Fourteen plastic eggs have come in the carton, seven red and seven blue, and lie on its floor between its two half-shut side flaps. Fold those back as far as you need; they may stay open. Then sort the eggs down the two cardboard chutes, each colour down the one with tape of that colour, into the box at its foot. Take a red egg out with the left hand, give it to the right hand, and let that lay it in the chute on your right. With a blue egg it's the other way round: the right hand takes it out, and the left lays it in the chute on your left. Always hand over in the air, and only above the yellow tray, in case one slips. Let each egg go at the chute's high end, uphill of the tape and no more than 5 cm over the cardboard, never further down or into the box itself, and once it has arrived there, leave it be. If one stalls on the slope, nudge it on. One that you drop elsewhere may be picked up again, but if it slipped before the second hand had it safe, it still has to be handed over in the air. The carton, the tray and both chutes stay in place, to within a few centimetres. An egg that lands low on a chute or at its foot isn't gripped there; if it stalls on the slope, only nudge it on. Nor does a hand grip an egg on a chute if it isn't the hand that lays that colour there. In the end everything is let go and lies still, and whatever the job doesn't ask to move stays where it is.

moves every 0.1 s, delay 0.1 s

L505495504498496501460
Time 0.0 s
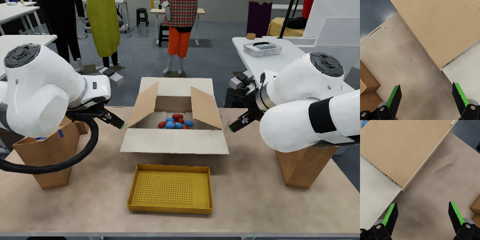C538 R551609386479582554577480560087e603506260 L442608384521583551585510449087e394507255

L511491508497493501460
L524479519493484503460
L532474526491476504460
L539468535491471507460
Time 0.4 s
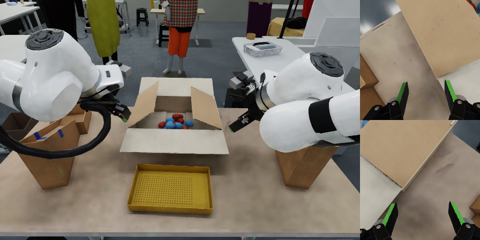C538 R551609386479582554577480560087e603506260 L449602388511587548593508464060e399507258

L524481524495481505460
L523483525496481505460
L513490514498486503464
L528481524498482507474
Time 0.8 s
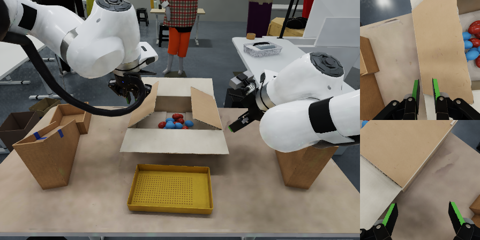C538 R551609386479582554577480560087e603506260 L460594398491591541599513494021e406508273

L517491517499485503484
L525486525499483506493
L518490517499485504500
L531492517500480508500
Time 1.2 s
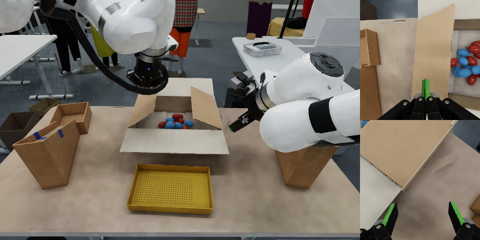C538 R551609386479582554577480560087e603506260 L469589406476591535597519517000e411513292

L536499515502476508500
L528500511502483507500
L523510504501490504500
L518516498502490503500
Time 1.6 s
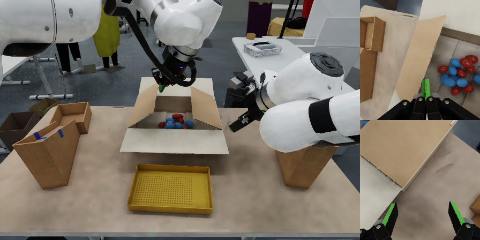C538 R551609386479582554577480560087e603506260 L481590411459587528586528542000e423527311

L517531496501494503500
L509539498
L486530503
L480522502
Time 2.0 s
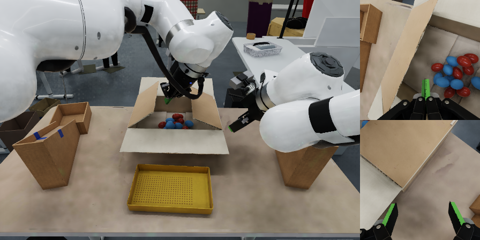C538 R551609386479582554577480560087e603506260 L485603410454585525582530548000e428532314

L483506499
L485494498
R494496504498504500460 L483479499
R488492507496508500460 L480474498
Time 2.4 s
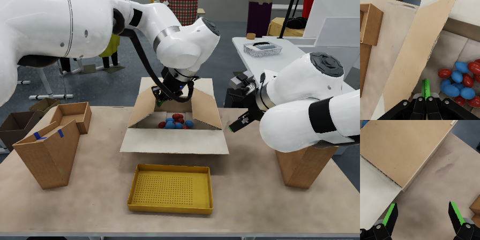C538 R551609386479582554578481559086e602506260 L478605410454585526582529549000e423528312

R472483517493518498460 L473476499
R463478524490526497460 L467478498500501498500
R457477529490530495460 L458488498498506491500
R472484523494521496460 L473496498498506492500
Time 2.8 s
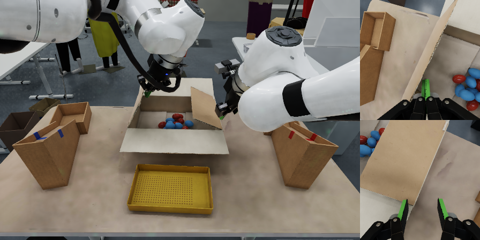C538 R539602393495588548592485537049e594506265 L466595410457587526584527547000e417521305

R473486523496522495460 L467501498497508490500
R482491514497517497466 L488502498498506494500
R468485522498520495476 L468501499498510486500
R482493516500516497486 L481501498498509490500
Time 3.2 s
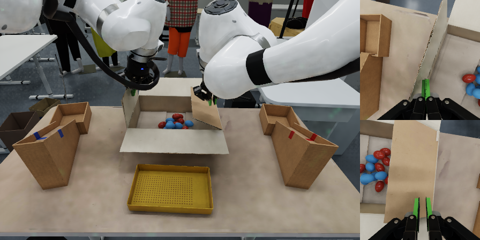C538 R528596401513590541598482509009e589509283 L454594410472592526592517536000e408513295

R471492520499519495500 L466504498498511484500
R479492515499517497500 L484502497499509491500
R468495517500522493500 L473509499500511484500
R464500515503526493500 L475516497500516483500
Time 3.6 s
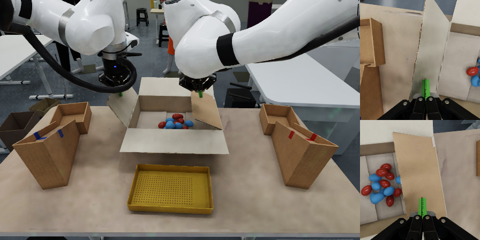C538 R518593407529590534595476482000e583516302 L443596410493596526598501522000e403509285

R469502510502519493500 L476514499501512484500
R475509505502513496500 L480510499502509489500
R478516501503513497500 L495507497501511489500
R481530497501508497500 L486498499501506491500
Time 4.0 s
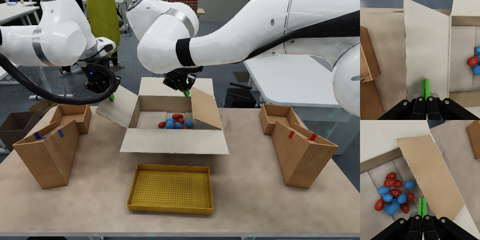C538 R506597410544586527585471456000e570531316 L435601410518595526598481504000e401508281

R491537498500502498500 L482486500501501497500
R514530504 L491473498500501500540
R519525501 L488473497499501500540
R517511498 L487482500500500500538
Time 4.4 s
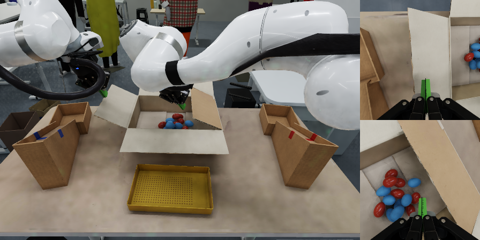C538 R505611410547585525582469453000e566536319 L429595410524594526597475501007e400508278

R515497499 L493487499500500500528
R515478499 L499495498500500500519
R516472499 L499498499500500500510
R520470499
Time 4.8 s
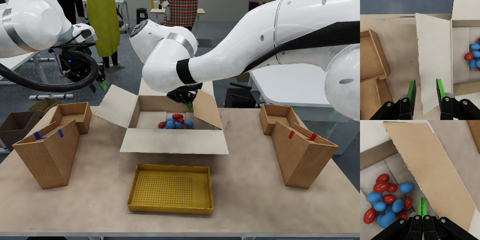C538 R511607410547585526582469452000e571530317 L426591410523594526597475501040e400507277

R525471499
R533476499499499502500
R538481499499498503500
R545491499497492510500
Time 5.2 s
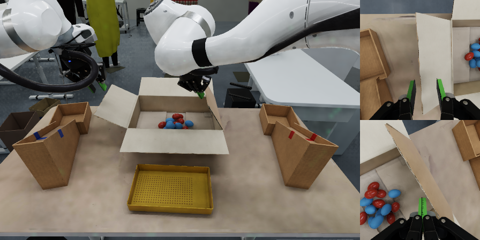C538 R523595410545585526583470453000e578522309 L426591410523594526597476501040e400507277

R548499498495487517500
R554504498496483522500
R550507497497481523500
R526507496498489515500
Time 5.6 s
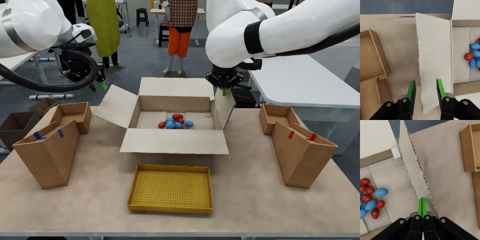C538 R544594411517595527596490473000e591511293 L426591409523594526597476501040e400507277

R522512498499489515500
R518517498500484517500
R527514501501489515500
R516511498501493510500
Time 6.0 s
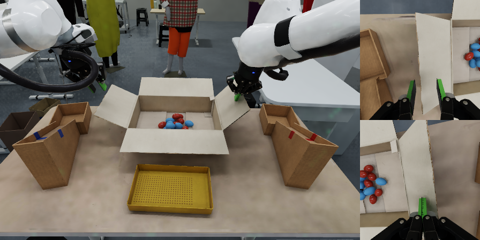C538 R556600410490596526599512492000e594508284 L426591409523594526597476501040e400507276

R501508498501492509500
R507508500501495507500
R505503500
R495498499
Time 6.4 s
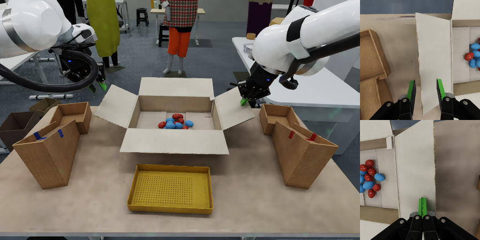C538 R559603410478594526597523500000e596507283 L426591409523594526597476501040e400507276

R498499499
hold
hold
hold
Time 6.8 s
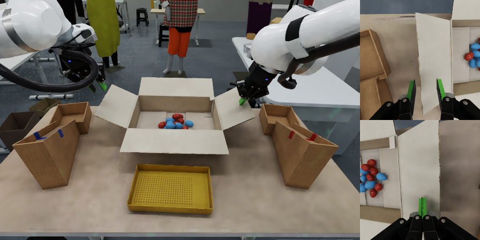C538 R558603410478594526597523500000e595507283 L426591409523594526597476501040e400507276

R500492500 L506500494500504499500
R499485500 L512500487501508499500
R485474499497506500538 L526499470502518498510
R471470498494511500538 L536499458503526497510
R449478498491518499536 L546499446506532495508
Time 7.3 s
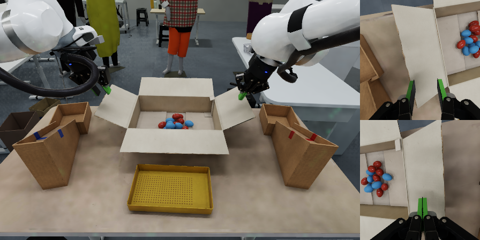C538 R554595409479595525597523494007e595507282 L434591401530593523594474480046e401507271

R465493500493514499526 L526500468505520497500
R457499502492516498517 L529500464505521496500
R448499500490524499507 L540499455510533494500
R452497499493516498500 L533498463506521494500
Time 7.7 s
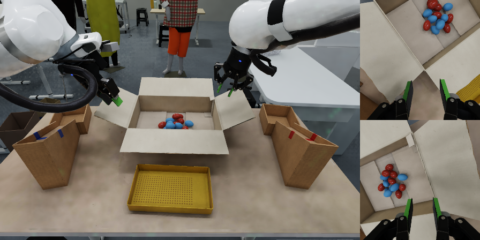C538 R536591408485597517592520465038e593509289 L449590384543589516576473441050e401506259

R453503501492518497500 L528497463508520494500
R449520501490527497500 L539496456513532493500
R451519500493517496500 L534497464508520493500
R451530501494518496500 L528496464510519494500
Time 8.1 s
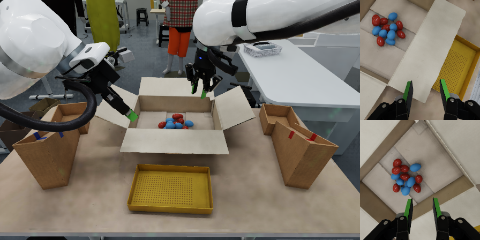C538 R513595407493599508578510438038e587516304 L466589366557582509546478414050e397508249

R457536501493524496500 L536494458515527492500
R436553497493521495500 L551493444516528489500
R460540503497513497500 L533496459513519492500
R488514506499506498500 L522497476508512494500
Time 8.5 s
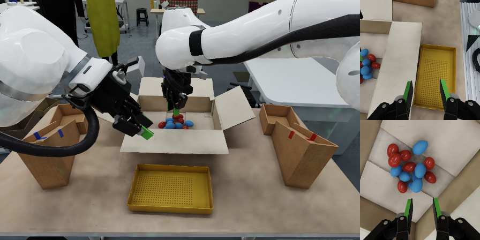C538 R491614406500600500556500417038e575529318 L482587347568574503510494401050e391510240

R501496502 L510499492504506497500
R497500498 L504500496
R499503501
R500501502
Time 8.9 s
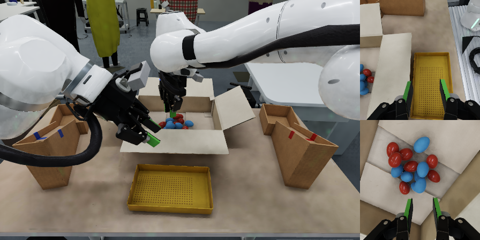C538 R490615406502600499553498415038e572533320 L486586343571571501502500400050e388511238

hold
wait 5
R509500505500506501500
R519500511500511501500
R536506519500517500500
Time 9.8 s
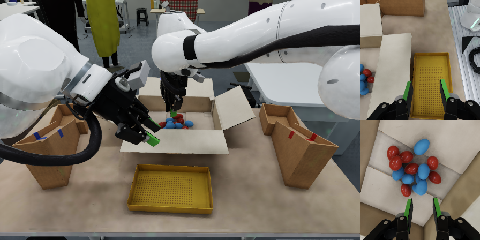C538 R492615408501600499548499412038e573532320 L486586343571571501502500400050e388511238

R543511523500522500500
R537525520500519500500
R527536515500515500500
R510539505500508500500
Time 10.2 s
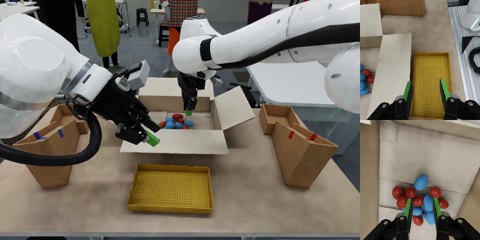C538 R509622418501600498521498402038e578532322 L486586343571571501502499400050e388511238

R502534502
R499522499
R501516500
R501510500
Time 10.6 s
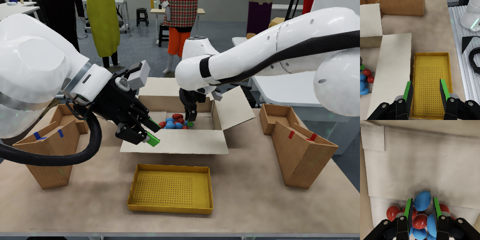C538 R510635418501600498517498402038e577535324 L486586343571571501502499400050e388511238

R501506500
R501502500500500500461
R501501500500500500461
R501501500500500500464
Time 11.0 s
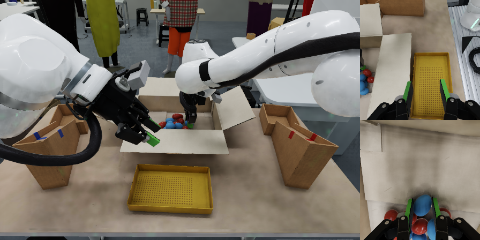C538 R510638418501600498517498402033e577535325 L486586343571571501502499400050e388511238

R501501500500500500470
R501501500500500500471
R501501500500500500471
R501491500
R501482500
R500457499
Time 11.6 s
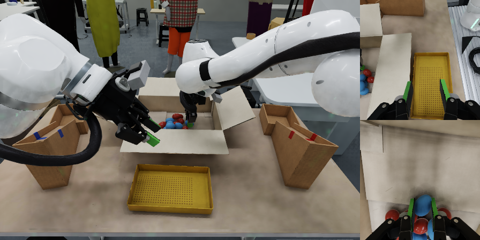C538 R510636419500600499517499402029e577534324 L486586343571571501502499400050e388511238

R499440497
R496430482500492504490
R493432469500485508490
R491448446502475514490 L500500500500500500506
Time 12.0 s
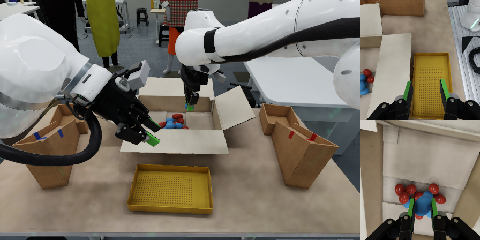C538 R508611415497600499526500403029e580526316 L486586343571571501502499400050e388511238

R488461431504466519490 L500500500500500500506
R487484426507466521490 L500500500500500500505
R494497454506480514490
R492503459506481513490
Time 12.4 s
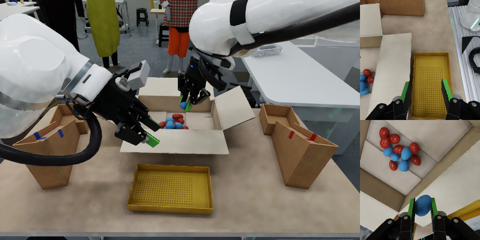C538 R503596389472596499563518425029e588511292 L486586343571571501502499400056e388511238

R491501470505482510490
R491497455509480513490
R494497464510483511490
R491500454510481514490
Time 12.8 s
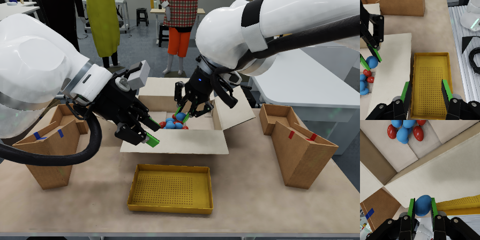C538 R500596373457590499577537448029e590507278 L486586343571571501502499400056e388511238

R493501465509483511490
R489499455512482514490
R494499469510487509490
R492499456511485513490 L499500500
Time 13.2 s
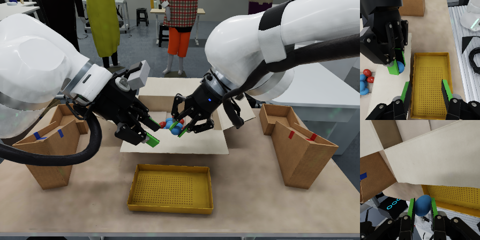C538 R496597357442581499579556477029e593506264 L486586343571571501502499400056e388511238

R494498473509488509490
R495500474507492508490 L499501500
R496499477508491506490 L499501500
R495498482504495506490
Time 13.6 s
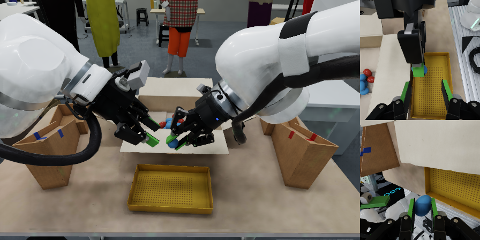C538 R494597345433574499574567498029e597507255 L485586343571571501502499400056e388511238

R501500495
hold
R498498500
R499499499
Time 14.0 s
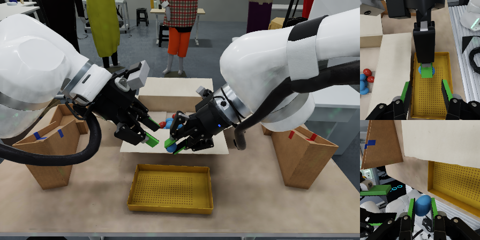C538 R493597342430572499572570501029e598507253 L485586343571571501502499400056e388511238

R499499499
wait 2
L501501500
L502502500
L509508500
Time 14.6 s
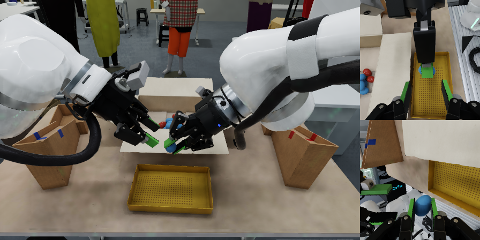C538 R493596342430571499571570501029e598507253 L485587343571571501502499400056e388510239

L515513500
L521519501
L523520501
L518515501
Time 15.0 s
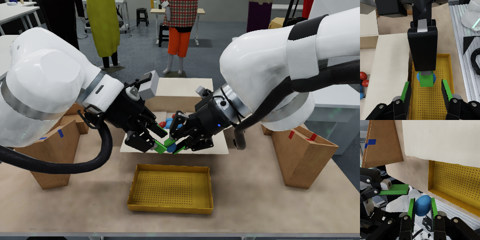C538 R493596342430571499571570502029e598507253 L491593342571571501502499400056e390509243

L512509501
L505502501500500499460
L503500501500500500460
L502500501501500500460
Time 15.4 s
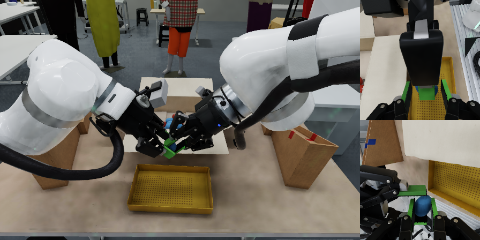C538 R493596342430571499571570501029e598507253 L495596343571571501502499400048e393508248

L501500501501500500460
L501500500500499500463
L500500500500499500464
L501500500500500500464
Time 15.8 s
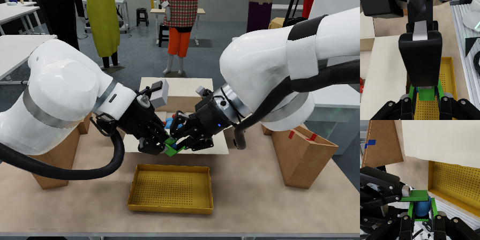C538 R493596342430572499571570501029e598507253 L496596343571571501502499400035e393508248

hold
hold
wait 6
R500499499500500500514
R501498499500500500513
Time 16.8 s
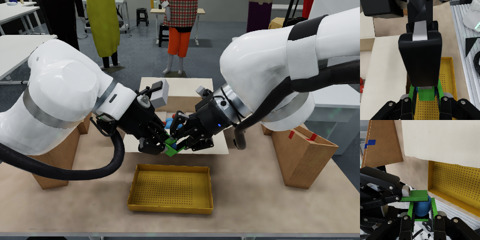C538 R493596342430572499572570501029e599507252 L496596343571571501502500400035e393508248

R508490499500500500513
R518484502501500499507
R524481508499502498500 L497501500
R522483511497503497500 L496501500
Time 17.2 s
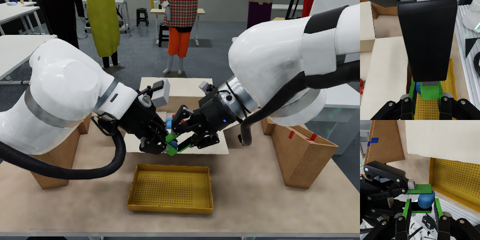C538 R496591341430572499572570502042e600507250 L496596343571570501501499400035e393508248

R510494531493509490500 L486497502498499502490
R500500549488515485500 L475494503496499504490
R491503562486519480500 L453489506493499508490
R495503545491515486500 L467492503495500506490
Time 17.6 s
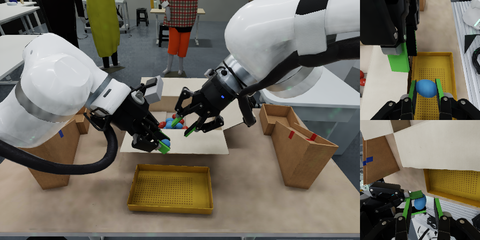C538 R498588354442581499580557481042e596507256 L489595344568573499503496400035e392508246

R496500543492515484500 L460490505494500508490
R500501531493514488500 L478496501496499505490
R496512548493517484500 L451489507494499509490
R500517539495515488500 L468493502495499506490
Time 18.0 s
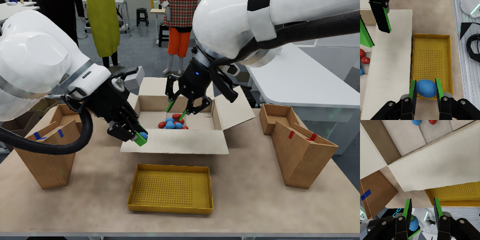C538 R495588370459591499583536456042e590507275 L474592347560579494505489401035e391509244

R494520546495517484500 L448489507493499509490
R498513536495515488500 L471494503495500506490
R496532551496519484500 L450491507493499510490
R498527535498515489500 L471495504495499506490
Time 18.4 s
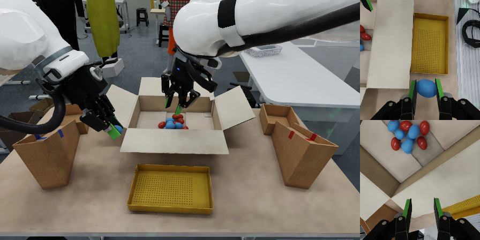C538 R493596386478598498574516435042e585513297 L457589349552585488508481402035e391509243

R494538547499517485500 L449490507493498509490
R500520532499514490500 L469494503495499506490
R499526533500510490500 L450493507493499510490
R500529530500512491500 L437495509491498513490
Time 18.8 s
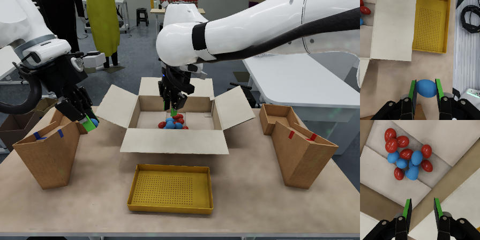C538 R490609400494600499560502420042e577525314 L440586352542589482513474404035e392508247

R502521523500507493500 L418495513491498514490
R499510512 L422495512492498511490
R507497505 L440508508495499507490
R507499502 L450514507497500504490
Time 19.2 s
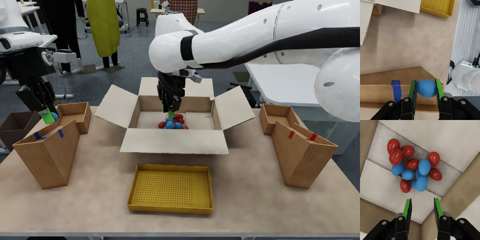C538 R489614406501600499554498416042e572533320 L409586357527592473521467408035e393507256

R504506503 L470514503
R504505504 L484509501
R503501503 L496503500
L497501499
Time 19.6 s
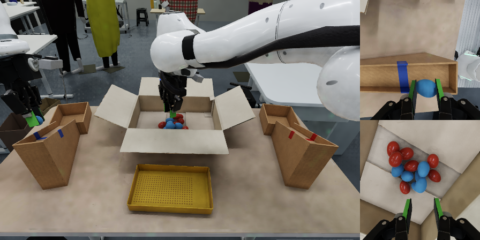C538 R490615406501600498554498416042e572532320 L398590358525592471522466409035e392506261

L498499499
L498499499
L498499499
hold
hold
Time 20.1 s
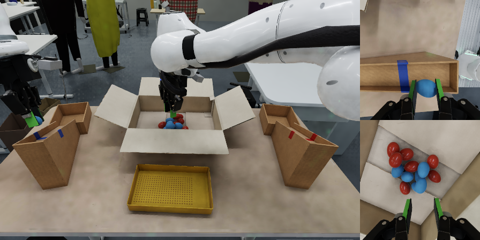C538 R490615407501600498554498416042e572532320 L398590358525592471522466409035e392506261

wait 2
R500509501
R499518502
R498532503501499500500 L501505498
R497539503 L501509496
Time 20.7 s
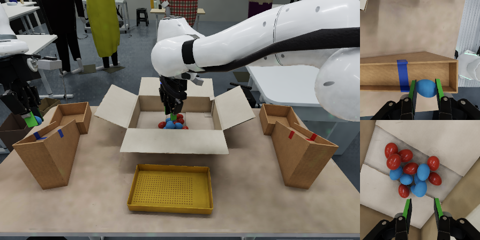C538 R490620407501600499554498416042e572533320 L398590358525592471522465409035e392506261

R498531501 L502517493
R499520501 L502521491
R500508501 L502519492
R499506501 L502513495
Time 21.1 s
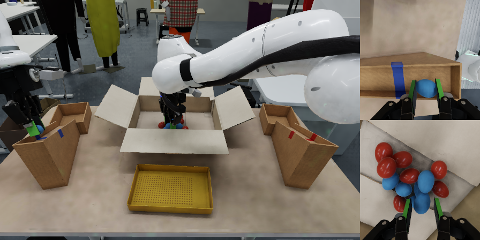C538 R490632407501600499555499416042e571536323 L398597355525592471522465409035e392506259

R499504501500499500460 L502505498500500500516
R499502501500499500460 L501503500500500500516
R499501501500500500461 L501501501500500500516
R499501500500501500471 L501501501500500500511
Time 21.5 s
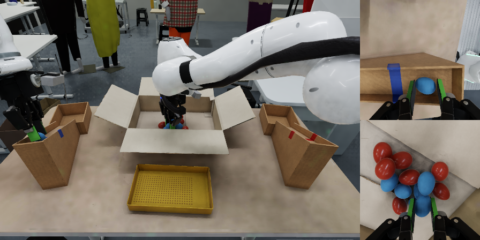C538 R490633407501600499555499417028e570537323 L398599354525592471522465409045e392506258

R499500500500501500472
R499500500500500500473
R500500501500500500473
R500501501
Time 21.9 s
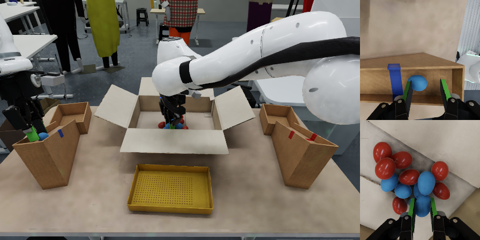C538 R490633407501600499555499417027e570537323 L398600354525592471522465409051e392506258

hold
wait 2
R500489500 L499492504
R500478500 L498484508
R500453498 L499469513
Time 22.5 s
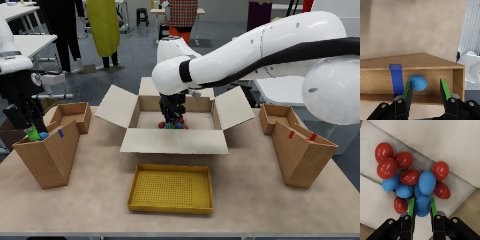C538 R490631408501600500555499416027e571536322 L399598355525592471522465409051e392506259

R500437496499499501490 L500461516
R501432479499492506490 L516466510502501496500
R502438463499485512490 L531476502504501493500
R505462447502480517490 L553491490507501490500
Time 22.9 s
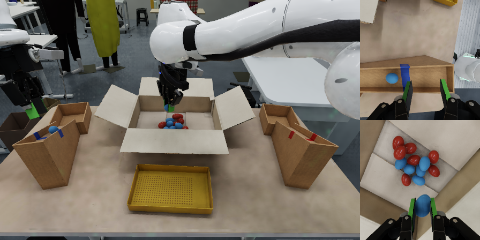C538 R489605403496600499562502422027e574528315 L403584361528592472520466408051e392506261

R506486459503484514490 L535497491505501494500
R505499452504482516490 L542503487505501493500
R501497466503484513490 L525501495503501494500
R505494456505485515490 L547501488507501491500
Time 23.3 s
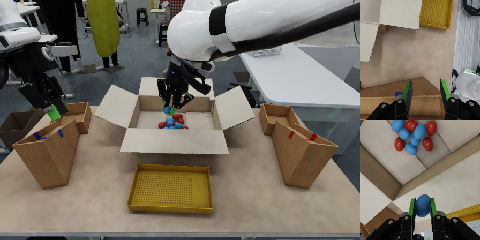C538 R490598384474597499579520442027e585513296 L421583357538590478514471405051e391507253

R503499465506486512490 L528499493505501494500
R503503457507484516490 L546502487507501492500
R505501465507485513490 L528501494504501495500
R503498454509484517490 L548503488507500491500
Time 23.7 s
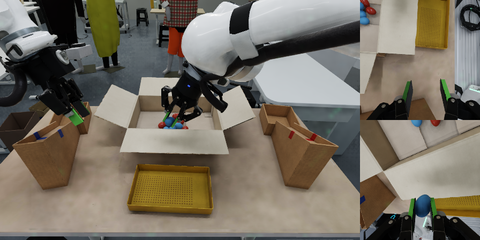C538 R491597368456590499584541464027e589507277 L437583353547587484509477403051e390508246

R504500464509488513490 L527501493505500494500
R504500455510487516490 L547503487507501491500
R504500468509488512490 L528501493505501494500
R504500470507491511490 L547504489507501492500
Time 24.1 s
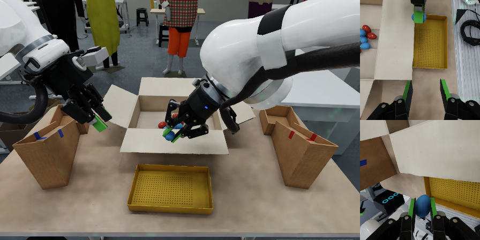C538 R492596351438579499578561489027e593506261 L454583349557582490506485401051e388510241

R503499472508491509490 L559504486510501489500
R501499480505495507490 L569505484510501488500
R504500494 L555507487508500491500
R500500503 L530502496504500494500
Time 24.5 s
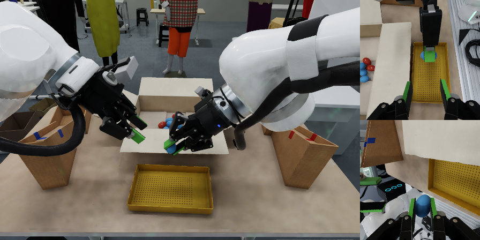C538 R493596341430572499572570502027e598507252 L479585343568574499502496400051e385511239

R500501502 L519502497503500497500
L512509500
L515514500
L520521502
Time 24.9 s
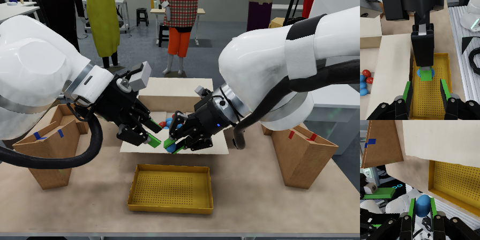C538 R493596342430572499572570502027e598507252 L487588342571571501502499400051e385510242

L522521502
L517515502
L511509502
L504502502500500499460
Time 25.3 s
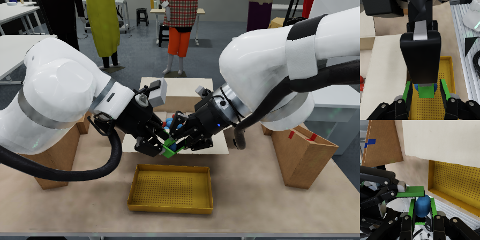C538 R493596342430572499572570502027e598507252 L495596342571571501502499400051e389508249

L502501500500500500460
L500500501501500500460
L500499501501500500461
L500499500501500500463
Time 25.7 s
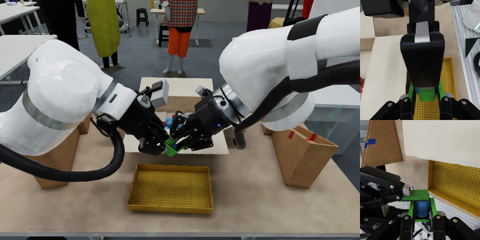C538 R493596342430572499572570502027e598507252 L496596343571571501502499400037e390508250

L499499500500501500463
R500500499500500500515 L499499500500500500463
R501499499500500500515
R509491500500500500515
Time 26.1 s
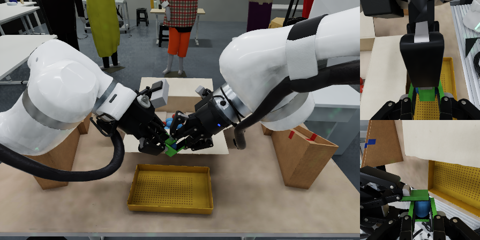C538 R493596342430572499572570502030e598507251 L496596343571571501502499400036e390508250

R517483500500500500509
R521479504501499499500
R519482506501498498500
R509491526505493492500 L487497502498500502490
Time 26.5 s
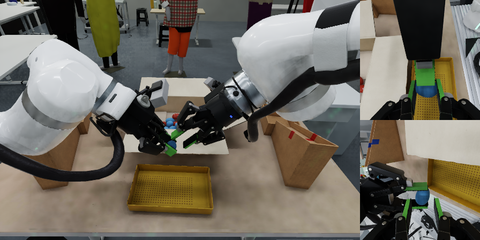C538 R500590343431572499572569503042e600508248 L496596343571571501502499400036e390508249

R502496544510488487500 L476495504497500504490
R495501565512483481508 L454489508494500508490
R496502573513479477508 L443487508491499511490
R496511576512476475507 L429484512489498514490
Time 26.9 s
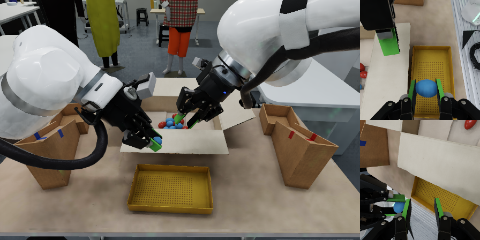C538 R501589363449586500582549530047e594507265 L482593345565576497504493400036e388509246

R495522574510475475500 L425483513489498514490
R495543573508475476500 L423484513489498515490
R496552575506475476500 L423485513489498515490
R496550560503480481500 L425489514489498515490
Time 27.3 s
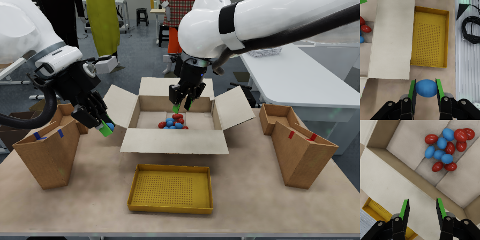C538 R501603394483599501574512566050e584515300 L449587350548587486511479403036e388509245

R496541549501486486500 L425492515489498514490
R499518525501492493500 L426495514491499512490
R499505510500497497500 L428498514492499511490
L440507512495499507490
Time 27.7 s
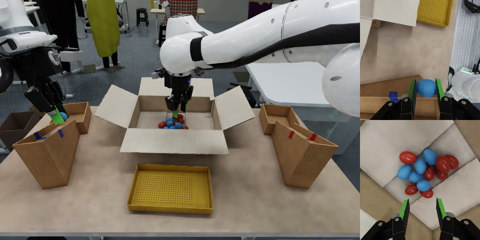C538 R500617410500600501562499578050e575532320 L416584355530592475520468407036e390507254

L452514511497500504490
R500502501 L473514506
R499502501 L486510505
L497504503
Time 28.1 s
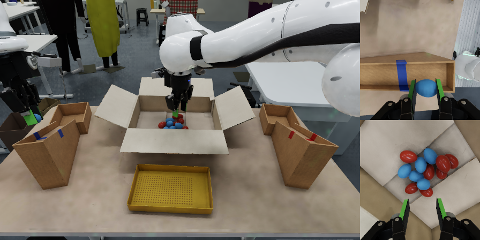C538 R500617410501600501562499579050e575532320 L398589358525592471523465409036e390506260

L499503502
hold
L501501502
hold
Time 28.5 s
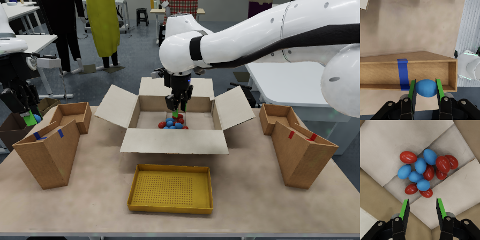C538 R500617410501600501562499579050e574532320 L397589359525592471522465409036e390506261

hold
hold
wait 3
R503503499504506508488
R506507498507511516488
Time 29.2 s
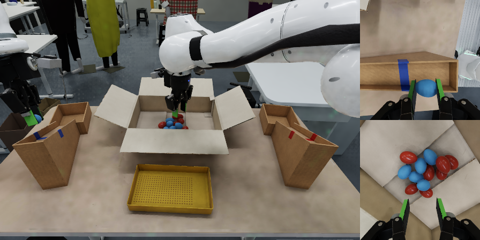C538 R499617411499600502563500578049e576531319 L397590359525592471522465409036e390506261

R513514493509515526490 L501504497
R511512491506512520500 L501504497
R509514492506513524500 L501508496
R503507495504510518500 L500504497
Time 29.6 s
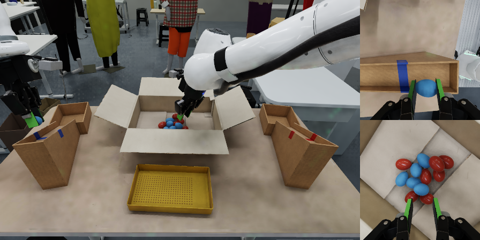C538 R503622410470594515575514564038e586520311 L398591358525592471522465409036e390506261

R509517498505512522500 L501513493
R497519497502512525500 L502520490
R500518500503509521500 L501516492
R499517502502504509500 L500509495
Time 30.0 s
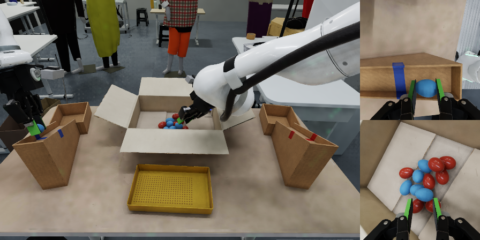C538 R504628409446580526577535552038e591520311 L399597356526592470522465409036e390507260

R487510504501501504500 L500506495
R485513504 L500508495500500501516
R492514505 L500504498501500501516
R495507504 L499499499500500500516
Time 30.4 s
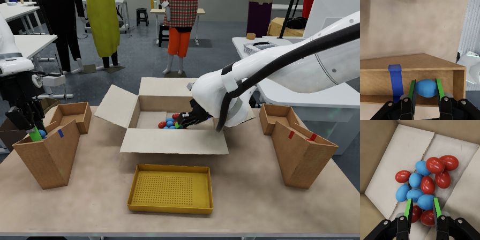C538 R500634410441576528576540551038e594524318 L399600354525592471522465409039e390507259

R496503502 L499499498500500500511
R498503501500500499461
R500502501500500499461
R500500500500501500464
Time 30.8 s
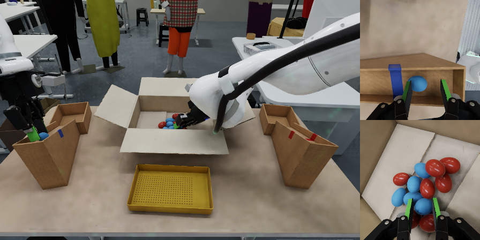C538 R499636412442576528576539551033e593526320 L399600354525592471522465409052e390507258

R500500499500501500470
R501500499500500500470
R501500499500500500470
hold
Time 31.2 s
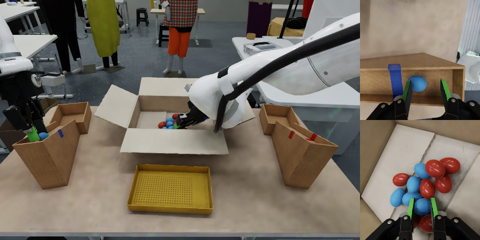C538 R499636412442576529577539551029e592526320 L399600354525592471522465409053e390507258

hold
hold
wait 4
R505490497 L499492504
R511480494 L498484508
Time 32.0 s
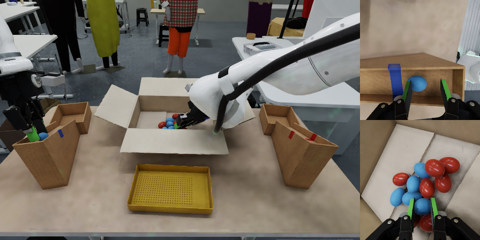C538 R499636411442576529577539551029e593525318 L399599354525592471522465409052e390507258

R521457488 L499468514
R527441485 L500461518
R519432471495501502490 L517466512502501496500
R507434458491502503490 L532476504503502493500
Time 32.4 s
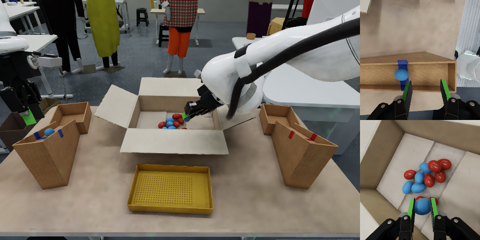C538 R507616407442576529577540550029e594515302 L399587359526593472522466408052e390507259

R492451442487504505490 L555491490506502489500
R485465432484507507490 L568497485509502487500
R481486427482507507490 L577503480510501486500
R482494428481507507490 L576503482510501486500
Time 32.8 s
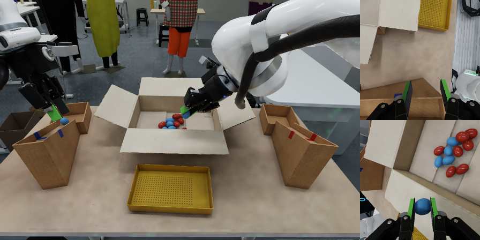C538 R503597381437576517576555534029e585508270 L423582355540589480513473405052e388508251

R482500429481507506490 L577503484511502485500
R483498430482507506490 L577505483511502485500
R484497440485505504490 L576506482511502486500
R488497453489503504490 L576505483512501486500
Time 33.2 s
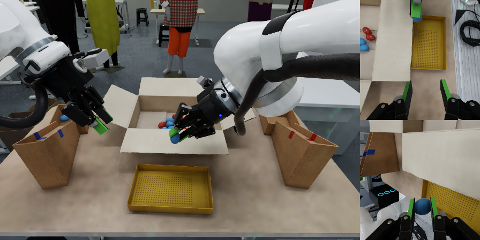C538 R495597351432573503573567509029e583510249 L456584347558581491505486401052e384511240

R494498478494502502490 L565505487510501488500
R498498492 L553505489508500490500
R499497500 L532502496504500494500
R499498499 L520502498502500497500
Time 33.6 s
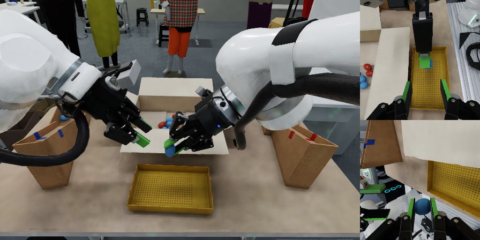C538 R493597342431572500572569502029e584512241 L481586341570572500502498400052e380511240

R499498499 L514508502
R499498499 L518513502
R499498499 L522520502
R499498499 L524520503
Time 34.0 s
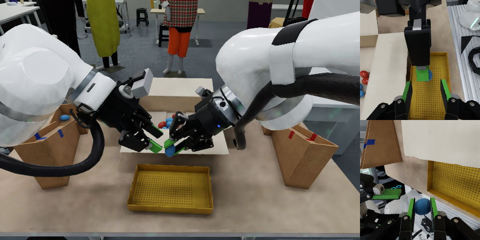C538 R493597342431572500572569502029e584512241 L488591341571571501502499400052e382510244

L519514503
L513509503
L505502502501500499460
L503500501501500500460
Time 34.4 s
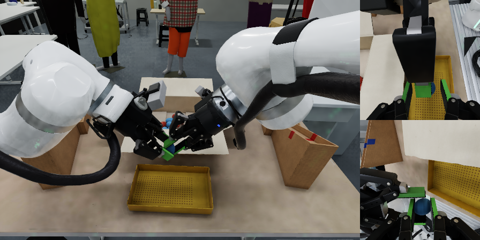C538 R493596342431572499572569502029e584512241 L494597341571571501502499400051e386508250

L502500501500500500460
L502500502500500500460
L502499502500500500469
L502499502500500500470
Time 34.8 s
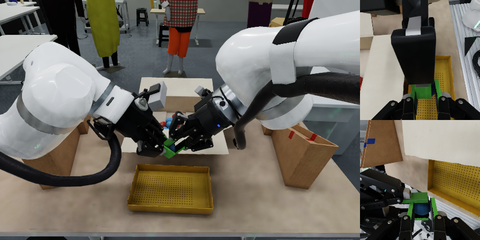C538 R493596342431572499572569502029e584512241 L495597341571571501502500400030e387508250

L501499501500500500470
hold
hold
R500499500499500501514
R501499500499500501513
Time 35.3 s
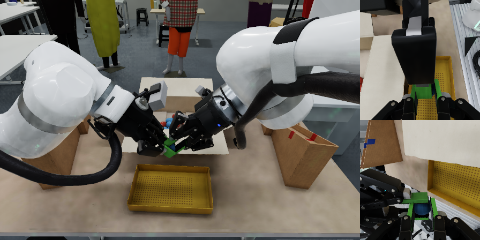C538 R493596342431572499572569502029e585512241 L495597341571571501502500400030e387508251

R509491500500500501513
R516483501501500500507 L500501499500500500472
R521479503502498498500 L499502499499500500472
R520482505502497497500 L499501500500500500472
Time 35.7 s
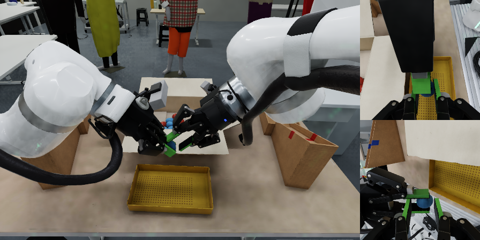C538 R497591342430571500571570502042e585512240 L495597341571571501502500400028e387508251

R506491525508490491500 L487497503498500502490
R495498542515483486500 L476494505496500504490
R483501561518475481500 L454488507493500508490
R485503565518471478500 L441485509491499511490
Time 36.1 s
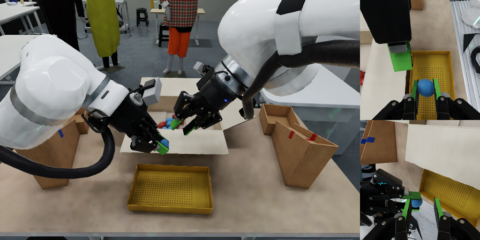C538 R498588354442581500578556527042e585510249 L488595343568574499503495400028e386508249

R490500544511481485500 L460490506494499508490
R491507533508483487500 L456489507494499508490
R497512527508484488500 L474497502496499506490
R489510538507482487500 L448488509493499509490
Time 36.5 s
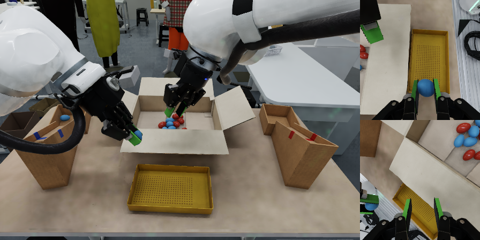C538 R493590372462592500574531560042e586508278 L469591346558581493506487401028e385509245

R496510539507482489500 L470493503495499506490
R489524545507478485500 L450490509493499510490
R492524533505483488500 L471495504495500506490
R490535545504479484500 L451489510493499509490
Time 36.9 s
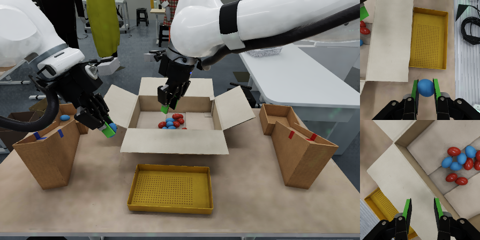C538 R489598387478598500557513581042e589517306 L452588349549586486509479403028e385509245

R498521534505483488500 L471494505496499506490
R492532532502486488500 L450494509494499510490
R495542535502482489500 L437495510491498513490
R497537528501489492500 L419495515490498514490
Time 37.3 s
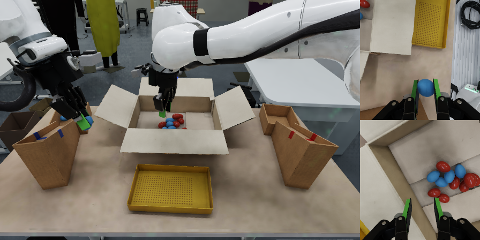C538 R486612401495600501535501594042e580532323 L433585352538590480515472405028e387508249

R497522514501497497500 L424496515492499511490
R505499503 L441508510495499507490
R505496501 L451514509497499504490
R502502500 L471514505
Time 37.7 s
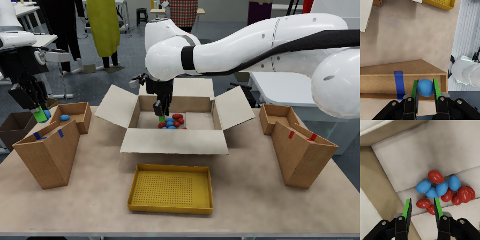C538 R485620406500600502530498596042e574541328 L404586358526592471522465409028e389507259

R502501502 L485510504
R502499502 L496504501
R503499502 L497502500
R502500501
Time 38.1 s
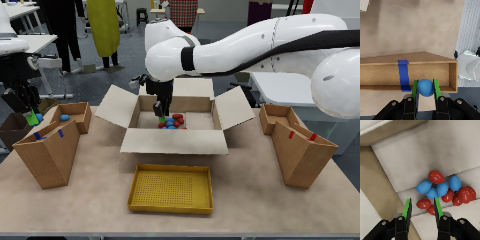C538 R485620406500600502530499596042e574541328 L398590359525592471522465409028e389507261

hold
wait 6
R501500500499505501500
R501500500499509502500
R501500500498520504500 L501505497
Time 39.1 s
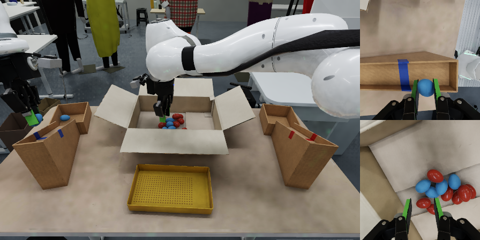C538 R486620406500600501534499594042e574541328 L398590359525592471522465409028e389507261

R502501500498530505500 L501509495
R503501500496538506500 L502518492
R503502499494544506500 L503522490
R503502499492545506500 L503520491
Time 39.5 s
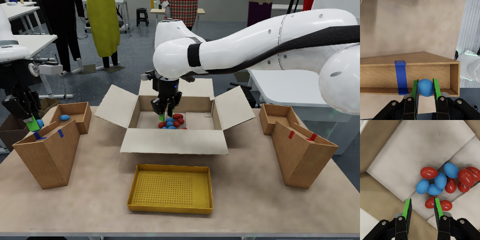C538 R487620406492600499575507566042e577538327 L398595356525592470522465409028e388507260

R503502499492545506500 L502514493
R503501500490545506500 L501505497501500500516
R503501499489545505500 L501502499500500500516
R501505499489539504500 L500500500500500500516
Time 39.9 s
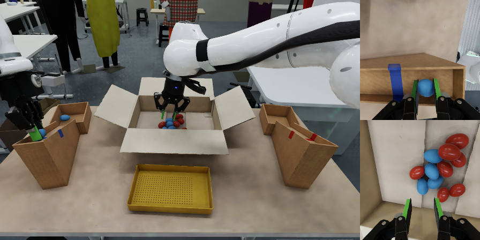C538 R488621407481598494598519500042e580534325 L399600354525592471522465409031e388507258

R499508498490533503500 L500500500500500500510
R495517498493522502500
R493523498496514502500
R490526497498507501500
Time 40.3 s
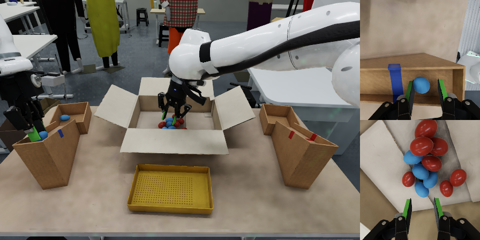C538 R488626406475596491588519456042e581533325 L399600354525592471522466409044e388507258

R492524498
R493517499
R494514500
R497509500
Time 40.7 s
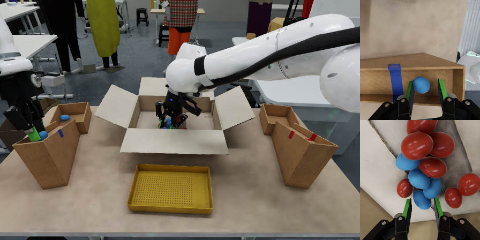C538 R485635405474596491586519453042e579536327 L399600354525592471522466409044e388507258

R497506500
R498503500500500500460
R498502500500500500460
R499502500500500500460
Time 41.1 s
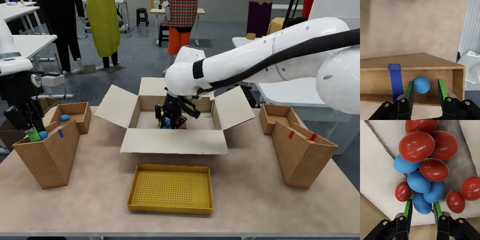C538 R484637405474596491586519453035e578537327 L399600354525592471522466409044e388507258

R499501500500500500469
R499501500500500500469
R499501500500500500469
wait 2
R501491501 L499492504
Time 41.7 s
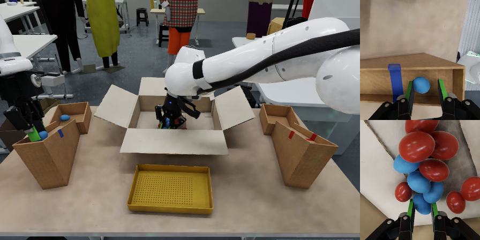C538 R484637405474596491586519453030e578537327 L399600354525592471522466409044e388507258

R503481502 L498484508
R508456501 L499469513
R511439499 L500461516
R511430481501496505490 L517466511501501497500
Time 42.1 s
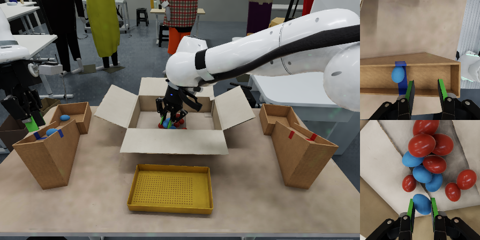C538 R486625407474596492586519453030e580533323 L398591358526593472522466408044e388507259

R509433463502493509490 L532476503503502494500
R510450437506490514490 L555492491506502490512
R509461423508486517490 L567497485509501487512
R510484415510486519490 L576503480510501486510
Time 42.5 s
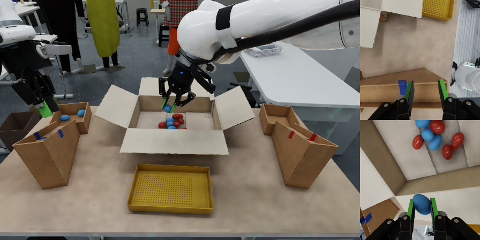C538 R488599389461592493588535467030e587516302 L415582359535591477515470406051e388507256

R510495420511487519490 L576503482510502486500
R505501454507493513490 L544502490506501492500
R505501454508494512490 L544503490506500491500
R503498441510489515490 L560502487509502487500
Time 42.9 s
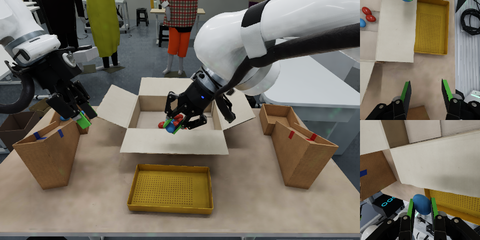C538 R491597361442582497581557487030e588507266 L442583353550586486508479403056e384509245

R508500440509492513490 L582506480512502485500
R506499459506496508490 L578508482512501487500
R499499489502498504490 L562504487509501489500
L553503488507501491500
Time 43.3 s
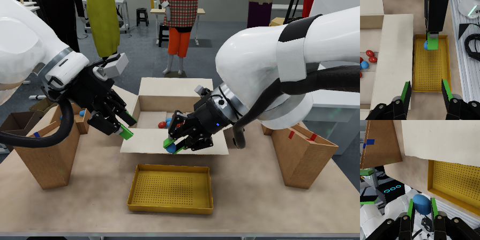C538 R493596342431572499572569502030e591509246 L472585346565576497503494400056e380511241

L533502494504500494500
L519504497502500497500
L513508500
L517513500
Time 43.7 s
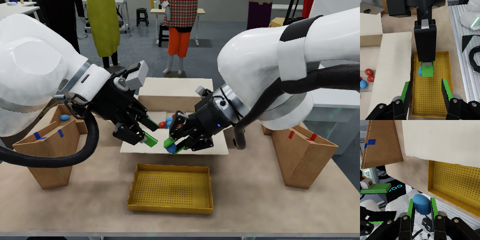C538 R493596342430572499572570502030e591509247 L485587343570571501502499400056e380510245

L522520501
L523521501
L518514501
L512508501
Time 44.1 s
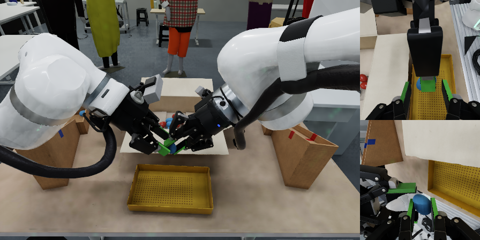C538 R493596342430572499572570502030e591509247 L493595343570571501502499400056e385508251

L505501500500500499460
L503501499500500499460
L502500500500500500460
L502500500500500500460
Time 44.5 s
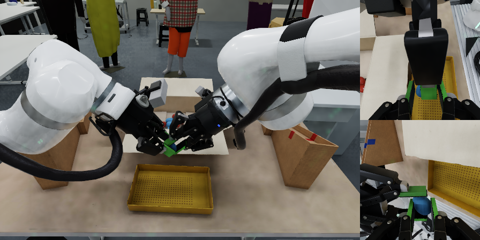C538 R493596342430572499572570502030e591509247 L495596343571571501502499400039e386507253

L501499501500500500465
L501499500500500500466
L501499500500500500466
hold
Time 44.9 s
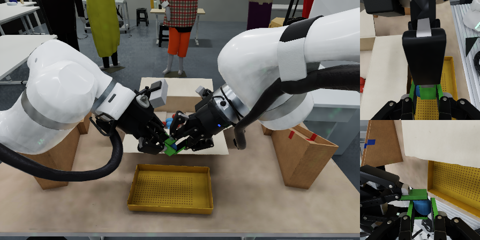C538 R493596342430572499572570502030e591509247 L495596343571571501502499400034e386507253

hold
hold
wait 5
R500499499500500500514
R501498499500500500512
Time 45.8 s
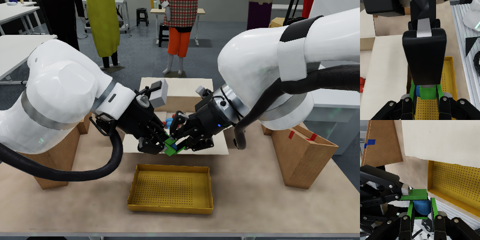C538 R493596342430572499572570502030e591509246 L495596343571571501502499400034e386507253

R508490499500500500512
R517483501500500500506
R523480502 L497502501
R522483501 L497501501
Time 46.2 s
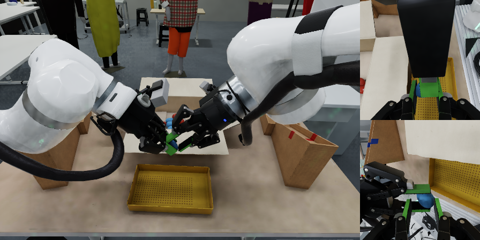C538 R497591341430572499571570502042e592510243 L496596343571571501502499400034e386507254

R514491503 L487498501498500502490
R507497502 L476495502496500504490
R503502503507494500500 L453488506493499508490
R503502503513488500500 L440485508491499511490
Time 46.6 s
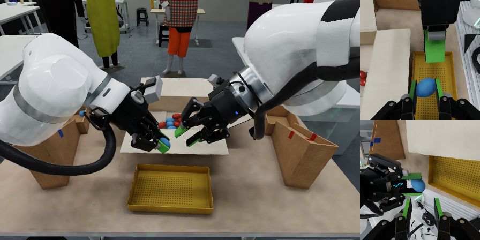C538 R501587341430572498571570505042e594511239 L488595345568573499503495400034e385508251

R504501504521480500500 L427483511490499514490
R505501504528473500500 L424483511489498515490
R505500504531470501500 L422484511489498515490
R505501504532469501500 L422484511489498515490
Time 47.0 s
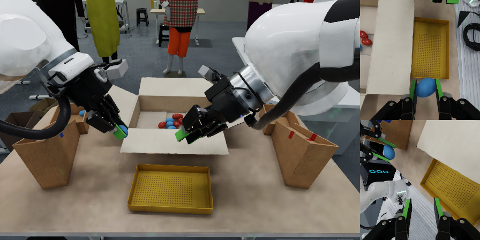C538 R502587341430572499561560552042e596511239 L458589349552584489508482402034e383509247

R505500504532468501500 L422488513489498515490
R505499503533468501500 L424491513489498516490
R505498504530471501500 L425495512491498513490
R505498503527474501500 L426498512492498511490
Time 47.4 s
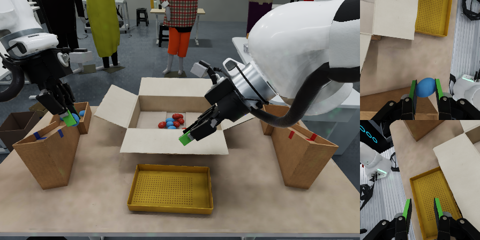C538 R503587342430571499522523595042e599510240 L424584355534591477517470406034e386508252

R504498503518483501500 L438509509495499507490
R504499503511491500500 L451517507497500505490
R503501503506496500500 L474524500
R503501503 L486525495
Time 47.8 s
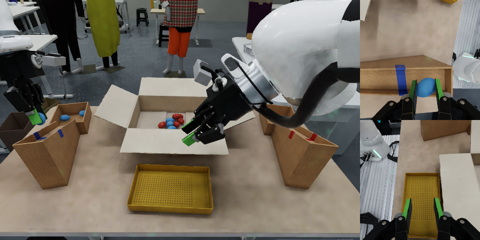C538 R503586342429570500499499600042e601510240 L400589358525592471522465409034e387507259

R503501503 L498523492
R502501503 L500519491
R501501502 L501512493
R502501503 L500508495
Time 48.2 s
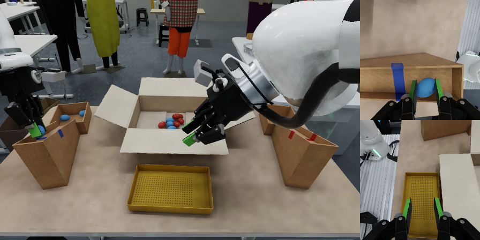C538 R503586342429570500499499600042e602510240 L399598355525592471522465409034e387507259

R501501502 L500504498500500500516
L499502498500500500516
L498492503500500500516
L498484507500500500510
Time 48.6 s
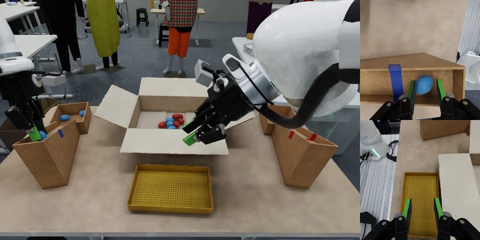C538 R504586342429570500499498600042e602510240 L399599355525592471522465409044e387507259

L498469514
L499462518
L510466520500496502500
L521476519500492504500
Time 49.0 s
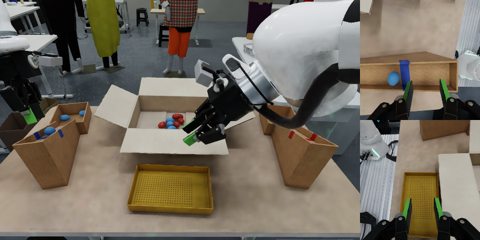C538 R504586342429570500499498600042e602510240 L398587361525593472523466409050e388507262

L541491519500489506500
L551498521500486507500
L562502524500482509488
L565500526501479510488
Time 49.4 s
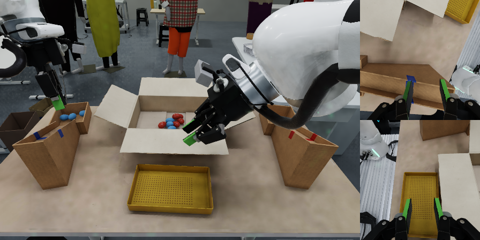C538 R504586342429570500499498600042e602510240 L416583369521595476543469415049e392507268

L568499528502478510490
L568499527502478509500
L566507528503478508500
L566514528503477509500
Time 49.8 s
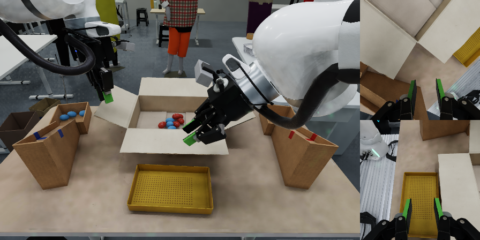C538 R504586342429570500499498600042e602510240 L446583381514598485572480434038e401508279

L566532528504477508500
L567544529504477508500
L564554527504479507500
L562554527504481506500
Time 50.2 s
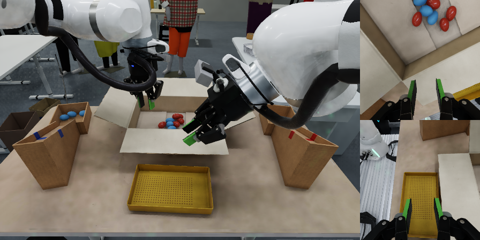C538 R504586342429570500499498600042e602510240 L475599392506600493592492462038e413514293

L550548523504484504500
L538543518504488503500
L521526511502492502500
L512514507501496501500
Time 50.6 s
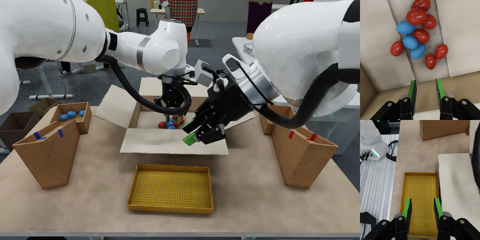C538 R504586342429570500499498600042e602510240 L495620400501600499598499483038e426525306

L503502504
hold
hold
hold
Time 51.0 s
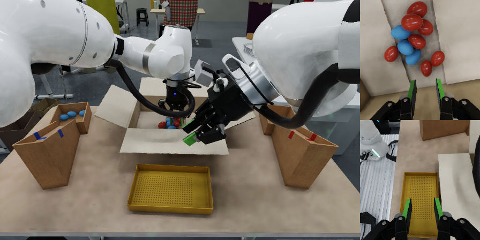C538 R504586342429570500499498600042e602510240 L497622401501600500599499485038e428527308

L500507499501506501500
L500515498500512501500
L502529498500513500500
L501537500500513499500
L500531501500508499500
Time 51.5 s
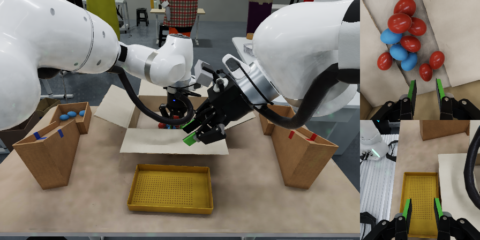C538 R504586342429570500499498600042e602510240 L497631400500600500595500469038e429529309

L500519501
L501507501
L501505500
L501505500501500500462
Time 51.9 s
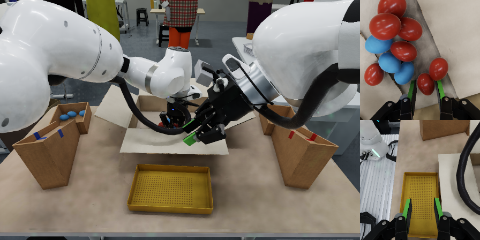C538 R504586342429570500499498600042e602510240 L497638400500600499594500465038e430531311

L500503501501500500462
L500501500500500500464
L500500500500500500473
L500500500500500500474
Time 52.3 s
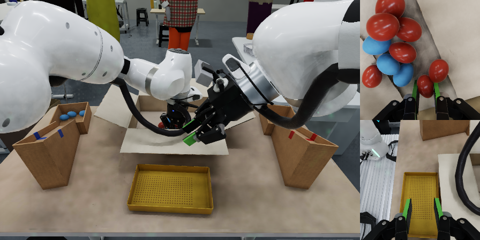C538 R504586342429570500499498600042e602510240 L497639400500600500594500465026e430531311

L500500500500500500474
L500490500
L500481500
L500457499
L500442497499500499490
L499432477499496492490
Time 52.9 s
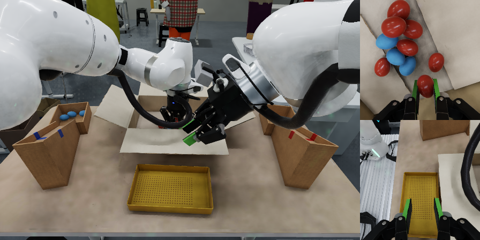C538 R504586342429570500499498600042e602510240 L497627401500600501594500465026e427527307

L498433459499493485490
R500500500500500500514 L495450437499490477490
R500500500500500500514 L497477457499493484490
R501500500500500500512 L497485450498491481490
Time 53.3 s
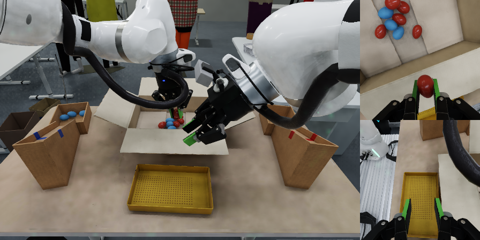C538 R504586342429570500499498600049e602510240 L496601383522597500594478475026e414513289

R501500501 L503487438495488473490
R502500502 L495488415495487467490
R501502503 L491501423495488472490
R500504503 L500503439495491476490
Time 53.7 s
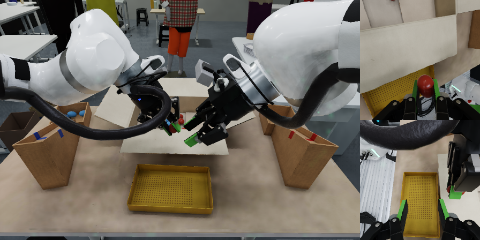C538 R504586343429570501499498600056e601510241 L496597355557582500582443494026e398506264

R492511502 L503499467497496486490
R486516501 L499499486500498494490
R479521500
R477521500
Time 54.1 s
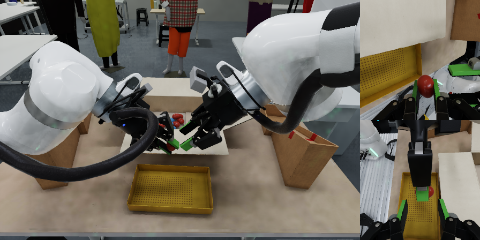C538 R500591343429570500499499600056e600509245 L496597342571571502571429502026e389507253

R482515500
R489510501
R496503501500500500460
R498501500500500500460
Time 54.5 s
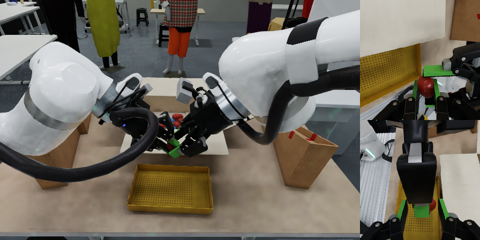C538 R494597343429570500499499600055e597507251 L496597342571570502570429502026e389507253

R499500500500500500460
R499500499500500500460
R499500498500500500462
R499500498500500500462
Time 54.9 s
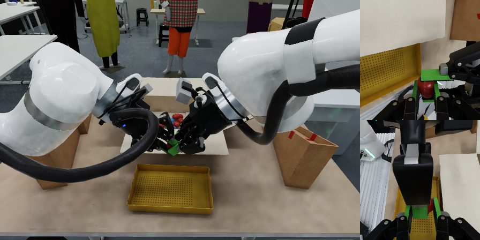C538 R494597344429570500499499600037e597507252 L496597342571570502570429502026e389507253

R499500498500500500462
R499500498
R499500498
R499500498
R499500498
R499500498
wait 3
L499499501500500500516
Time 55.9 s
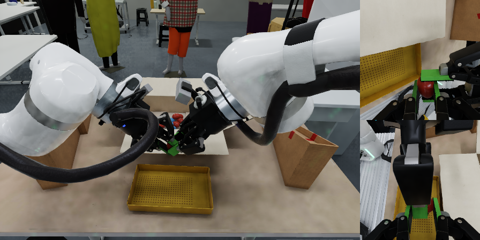C538 R494598344429570501499498600037e597507251 L496597342571570502570429502026e388507253

L498498501500500500516
L490490501500500500516
R501500502 L483483499500500500510
R503500504 L479480499500501502500
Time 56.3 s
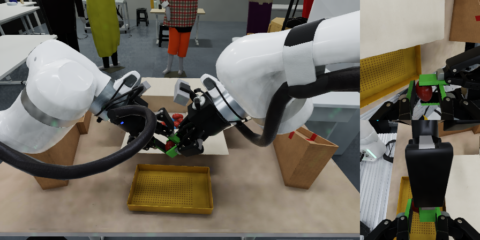C538 R493597343429570500499499600037e597507251 L494594343571570503570429502041e388508252

R502500502 L479483502501503503500
R512497503499500498490 L487492521505508508500
R522495505497500496490 L492498538509512512500
R542490507494500492490 L497502558511518519500
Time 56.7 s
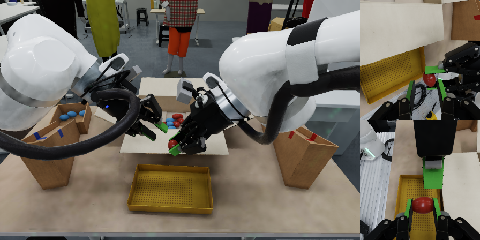C538 R497597344430571500499500600037e598507250 L487588349566575503575434491042e387508251

R554488509493500490490 L495502568513523523500
R569485512492501488490 L493508573512525524500
R575484513490501487490 L494517570511527524500
R579484514490501485490 L494538570508528524500
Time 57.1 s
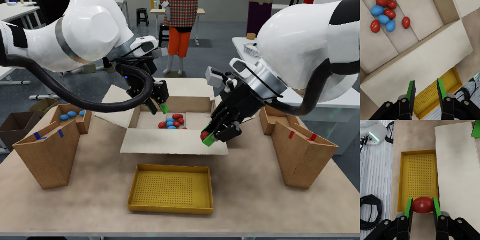C538 R521592348441580492501511599037e600508246 L484591379540592501581466452042e403508276

R578483515490501485490 L494549571506528524500
R576487514491501485490 L494554565503525521500
R577490515491501485490 L496549558502521517500
R577494515491502486490 L496529536500513511500
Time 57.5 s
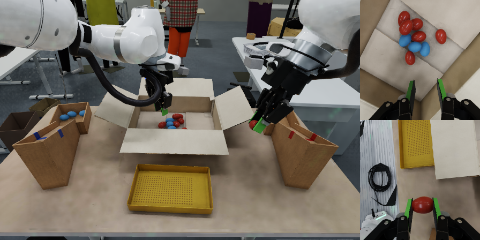C538 R555586354459589481507523597037e600507250 L482613407509600500561495421042e419521304

R577495515492502487490 L497516520499506507500
R572500514494501490490 L497502504500503503500
R566502513495500492490 L498499500
R550510510497500495490 L498500498
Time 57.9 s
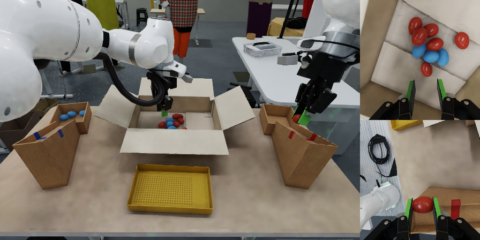C538 R587585359474593473514532594037e601506261 L481620416501600500553500415042e425530313

R537516509 L498500498
R518513504 L498499498
R509507502 L499499498
L499499498
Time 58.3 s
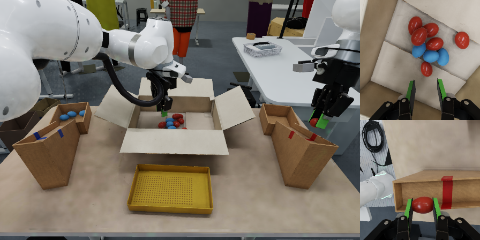C538 R600590362476593471515533593037e602506266 L481620416501600500553500415042e424529313

hold
hold
hold
hold
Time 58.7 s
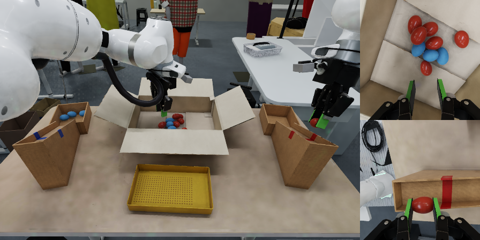C538 R600590362477593471515533593037e602506266 L481620415500600500553500415042e424529313

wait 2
L500509500500495500500
L499517500500490500500
R499504499 L500532501500489500500
R498509497 L501539502500489500500
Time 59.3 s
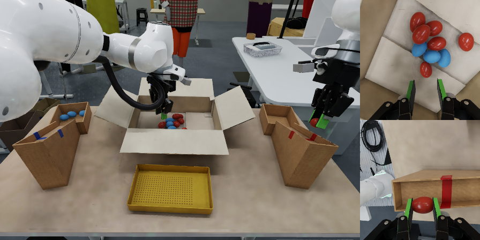C538 R600590362477593471515533593037e602506266 L480624415500600500561500421042e425530313

R497517493 L502532502500494499500
R497521490 L501520502
R498517491 L500508501
R498512494 L500506501
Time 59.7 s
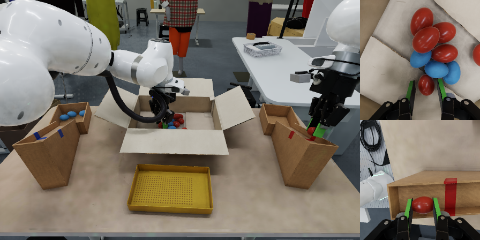C538 R599597359477593471515533593037e602506265 L481636415500600500567500426042e426533316

R498505498500500500516 L501504501500500500460
R498502499500500500516 L501503501500500500460
R499499500500500500516 L501501501500500500461
R500499500500500500511 L500501502500500500471
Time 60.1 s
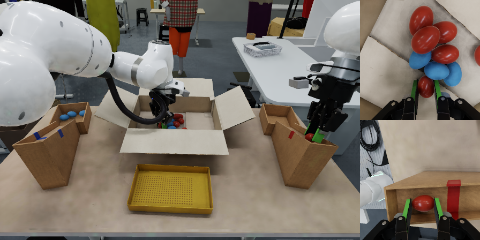C538 R599600358477593471515533593047e602506264 L481637415500600500567500426028e427533316

L500501502500500500474
L500501502500500500474
L500501501500500500475
hold
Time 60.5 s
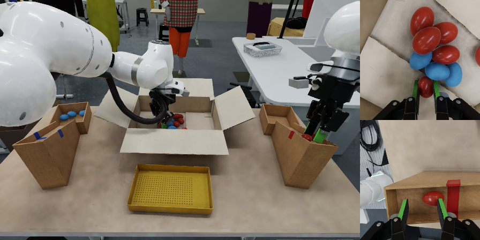C538 R599600358477593471515533593053e602506264 L481637415500600500567500426025e427533316

hold
hold
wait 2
R500492504 L500491500
R501483508 L500481500
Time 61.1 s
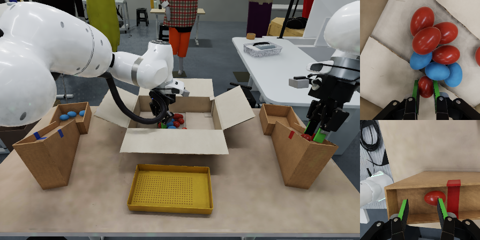C538 R599599358477593471515533593053e602506264 L481637415500600500567500426025e427533316

R500469514 L500456498
R500463517 L500437496
R485468512501500503500 L503428481499495495490
R470478504503499506500 L506432467499490491490
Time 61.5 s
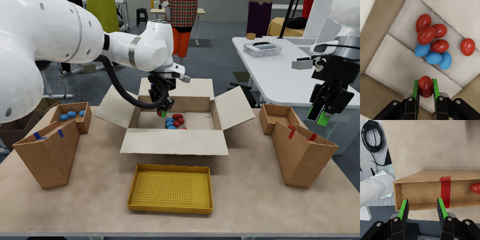C538 R598586364477593471515532593053e602506266 L481618414502600500568499427025e424528311

R448492492505499509500 L509449442498483484490
R435499485507499511500 L512463427497478479490
R426504481508499513500 L513486419495476476490
R425504481509499514500 L513497420493475476490
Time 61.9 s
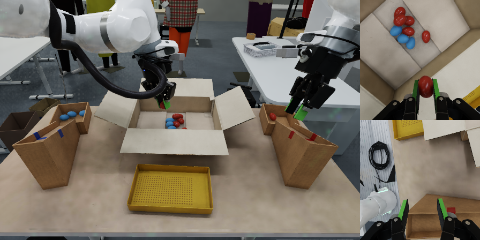C538 R575582360464591478508527596053e602506258 L487597391527596499583476449025e412513290

R424504482509499515500 L514502421490476476490
R423506483510499514500 L515500420489477475490
R424508483510500514500 L513498427489481478490
R424509483509500514500 L511499435489484481490
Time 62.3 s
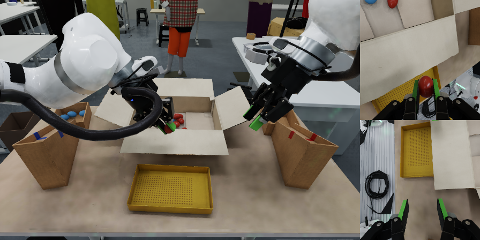C538 R542583352446584489501514599053e603508246 L493597358559580501580441486025e397506264

R428509483509500513500 L508498459493491489490
R431508485509500512500 L504499478497496494490
R447507489507500509500 L502498493
R460507493504500506500 L501500496
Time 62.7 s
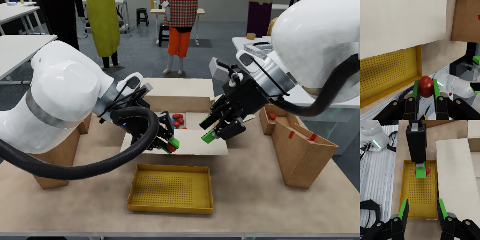C538 R512586345432574498499502600053e606509243 L496597343571571502571429502025e389507253

R473511499502500503500 L499500498
R477515500 L499499498
R479520501 L500499498
R477522501 L500499498
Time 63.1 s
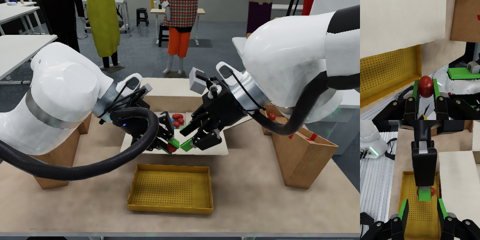C538 R501592343430571500499499600053e604508248 L496597343571570502570429502025e389507253

R482517502 L499499498
R489511502
R496502502500500501460
R497502501500500501460
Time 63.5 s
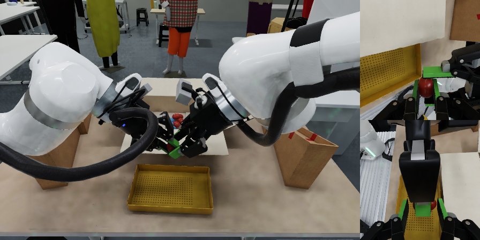C538 R495598343430571500499499600052e601507254 L496597342571570502570429502025e388507253

R499501501500500501460
R498501499500500501460
R499501499500500500462
R499501499500500500462
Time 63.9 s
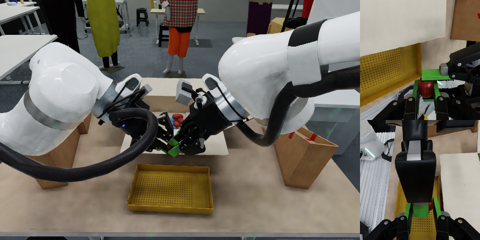C538 R494598344429571500499499600037e600506254 L496597342571570501570429502025e388507253

R499501499500500500462
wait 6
R499501498
R499501498
R499501498 L500499501500500500516
R499501498 L500498500500500500516
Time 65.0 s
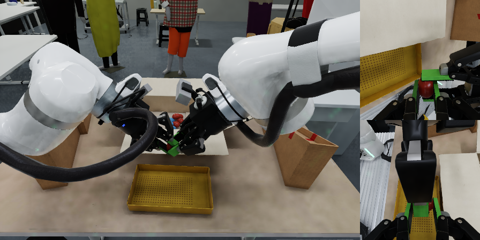C538 R494598344429570501499498600037e600506254 L496597342571570501570429502025e388507252

R499501498 L492490500500500500516
L483484499500500500510
R502501501 L478482500500501502500
R503500502 L480485501501503503500
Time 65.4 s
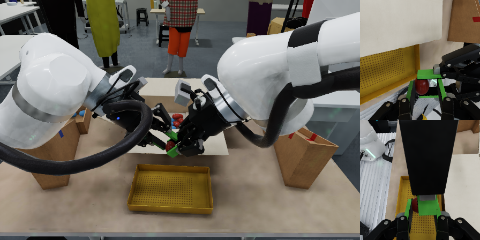C538 R494598343429570500499499600037e601506254 L492591344571570503570428502041e387508250

R512495505499500498490 L493496520503506510500
R522494505497500496490 L504502538505508515500
R542489508494500493490 L515509558506512521500
R555486509493501491490 L518511565507515525500
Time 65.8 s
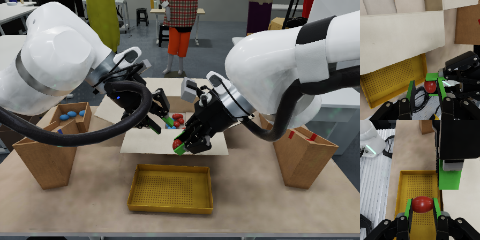C538 R500597345432573498499502600037e602507252 L491588355560580503579440490041e392508257

R570483512491501488490 L516524568506516527500
R575481513491501486490 L516538567505517527500
R579482515490501485490 L515555567503517526500
R578482514490501486490 L515558568502517525500
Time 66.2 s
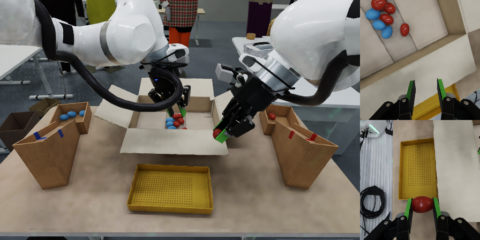C538 R530590350446584490503514599037e604508248 L499600384528596501590474464041e413513288

R577485514490501486490 L512549554501514520500
R577488515491501485490 L509541543500510516500
R577492515492501486490 L501522522500506510500
R576495515492502487490 L498509508500502505500
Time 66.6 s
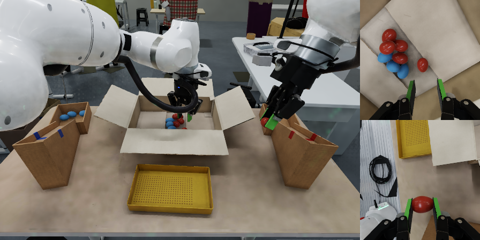C538 R563585356464591479509526596037e603507254 L505619406503600500585497448041e430532312

R571499514494501490490 L495501499
R566502513495500492490 L494502498
R550509509497500496490 L495505497
R537515507 L495505497
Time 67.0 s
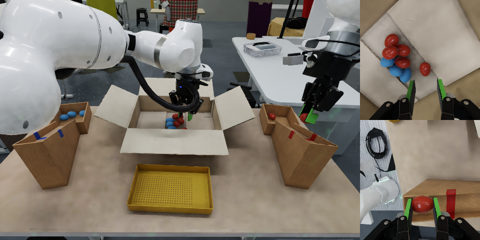C538 R592585362476593472515532593037e603506264 L505619407502600501585499447041e432534314

R518513504 L496504498
R508506501 L497502499
hold
L498501499
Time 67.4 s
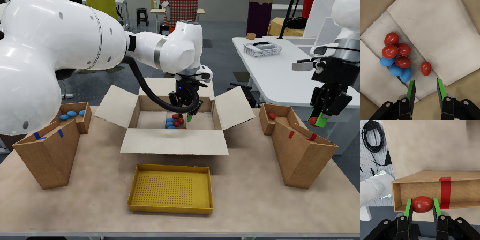C538 R600589363477593471515533593037e604506267 L505620407501600500585500447041e432534314

hold
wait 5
L499509499505501497500
L497518497510502494500
R499505498 L495533495512502492500
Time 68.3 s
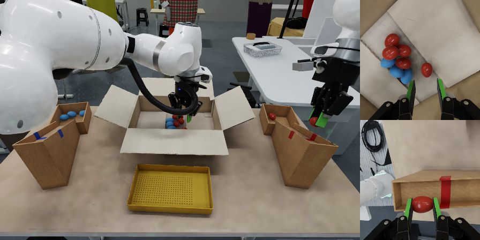C538 R600589363477593471515533593037e604506267 L504622407503600505584500446041e431533313

R499510496 L495539497512501492500
R498518492 L500532502507500495500
R498522490 L502521502
R499520491 L504506504
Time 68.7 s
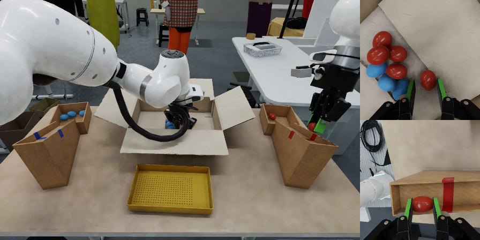C538 R599595360477593471515533593037e604506265 L503636406512598517583500444041e428528309

R499514494 L503506503
R499505498500500499516 L501505501500500500460
R499502500500500499516 L501502502500500499460
R500500501500500500516 L501501501500500500461
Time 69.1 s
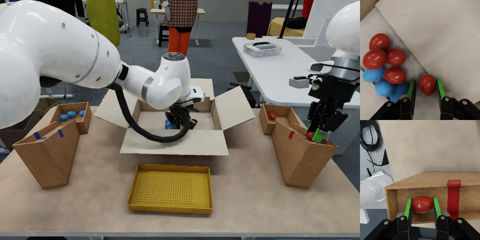C538 R599600358477593471515533593040e604506264 L503638406512598517583500444034e429529310

R500500501500500500511 L501501501500500500471
L502501501500500500474
L501501501500500500474
L501501501500500500474
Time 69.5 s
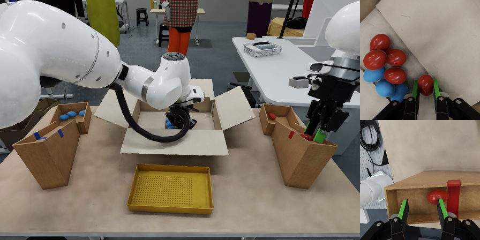C538 R599600358478593471515533593053e604506264 L503638407512598517583500444026e429529310

hold
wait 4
R501492503 L499491498
R501483507 L499481497
R500469513 L496455494
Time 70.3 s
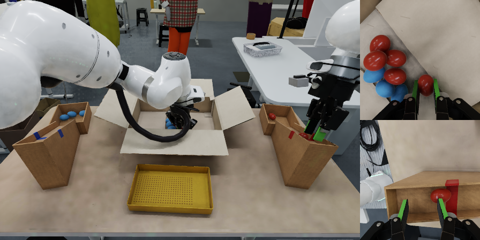C538 R599598359478593471515533593053e604506264 L504637407512598517583500444026e428528309

R499462516500500501500 L494438491499499499490
R484467511501500504500 L492429474497496493490
R470477502502500506500 L493433460496493488490
R448491491505499508500 L490448439492488481490
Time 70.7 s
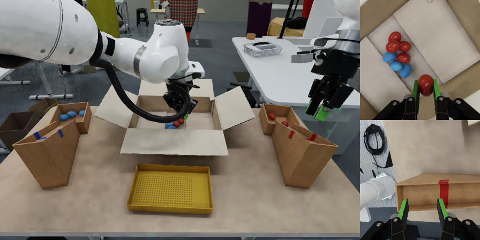C538 R595584365474593472514532594053e604506266 L502611400517597516585493448026e420519299

R434497484507499511500 L490460427489484476490
R425503479508499513500 L489482422487483473490
R426504480509499514500 L490494423487483474490
R424504482509499514500 L492500425486485475490
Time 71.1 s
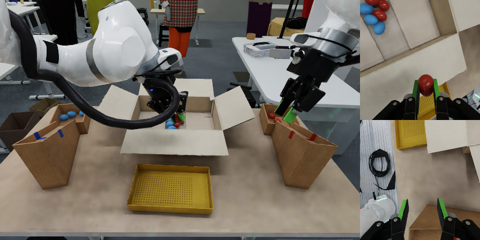C538 R567582358459589481506524597053e605507255 L499597370547588507586456475026e404508273

R424505481509499514500 L493498427485486476490
R424508481509500514500 L493497447489491483490
R424509482510500514500 L494499467494495489490
R428509482510500513500 L499498488497498495490
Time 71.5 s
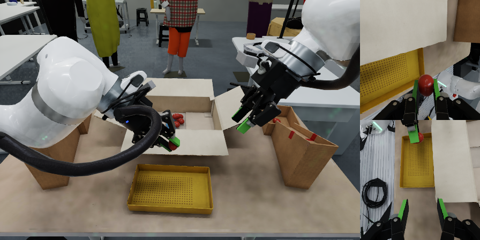C538 R534584351442581491500511599053e608508246 L496597344569572502573431500026e392507254

R432508483508500511500 L500499496
R448507488506500509500 L500497500
R460506492504500506500 L500498500
R474510497502500504500
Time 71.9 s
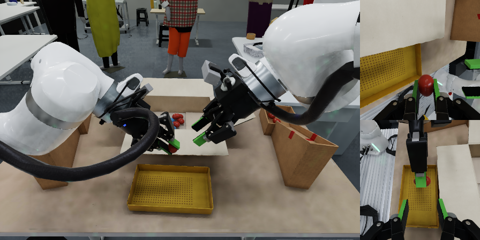C538 R508588344431572499499500600053e609509246 L496597342571571502571429502026e390507252

R478514498
R479520500
R477521500
R482516500
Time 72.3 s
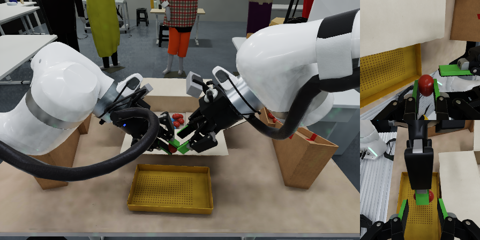C538 R499595343429571500499499600053e606507252 L496597342571570502570429502026e390507252

R489509501
R496502500501500500460
R498501499500500500460
R499500499500500500460
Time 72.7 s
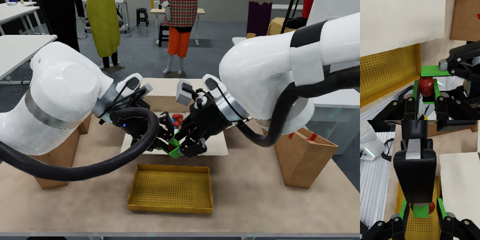C538 R494598344429571500499499600046e603506257 L496597342571570501570429502026e390507252

R500500499500500500460
R500500499500500500461
R500500499500500500462
R500500499500500500462 L499499500500500500516
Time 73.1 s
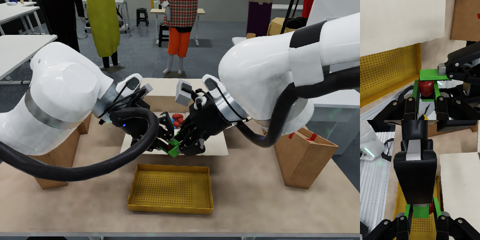C538 R494598344429571500499499600038e603506257 L496597342571570501570429502026e390507252

L498498500500500500516
L490490500500500500516
L483484500500500500510
L479482502500501501500
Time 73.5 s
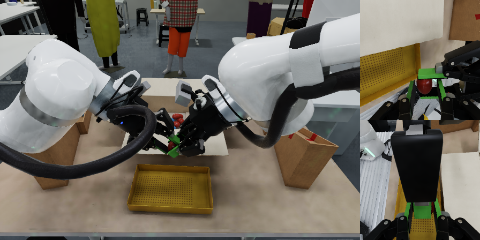C538 R494599343429571500499499600038e603506257 L494594343571570502570429501041e388508250

R501499500 L481484504501501502500
R512497502498500498490 L491492522506506505500
R522495504497500496490 L498497536510510508500
R542489508495500493490 L505503559513516512500
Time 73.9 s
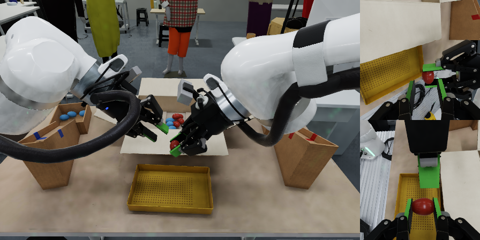C538 R497598344431572499499500600038e604506256 L488588348568573503573432491042e387509249

R554487510493500491490 L506503571517521515500
R570484512491501488490 L506501577517524516500
R575482513490501486490 L506500575517525517500
R577482514490501485490 L505506575515526517500
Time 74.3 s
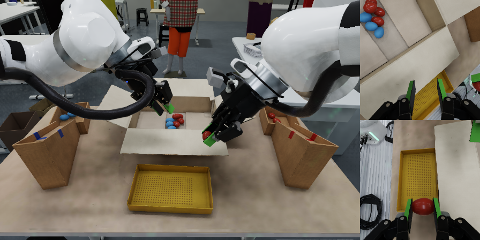C538 R522592349441581492502511599038e607507250 L490589377552585504576456451042e402508273

R576482514490501486490 L505512575514527517500
R577486515491501486490 L505533575511527517500
R577488515491501485490 L506548575510526517500
R576492515491501486490 L506555563507522513500
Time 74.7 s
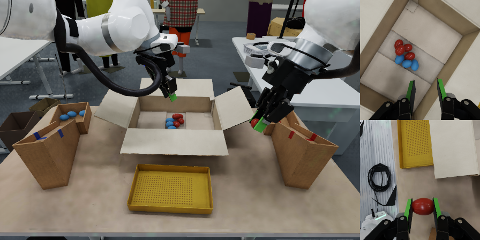C538 R556586354459589482508523597038e607507252 L491598409531595506555487417042e416518299

R576495516491501487490 L505550551505517510500
R571500515494500490490 L500528528502510506500
R565503513496500492490 L500513514501504503500
R548510509497500496490 L500502503
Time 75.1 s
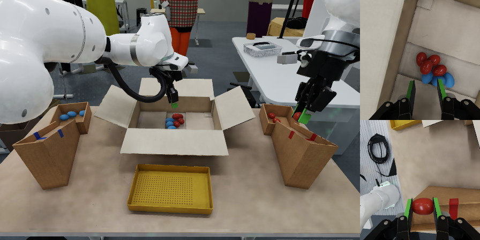C538 R587585361475593473514531594038e606506262 L493616427520598507537499407042e425533317

R535516507 L499502500
R517513505 L500503499
R507505502 L500503500
L500502500
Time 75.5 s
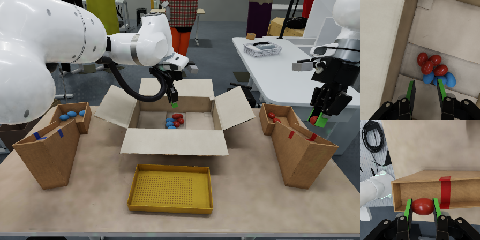C538 R600590363476593471515533593038e606506267 L493616427520598507536500407042e426534317

hold
hold
hold
hold
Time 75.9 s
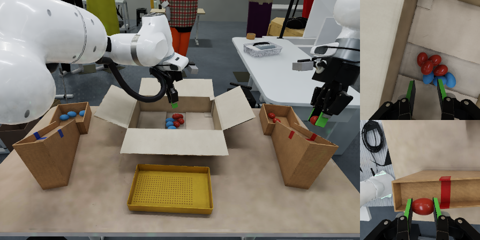C538 R600589363477593471515533593038e606506267 L493616427520598507536500407042e426534318

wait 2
L502509501
L504517502
R500505498 L507531503
R499510496 L508537504500501500500
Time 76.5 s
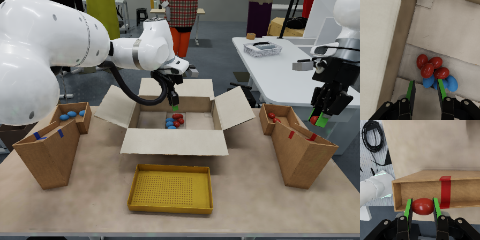C538 R600589363477593471515533593038e606506266 L494622428520598507536499407042e426536319

R498519492 L507530503
R498523489 L505519503
R499519490 L502506501
R499513494 L501505500
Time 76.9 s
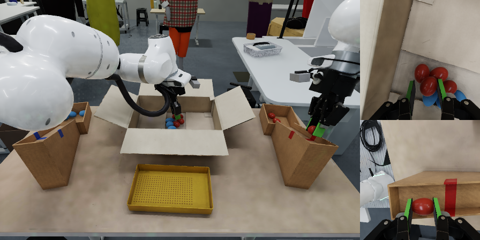C538 R599597359477593470515534593038e606506265 L496633429520598507535499406042e429541322

R499505498501500499516 L501503500500500500460
R500503499501500499516 L501502500500500500460
R500500500500501500516 L500501500500500500461
R500500500500501500511 L499502499500500500471
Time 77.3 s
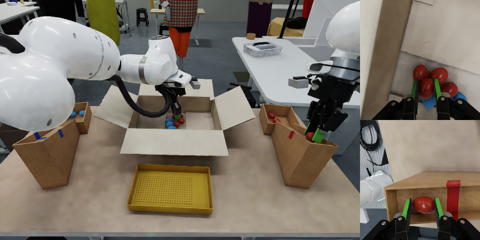C538 R599600358478593471515533593047e606506264 L497634429520598507535499406028e429541322

L500501499500500500472
L500501499500500500473
L500501499500500500473
hold
hold
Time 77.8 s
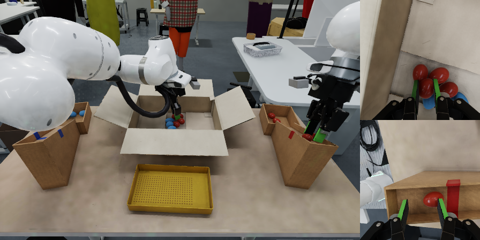C538 R599600358478593471515533593054e606506264 L497634429520598507535499406027e429541322

hold
hold
hold
R501492503 L499490499
R501483507 L497479499
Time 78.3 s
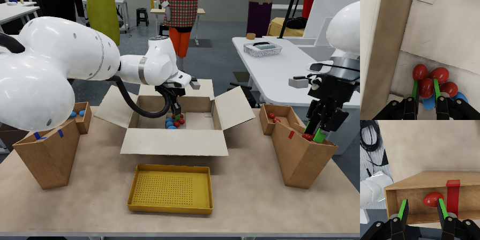C538 R599599359477593471516533593054e606506264 L497634429520598507535499406027e428540322

R500468513 L494452498
R499461517500499501500 L491435497
R485467511501499504500 L492430483498495498490
R471477502502499506500 L494437472497490495490
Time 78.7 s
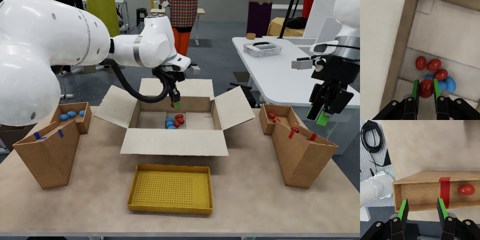C538 R598586364476593472515532594054e606506265 L495613427521598507537499407027e425533317

R450492490504499508500 L498459450494482490490
R436498484506499510500 L499476435492476486490
R427503479508499512500 L499494424490473484490
R426503480509499513500 L499498422488471483490
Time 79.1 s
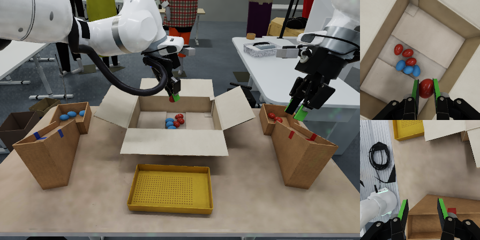C538 R575582360464591478508527596054e607506258 L495598405535594505561481423027e416517299

R425504480509499514500 L500499422485472483490
R425506481509499514500 L501498423484473483490
R425509481510499514500 L502498423482474484490
R424509481510499513500 L502497423481475484490
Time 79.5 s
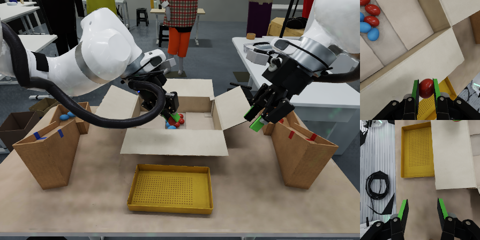C538 R542583351446583489502515599054e611509247 L495598371556583502578449463027e403507273

R428509482509500512500 L502497434484481486490
R432508483508499511500 L501497446487485489490
R448508488507499509500 L502497468492491494490
R460508492505500506500 L502497484497496497490
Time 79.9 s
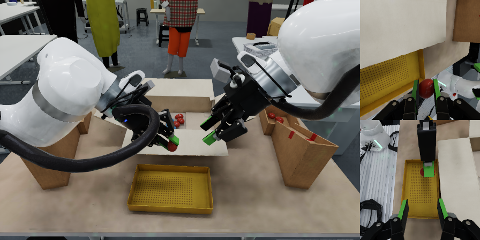C538 R513587343432573498499502600054e613509245 L496598345570572501572430499027e392507254

R473511498502500503500 L502497497
R477515499 L501498499
R479520502 L501497500
R476521501 L502497500
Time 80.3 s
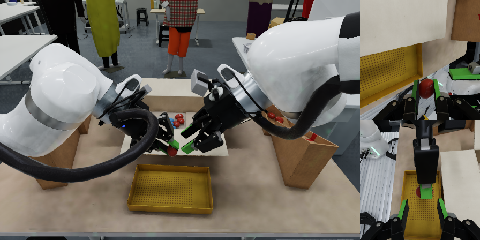C538 R501592342429571499499500600054e610508251 L496598342571571502571429502027e390507252

R482516500 L502497500
R488510501 L502497500
R495503501501500501460 L501497500
R497501500501500501460
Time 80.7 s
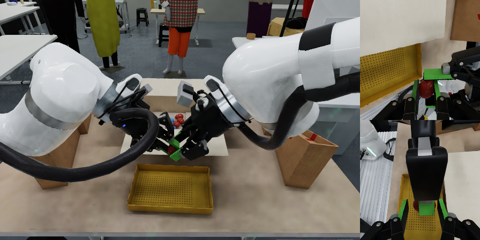C538 R495598342429571500499499600052e606506257 L496597342571570502570429502027e390507252

R499501500501500500460
R499500499500499500460
R499501499500499500463
R499501499500499500464
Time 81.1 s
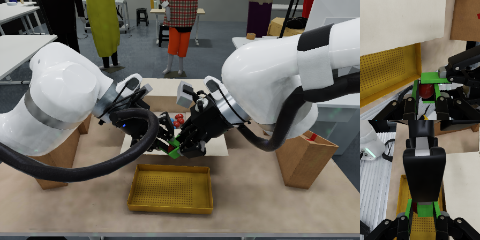C538 R495598342429570501499499600036e606506257 L496597342571570502570429502027e390507251

R499501499500499500464
hold
hold
hold
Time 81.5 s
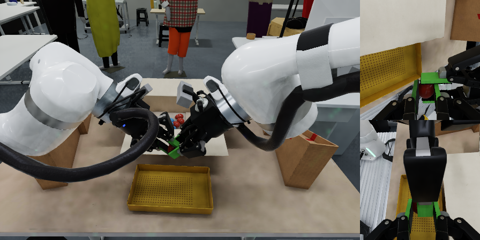C538 R495598342429570500499498600036e605506257 L496597342571571502571429502027e390507251

hold
L500499501500500500515
L499498501500500500515
L491490501500500500515
L483483499500500500509
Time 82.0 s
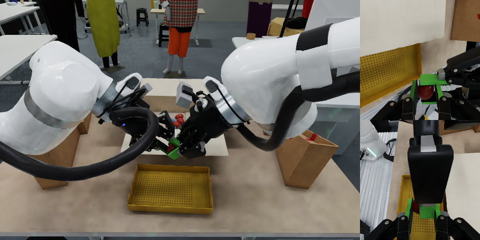C538 R494599342429570499498499600036e605506257 L496596342571571502571429502037e390508251

L478481502
R502498502 L479485502500500502500
R512494505499501498490 L491496517501502506500
R523493506497501496490 L500500531503502509500
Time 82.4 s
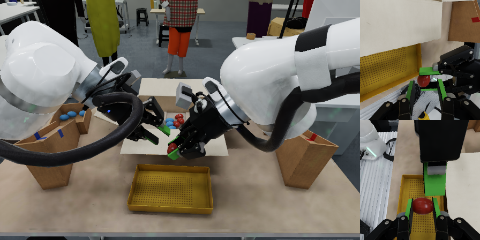C538 R495599342429571500498499600036e606506257 L488588345570572503572430500042e388509247

R543489509495501492490 L508505553504502513507
R555486511493501490490 L511505564506503516507
R570483513491501488490 L511503571506504519505
R576481515490501487490 L510504571505504520500
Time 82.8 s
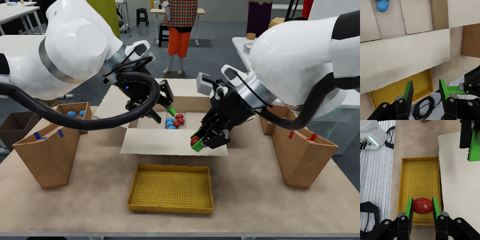C538 R514594346438578495501508600036e609507251 L491588369555583508584446492049e399507264

R579482516491501485490 L509514572506503520500
R577482516491501485490 L509524571506504520500
R577485516491501485490 L511544570505504520500
R578488517490501485490 L511554572504504520500
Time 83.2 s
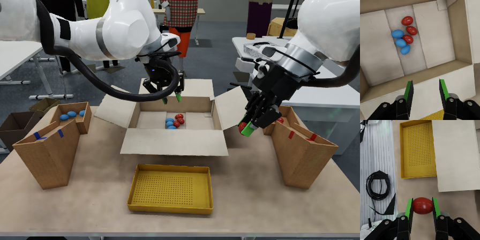C538 R547587352455588484506520598036e610508250 L494595400529594515595473483048e412514291

R577492518491501486490 L510558563504503517500
R577495517492501487490 L509554555503503514500
R572500515494501490490 L505536533502502509500
R566502514496501492490 L503523520501501506500
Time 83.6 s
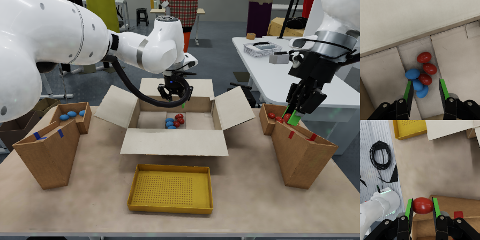C538 R580584359472592474513531594036e608506259 L498618425509598520597496478048e426531315

R550510511498500495490 L501508505500501503500
R537516508 L501503499
R518513505 L501503497
R509505503 L500504496
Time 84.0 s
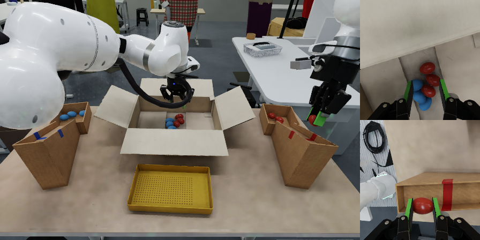C538 R598589363477593471515533593036e607506266 L498621429506598520597499477048e429537319

R502499500 L500504496
R502500500 L500503498
R502500500
hold
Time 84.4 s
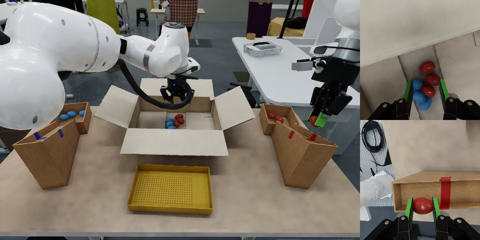C538 R599589363477593471515533593036e607506266 L498622429505598520597499477048e429537319

R502500500
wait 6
L501508502
L502516504500501500500
R500505498 L504530508500502500500
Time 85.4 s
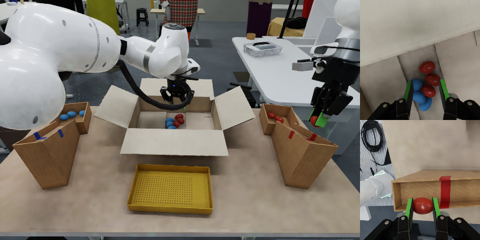C538 R600589363477593471515533593036e607506266 L498624429505598520597499476048e429538319

R499510495 L504537510501502500500
R498518491 L503530509
R498522489 L502519506
R498520491 L501507503
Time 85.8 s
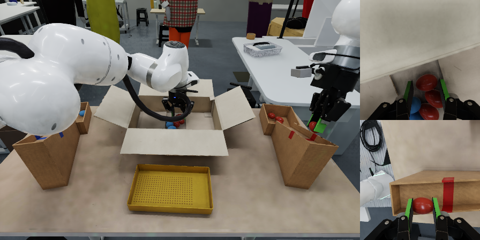C538 R599594360477593471515533593036e608506265 L499637431506598520597499474048e431544323

R499514494 L501505503
R499506498500500500516 L500504503500500500460
R500502499500500500516 L500503502500500500460
R500500500500500500516 L500501501500500500460
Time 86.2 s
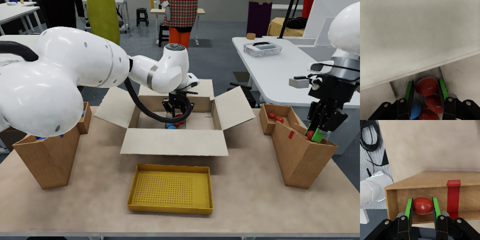C538 R599600358477593471515533593038e608506263 L499639432506598520597499474042e432545323

R500500500500500500510 L501501501500500500463
L501501501500500500463
L501501501500500500463
hold
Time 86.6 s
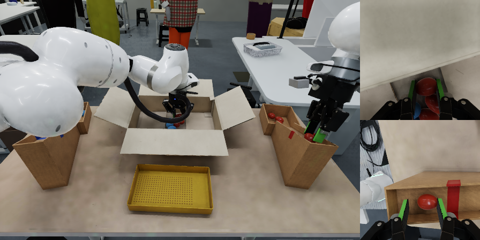C538 R599600358477593471515533593052e608506263 L499639432506598520597499474036e432545324

hold
hold
hold
R500492504 L499491498
R501483508 L499481497
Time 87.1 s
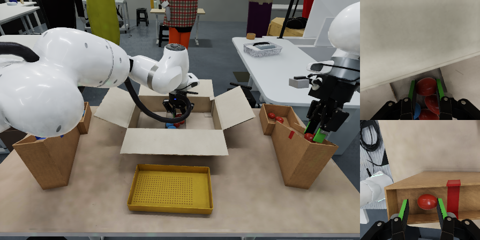C538 R599599358477593471515533593052e608506264 L499639432506598520597499474036e432545323

R500469514 L498456493
R499462517499502500500 L497439490
R483467511499508501500 L496431479499506499490
R469476503499512502500 L497433469499511497490
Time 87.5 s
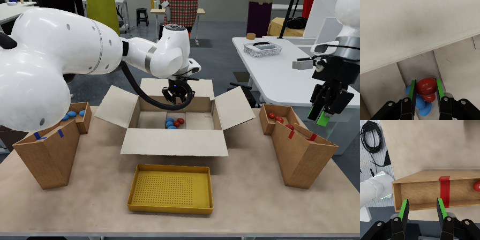C538 R598587364476593472518532593052e607506265 L499619429506598520596499473036e428537318

R447491491498519503494 L496448450499518492490
R435498485497525503494 L494459436499525490490
R425503480496529505495 L493482425502530487490
R423503481495531506500 L495494424505532486490
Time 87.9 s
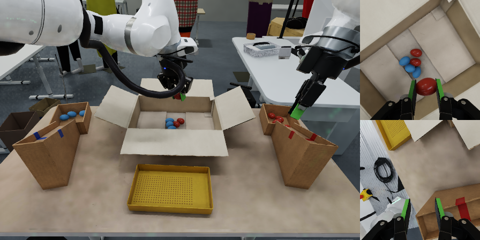C538 R575582360464591478545537581046e607506259 L499598408523596515582489444036e418519301

R423503481493531508500 L496503424507530485490
R456503489496517504500 L495501454504517490490
R456503489496516505500 L496498458505516490490
R472499495495513504500 L499499473504514493490
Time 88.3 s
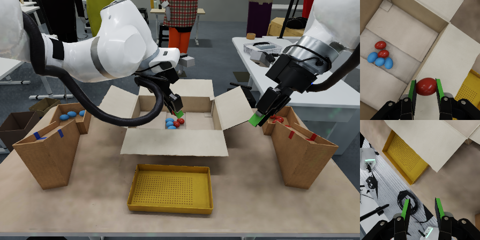C538 R549583353451586486567548557045e607508249 L498597382544589510553483417036e408509279

R451504487494516506500 L496500453507516489490
R470502493495513504500 L496498467507513493490
R453504488495516506500 L496499452508516489490
R470501493494513504500 L497499469506513493490
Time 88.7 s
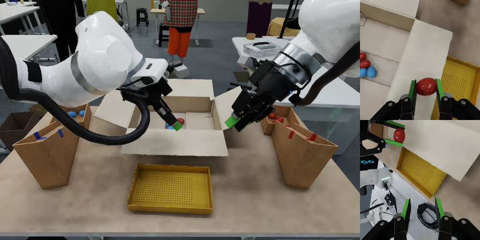C538 R533584350442581491574557537045e607509245 L497597366556583506530486406036e403507266

R455504488494513506500 L497499458507512490490
R445503488490519508500 L496498451511516489490
R442506486492517508500 L496499452509513489490
R457507490494512505500 L494500470506507493490
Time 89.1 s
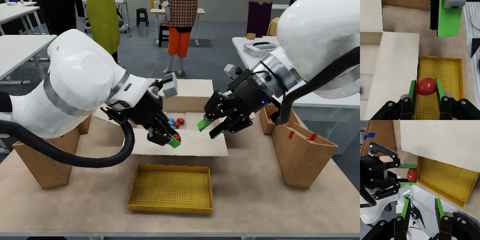C538 R513585344434575497574566512045e607509244 L497597348567574502507496400036e397507254

R474508498496506504500 L499499492502503497490
R477514499498502502500
R476520500
R476521501
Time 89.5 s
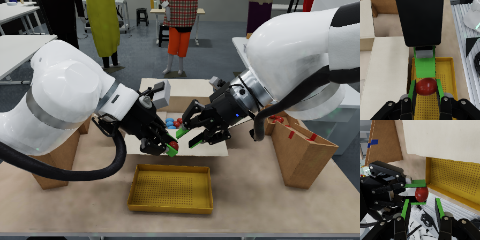C538 R501591342431572499572569502045e604508248 L496597343570571501502499400036e393508249

R482515501
R488509501
R494501500500500501460
R496501499500500500460
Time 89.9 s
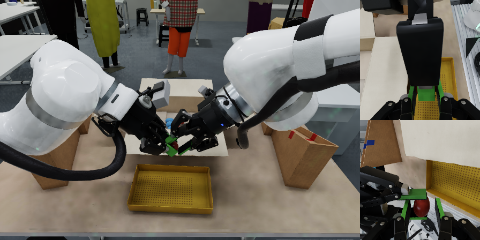C538 R495596342431572499572569502044e601507254 L496597343571571501502499400036e392508249

R498501500500500500460
R498500500500500500467
R499500501500500500473
R499500501500500500473
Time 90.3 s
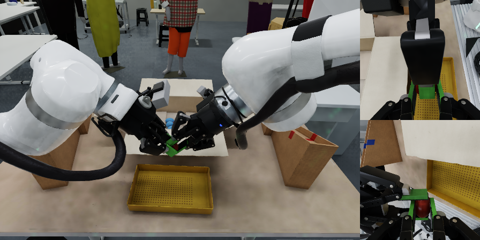C538 R494597342431572499572569502026e601506254 L496597343571571501502499400036e392508249

R499500500500500500474 L500499500500500500514
R500501500 L499498500500500500511
L492490499500500500511
L484483499500500500506
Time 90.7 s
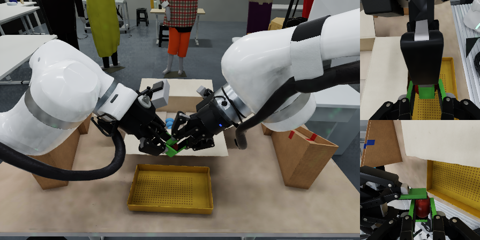C538 R494597342431572499572569502026e601506254 L496596343571571501502499400044e392508248

R500498500 L478481502
R501498500 L480484505499499502500
R512497502502496498490 L492492523496495506500
R522496503504492497490 L501498538495492509500
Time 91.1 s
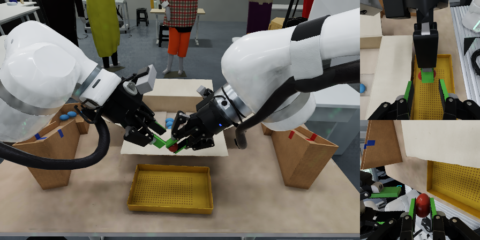C538 R495597343431572499572569503026e601507254 L488588345570571502504498400047e390509245

R542490508507486494490 L510503559493489513500
R555488510510481492490 L511503570491485515500
R569484513511476490490 L512503575492482516500
R575484513511473490490 L511507574492482517500
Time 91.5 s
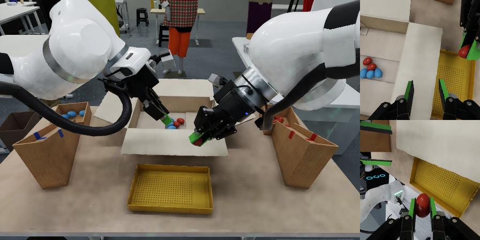C538 R514593346439579494574560530026e604507251 L491589369555583506525490404047e401507264

R579484515510471490490 L511524573494481517500
R578484515509470491490 L511538575495480516500
R576486515507469492490 L511553573497480515500
R576489516506469493490 L512556572498481514500
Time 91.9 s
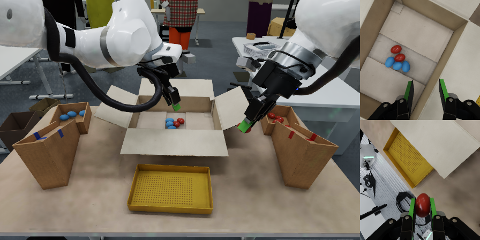C538 R547586352456588484559542569026e607507251 L495601399532594511554491416047e412514293

R577494516504470495490 L509548557499485511500
R577496515503472495490 L506540544500489508500
R571500514501478496490 L501519522500494504500
R565502514500484498490 L499507510
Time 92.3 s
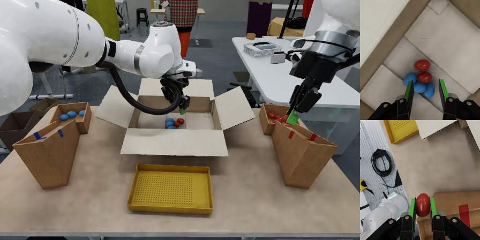C538 R580584359472593474526533591026e608506260 L499620420516598514570499429047e423530314

R549510510500491499490 L498500502
R536516507500496499490 L498501501
R515513503 L499502501
R506506502 L499502501
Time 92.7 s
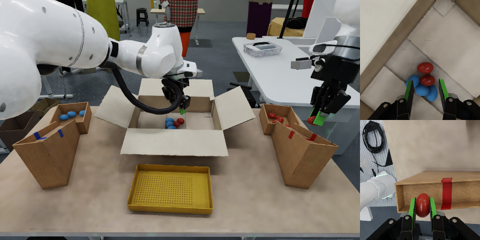C538 R599589363477593471516533593026e608506266 L499621422516598515571499430047e424531316

L499502501
L499502501
L499502501
hold
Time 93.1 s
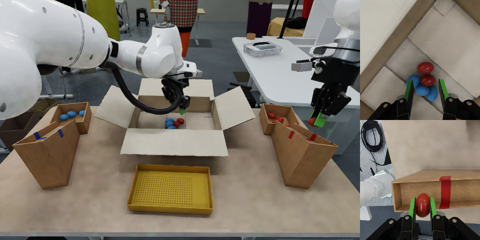C538 R600590363478593471515533593026e608506266 L499621422515598514571499430047e424532316

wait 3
L501509502
L502517503500499501500
R500504498 L504530506500498501500
R499509495 L506536507501497500500
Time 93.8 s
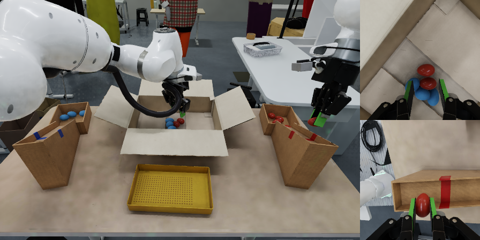C538 R600590363478593471515533593026e608506266 L499627422515598514572499430047e425534318

R499518491 L505530506
R498524489 L502519504
R499520491 L500507502
R499514494 L501504501
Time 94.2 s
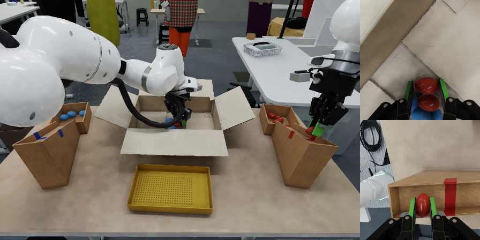C538 R599597359477593471515533593026e608506264 L501638424515598515573499432047e427539321

R500505497501500500516 L501504501500500501460
R500503499500500500516 L500502501500500501460
R500501500500500500516 L499500501500500500460
R500501500500500500510 L499500500500500500462
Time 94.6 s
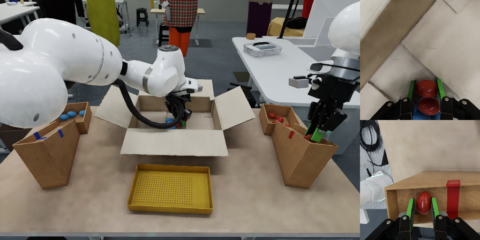C538 R599599358477593471515533593036e609506263 L501639425515598515573499431038e428540322

L500500499500500500462
L500500499500500500463
hold
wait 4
R501491504 L499490499
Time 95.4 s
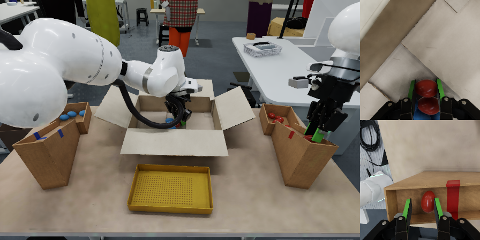C538 R599600358477593471515533593042e609506263 L501639425515598515573499431037e428539321

R501483507 L498481498
R500468513 L495458494
R499462517499502500500 L494443492
R483467512499507501500 L494432480499504498490
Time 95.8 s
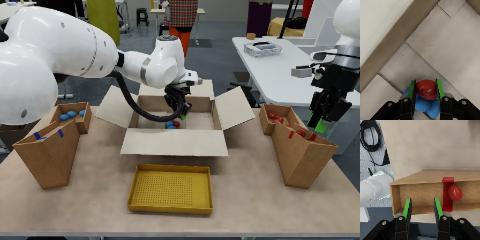C538 R599591362477593472516532593042e608506264 L500627423515598515573500432037e425534317

R470477503498512502500 L495434469499508495490
R448491491498519503500 L495449448500514491490
R435497485498525504500 L494461433501519488490
R425502481496529505500 L495483423503521485490
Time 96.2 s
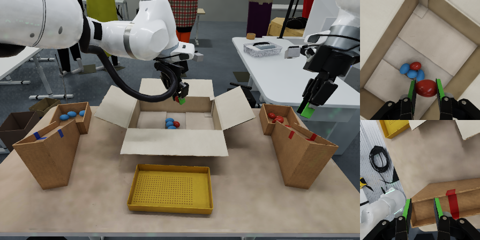C538 R583582362468592476536536586042e608506262 L499600407526596512560493421037e417520302

R423503481495531505500 L495495424505521484490
R423503482493530507500 L496504424506521483490
R423505481492530508500 L497501424507521483490
R424506481490530509500 L497498425509519483490
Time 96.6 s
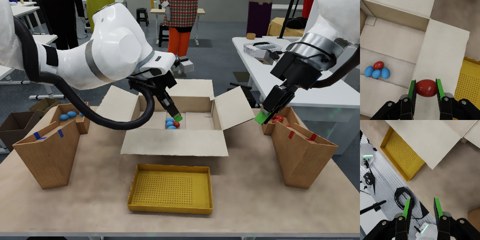C538 R551583354451586486566547558042e608508250 L497597375551586506529489405037e406508274

R423507482489529509500 L497499426509517483490
R425506482489525510500 L497500440508513487490
R429506484489523510500 L498500456506509491490
R445505488491517508500 L501499479503505495490
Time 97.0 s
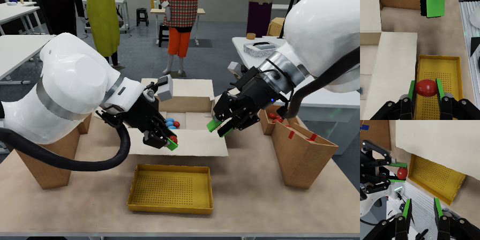C538 R519585346436577495575564519042e608509245 L496597347568573502505497400037e396507251

R458506491493512505500 L501500492501502498490
R471509497496506503500
R476514499499502502500
R477519500
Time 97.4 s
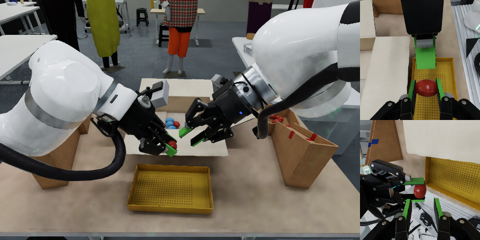C538 R503589342431572499572569503042e606508248 L496597343571570501503499400037e394508248

R476521500
R481516501
R487509501
R494502501500500501460
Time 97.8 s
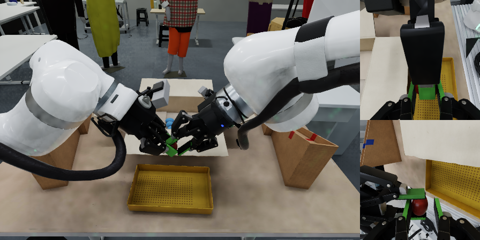C538 R495597342431572499572569502042e602506255 L496597343571571501502499400037e394508248

R496500499500500500460
R497500500500500500461
R499501500499500500471
R499502500499500500473
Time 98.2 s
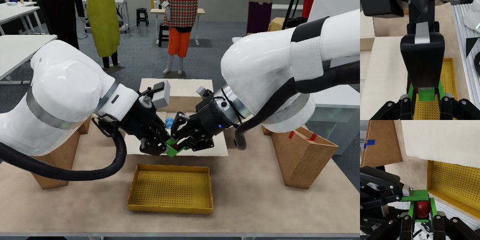C538 R494597342430572499572570502027e601506256 L496597343571571501502499400037e394508248

R499502500499500500473
R499501500499500500473
hold
hold
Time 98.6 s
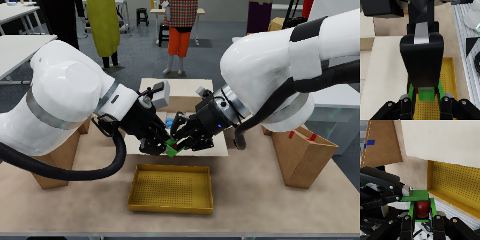C538 R494597343430572499572570502027e601506256 L496597343570571501502499400037e394508248

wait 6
L500498499500500499514
L499498499500500499511
L491490499500501499511
L482485499500501501506
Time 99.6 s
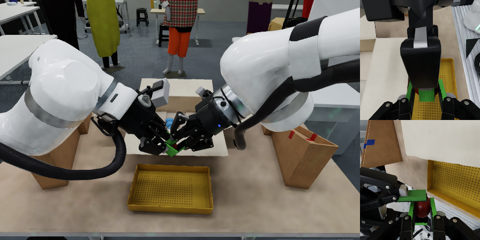C538 R493598342430572498572570501027e601506256 L496595343572570501502500400045e393508247

R500496501 L475488503499499503500
R501497500 L478490505499498504500
R512497501503496498490 L490499523498495511500
R522495504505493496490 L500504540498491517500
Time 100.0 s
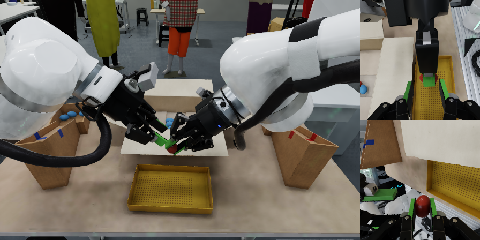C538 R494597343431572499572569503027e602506256 L489587345569572503504500400048e392509243

R542489508507487494490 L510508561498486524500
R555487510510481492490 L511509570499482528500
R570484513511476491490 L509518570501482528500
R542490508506485495490 L506517544501489518500
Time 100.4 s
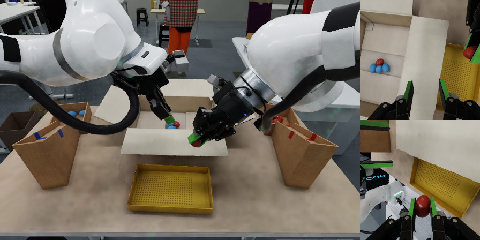C538 R513593346439579494575559530027e605507251 L493588369540591514526504403048e404507261

R545490509505484494490 L505523539502489516500
R527496505506487495490 L500516529502490513500
R550487510505483495490 L506530543504489516500
R530493505504486497490 L504532534502491512500
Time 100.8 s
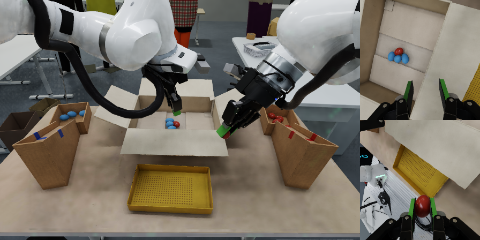C538 R531590349448585488570550552027e607507250 L495594385516596522539514409048e410510282

R549489510504484495490 L508544548505487518500
R529494507504487497490 L504528531504491513500
R549492510503483496490 L507537539506491513500
R563492512506472495490 L504545543506489514500
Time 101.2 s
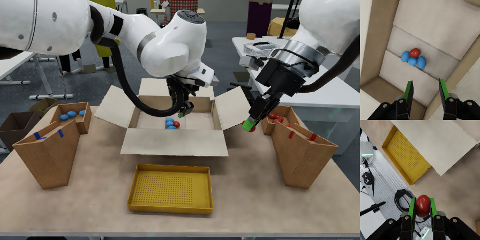C538 R548586352456588483558542570027e608507252 L498608401493596529549528418048e418520304

R581492517504470494490 L505541538506491513500
R579493517503471495490 L509529521502496507500
R570501515501477496490 L495503506501499503500
R565502514500483498490 L494500502
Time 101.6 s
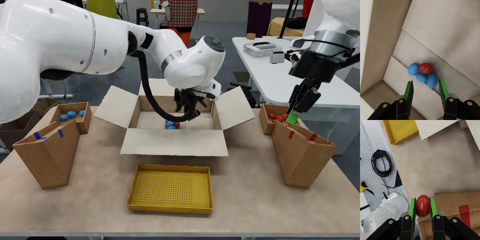C538 R579584359473593474527533590027e609506260 L500619413478592533553540425048e428533315

R551509510500491500490 L500510498
R537516508500496499490 L499511499
R517514503 L498508500
R507507503 L498507500
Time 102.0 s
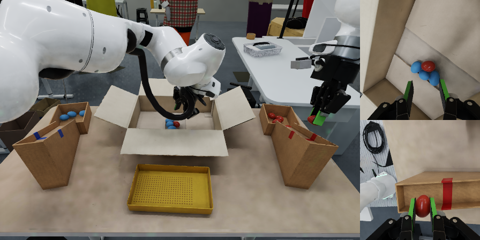C538 R599589363477593471516533593027e609506266 L500619413477592533553540426048e428532314

R501499501 L499506500
L500503500
hold
hold
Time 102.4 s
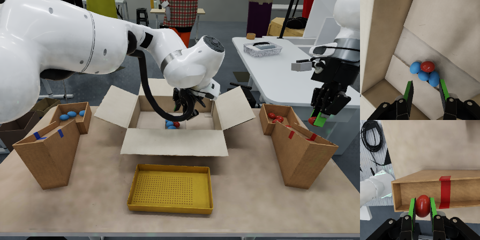C538 R600589363478593471516533593027e609506266 L499620413477592533553540425048e428533315

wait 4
L498508503
L495515506500501500500
R500505498 L493528510
R499510495 L491534513500502500500
R498519492 L493528511
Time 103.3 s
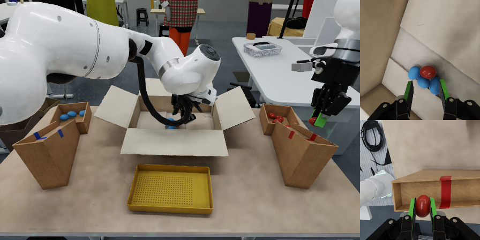C538 R600590362478593470515533593027e609506266 L497629416477591533551540424048e428535317

R498523490 L496518507
R499520491 L498506503
R499514494 L499504502
R500506498501500500516 L499503501500499499460
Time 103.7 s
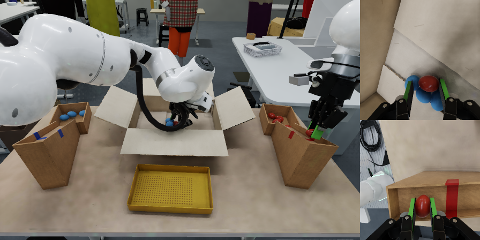C538 R599598359477593470515533593027e609506264 L495636419477591533551540424048e429538319

R500504499501500500516 L500502501500499499460
R500501500500500500516 L500500500500500500460
R500501500500500500510 L500501500500500500464
L500500500500500500468
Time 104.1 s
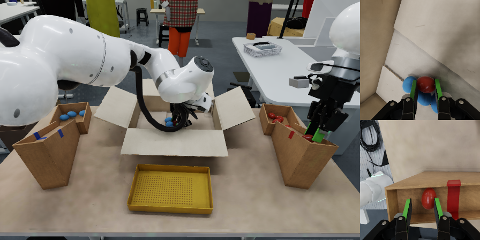C538 R599599358477593471515533593042e610506263 L495636419477591534551540424031e429538320

L500500499500500500468
L500500499500500500469
R501492504 L501490497
R501484508 L503480494
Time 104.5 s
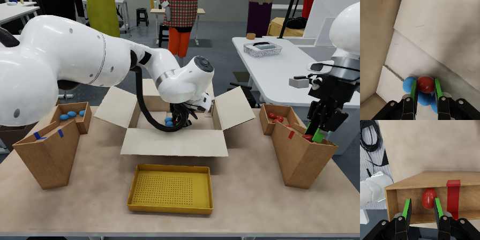C538 R599599358477593471515533593042e610506263 L495636419478591534551541424031e429537319

R500469513 L506456488
R498461516499501500500 L508440484
R483466511499508501500 L506431472496504495490
R469476503499513501500 L502434462494507491490
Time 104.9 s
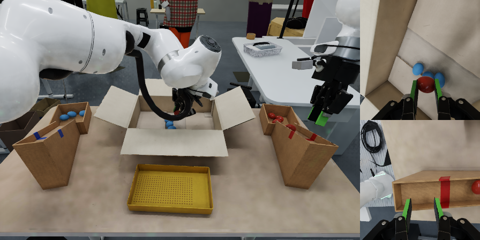C538 R598586364476593472518533593042e609506265 L499616414479592534551540423031e426530312

R448492490498519502500 L494453446492513484490
R434498483498526504500 L494469433491518479490
R426503480496530506500 L493491427491519475490
R458502488498517503500 L493498457495511484490
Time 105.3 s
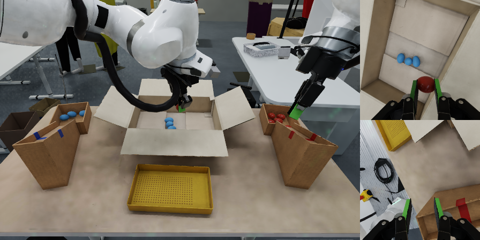C538 R575582360464591478545538581042e609506259 L499597391509597524540518410031e414514292

R456501489497517503500 L498502460496511485490
R471499494497514503500 L503501470497510488490
R451504486496517505500 L496499457498511484490
R471502492496514503500 L495499465500509487490
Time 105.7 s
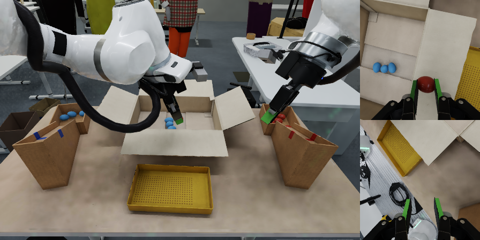C538 R557583356454588484562544565042e609507252 L498597375533593515528506404031e408508273

R452504488496517505500 L499499455498511482490
R470501492496514503500 L498500467499509487490
R453505486494517506500 L498498457500511482490
R438506484489526509500 L497498447501513479490
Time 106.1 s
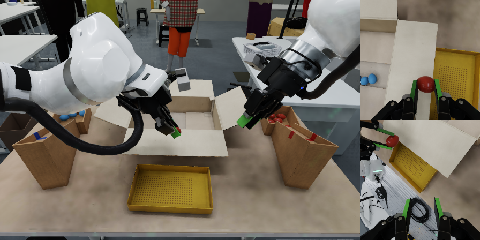C538 R541584351446583489572552546042e609508247 L497597358554584507514500401031e403507258

R424509481489525510500 L497500453501509482490
R430510481490522508500 L496500472502505490490
R450504489491516508500 L503497492501503496490
R463505492494511506500 L501499498
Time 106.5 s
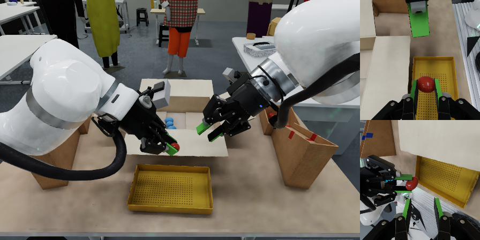C538 R513587344433574497574567510042e609509245 L496597343570571502502500400031e395508247

R475510496497506503500
R479515498
R479520500
R477520501
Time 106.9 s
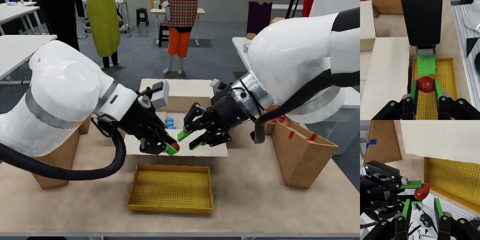C538 R502592342431572499572569502042e606508249 L496597343571570501502500400031e395508247

R481515500
R488509500
R496502500500500501460
R497500500500500500460
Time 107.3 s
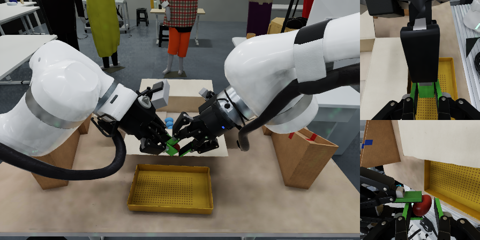C538 R496598342430572499572570502041e602506256 L496597343571570501502500400031e395508247

R498500500500500500460
R499500500500500500468
R499500500500500500469
R499500500500500500469
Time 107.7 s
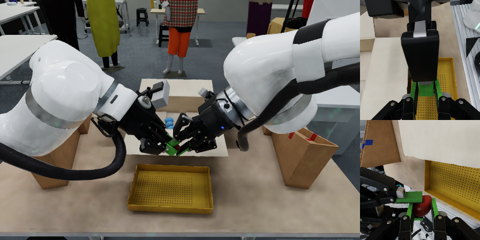C538 R495598343430572499572570502031e602506256 L496597343571570501502500400031e395508247

L500499500499500500514
L499498500499500500511
L491490500500500500511
L482484500500500500506
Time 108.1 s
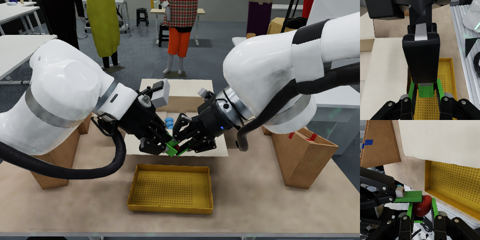C538 R495598342430572499572570502030e602506256 L496596343571570501502499400039e394508246

L477481499
R501499500 L479484499
R512497502502496498490 L489492500
R523494503504492496490 L495498499
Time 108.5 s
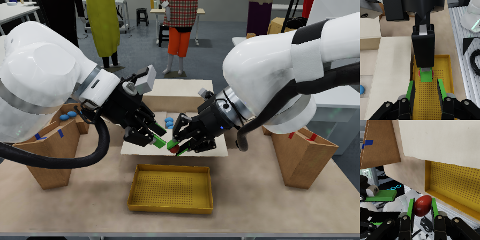C538 R496598343431572499572569504030e603506256 L489588343571570501502499400042e391510240

R543489507507486494490 L497502499
R555486509510481492490 L495501500
R570483513511476490490 L494498500
R575482514512472490490 L494495500
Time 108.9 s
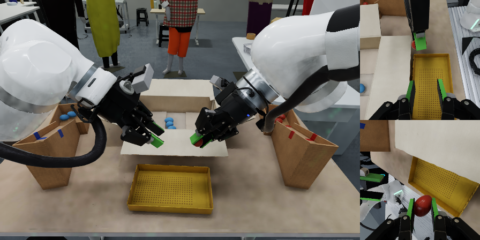C538 R515594346439579494574560530030e606507251 L487588343571570500502499400042e391510239

R578482515510470490490 L495495500
R578483514509470491490 L496497500
R577485515507469492490 L497499500
R577488515506469493490
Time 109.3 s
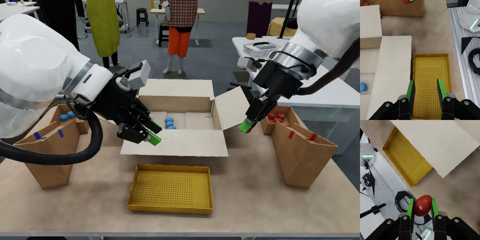C538 R548586353456588483558542570030e609507252 L486586343571570500501499400042e390511238

R577494516504470494490
R576496515503472495490
R570501514501479496490
R563503513500484498490
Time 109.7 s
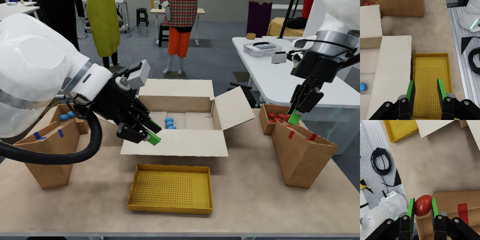C538 R581584359473593474526533591030e610506260 L486586343571570500502499400042e390511238

R546517506500491499490
R533527501500497499490
R513531494
R503527491
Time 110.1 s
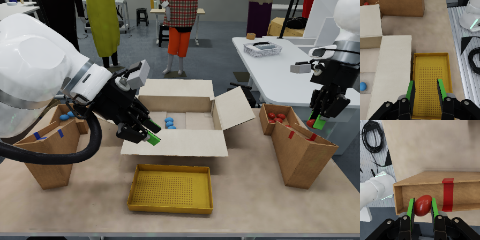C538 R599592361477593471516533593030e610506265 L486586343571570500502499400042e390511238

R499517492
R500512494
R500505497500500500516
R500503499500500500516
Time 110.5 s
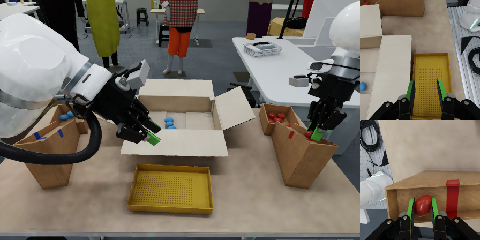C538 R599599358477593471515533593030e610506263 L486586343571570500502499400042e390511238

R501492504500500500516
R502483508500500500510
R501469514
R500462518
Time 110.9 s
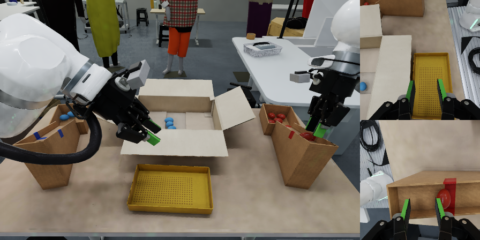C538 R599595361477593471515533593046e610506265 L486586343571570500502499400042e390511238

R489467520500503499500
R479476520501506497500
R462491520503509496500
R452498521503511495500
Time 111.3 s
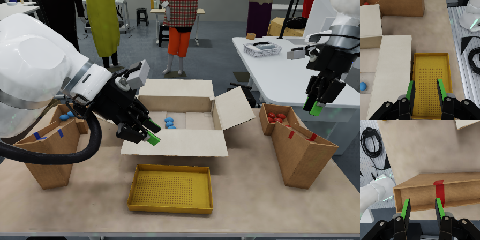C538 R593583369478594474522531593046e607506270 L486586343571570500502499400042e390511238

R441502524504514495492
R434501529505516494492
R431500530506518494493
R431500529506519494500
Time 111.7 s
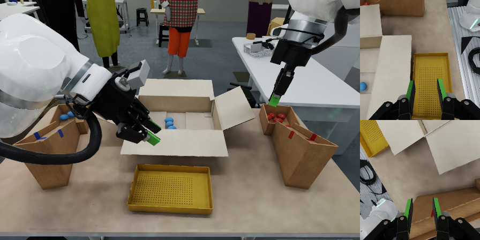C538 R568583380482597485545521587038e602506275 L486586343571570500502499400042e390511238

R432500530506519496500
R433500530506518496500
R434509530506518496500
R433517530507519496500
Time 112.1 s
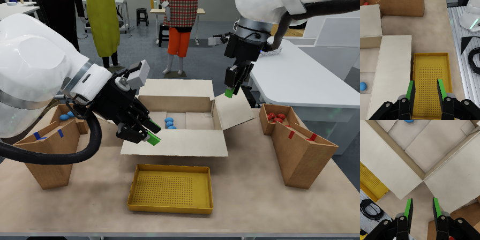C538 R538583392486599499568511572038e593508285 L486586343571570500502499400042e390511238

R433535530507519497500
R432546530507518498500
R438555529507516499500
R444555527506514499500
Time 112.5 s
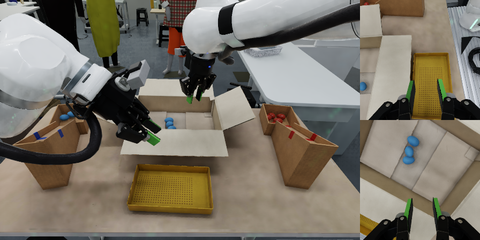C538 R509600404491599512586502551038e580515299 L486586343571570500502499400042e390511238

R459546520505511500500
R468539516504508500500
R484522509502505500500
R492510505
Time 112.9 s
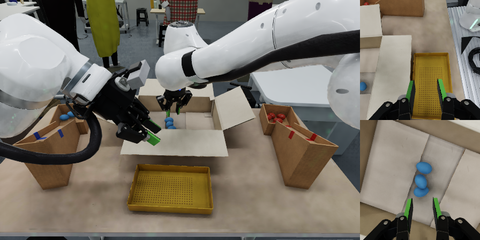C538 R492620412493598519592499538038e569526309 L486586343571570500502499400042e390511238

R498500502
hold
hold
hold
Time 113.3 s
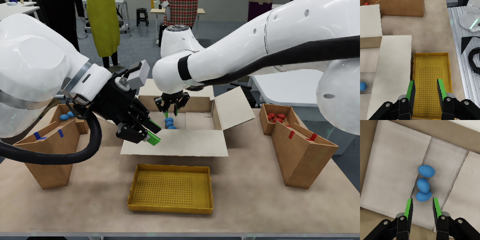C538 R491621412494598520593499537038e567528311 L486586343571570500502499400042e390511238

hold
R500508503501494500500
R500517505500487500500
R499531508500484501500
R497538510500484501500
R496530507500491501500
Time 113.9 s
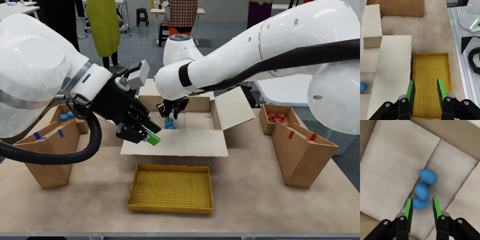C538 R491630415491598519584498554038e567531314 L486586343571570500502499400042e390511238

R496519503
R497506501
R498505500
R499504501500500500462
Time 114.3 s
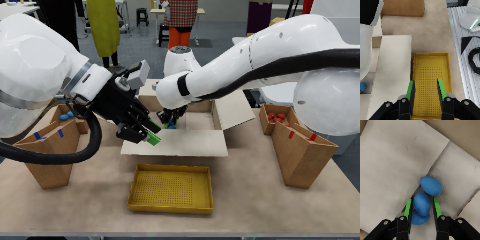C538 R490638416489598518581498558038e565535318 L486586343571570500502499400042e390511238

R499502501500500500462
R499500500500500500464
R500500500500500500473
R500500500500500500473
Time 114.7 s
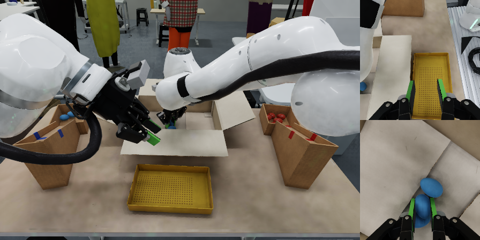C538 R490639417489598518581498558026e565535318 L486586343571570500502499400042e390511238

R500500500500500500474
R501490498
R502481497
R504457494
R505442491
R504432476498503505490
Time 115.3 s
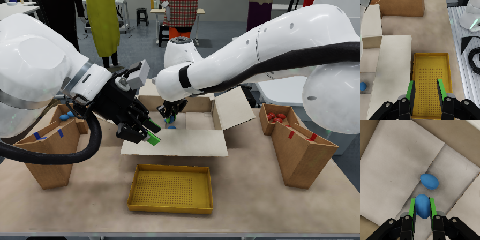C538 R491627416489598519581498558026e568530314 L486586343571570500502499400042e390511238

R503434464496506509490
R505449444493510515490 L500500500500500500514
R504460430491513520490 L500500500500500500514
R504482422489514523490 L500500500500500500511
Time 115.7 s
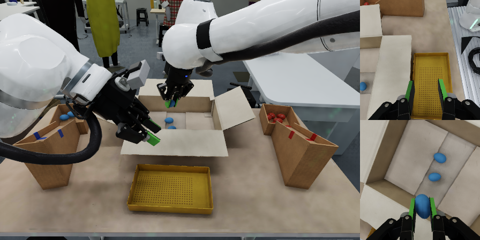C538 R491600398475596513587516547026e579516298 L486586343571570500502499400049e390511238

R505495422488514522490
R504503424487514522490
R503500425487514522490
R503498429487511520490 L499499500
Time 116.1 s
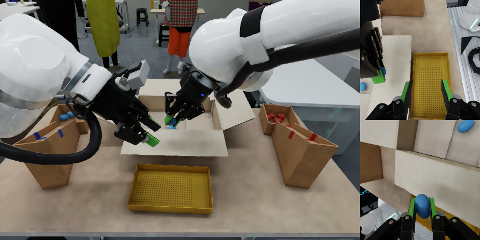C538 R492597365447585504583551521026e593507275 L486586343571570500502499400056e390511237

R503499437488509517490 L499498499
R501500461492506510490 L500499499
R502501479497503505490
R500500494 L508508500
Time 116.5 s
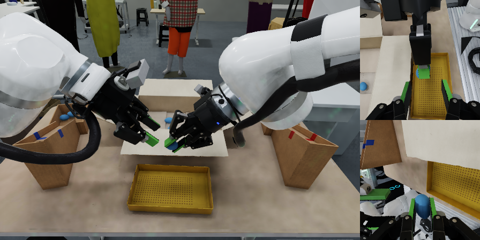C538 R493596343431573499573569503026e604506259 L485585342571570501502499400056e390511238

L515515500
L523522501
L524522502
L518515502
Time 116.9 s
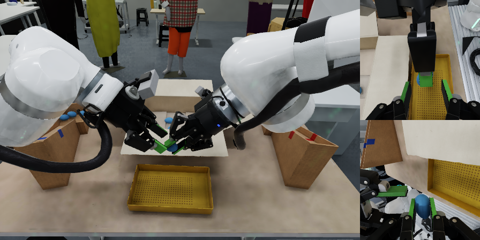C538 R493597342431572499572569502026e605506258 L491592342571571500501499400056e392509242

L513509502
L506503501501499500460
L504502500501499500460
L502501500500500500460
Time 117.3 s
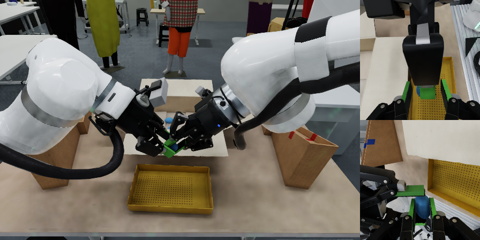C538 R493596342431572499572569502026e605506258 L495596343571571501502500400048e394508246

L501501500499500500460
L501500500499500500466
L501500500500500500469
L501500500500500500469
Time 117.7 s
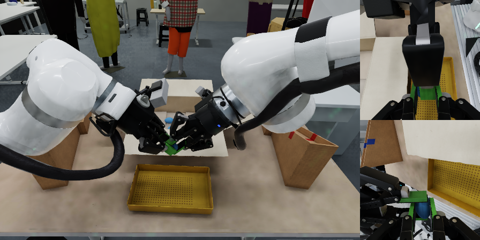C538 R493597342431572499572569502026e605506258 L495596343571571501502500400031e394508246

R500499501500500500516 L501500500500500500469
R501498501500500500516
R509490501500500500516
R517483500500500500510
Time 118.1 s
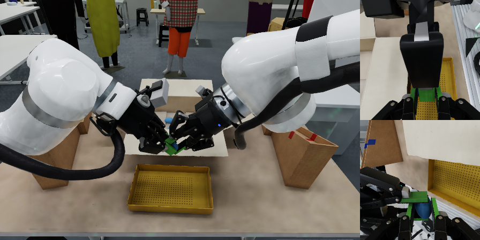C538 R494596342430572500572570502036e605506257 L496596343571571501502500400031e394508246

R521480501500499499500
R519483504501498498500 L499500500
R508492521505494495500 L488497502498500502490
R500498536510490493500 L476495504496500504490
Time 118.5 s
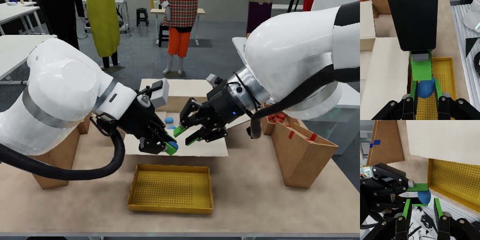C538 R501588344431573500572569506042e608507254 L495596343570571501502499400031e394508246

R492503557514484488500 L453489507493499508490
R491503568517480485500 L440486509491499511490
R490502574517477484500 L428484510490499513490
R490504572517475484500 L424483512489499514490
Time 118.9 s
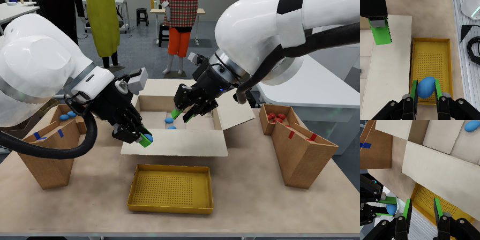C538 R498589368445583503577550540042e597506271 L475592346561579495505489401031e393509243

R491521572516474483500 L421484511488498515490
R491535573514474483500 L422484512488498515490
R491551573512475483500 L423489513489498515490
R491554573511475484500 L423492513490498515490
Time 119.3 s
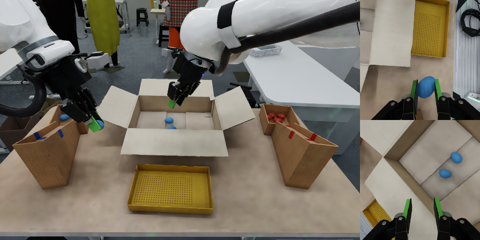C538 R495600399465593506561518577042e581515298 L441586352543588483513475404031e393508246

R493549559508479486500 L424495512491498513490
R494543548505485489500 L426497512492499511490
R497524527502491494500 L438506510495500507490
R499511513501496497500 L450513509497500504490
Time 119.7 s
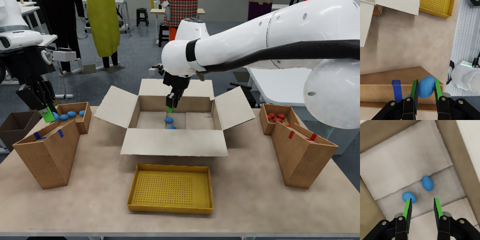C538 R491621422479597509538500592042e569533318 L409585357527592473521467408031e394507256

R502500503 L471514504
R502500500 L484510502
R502502500 L496504500
R502501501 L497501499
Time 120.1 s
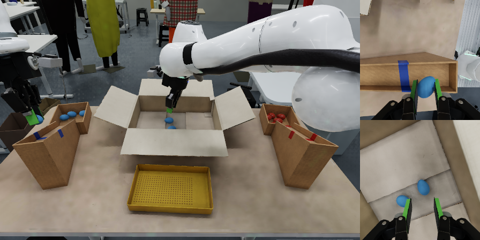C538 R491622424481598509536498593042e568536320 L398589359525592471522465409031e393506261

R502501501
R502501501
hold
hold
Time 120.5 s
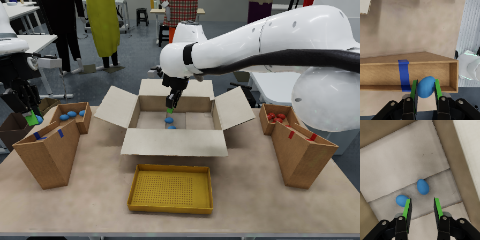C538 R492622424481598509536498593042e568536321 L398590359525592471522466409031e393506261

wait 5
R498509500
R497517501
R494530503500499500500 L501505498
R493537504 L502510495
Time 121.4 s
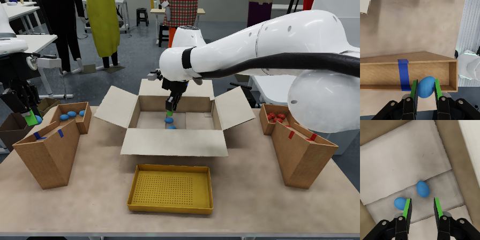C538 R491627424481598509536499593042e567538322 L397590359525592471522465409031e393506261

R493530503 L502518492
R495519503 L503523490
R498506501 L503520492
R499504501 L503514495
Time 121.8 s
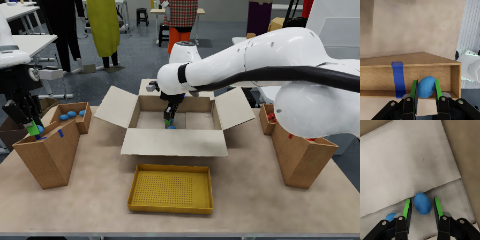C538 R489638425481598509535499594042e565543325 L398597355525592471522465409031e393506259

R499504501500500500460 L502505498500500500516
R499502501500500500460 L501503499500500500516
R499500500500500500461 L501501501500500500516
R500499499500499500471 L501501501500500500510
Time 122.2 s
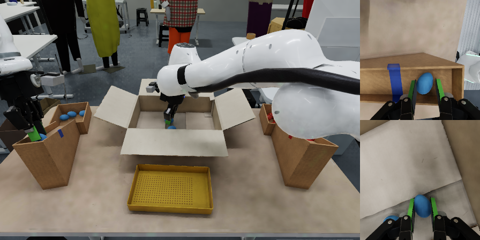C538 R489639425481598508535499594028e564544325 L398599354525592471522465409041e393506258

R500500499500500500472
R500500500500500500472
R500500500500500500473
hold
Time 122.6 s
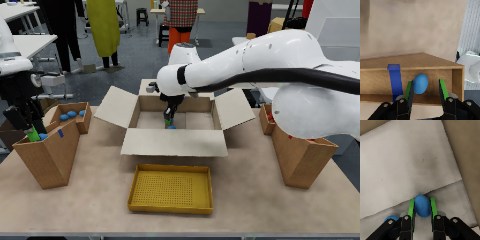C538 R488639425481598508535499594027e564544325 L399600354525592471522465409047e393506258

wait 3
R501490499 L499492504
R503481499 L498483508
R506458497 L498469513
R508444495 L500461516
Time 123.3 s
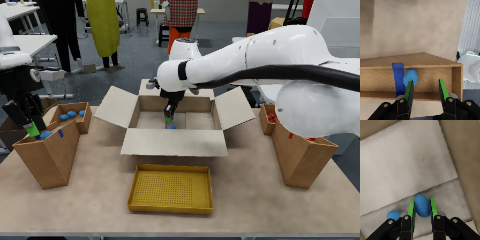C538 R489633425481598509535498594027e566541323 L398595357525592471522466409047e393506259

R507433482498505503490 L516466510502501497500
R505434470496510506490 L532476502504501494500
R504447447493518511490 L554492489506501490509
R503458433491524515490 L567498484508502487509
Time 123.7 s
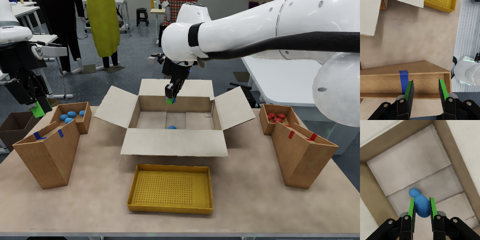C538 R491605416476597507546505589027e572527313 L408583360531592474518468407047e393507258

R504481423489527517490 L576503480510502486507
R504495422486529517490 L575503481511502486500
R504504423483528517490 L575503481511502485500
R502501423483527518490 L575505482511502485500
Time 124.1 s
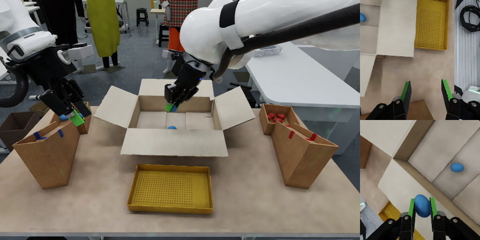C538 R492597384455589503573535559027e586511288 L440582352549586486508479403056e391509245

R502499422482526517490 L576506483511501486500
R503500423481525515490 L576506483511501487500
R502500438484518512490 L564506485510501489500
R502500452488513510490 L553505488508500491500
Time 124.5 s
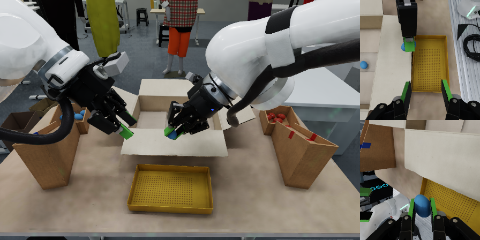C538 R493596352436577500576563516027e598506266 L473584345565576497503493400055e387511238

R500500475492508506490 L532503494505500494500
R500501489497503502490 L519503497503500497500
L512509501
L516514500
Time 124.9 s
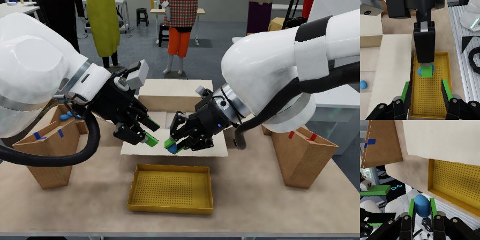C538 R493596342430572499572570502027e604506257 L486586342571571501502499400055e386510240

L520521501
L522522502
L517516501
L511509501
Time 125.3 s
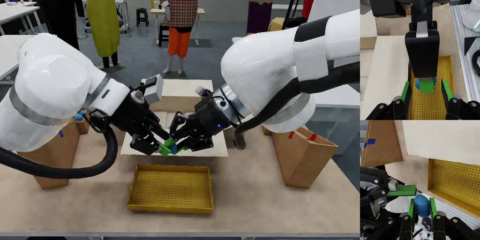C538 R493596342430572499572570502027e604506258 L494594342571571501502499400055e389508246

L504502501500501499460
L502501500500501500460
L501500501500500500460
L500500500500500500460
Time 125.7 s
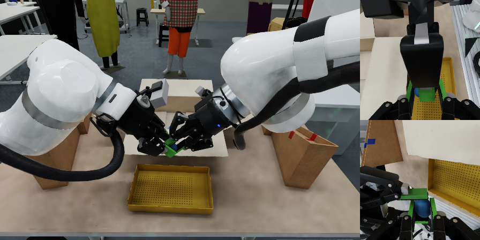C538 R493596342430572499572570502027e604506258 L496596342571571501502499400040e391508249

L500500500500500500463
L500500500500500500463
R501499500500500500514 L500500500500500500463
R502498500500500500514
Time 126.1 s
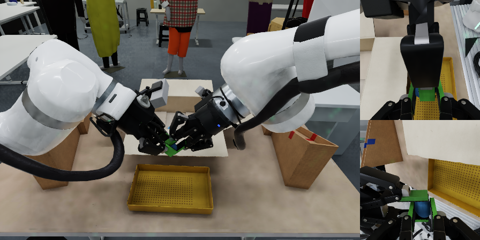C538 R493596342430572499572570502027e604506257 L496596342571571501502499400036e391508249

R510490501500500500514
R517483500500500500508
R522480501499500499500 L499500500
R520483504498501497500
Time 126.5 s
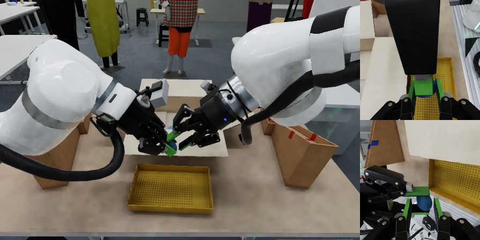C538 R497591343430571500571570501041e606506255 L496596342571571501502499400036e391508249

R509491523494506492500 L488497502498500502490
R499497539491510487500 L476495504497500504490
R491504559487516480500 L453489508494499508490
R489506568485521477500 L441486509491499511490
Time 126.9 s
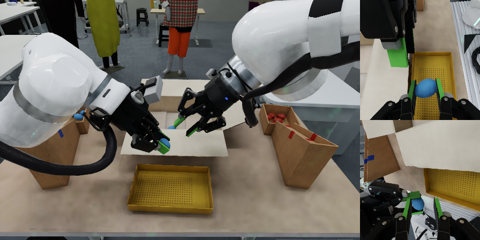C538 R500588355440580500579559485041e602507260 L489595344568573499503496400036e390508247

R490520572488523475500 L428483511489499514490
R490534570489524475500 L424482512488498515490
R490550570492525475500 L421484512489498515490
R490553571494526475500 L422484512489498515490
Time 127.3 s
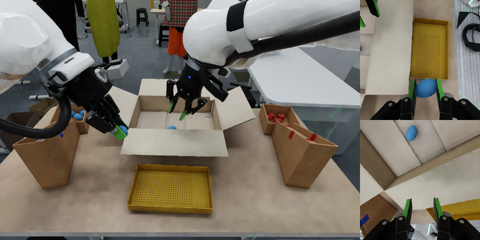C538 R496600384471596499581524446041e585512291 L458588349552584489508482402036e389509244

R492549562497522479500 L423489513489498515490
R492543552499517483500 L423491514489498515490
R497522531500510490500 L424496513491498513490
R499508515500504494500 L425498513492499511490
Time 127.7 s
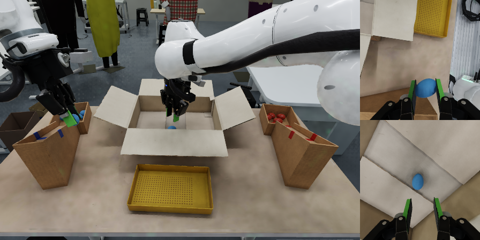C538 R492621408498600499565501424041e570530316 L424584354534591477517470406036e391507251

R502498503501502497500 L438506511495499507490
R503498501 L450513509497500505490
L472514504
L485510503
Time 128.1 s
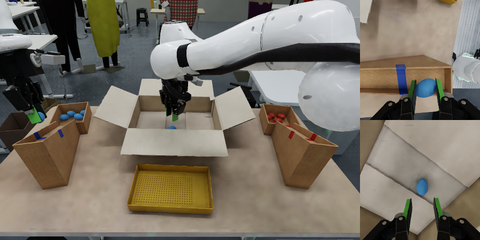C538 R492622410501600499562499422041e567535319 L400588358525592471522465409036e391506260

R502500501 L495504501
L497502500
hold
hold
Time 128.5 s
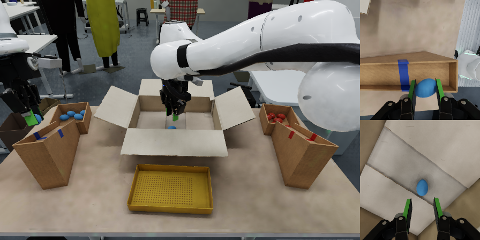C538 R492622410501600499562499422041e567535319 L398590359525592471522465409036e391506261

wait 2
R500508500500502500500
R499517500500505500500
R498530500500506501500 L500505498
R497537500500505501500 L501509495
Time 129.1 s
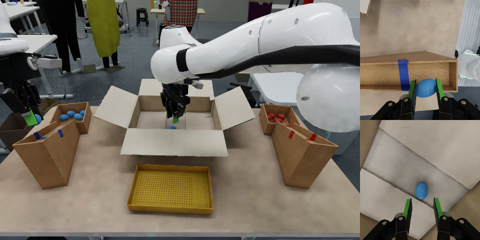C538 R492627410502600499558498419041e567535319 L398590359525592471522465409036e391506261

R498530501 L502518491
R498519501 L503523489
R499507500 L502520491
R500506500 L502514494
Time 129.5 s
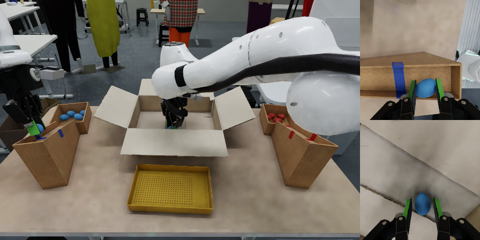C538 R492638410501600499556499417041e565538321 L398597355525592471522465409036e391507259

R499504500500500500460 L501505497500500500516
R499503501500500500460 L500503498500500500516
R499501500500500500461 L500501500500500500516
R500500501499500500471 L500500500500500500511
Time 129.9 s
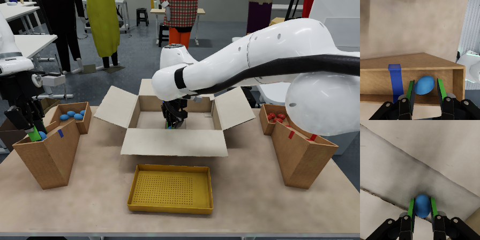C538 R492639410501600499556499417027e565538321 L399600354525592471522465409046e391507258

R500500501499500500474
R499500501500500500474
R499501500500500501474
hold
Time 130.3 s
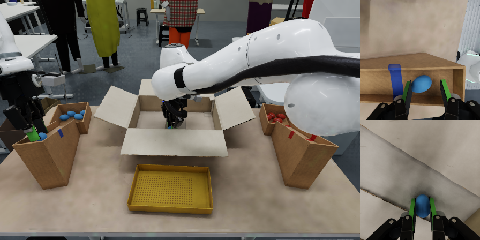C538 R492639410501600499556499417025e565539321 L399600354525592471522465409053e391507258

hold
hold
hold
R500491499 L499492503
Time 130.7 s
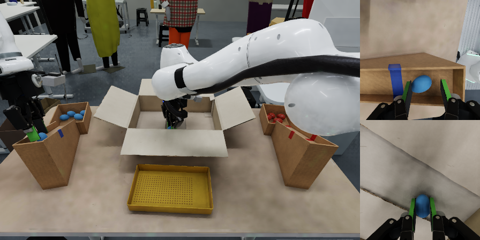C538 R492639410501600499556499417025e565538321 L399600354525592471522465409053e391507259

R500482499 L498484507
R500457499 L499469513
R500440499 L500462517500500499500
R500430482500493505490 L517467511502500496500
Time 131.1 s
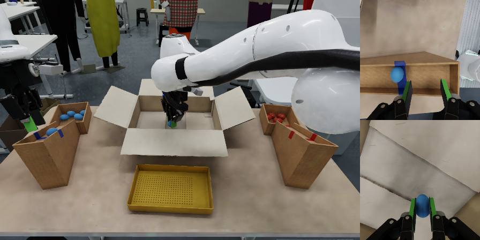C538 R492628410501600499556499417025e567534318 L398591358525593471522466408053e391507259

R500432466500486510490 L532477503503501493500
R503448446502480517490 L555492491506502490500
R504475461502485513490 L537498493505501493500
R505482451504482516490 L544503488506500492500
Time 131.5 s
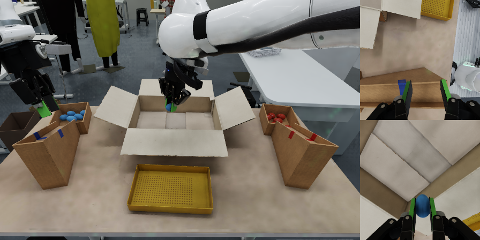C538 R492602395485599499572510431025e578519303 L413582359533591476516469406053e390507256

R498486442507474521490 L559501487508501488500
R504487452506484517490 L548502488506501491500
R506498455507485515490 L545503488506501492500
R496501473505485512490 L525500497504501493500
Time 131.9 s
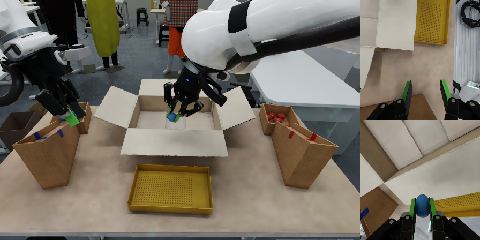C538 R493597374462593499583534456025e589508282 L433583353545588484511476403053e388509246

R500498457508485516490 L550503488507501491500
R502496465509488512490 L530502493505500494500
R501498454510487516490 L548504488506500491500
R501499469509488512490 L529501495504501494500
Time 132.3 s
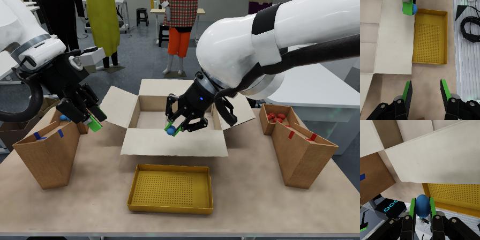C538 R493597357445583499582554480025e595506268 L450583350554583489507483402053e386510241

R500498466508490513490 L548504489507501491500
R500497464510489512490 L560504487510501488500
R499498473506493509490 L569506483510501488500
R502499491502498503490 L556507487507500491500
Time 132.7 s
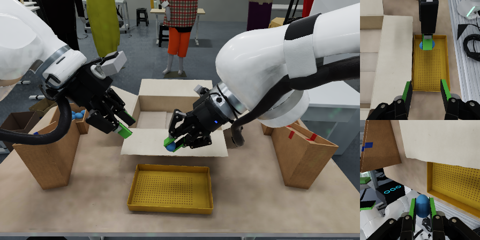C538 R493597343432573499573568500025e601506258 L472584345565576497502494400053e383511239

R498497504 L532501496504500494500
R498498503 L519504498502500497500
R499498501 L513510500
R499497500 L517514501
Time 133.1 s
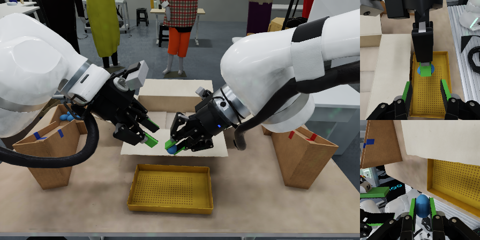C538 R493597342431572499572570501025e603506257 L485586342571571501502499400053e383510242

R499497500 L522521502
R499498500 L523521502
L517515502
L511509502
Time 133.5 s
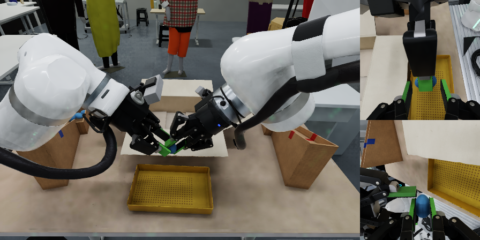C538 R493596342430572499572570502025e603506257 L493595342570571501502499400053e387508248

L505503501501500499460
L503502501501500500460
L502501501500500500460
L501501501500500500460
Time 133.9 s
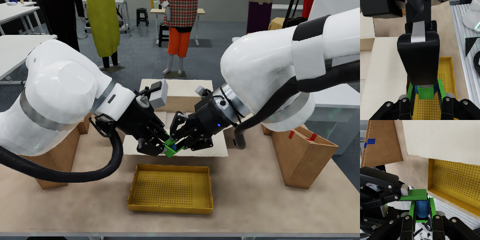C538 R493596342430572499572570502025e603506257 L495596342571571501502500400039e388508251

L501500501500500500462
L500500500500500500463
L500500500500500500463
R500499500500500500517
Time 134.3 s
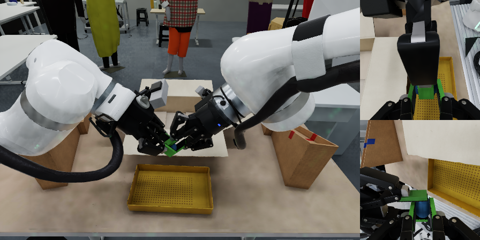C538 R493596342431572499572570502025e603506257 L495596342571571501502500400037e388508251

R501498500500500500517
R509490500500500500517
R518484500500500500511
R525479499
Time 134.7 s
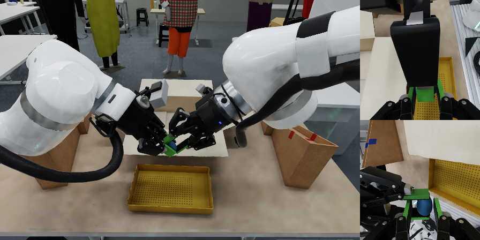C538 R495594342430572499572570502041e604506255 L495596342571571501502500400037e388508251

R526479499 L499500501
R524479500 L488497502498499502490
R524480500 L476495504496499504490
R523481499500500500540 L454489507493499508490
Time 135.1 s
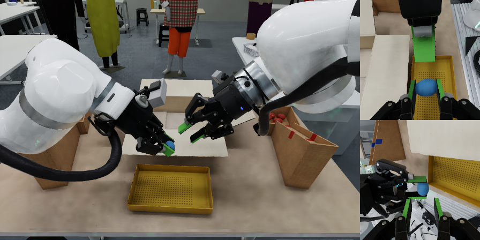C538 R504584342430572499572570502042e610508247 L493596343569572501503498400037e388508250

R522482499500500500540 L440485509491499511490
R516488499500500500540 L427483511489499514490
R509495500500500499533 L424483511488499514490
R503500500500500499524 L422484512489498515490
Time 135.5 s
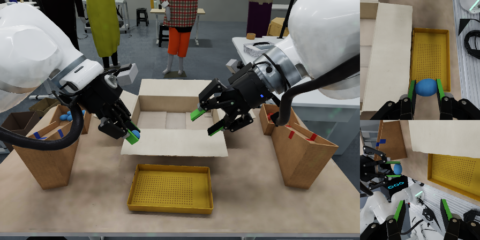C538 R512577342430571499571570502068e613510241 L466590347557582491506485401037e386509245

R502500500500500500514 L422484513489498515490
R501501500500500500505 L423488513489498515490
L423491513489498515490
L425496513491498513490
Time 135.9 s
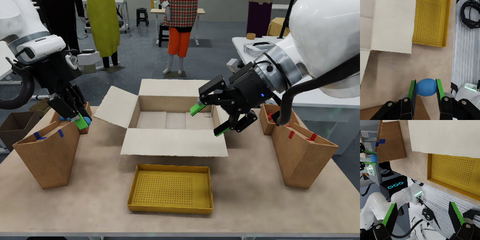C538 R512577342430572499572570502087e613511241 L432585353538590479515472405037e388508249

L426497512493498511490
L439508509495499507490
L451517506497500505490
L474524501
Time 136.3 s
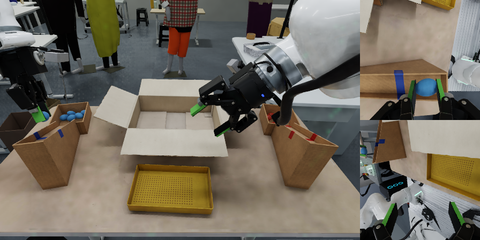C538 R512577342430572499572570502087e613511241 L403586358526592472522466409037e389507258

L486525496
L498522491
L500519490
L502512492
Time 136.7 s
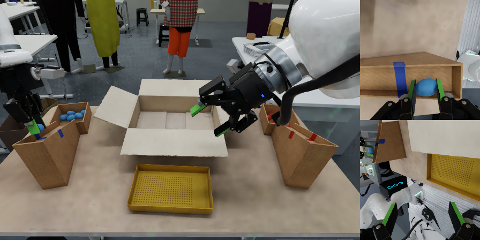C538 R512577342430572499572570502087e613511241 L398596356525592471522465409037e389507260

L501509495
L500504498500500500517
L500502498500500500517
L499492503500500500517
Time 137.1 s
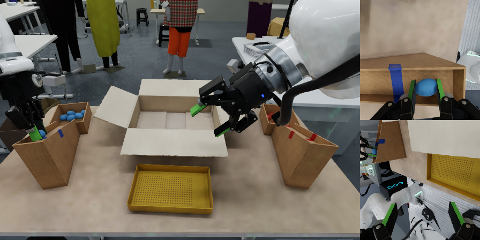C538 R512577342430572499572570502087e613511241 L399600354525592471522465409040e389507258

L498483507500500500511
L496468513
L496461516
L497467514499500499534
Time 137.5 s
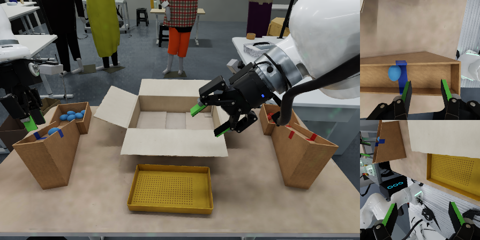C538 R512577342430572499572570502087e613511241 L398591359524593472522466408054e389507260

L498477509499500499534
L499492504499500499531
L500497501500500500522
L501500499500500500512
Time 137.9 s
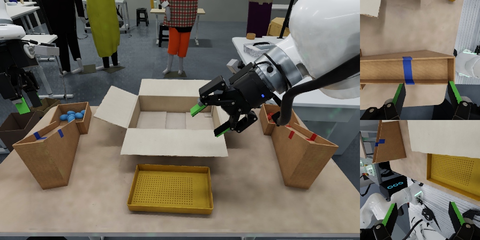C538 R512577342430572499572570502087e613511241 L397583362525592471522465409079e390506264

hold
hold
hold
hold
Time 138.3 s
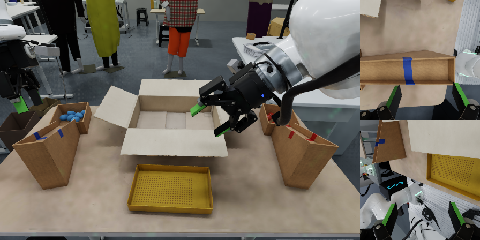C538 R512577342430572499572570502087e613511241 L397583362525592471522465409087e390506264

hold
hold
hold
hold
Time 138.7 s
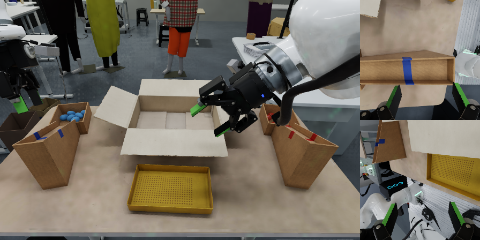C538 R512577342430572499572570502087e613511241 L397583362525592471522465409087e390506264

hold
hold
hold
hold
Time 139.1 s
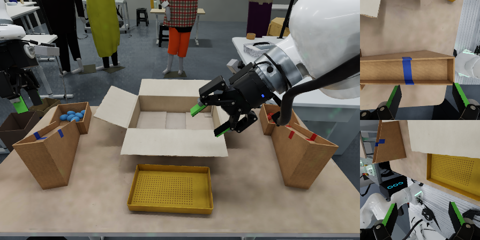C538 R512577342430572499572570502087e613511241 L397583362525592471522465409087e390506264

hold
hold
hold
hold
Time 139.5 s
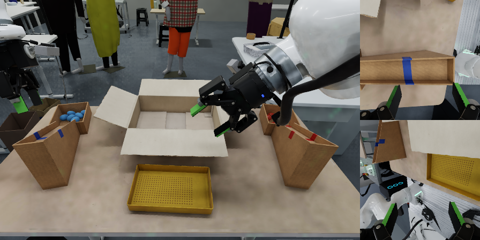C538 R512577342430572499572570502087e613511241 L397583362525592471522465409087e390506264

done
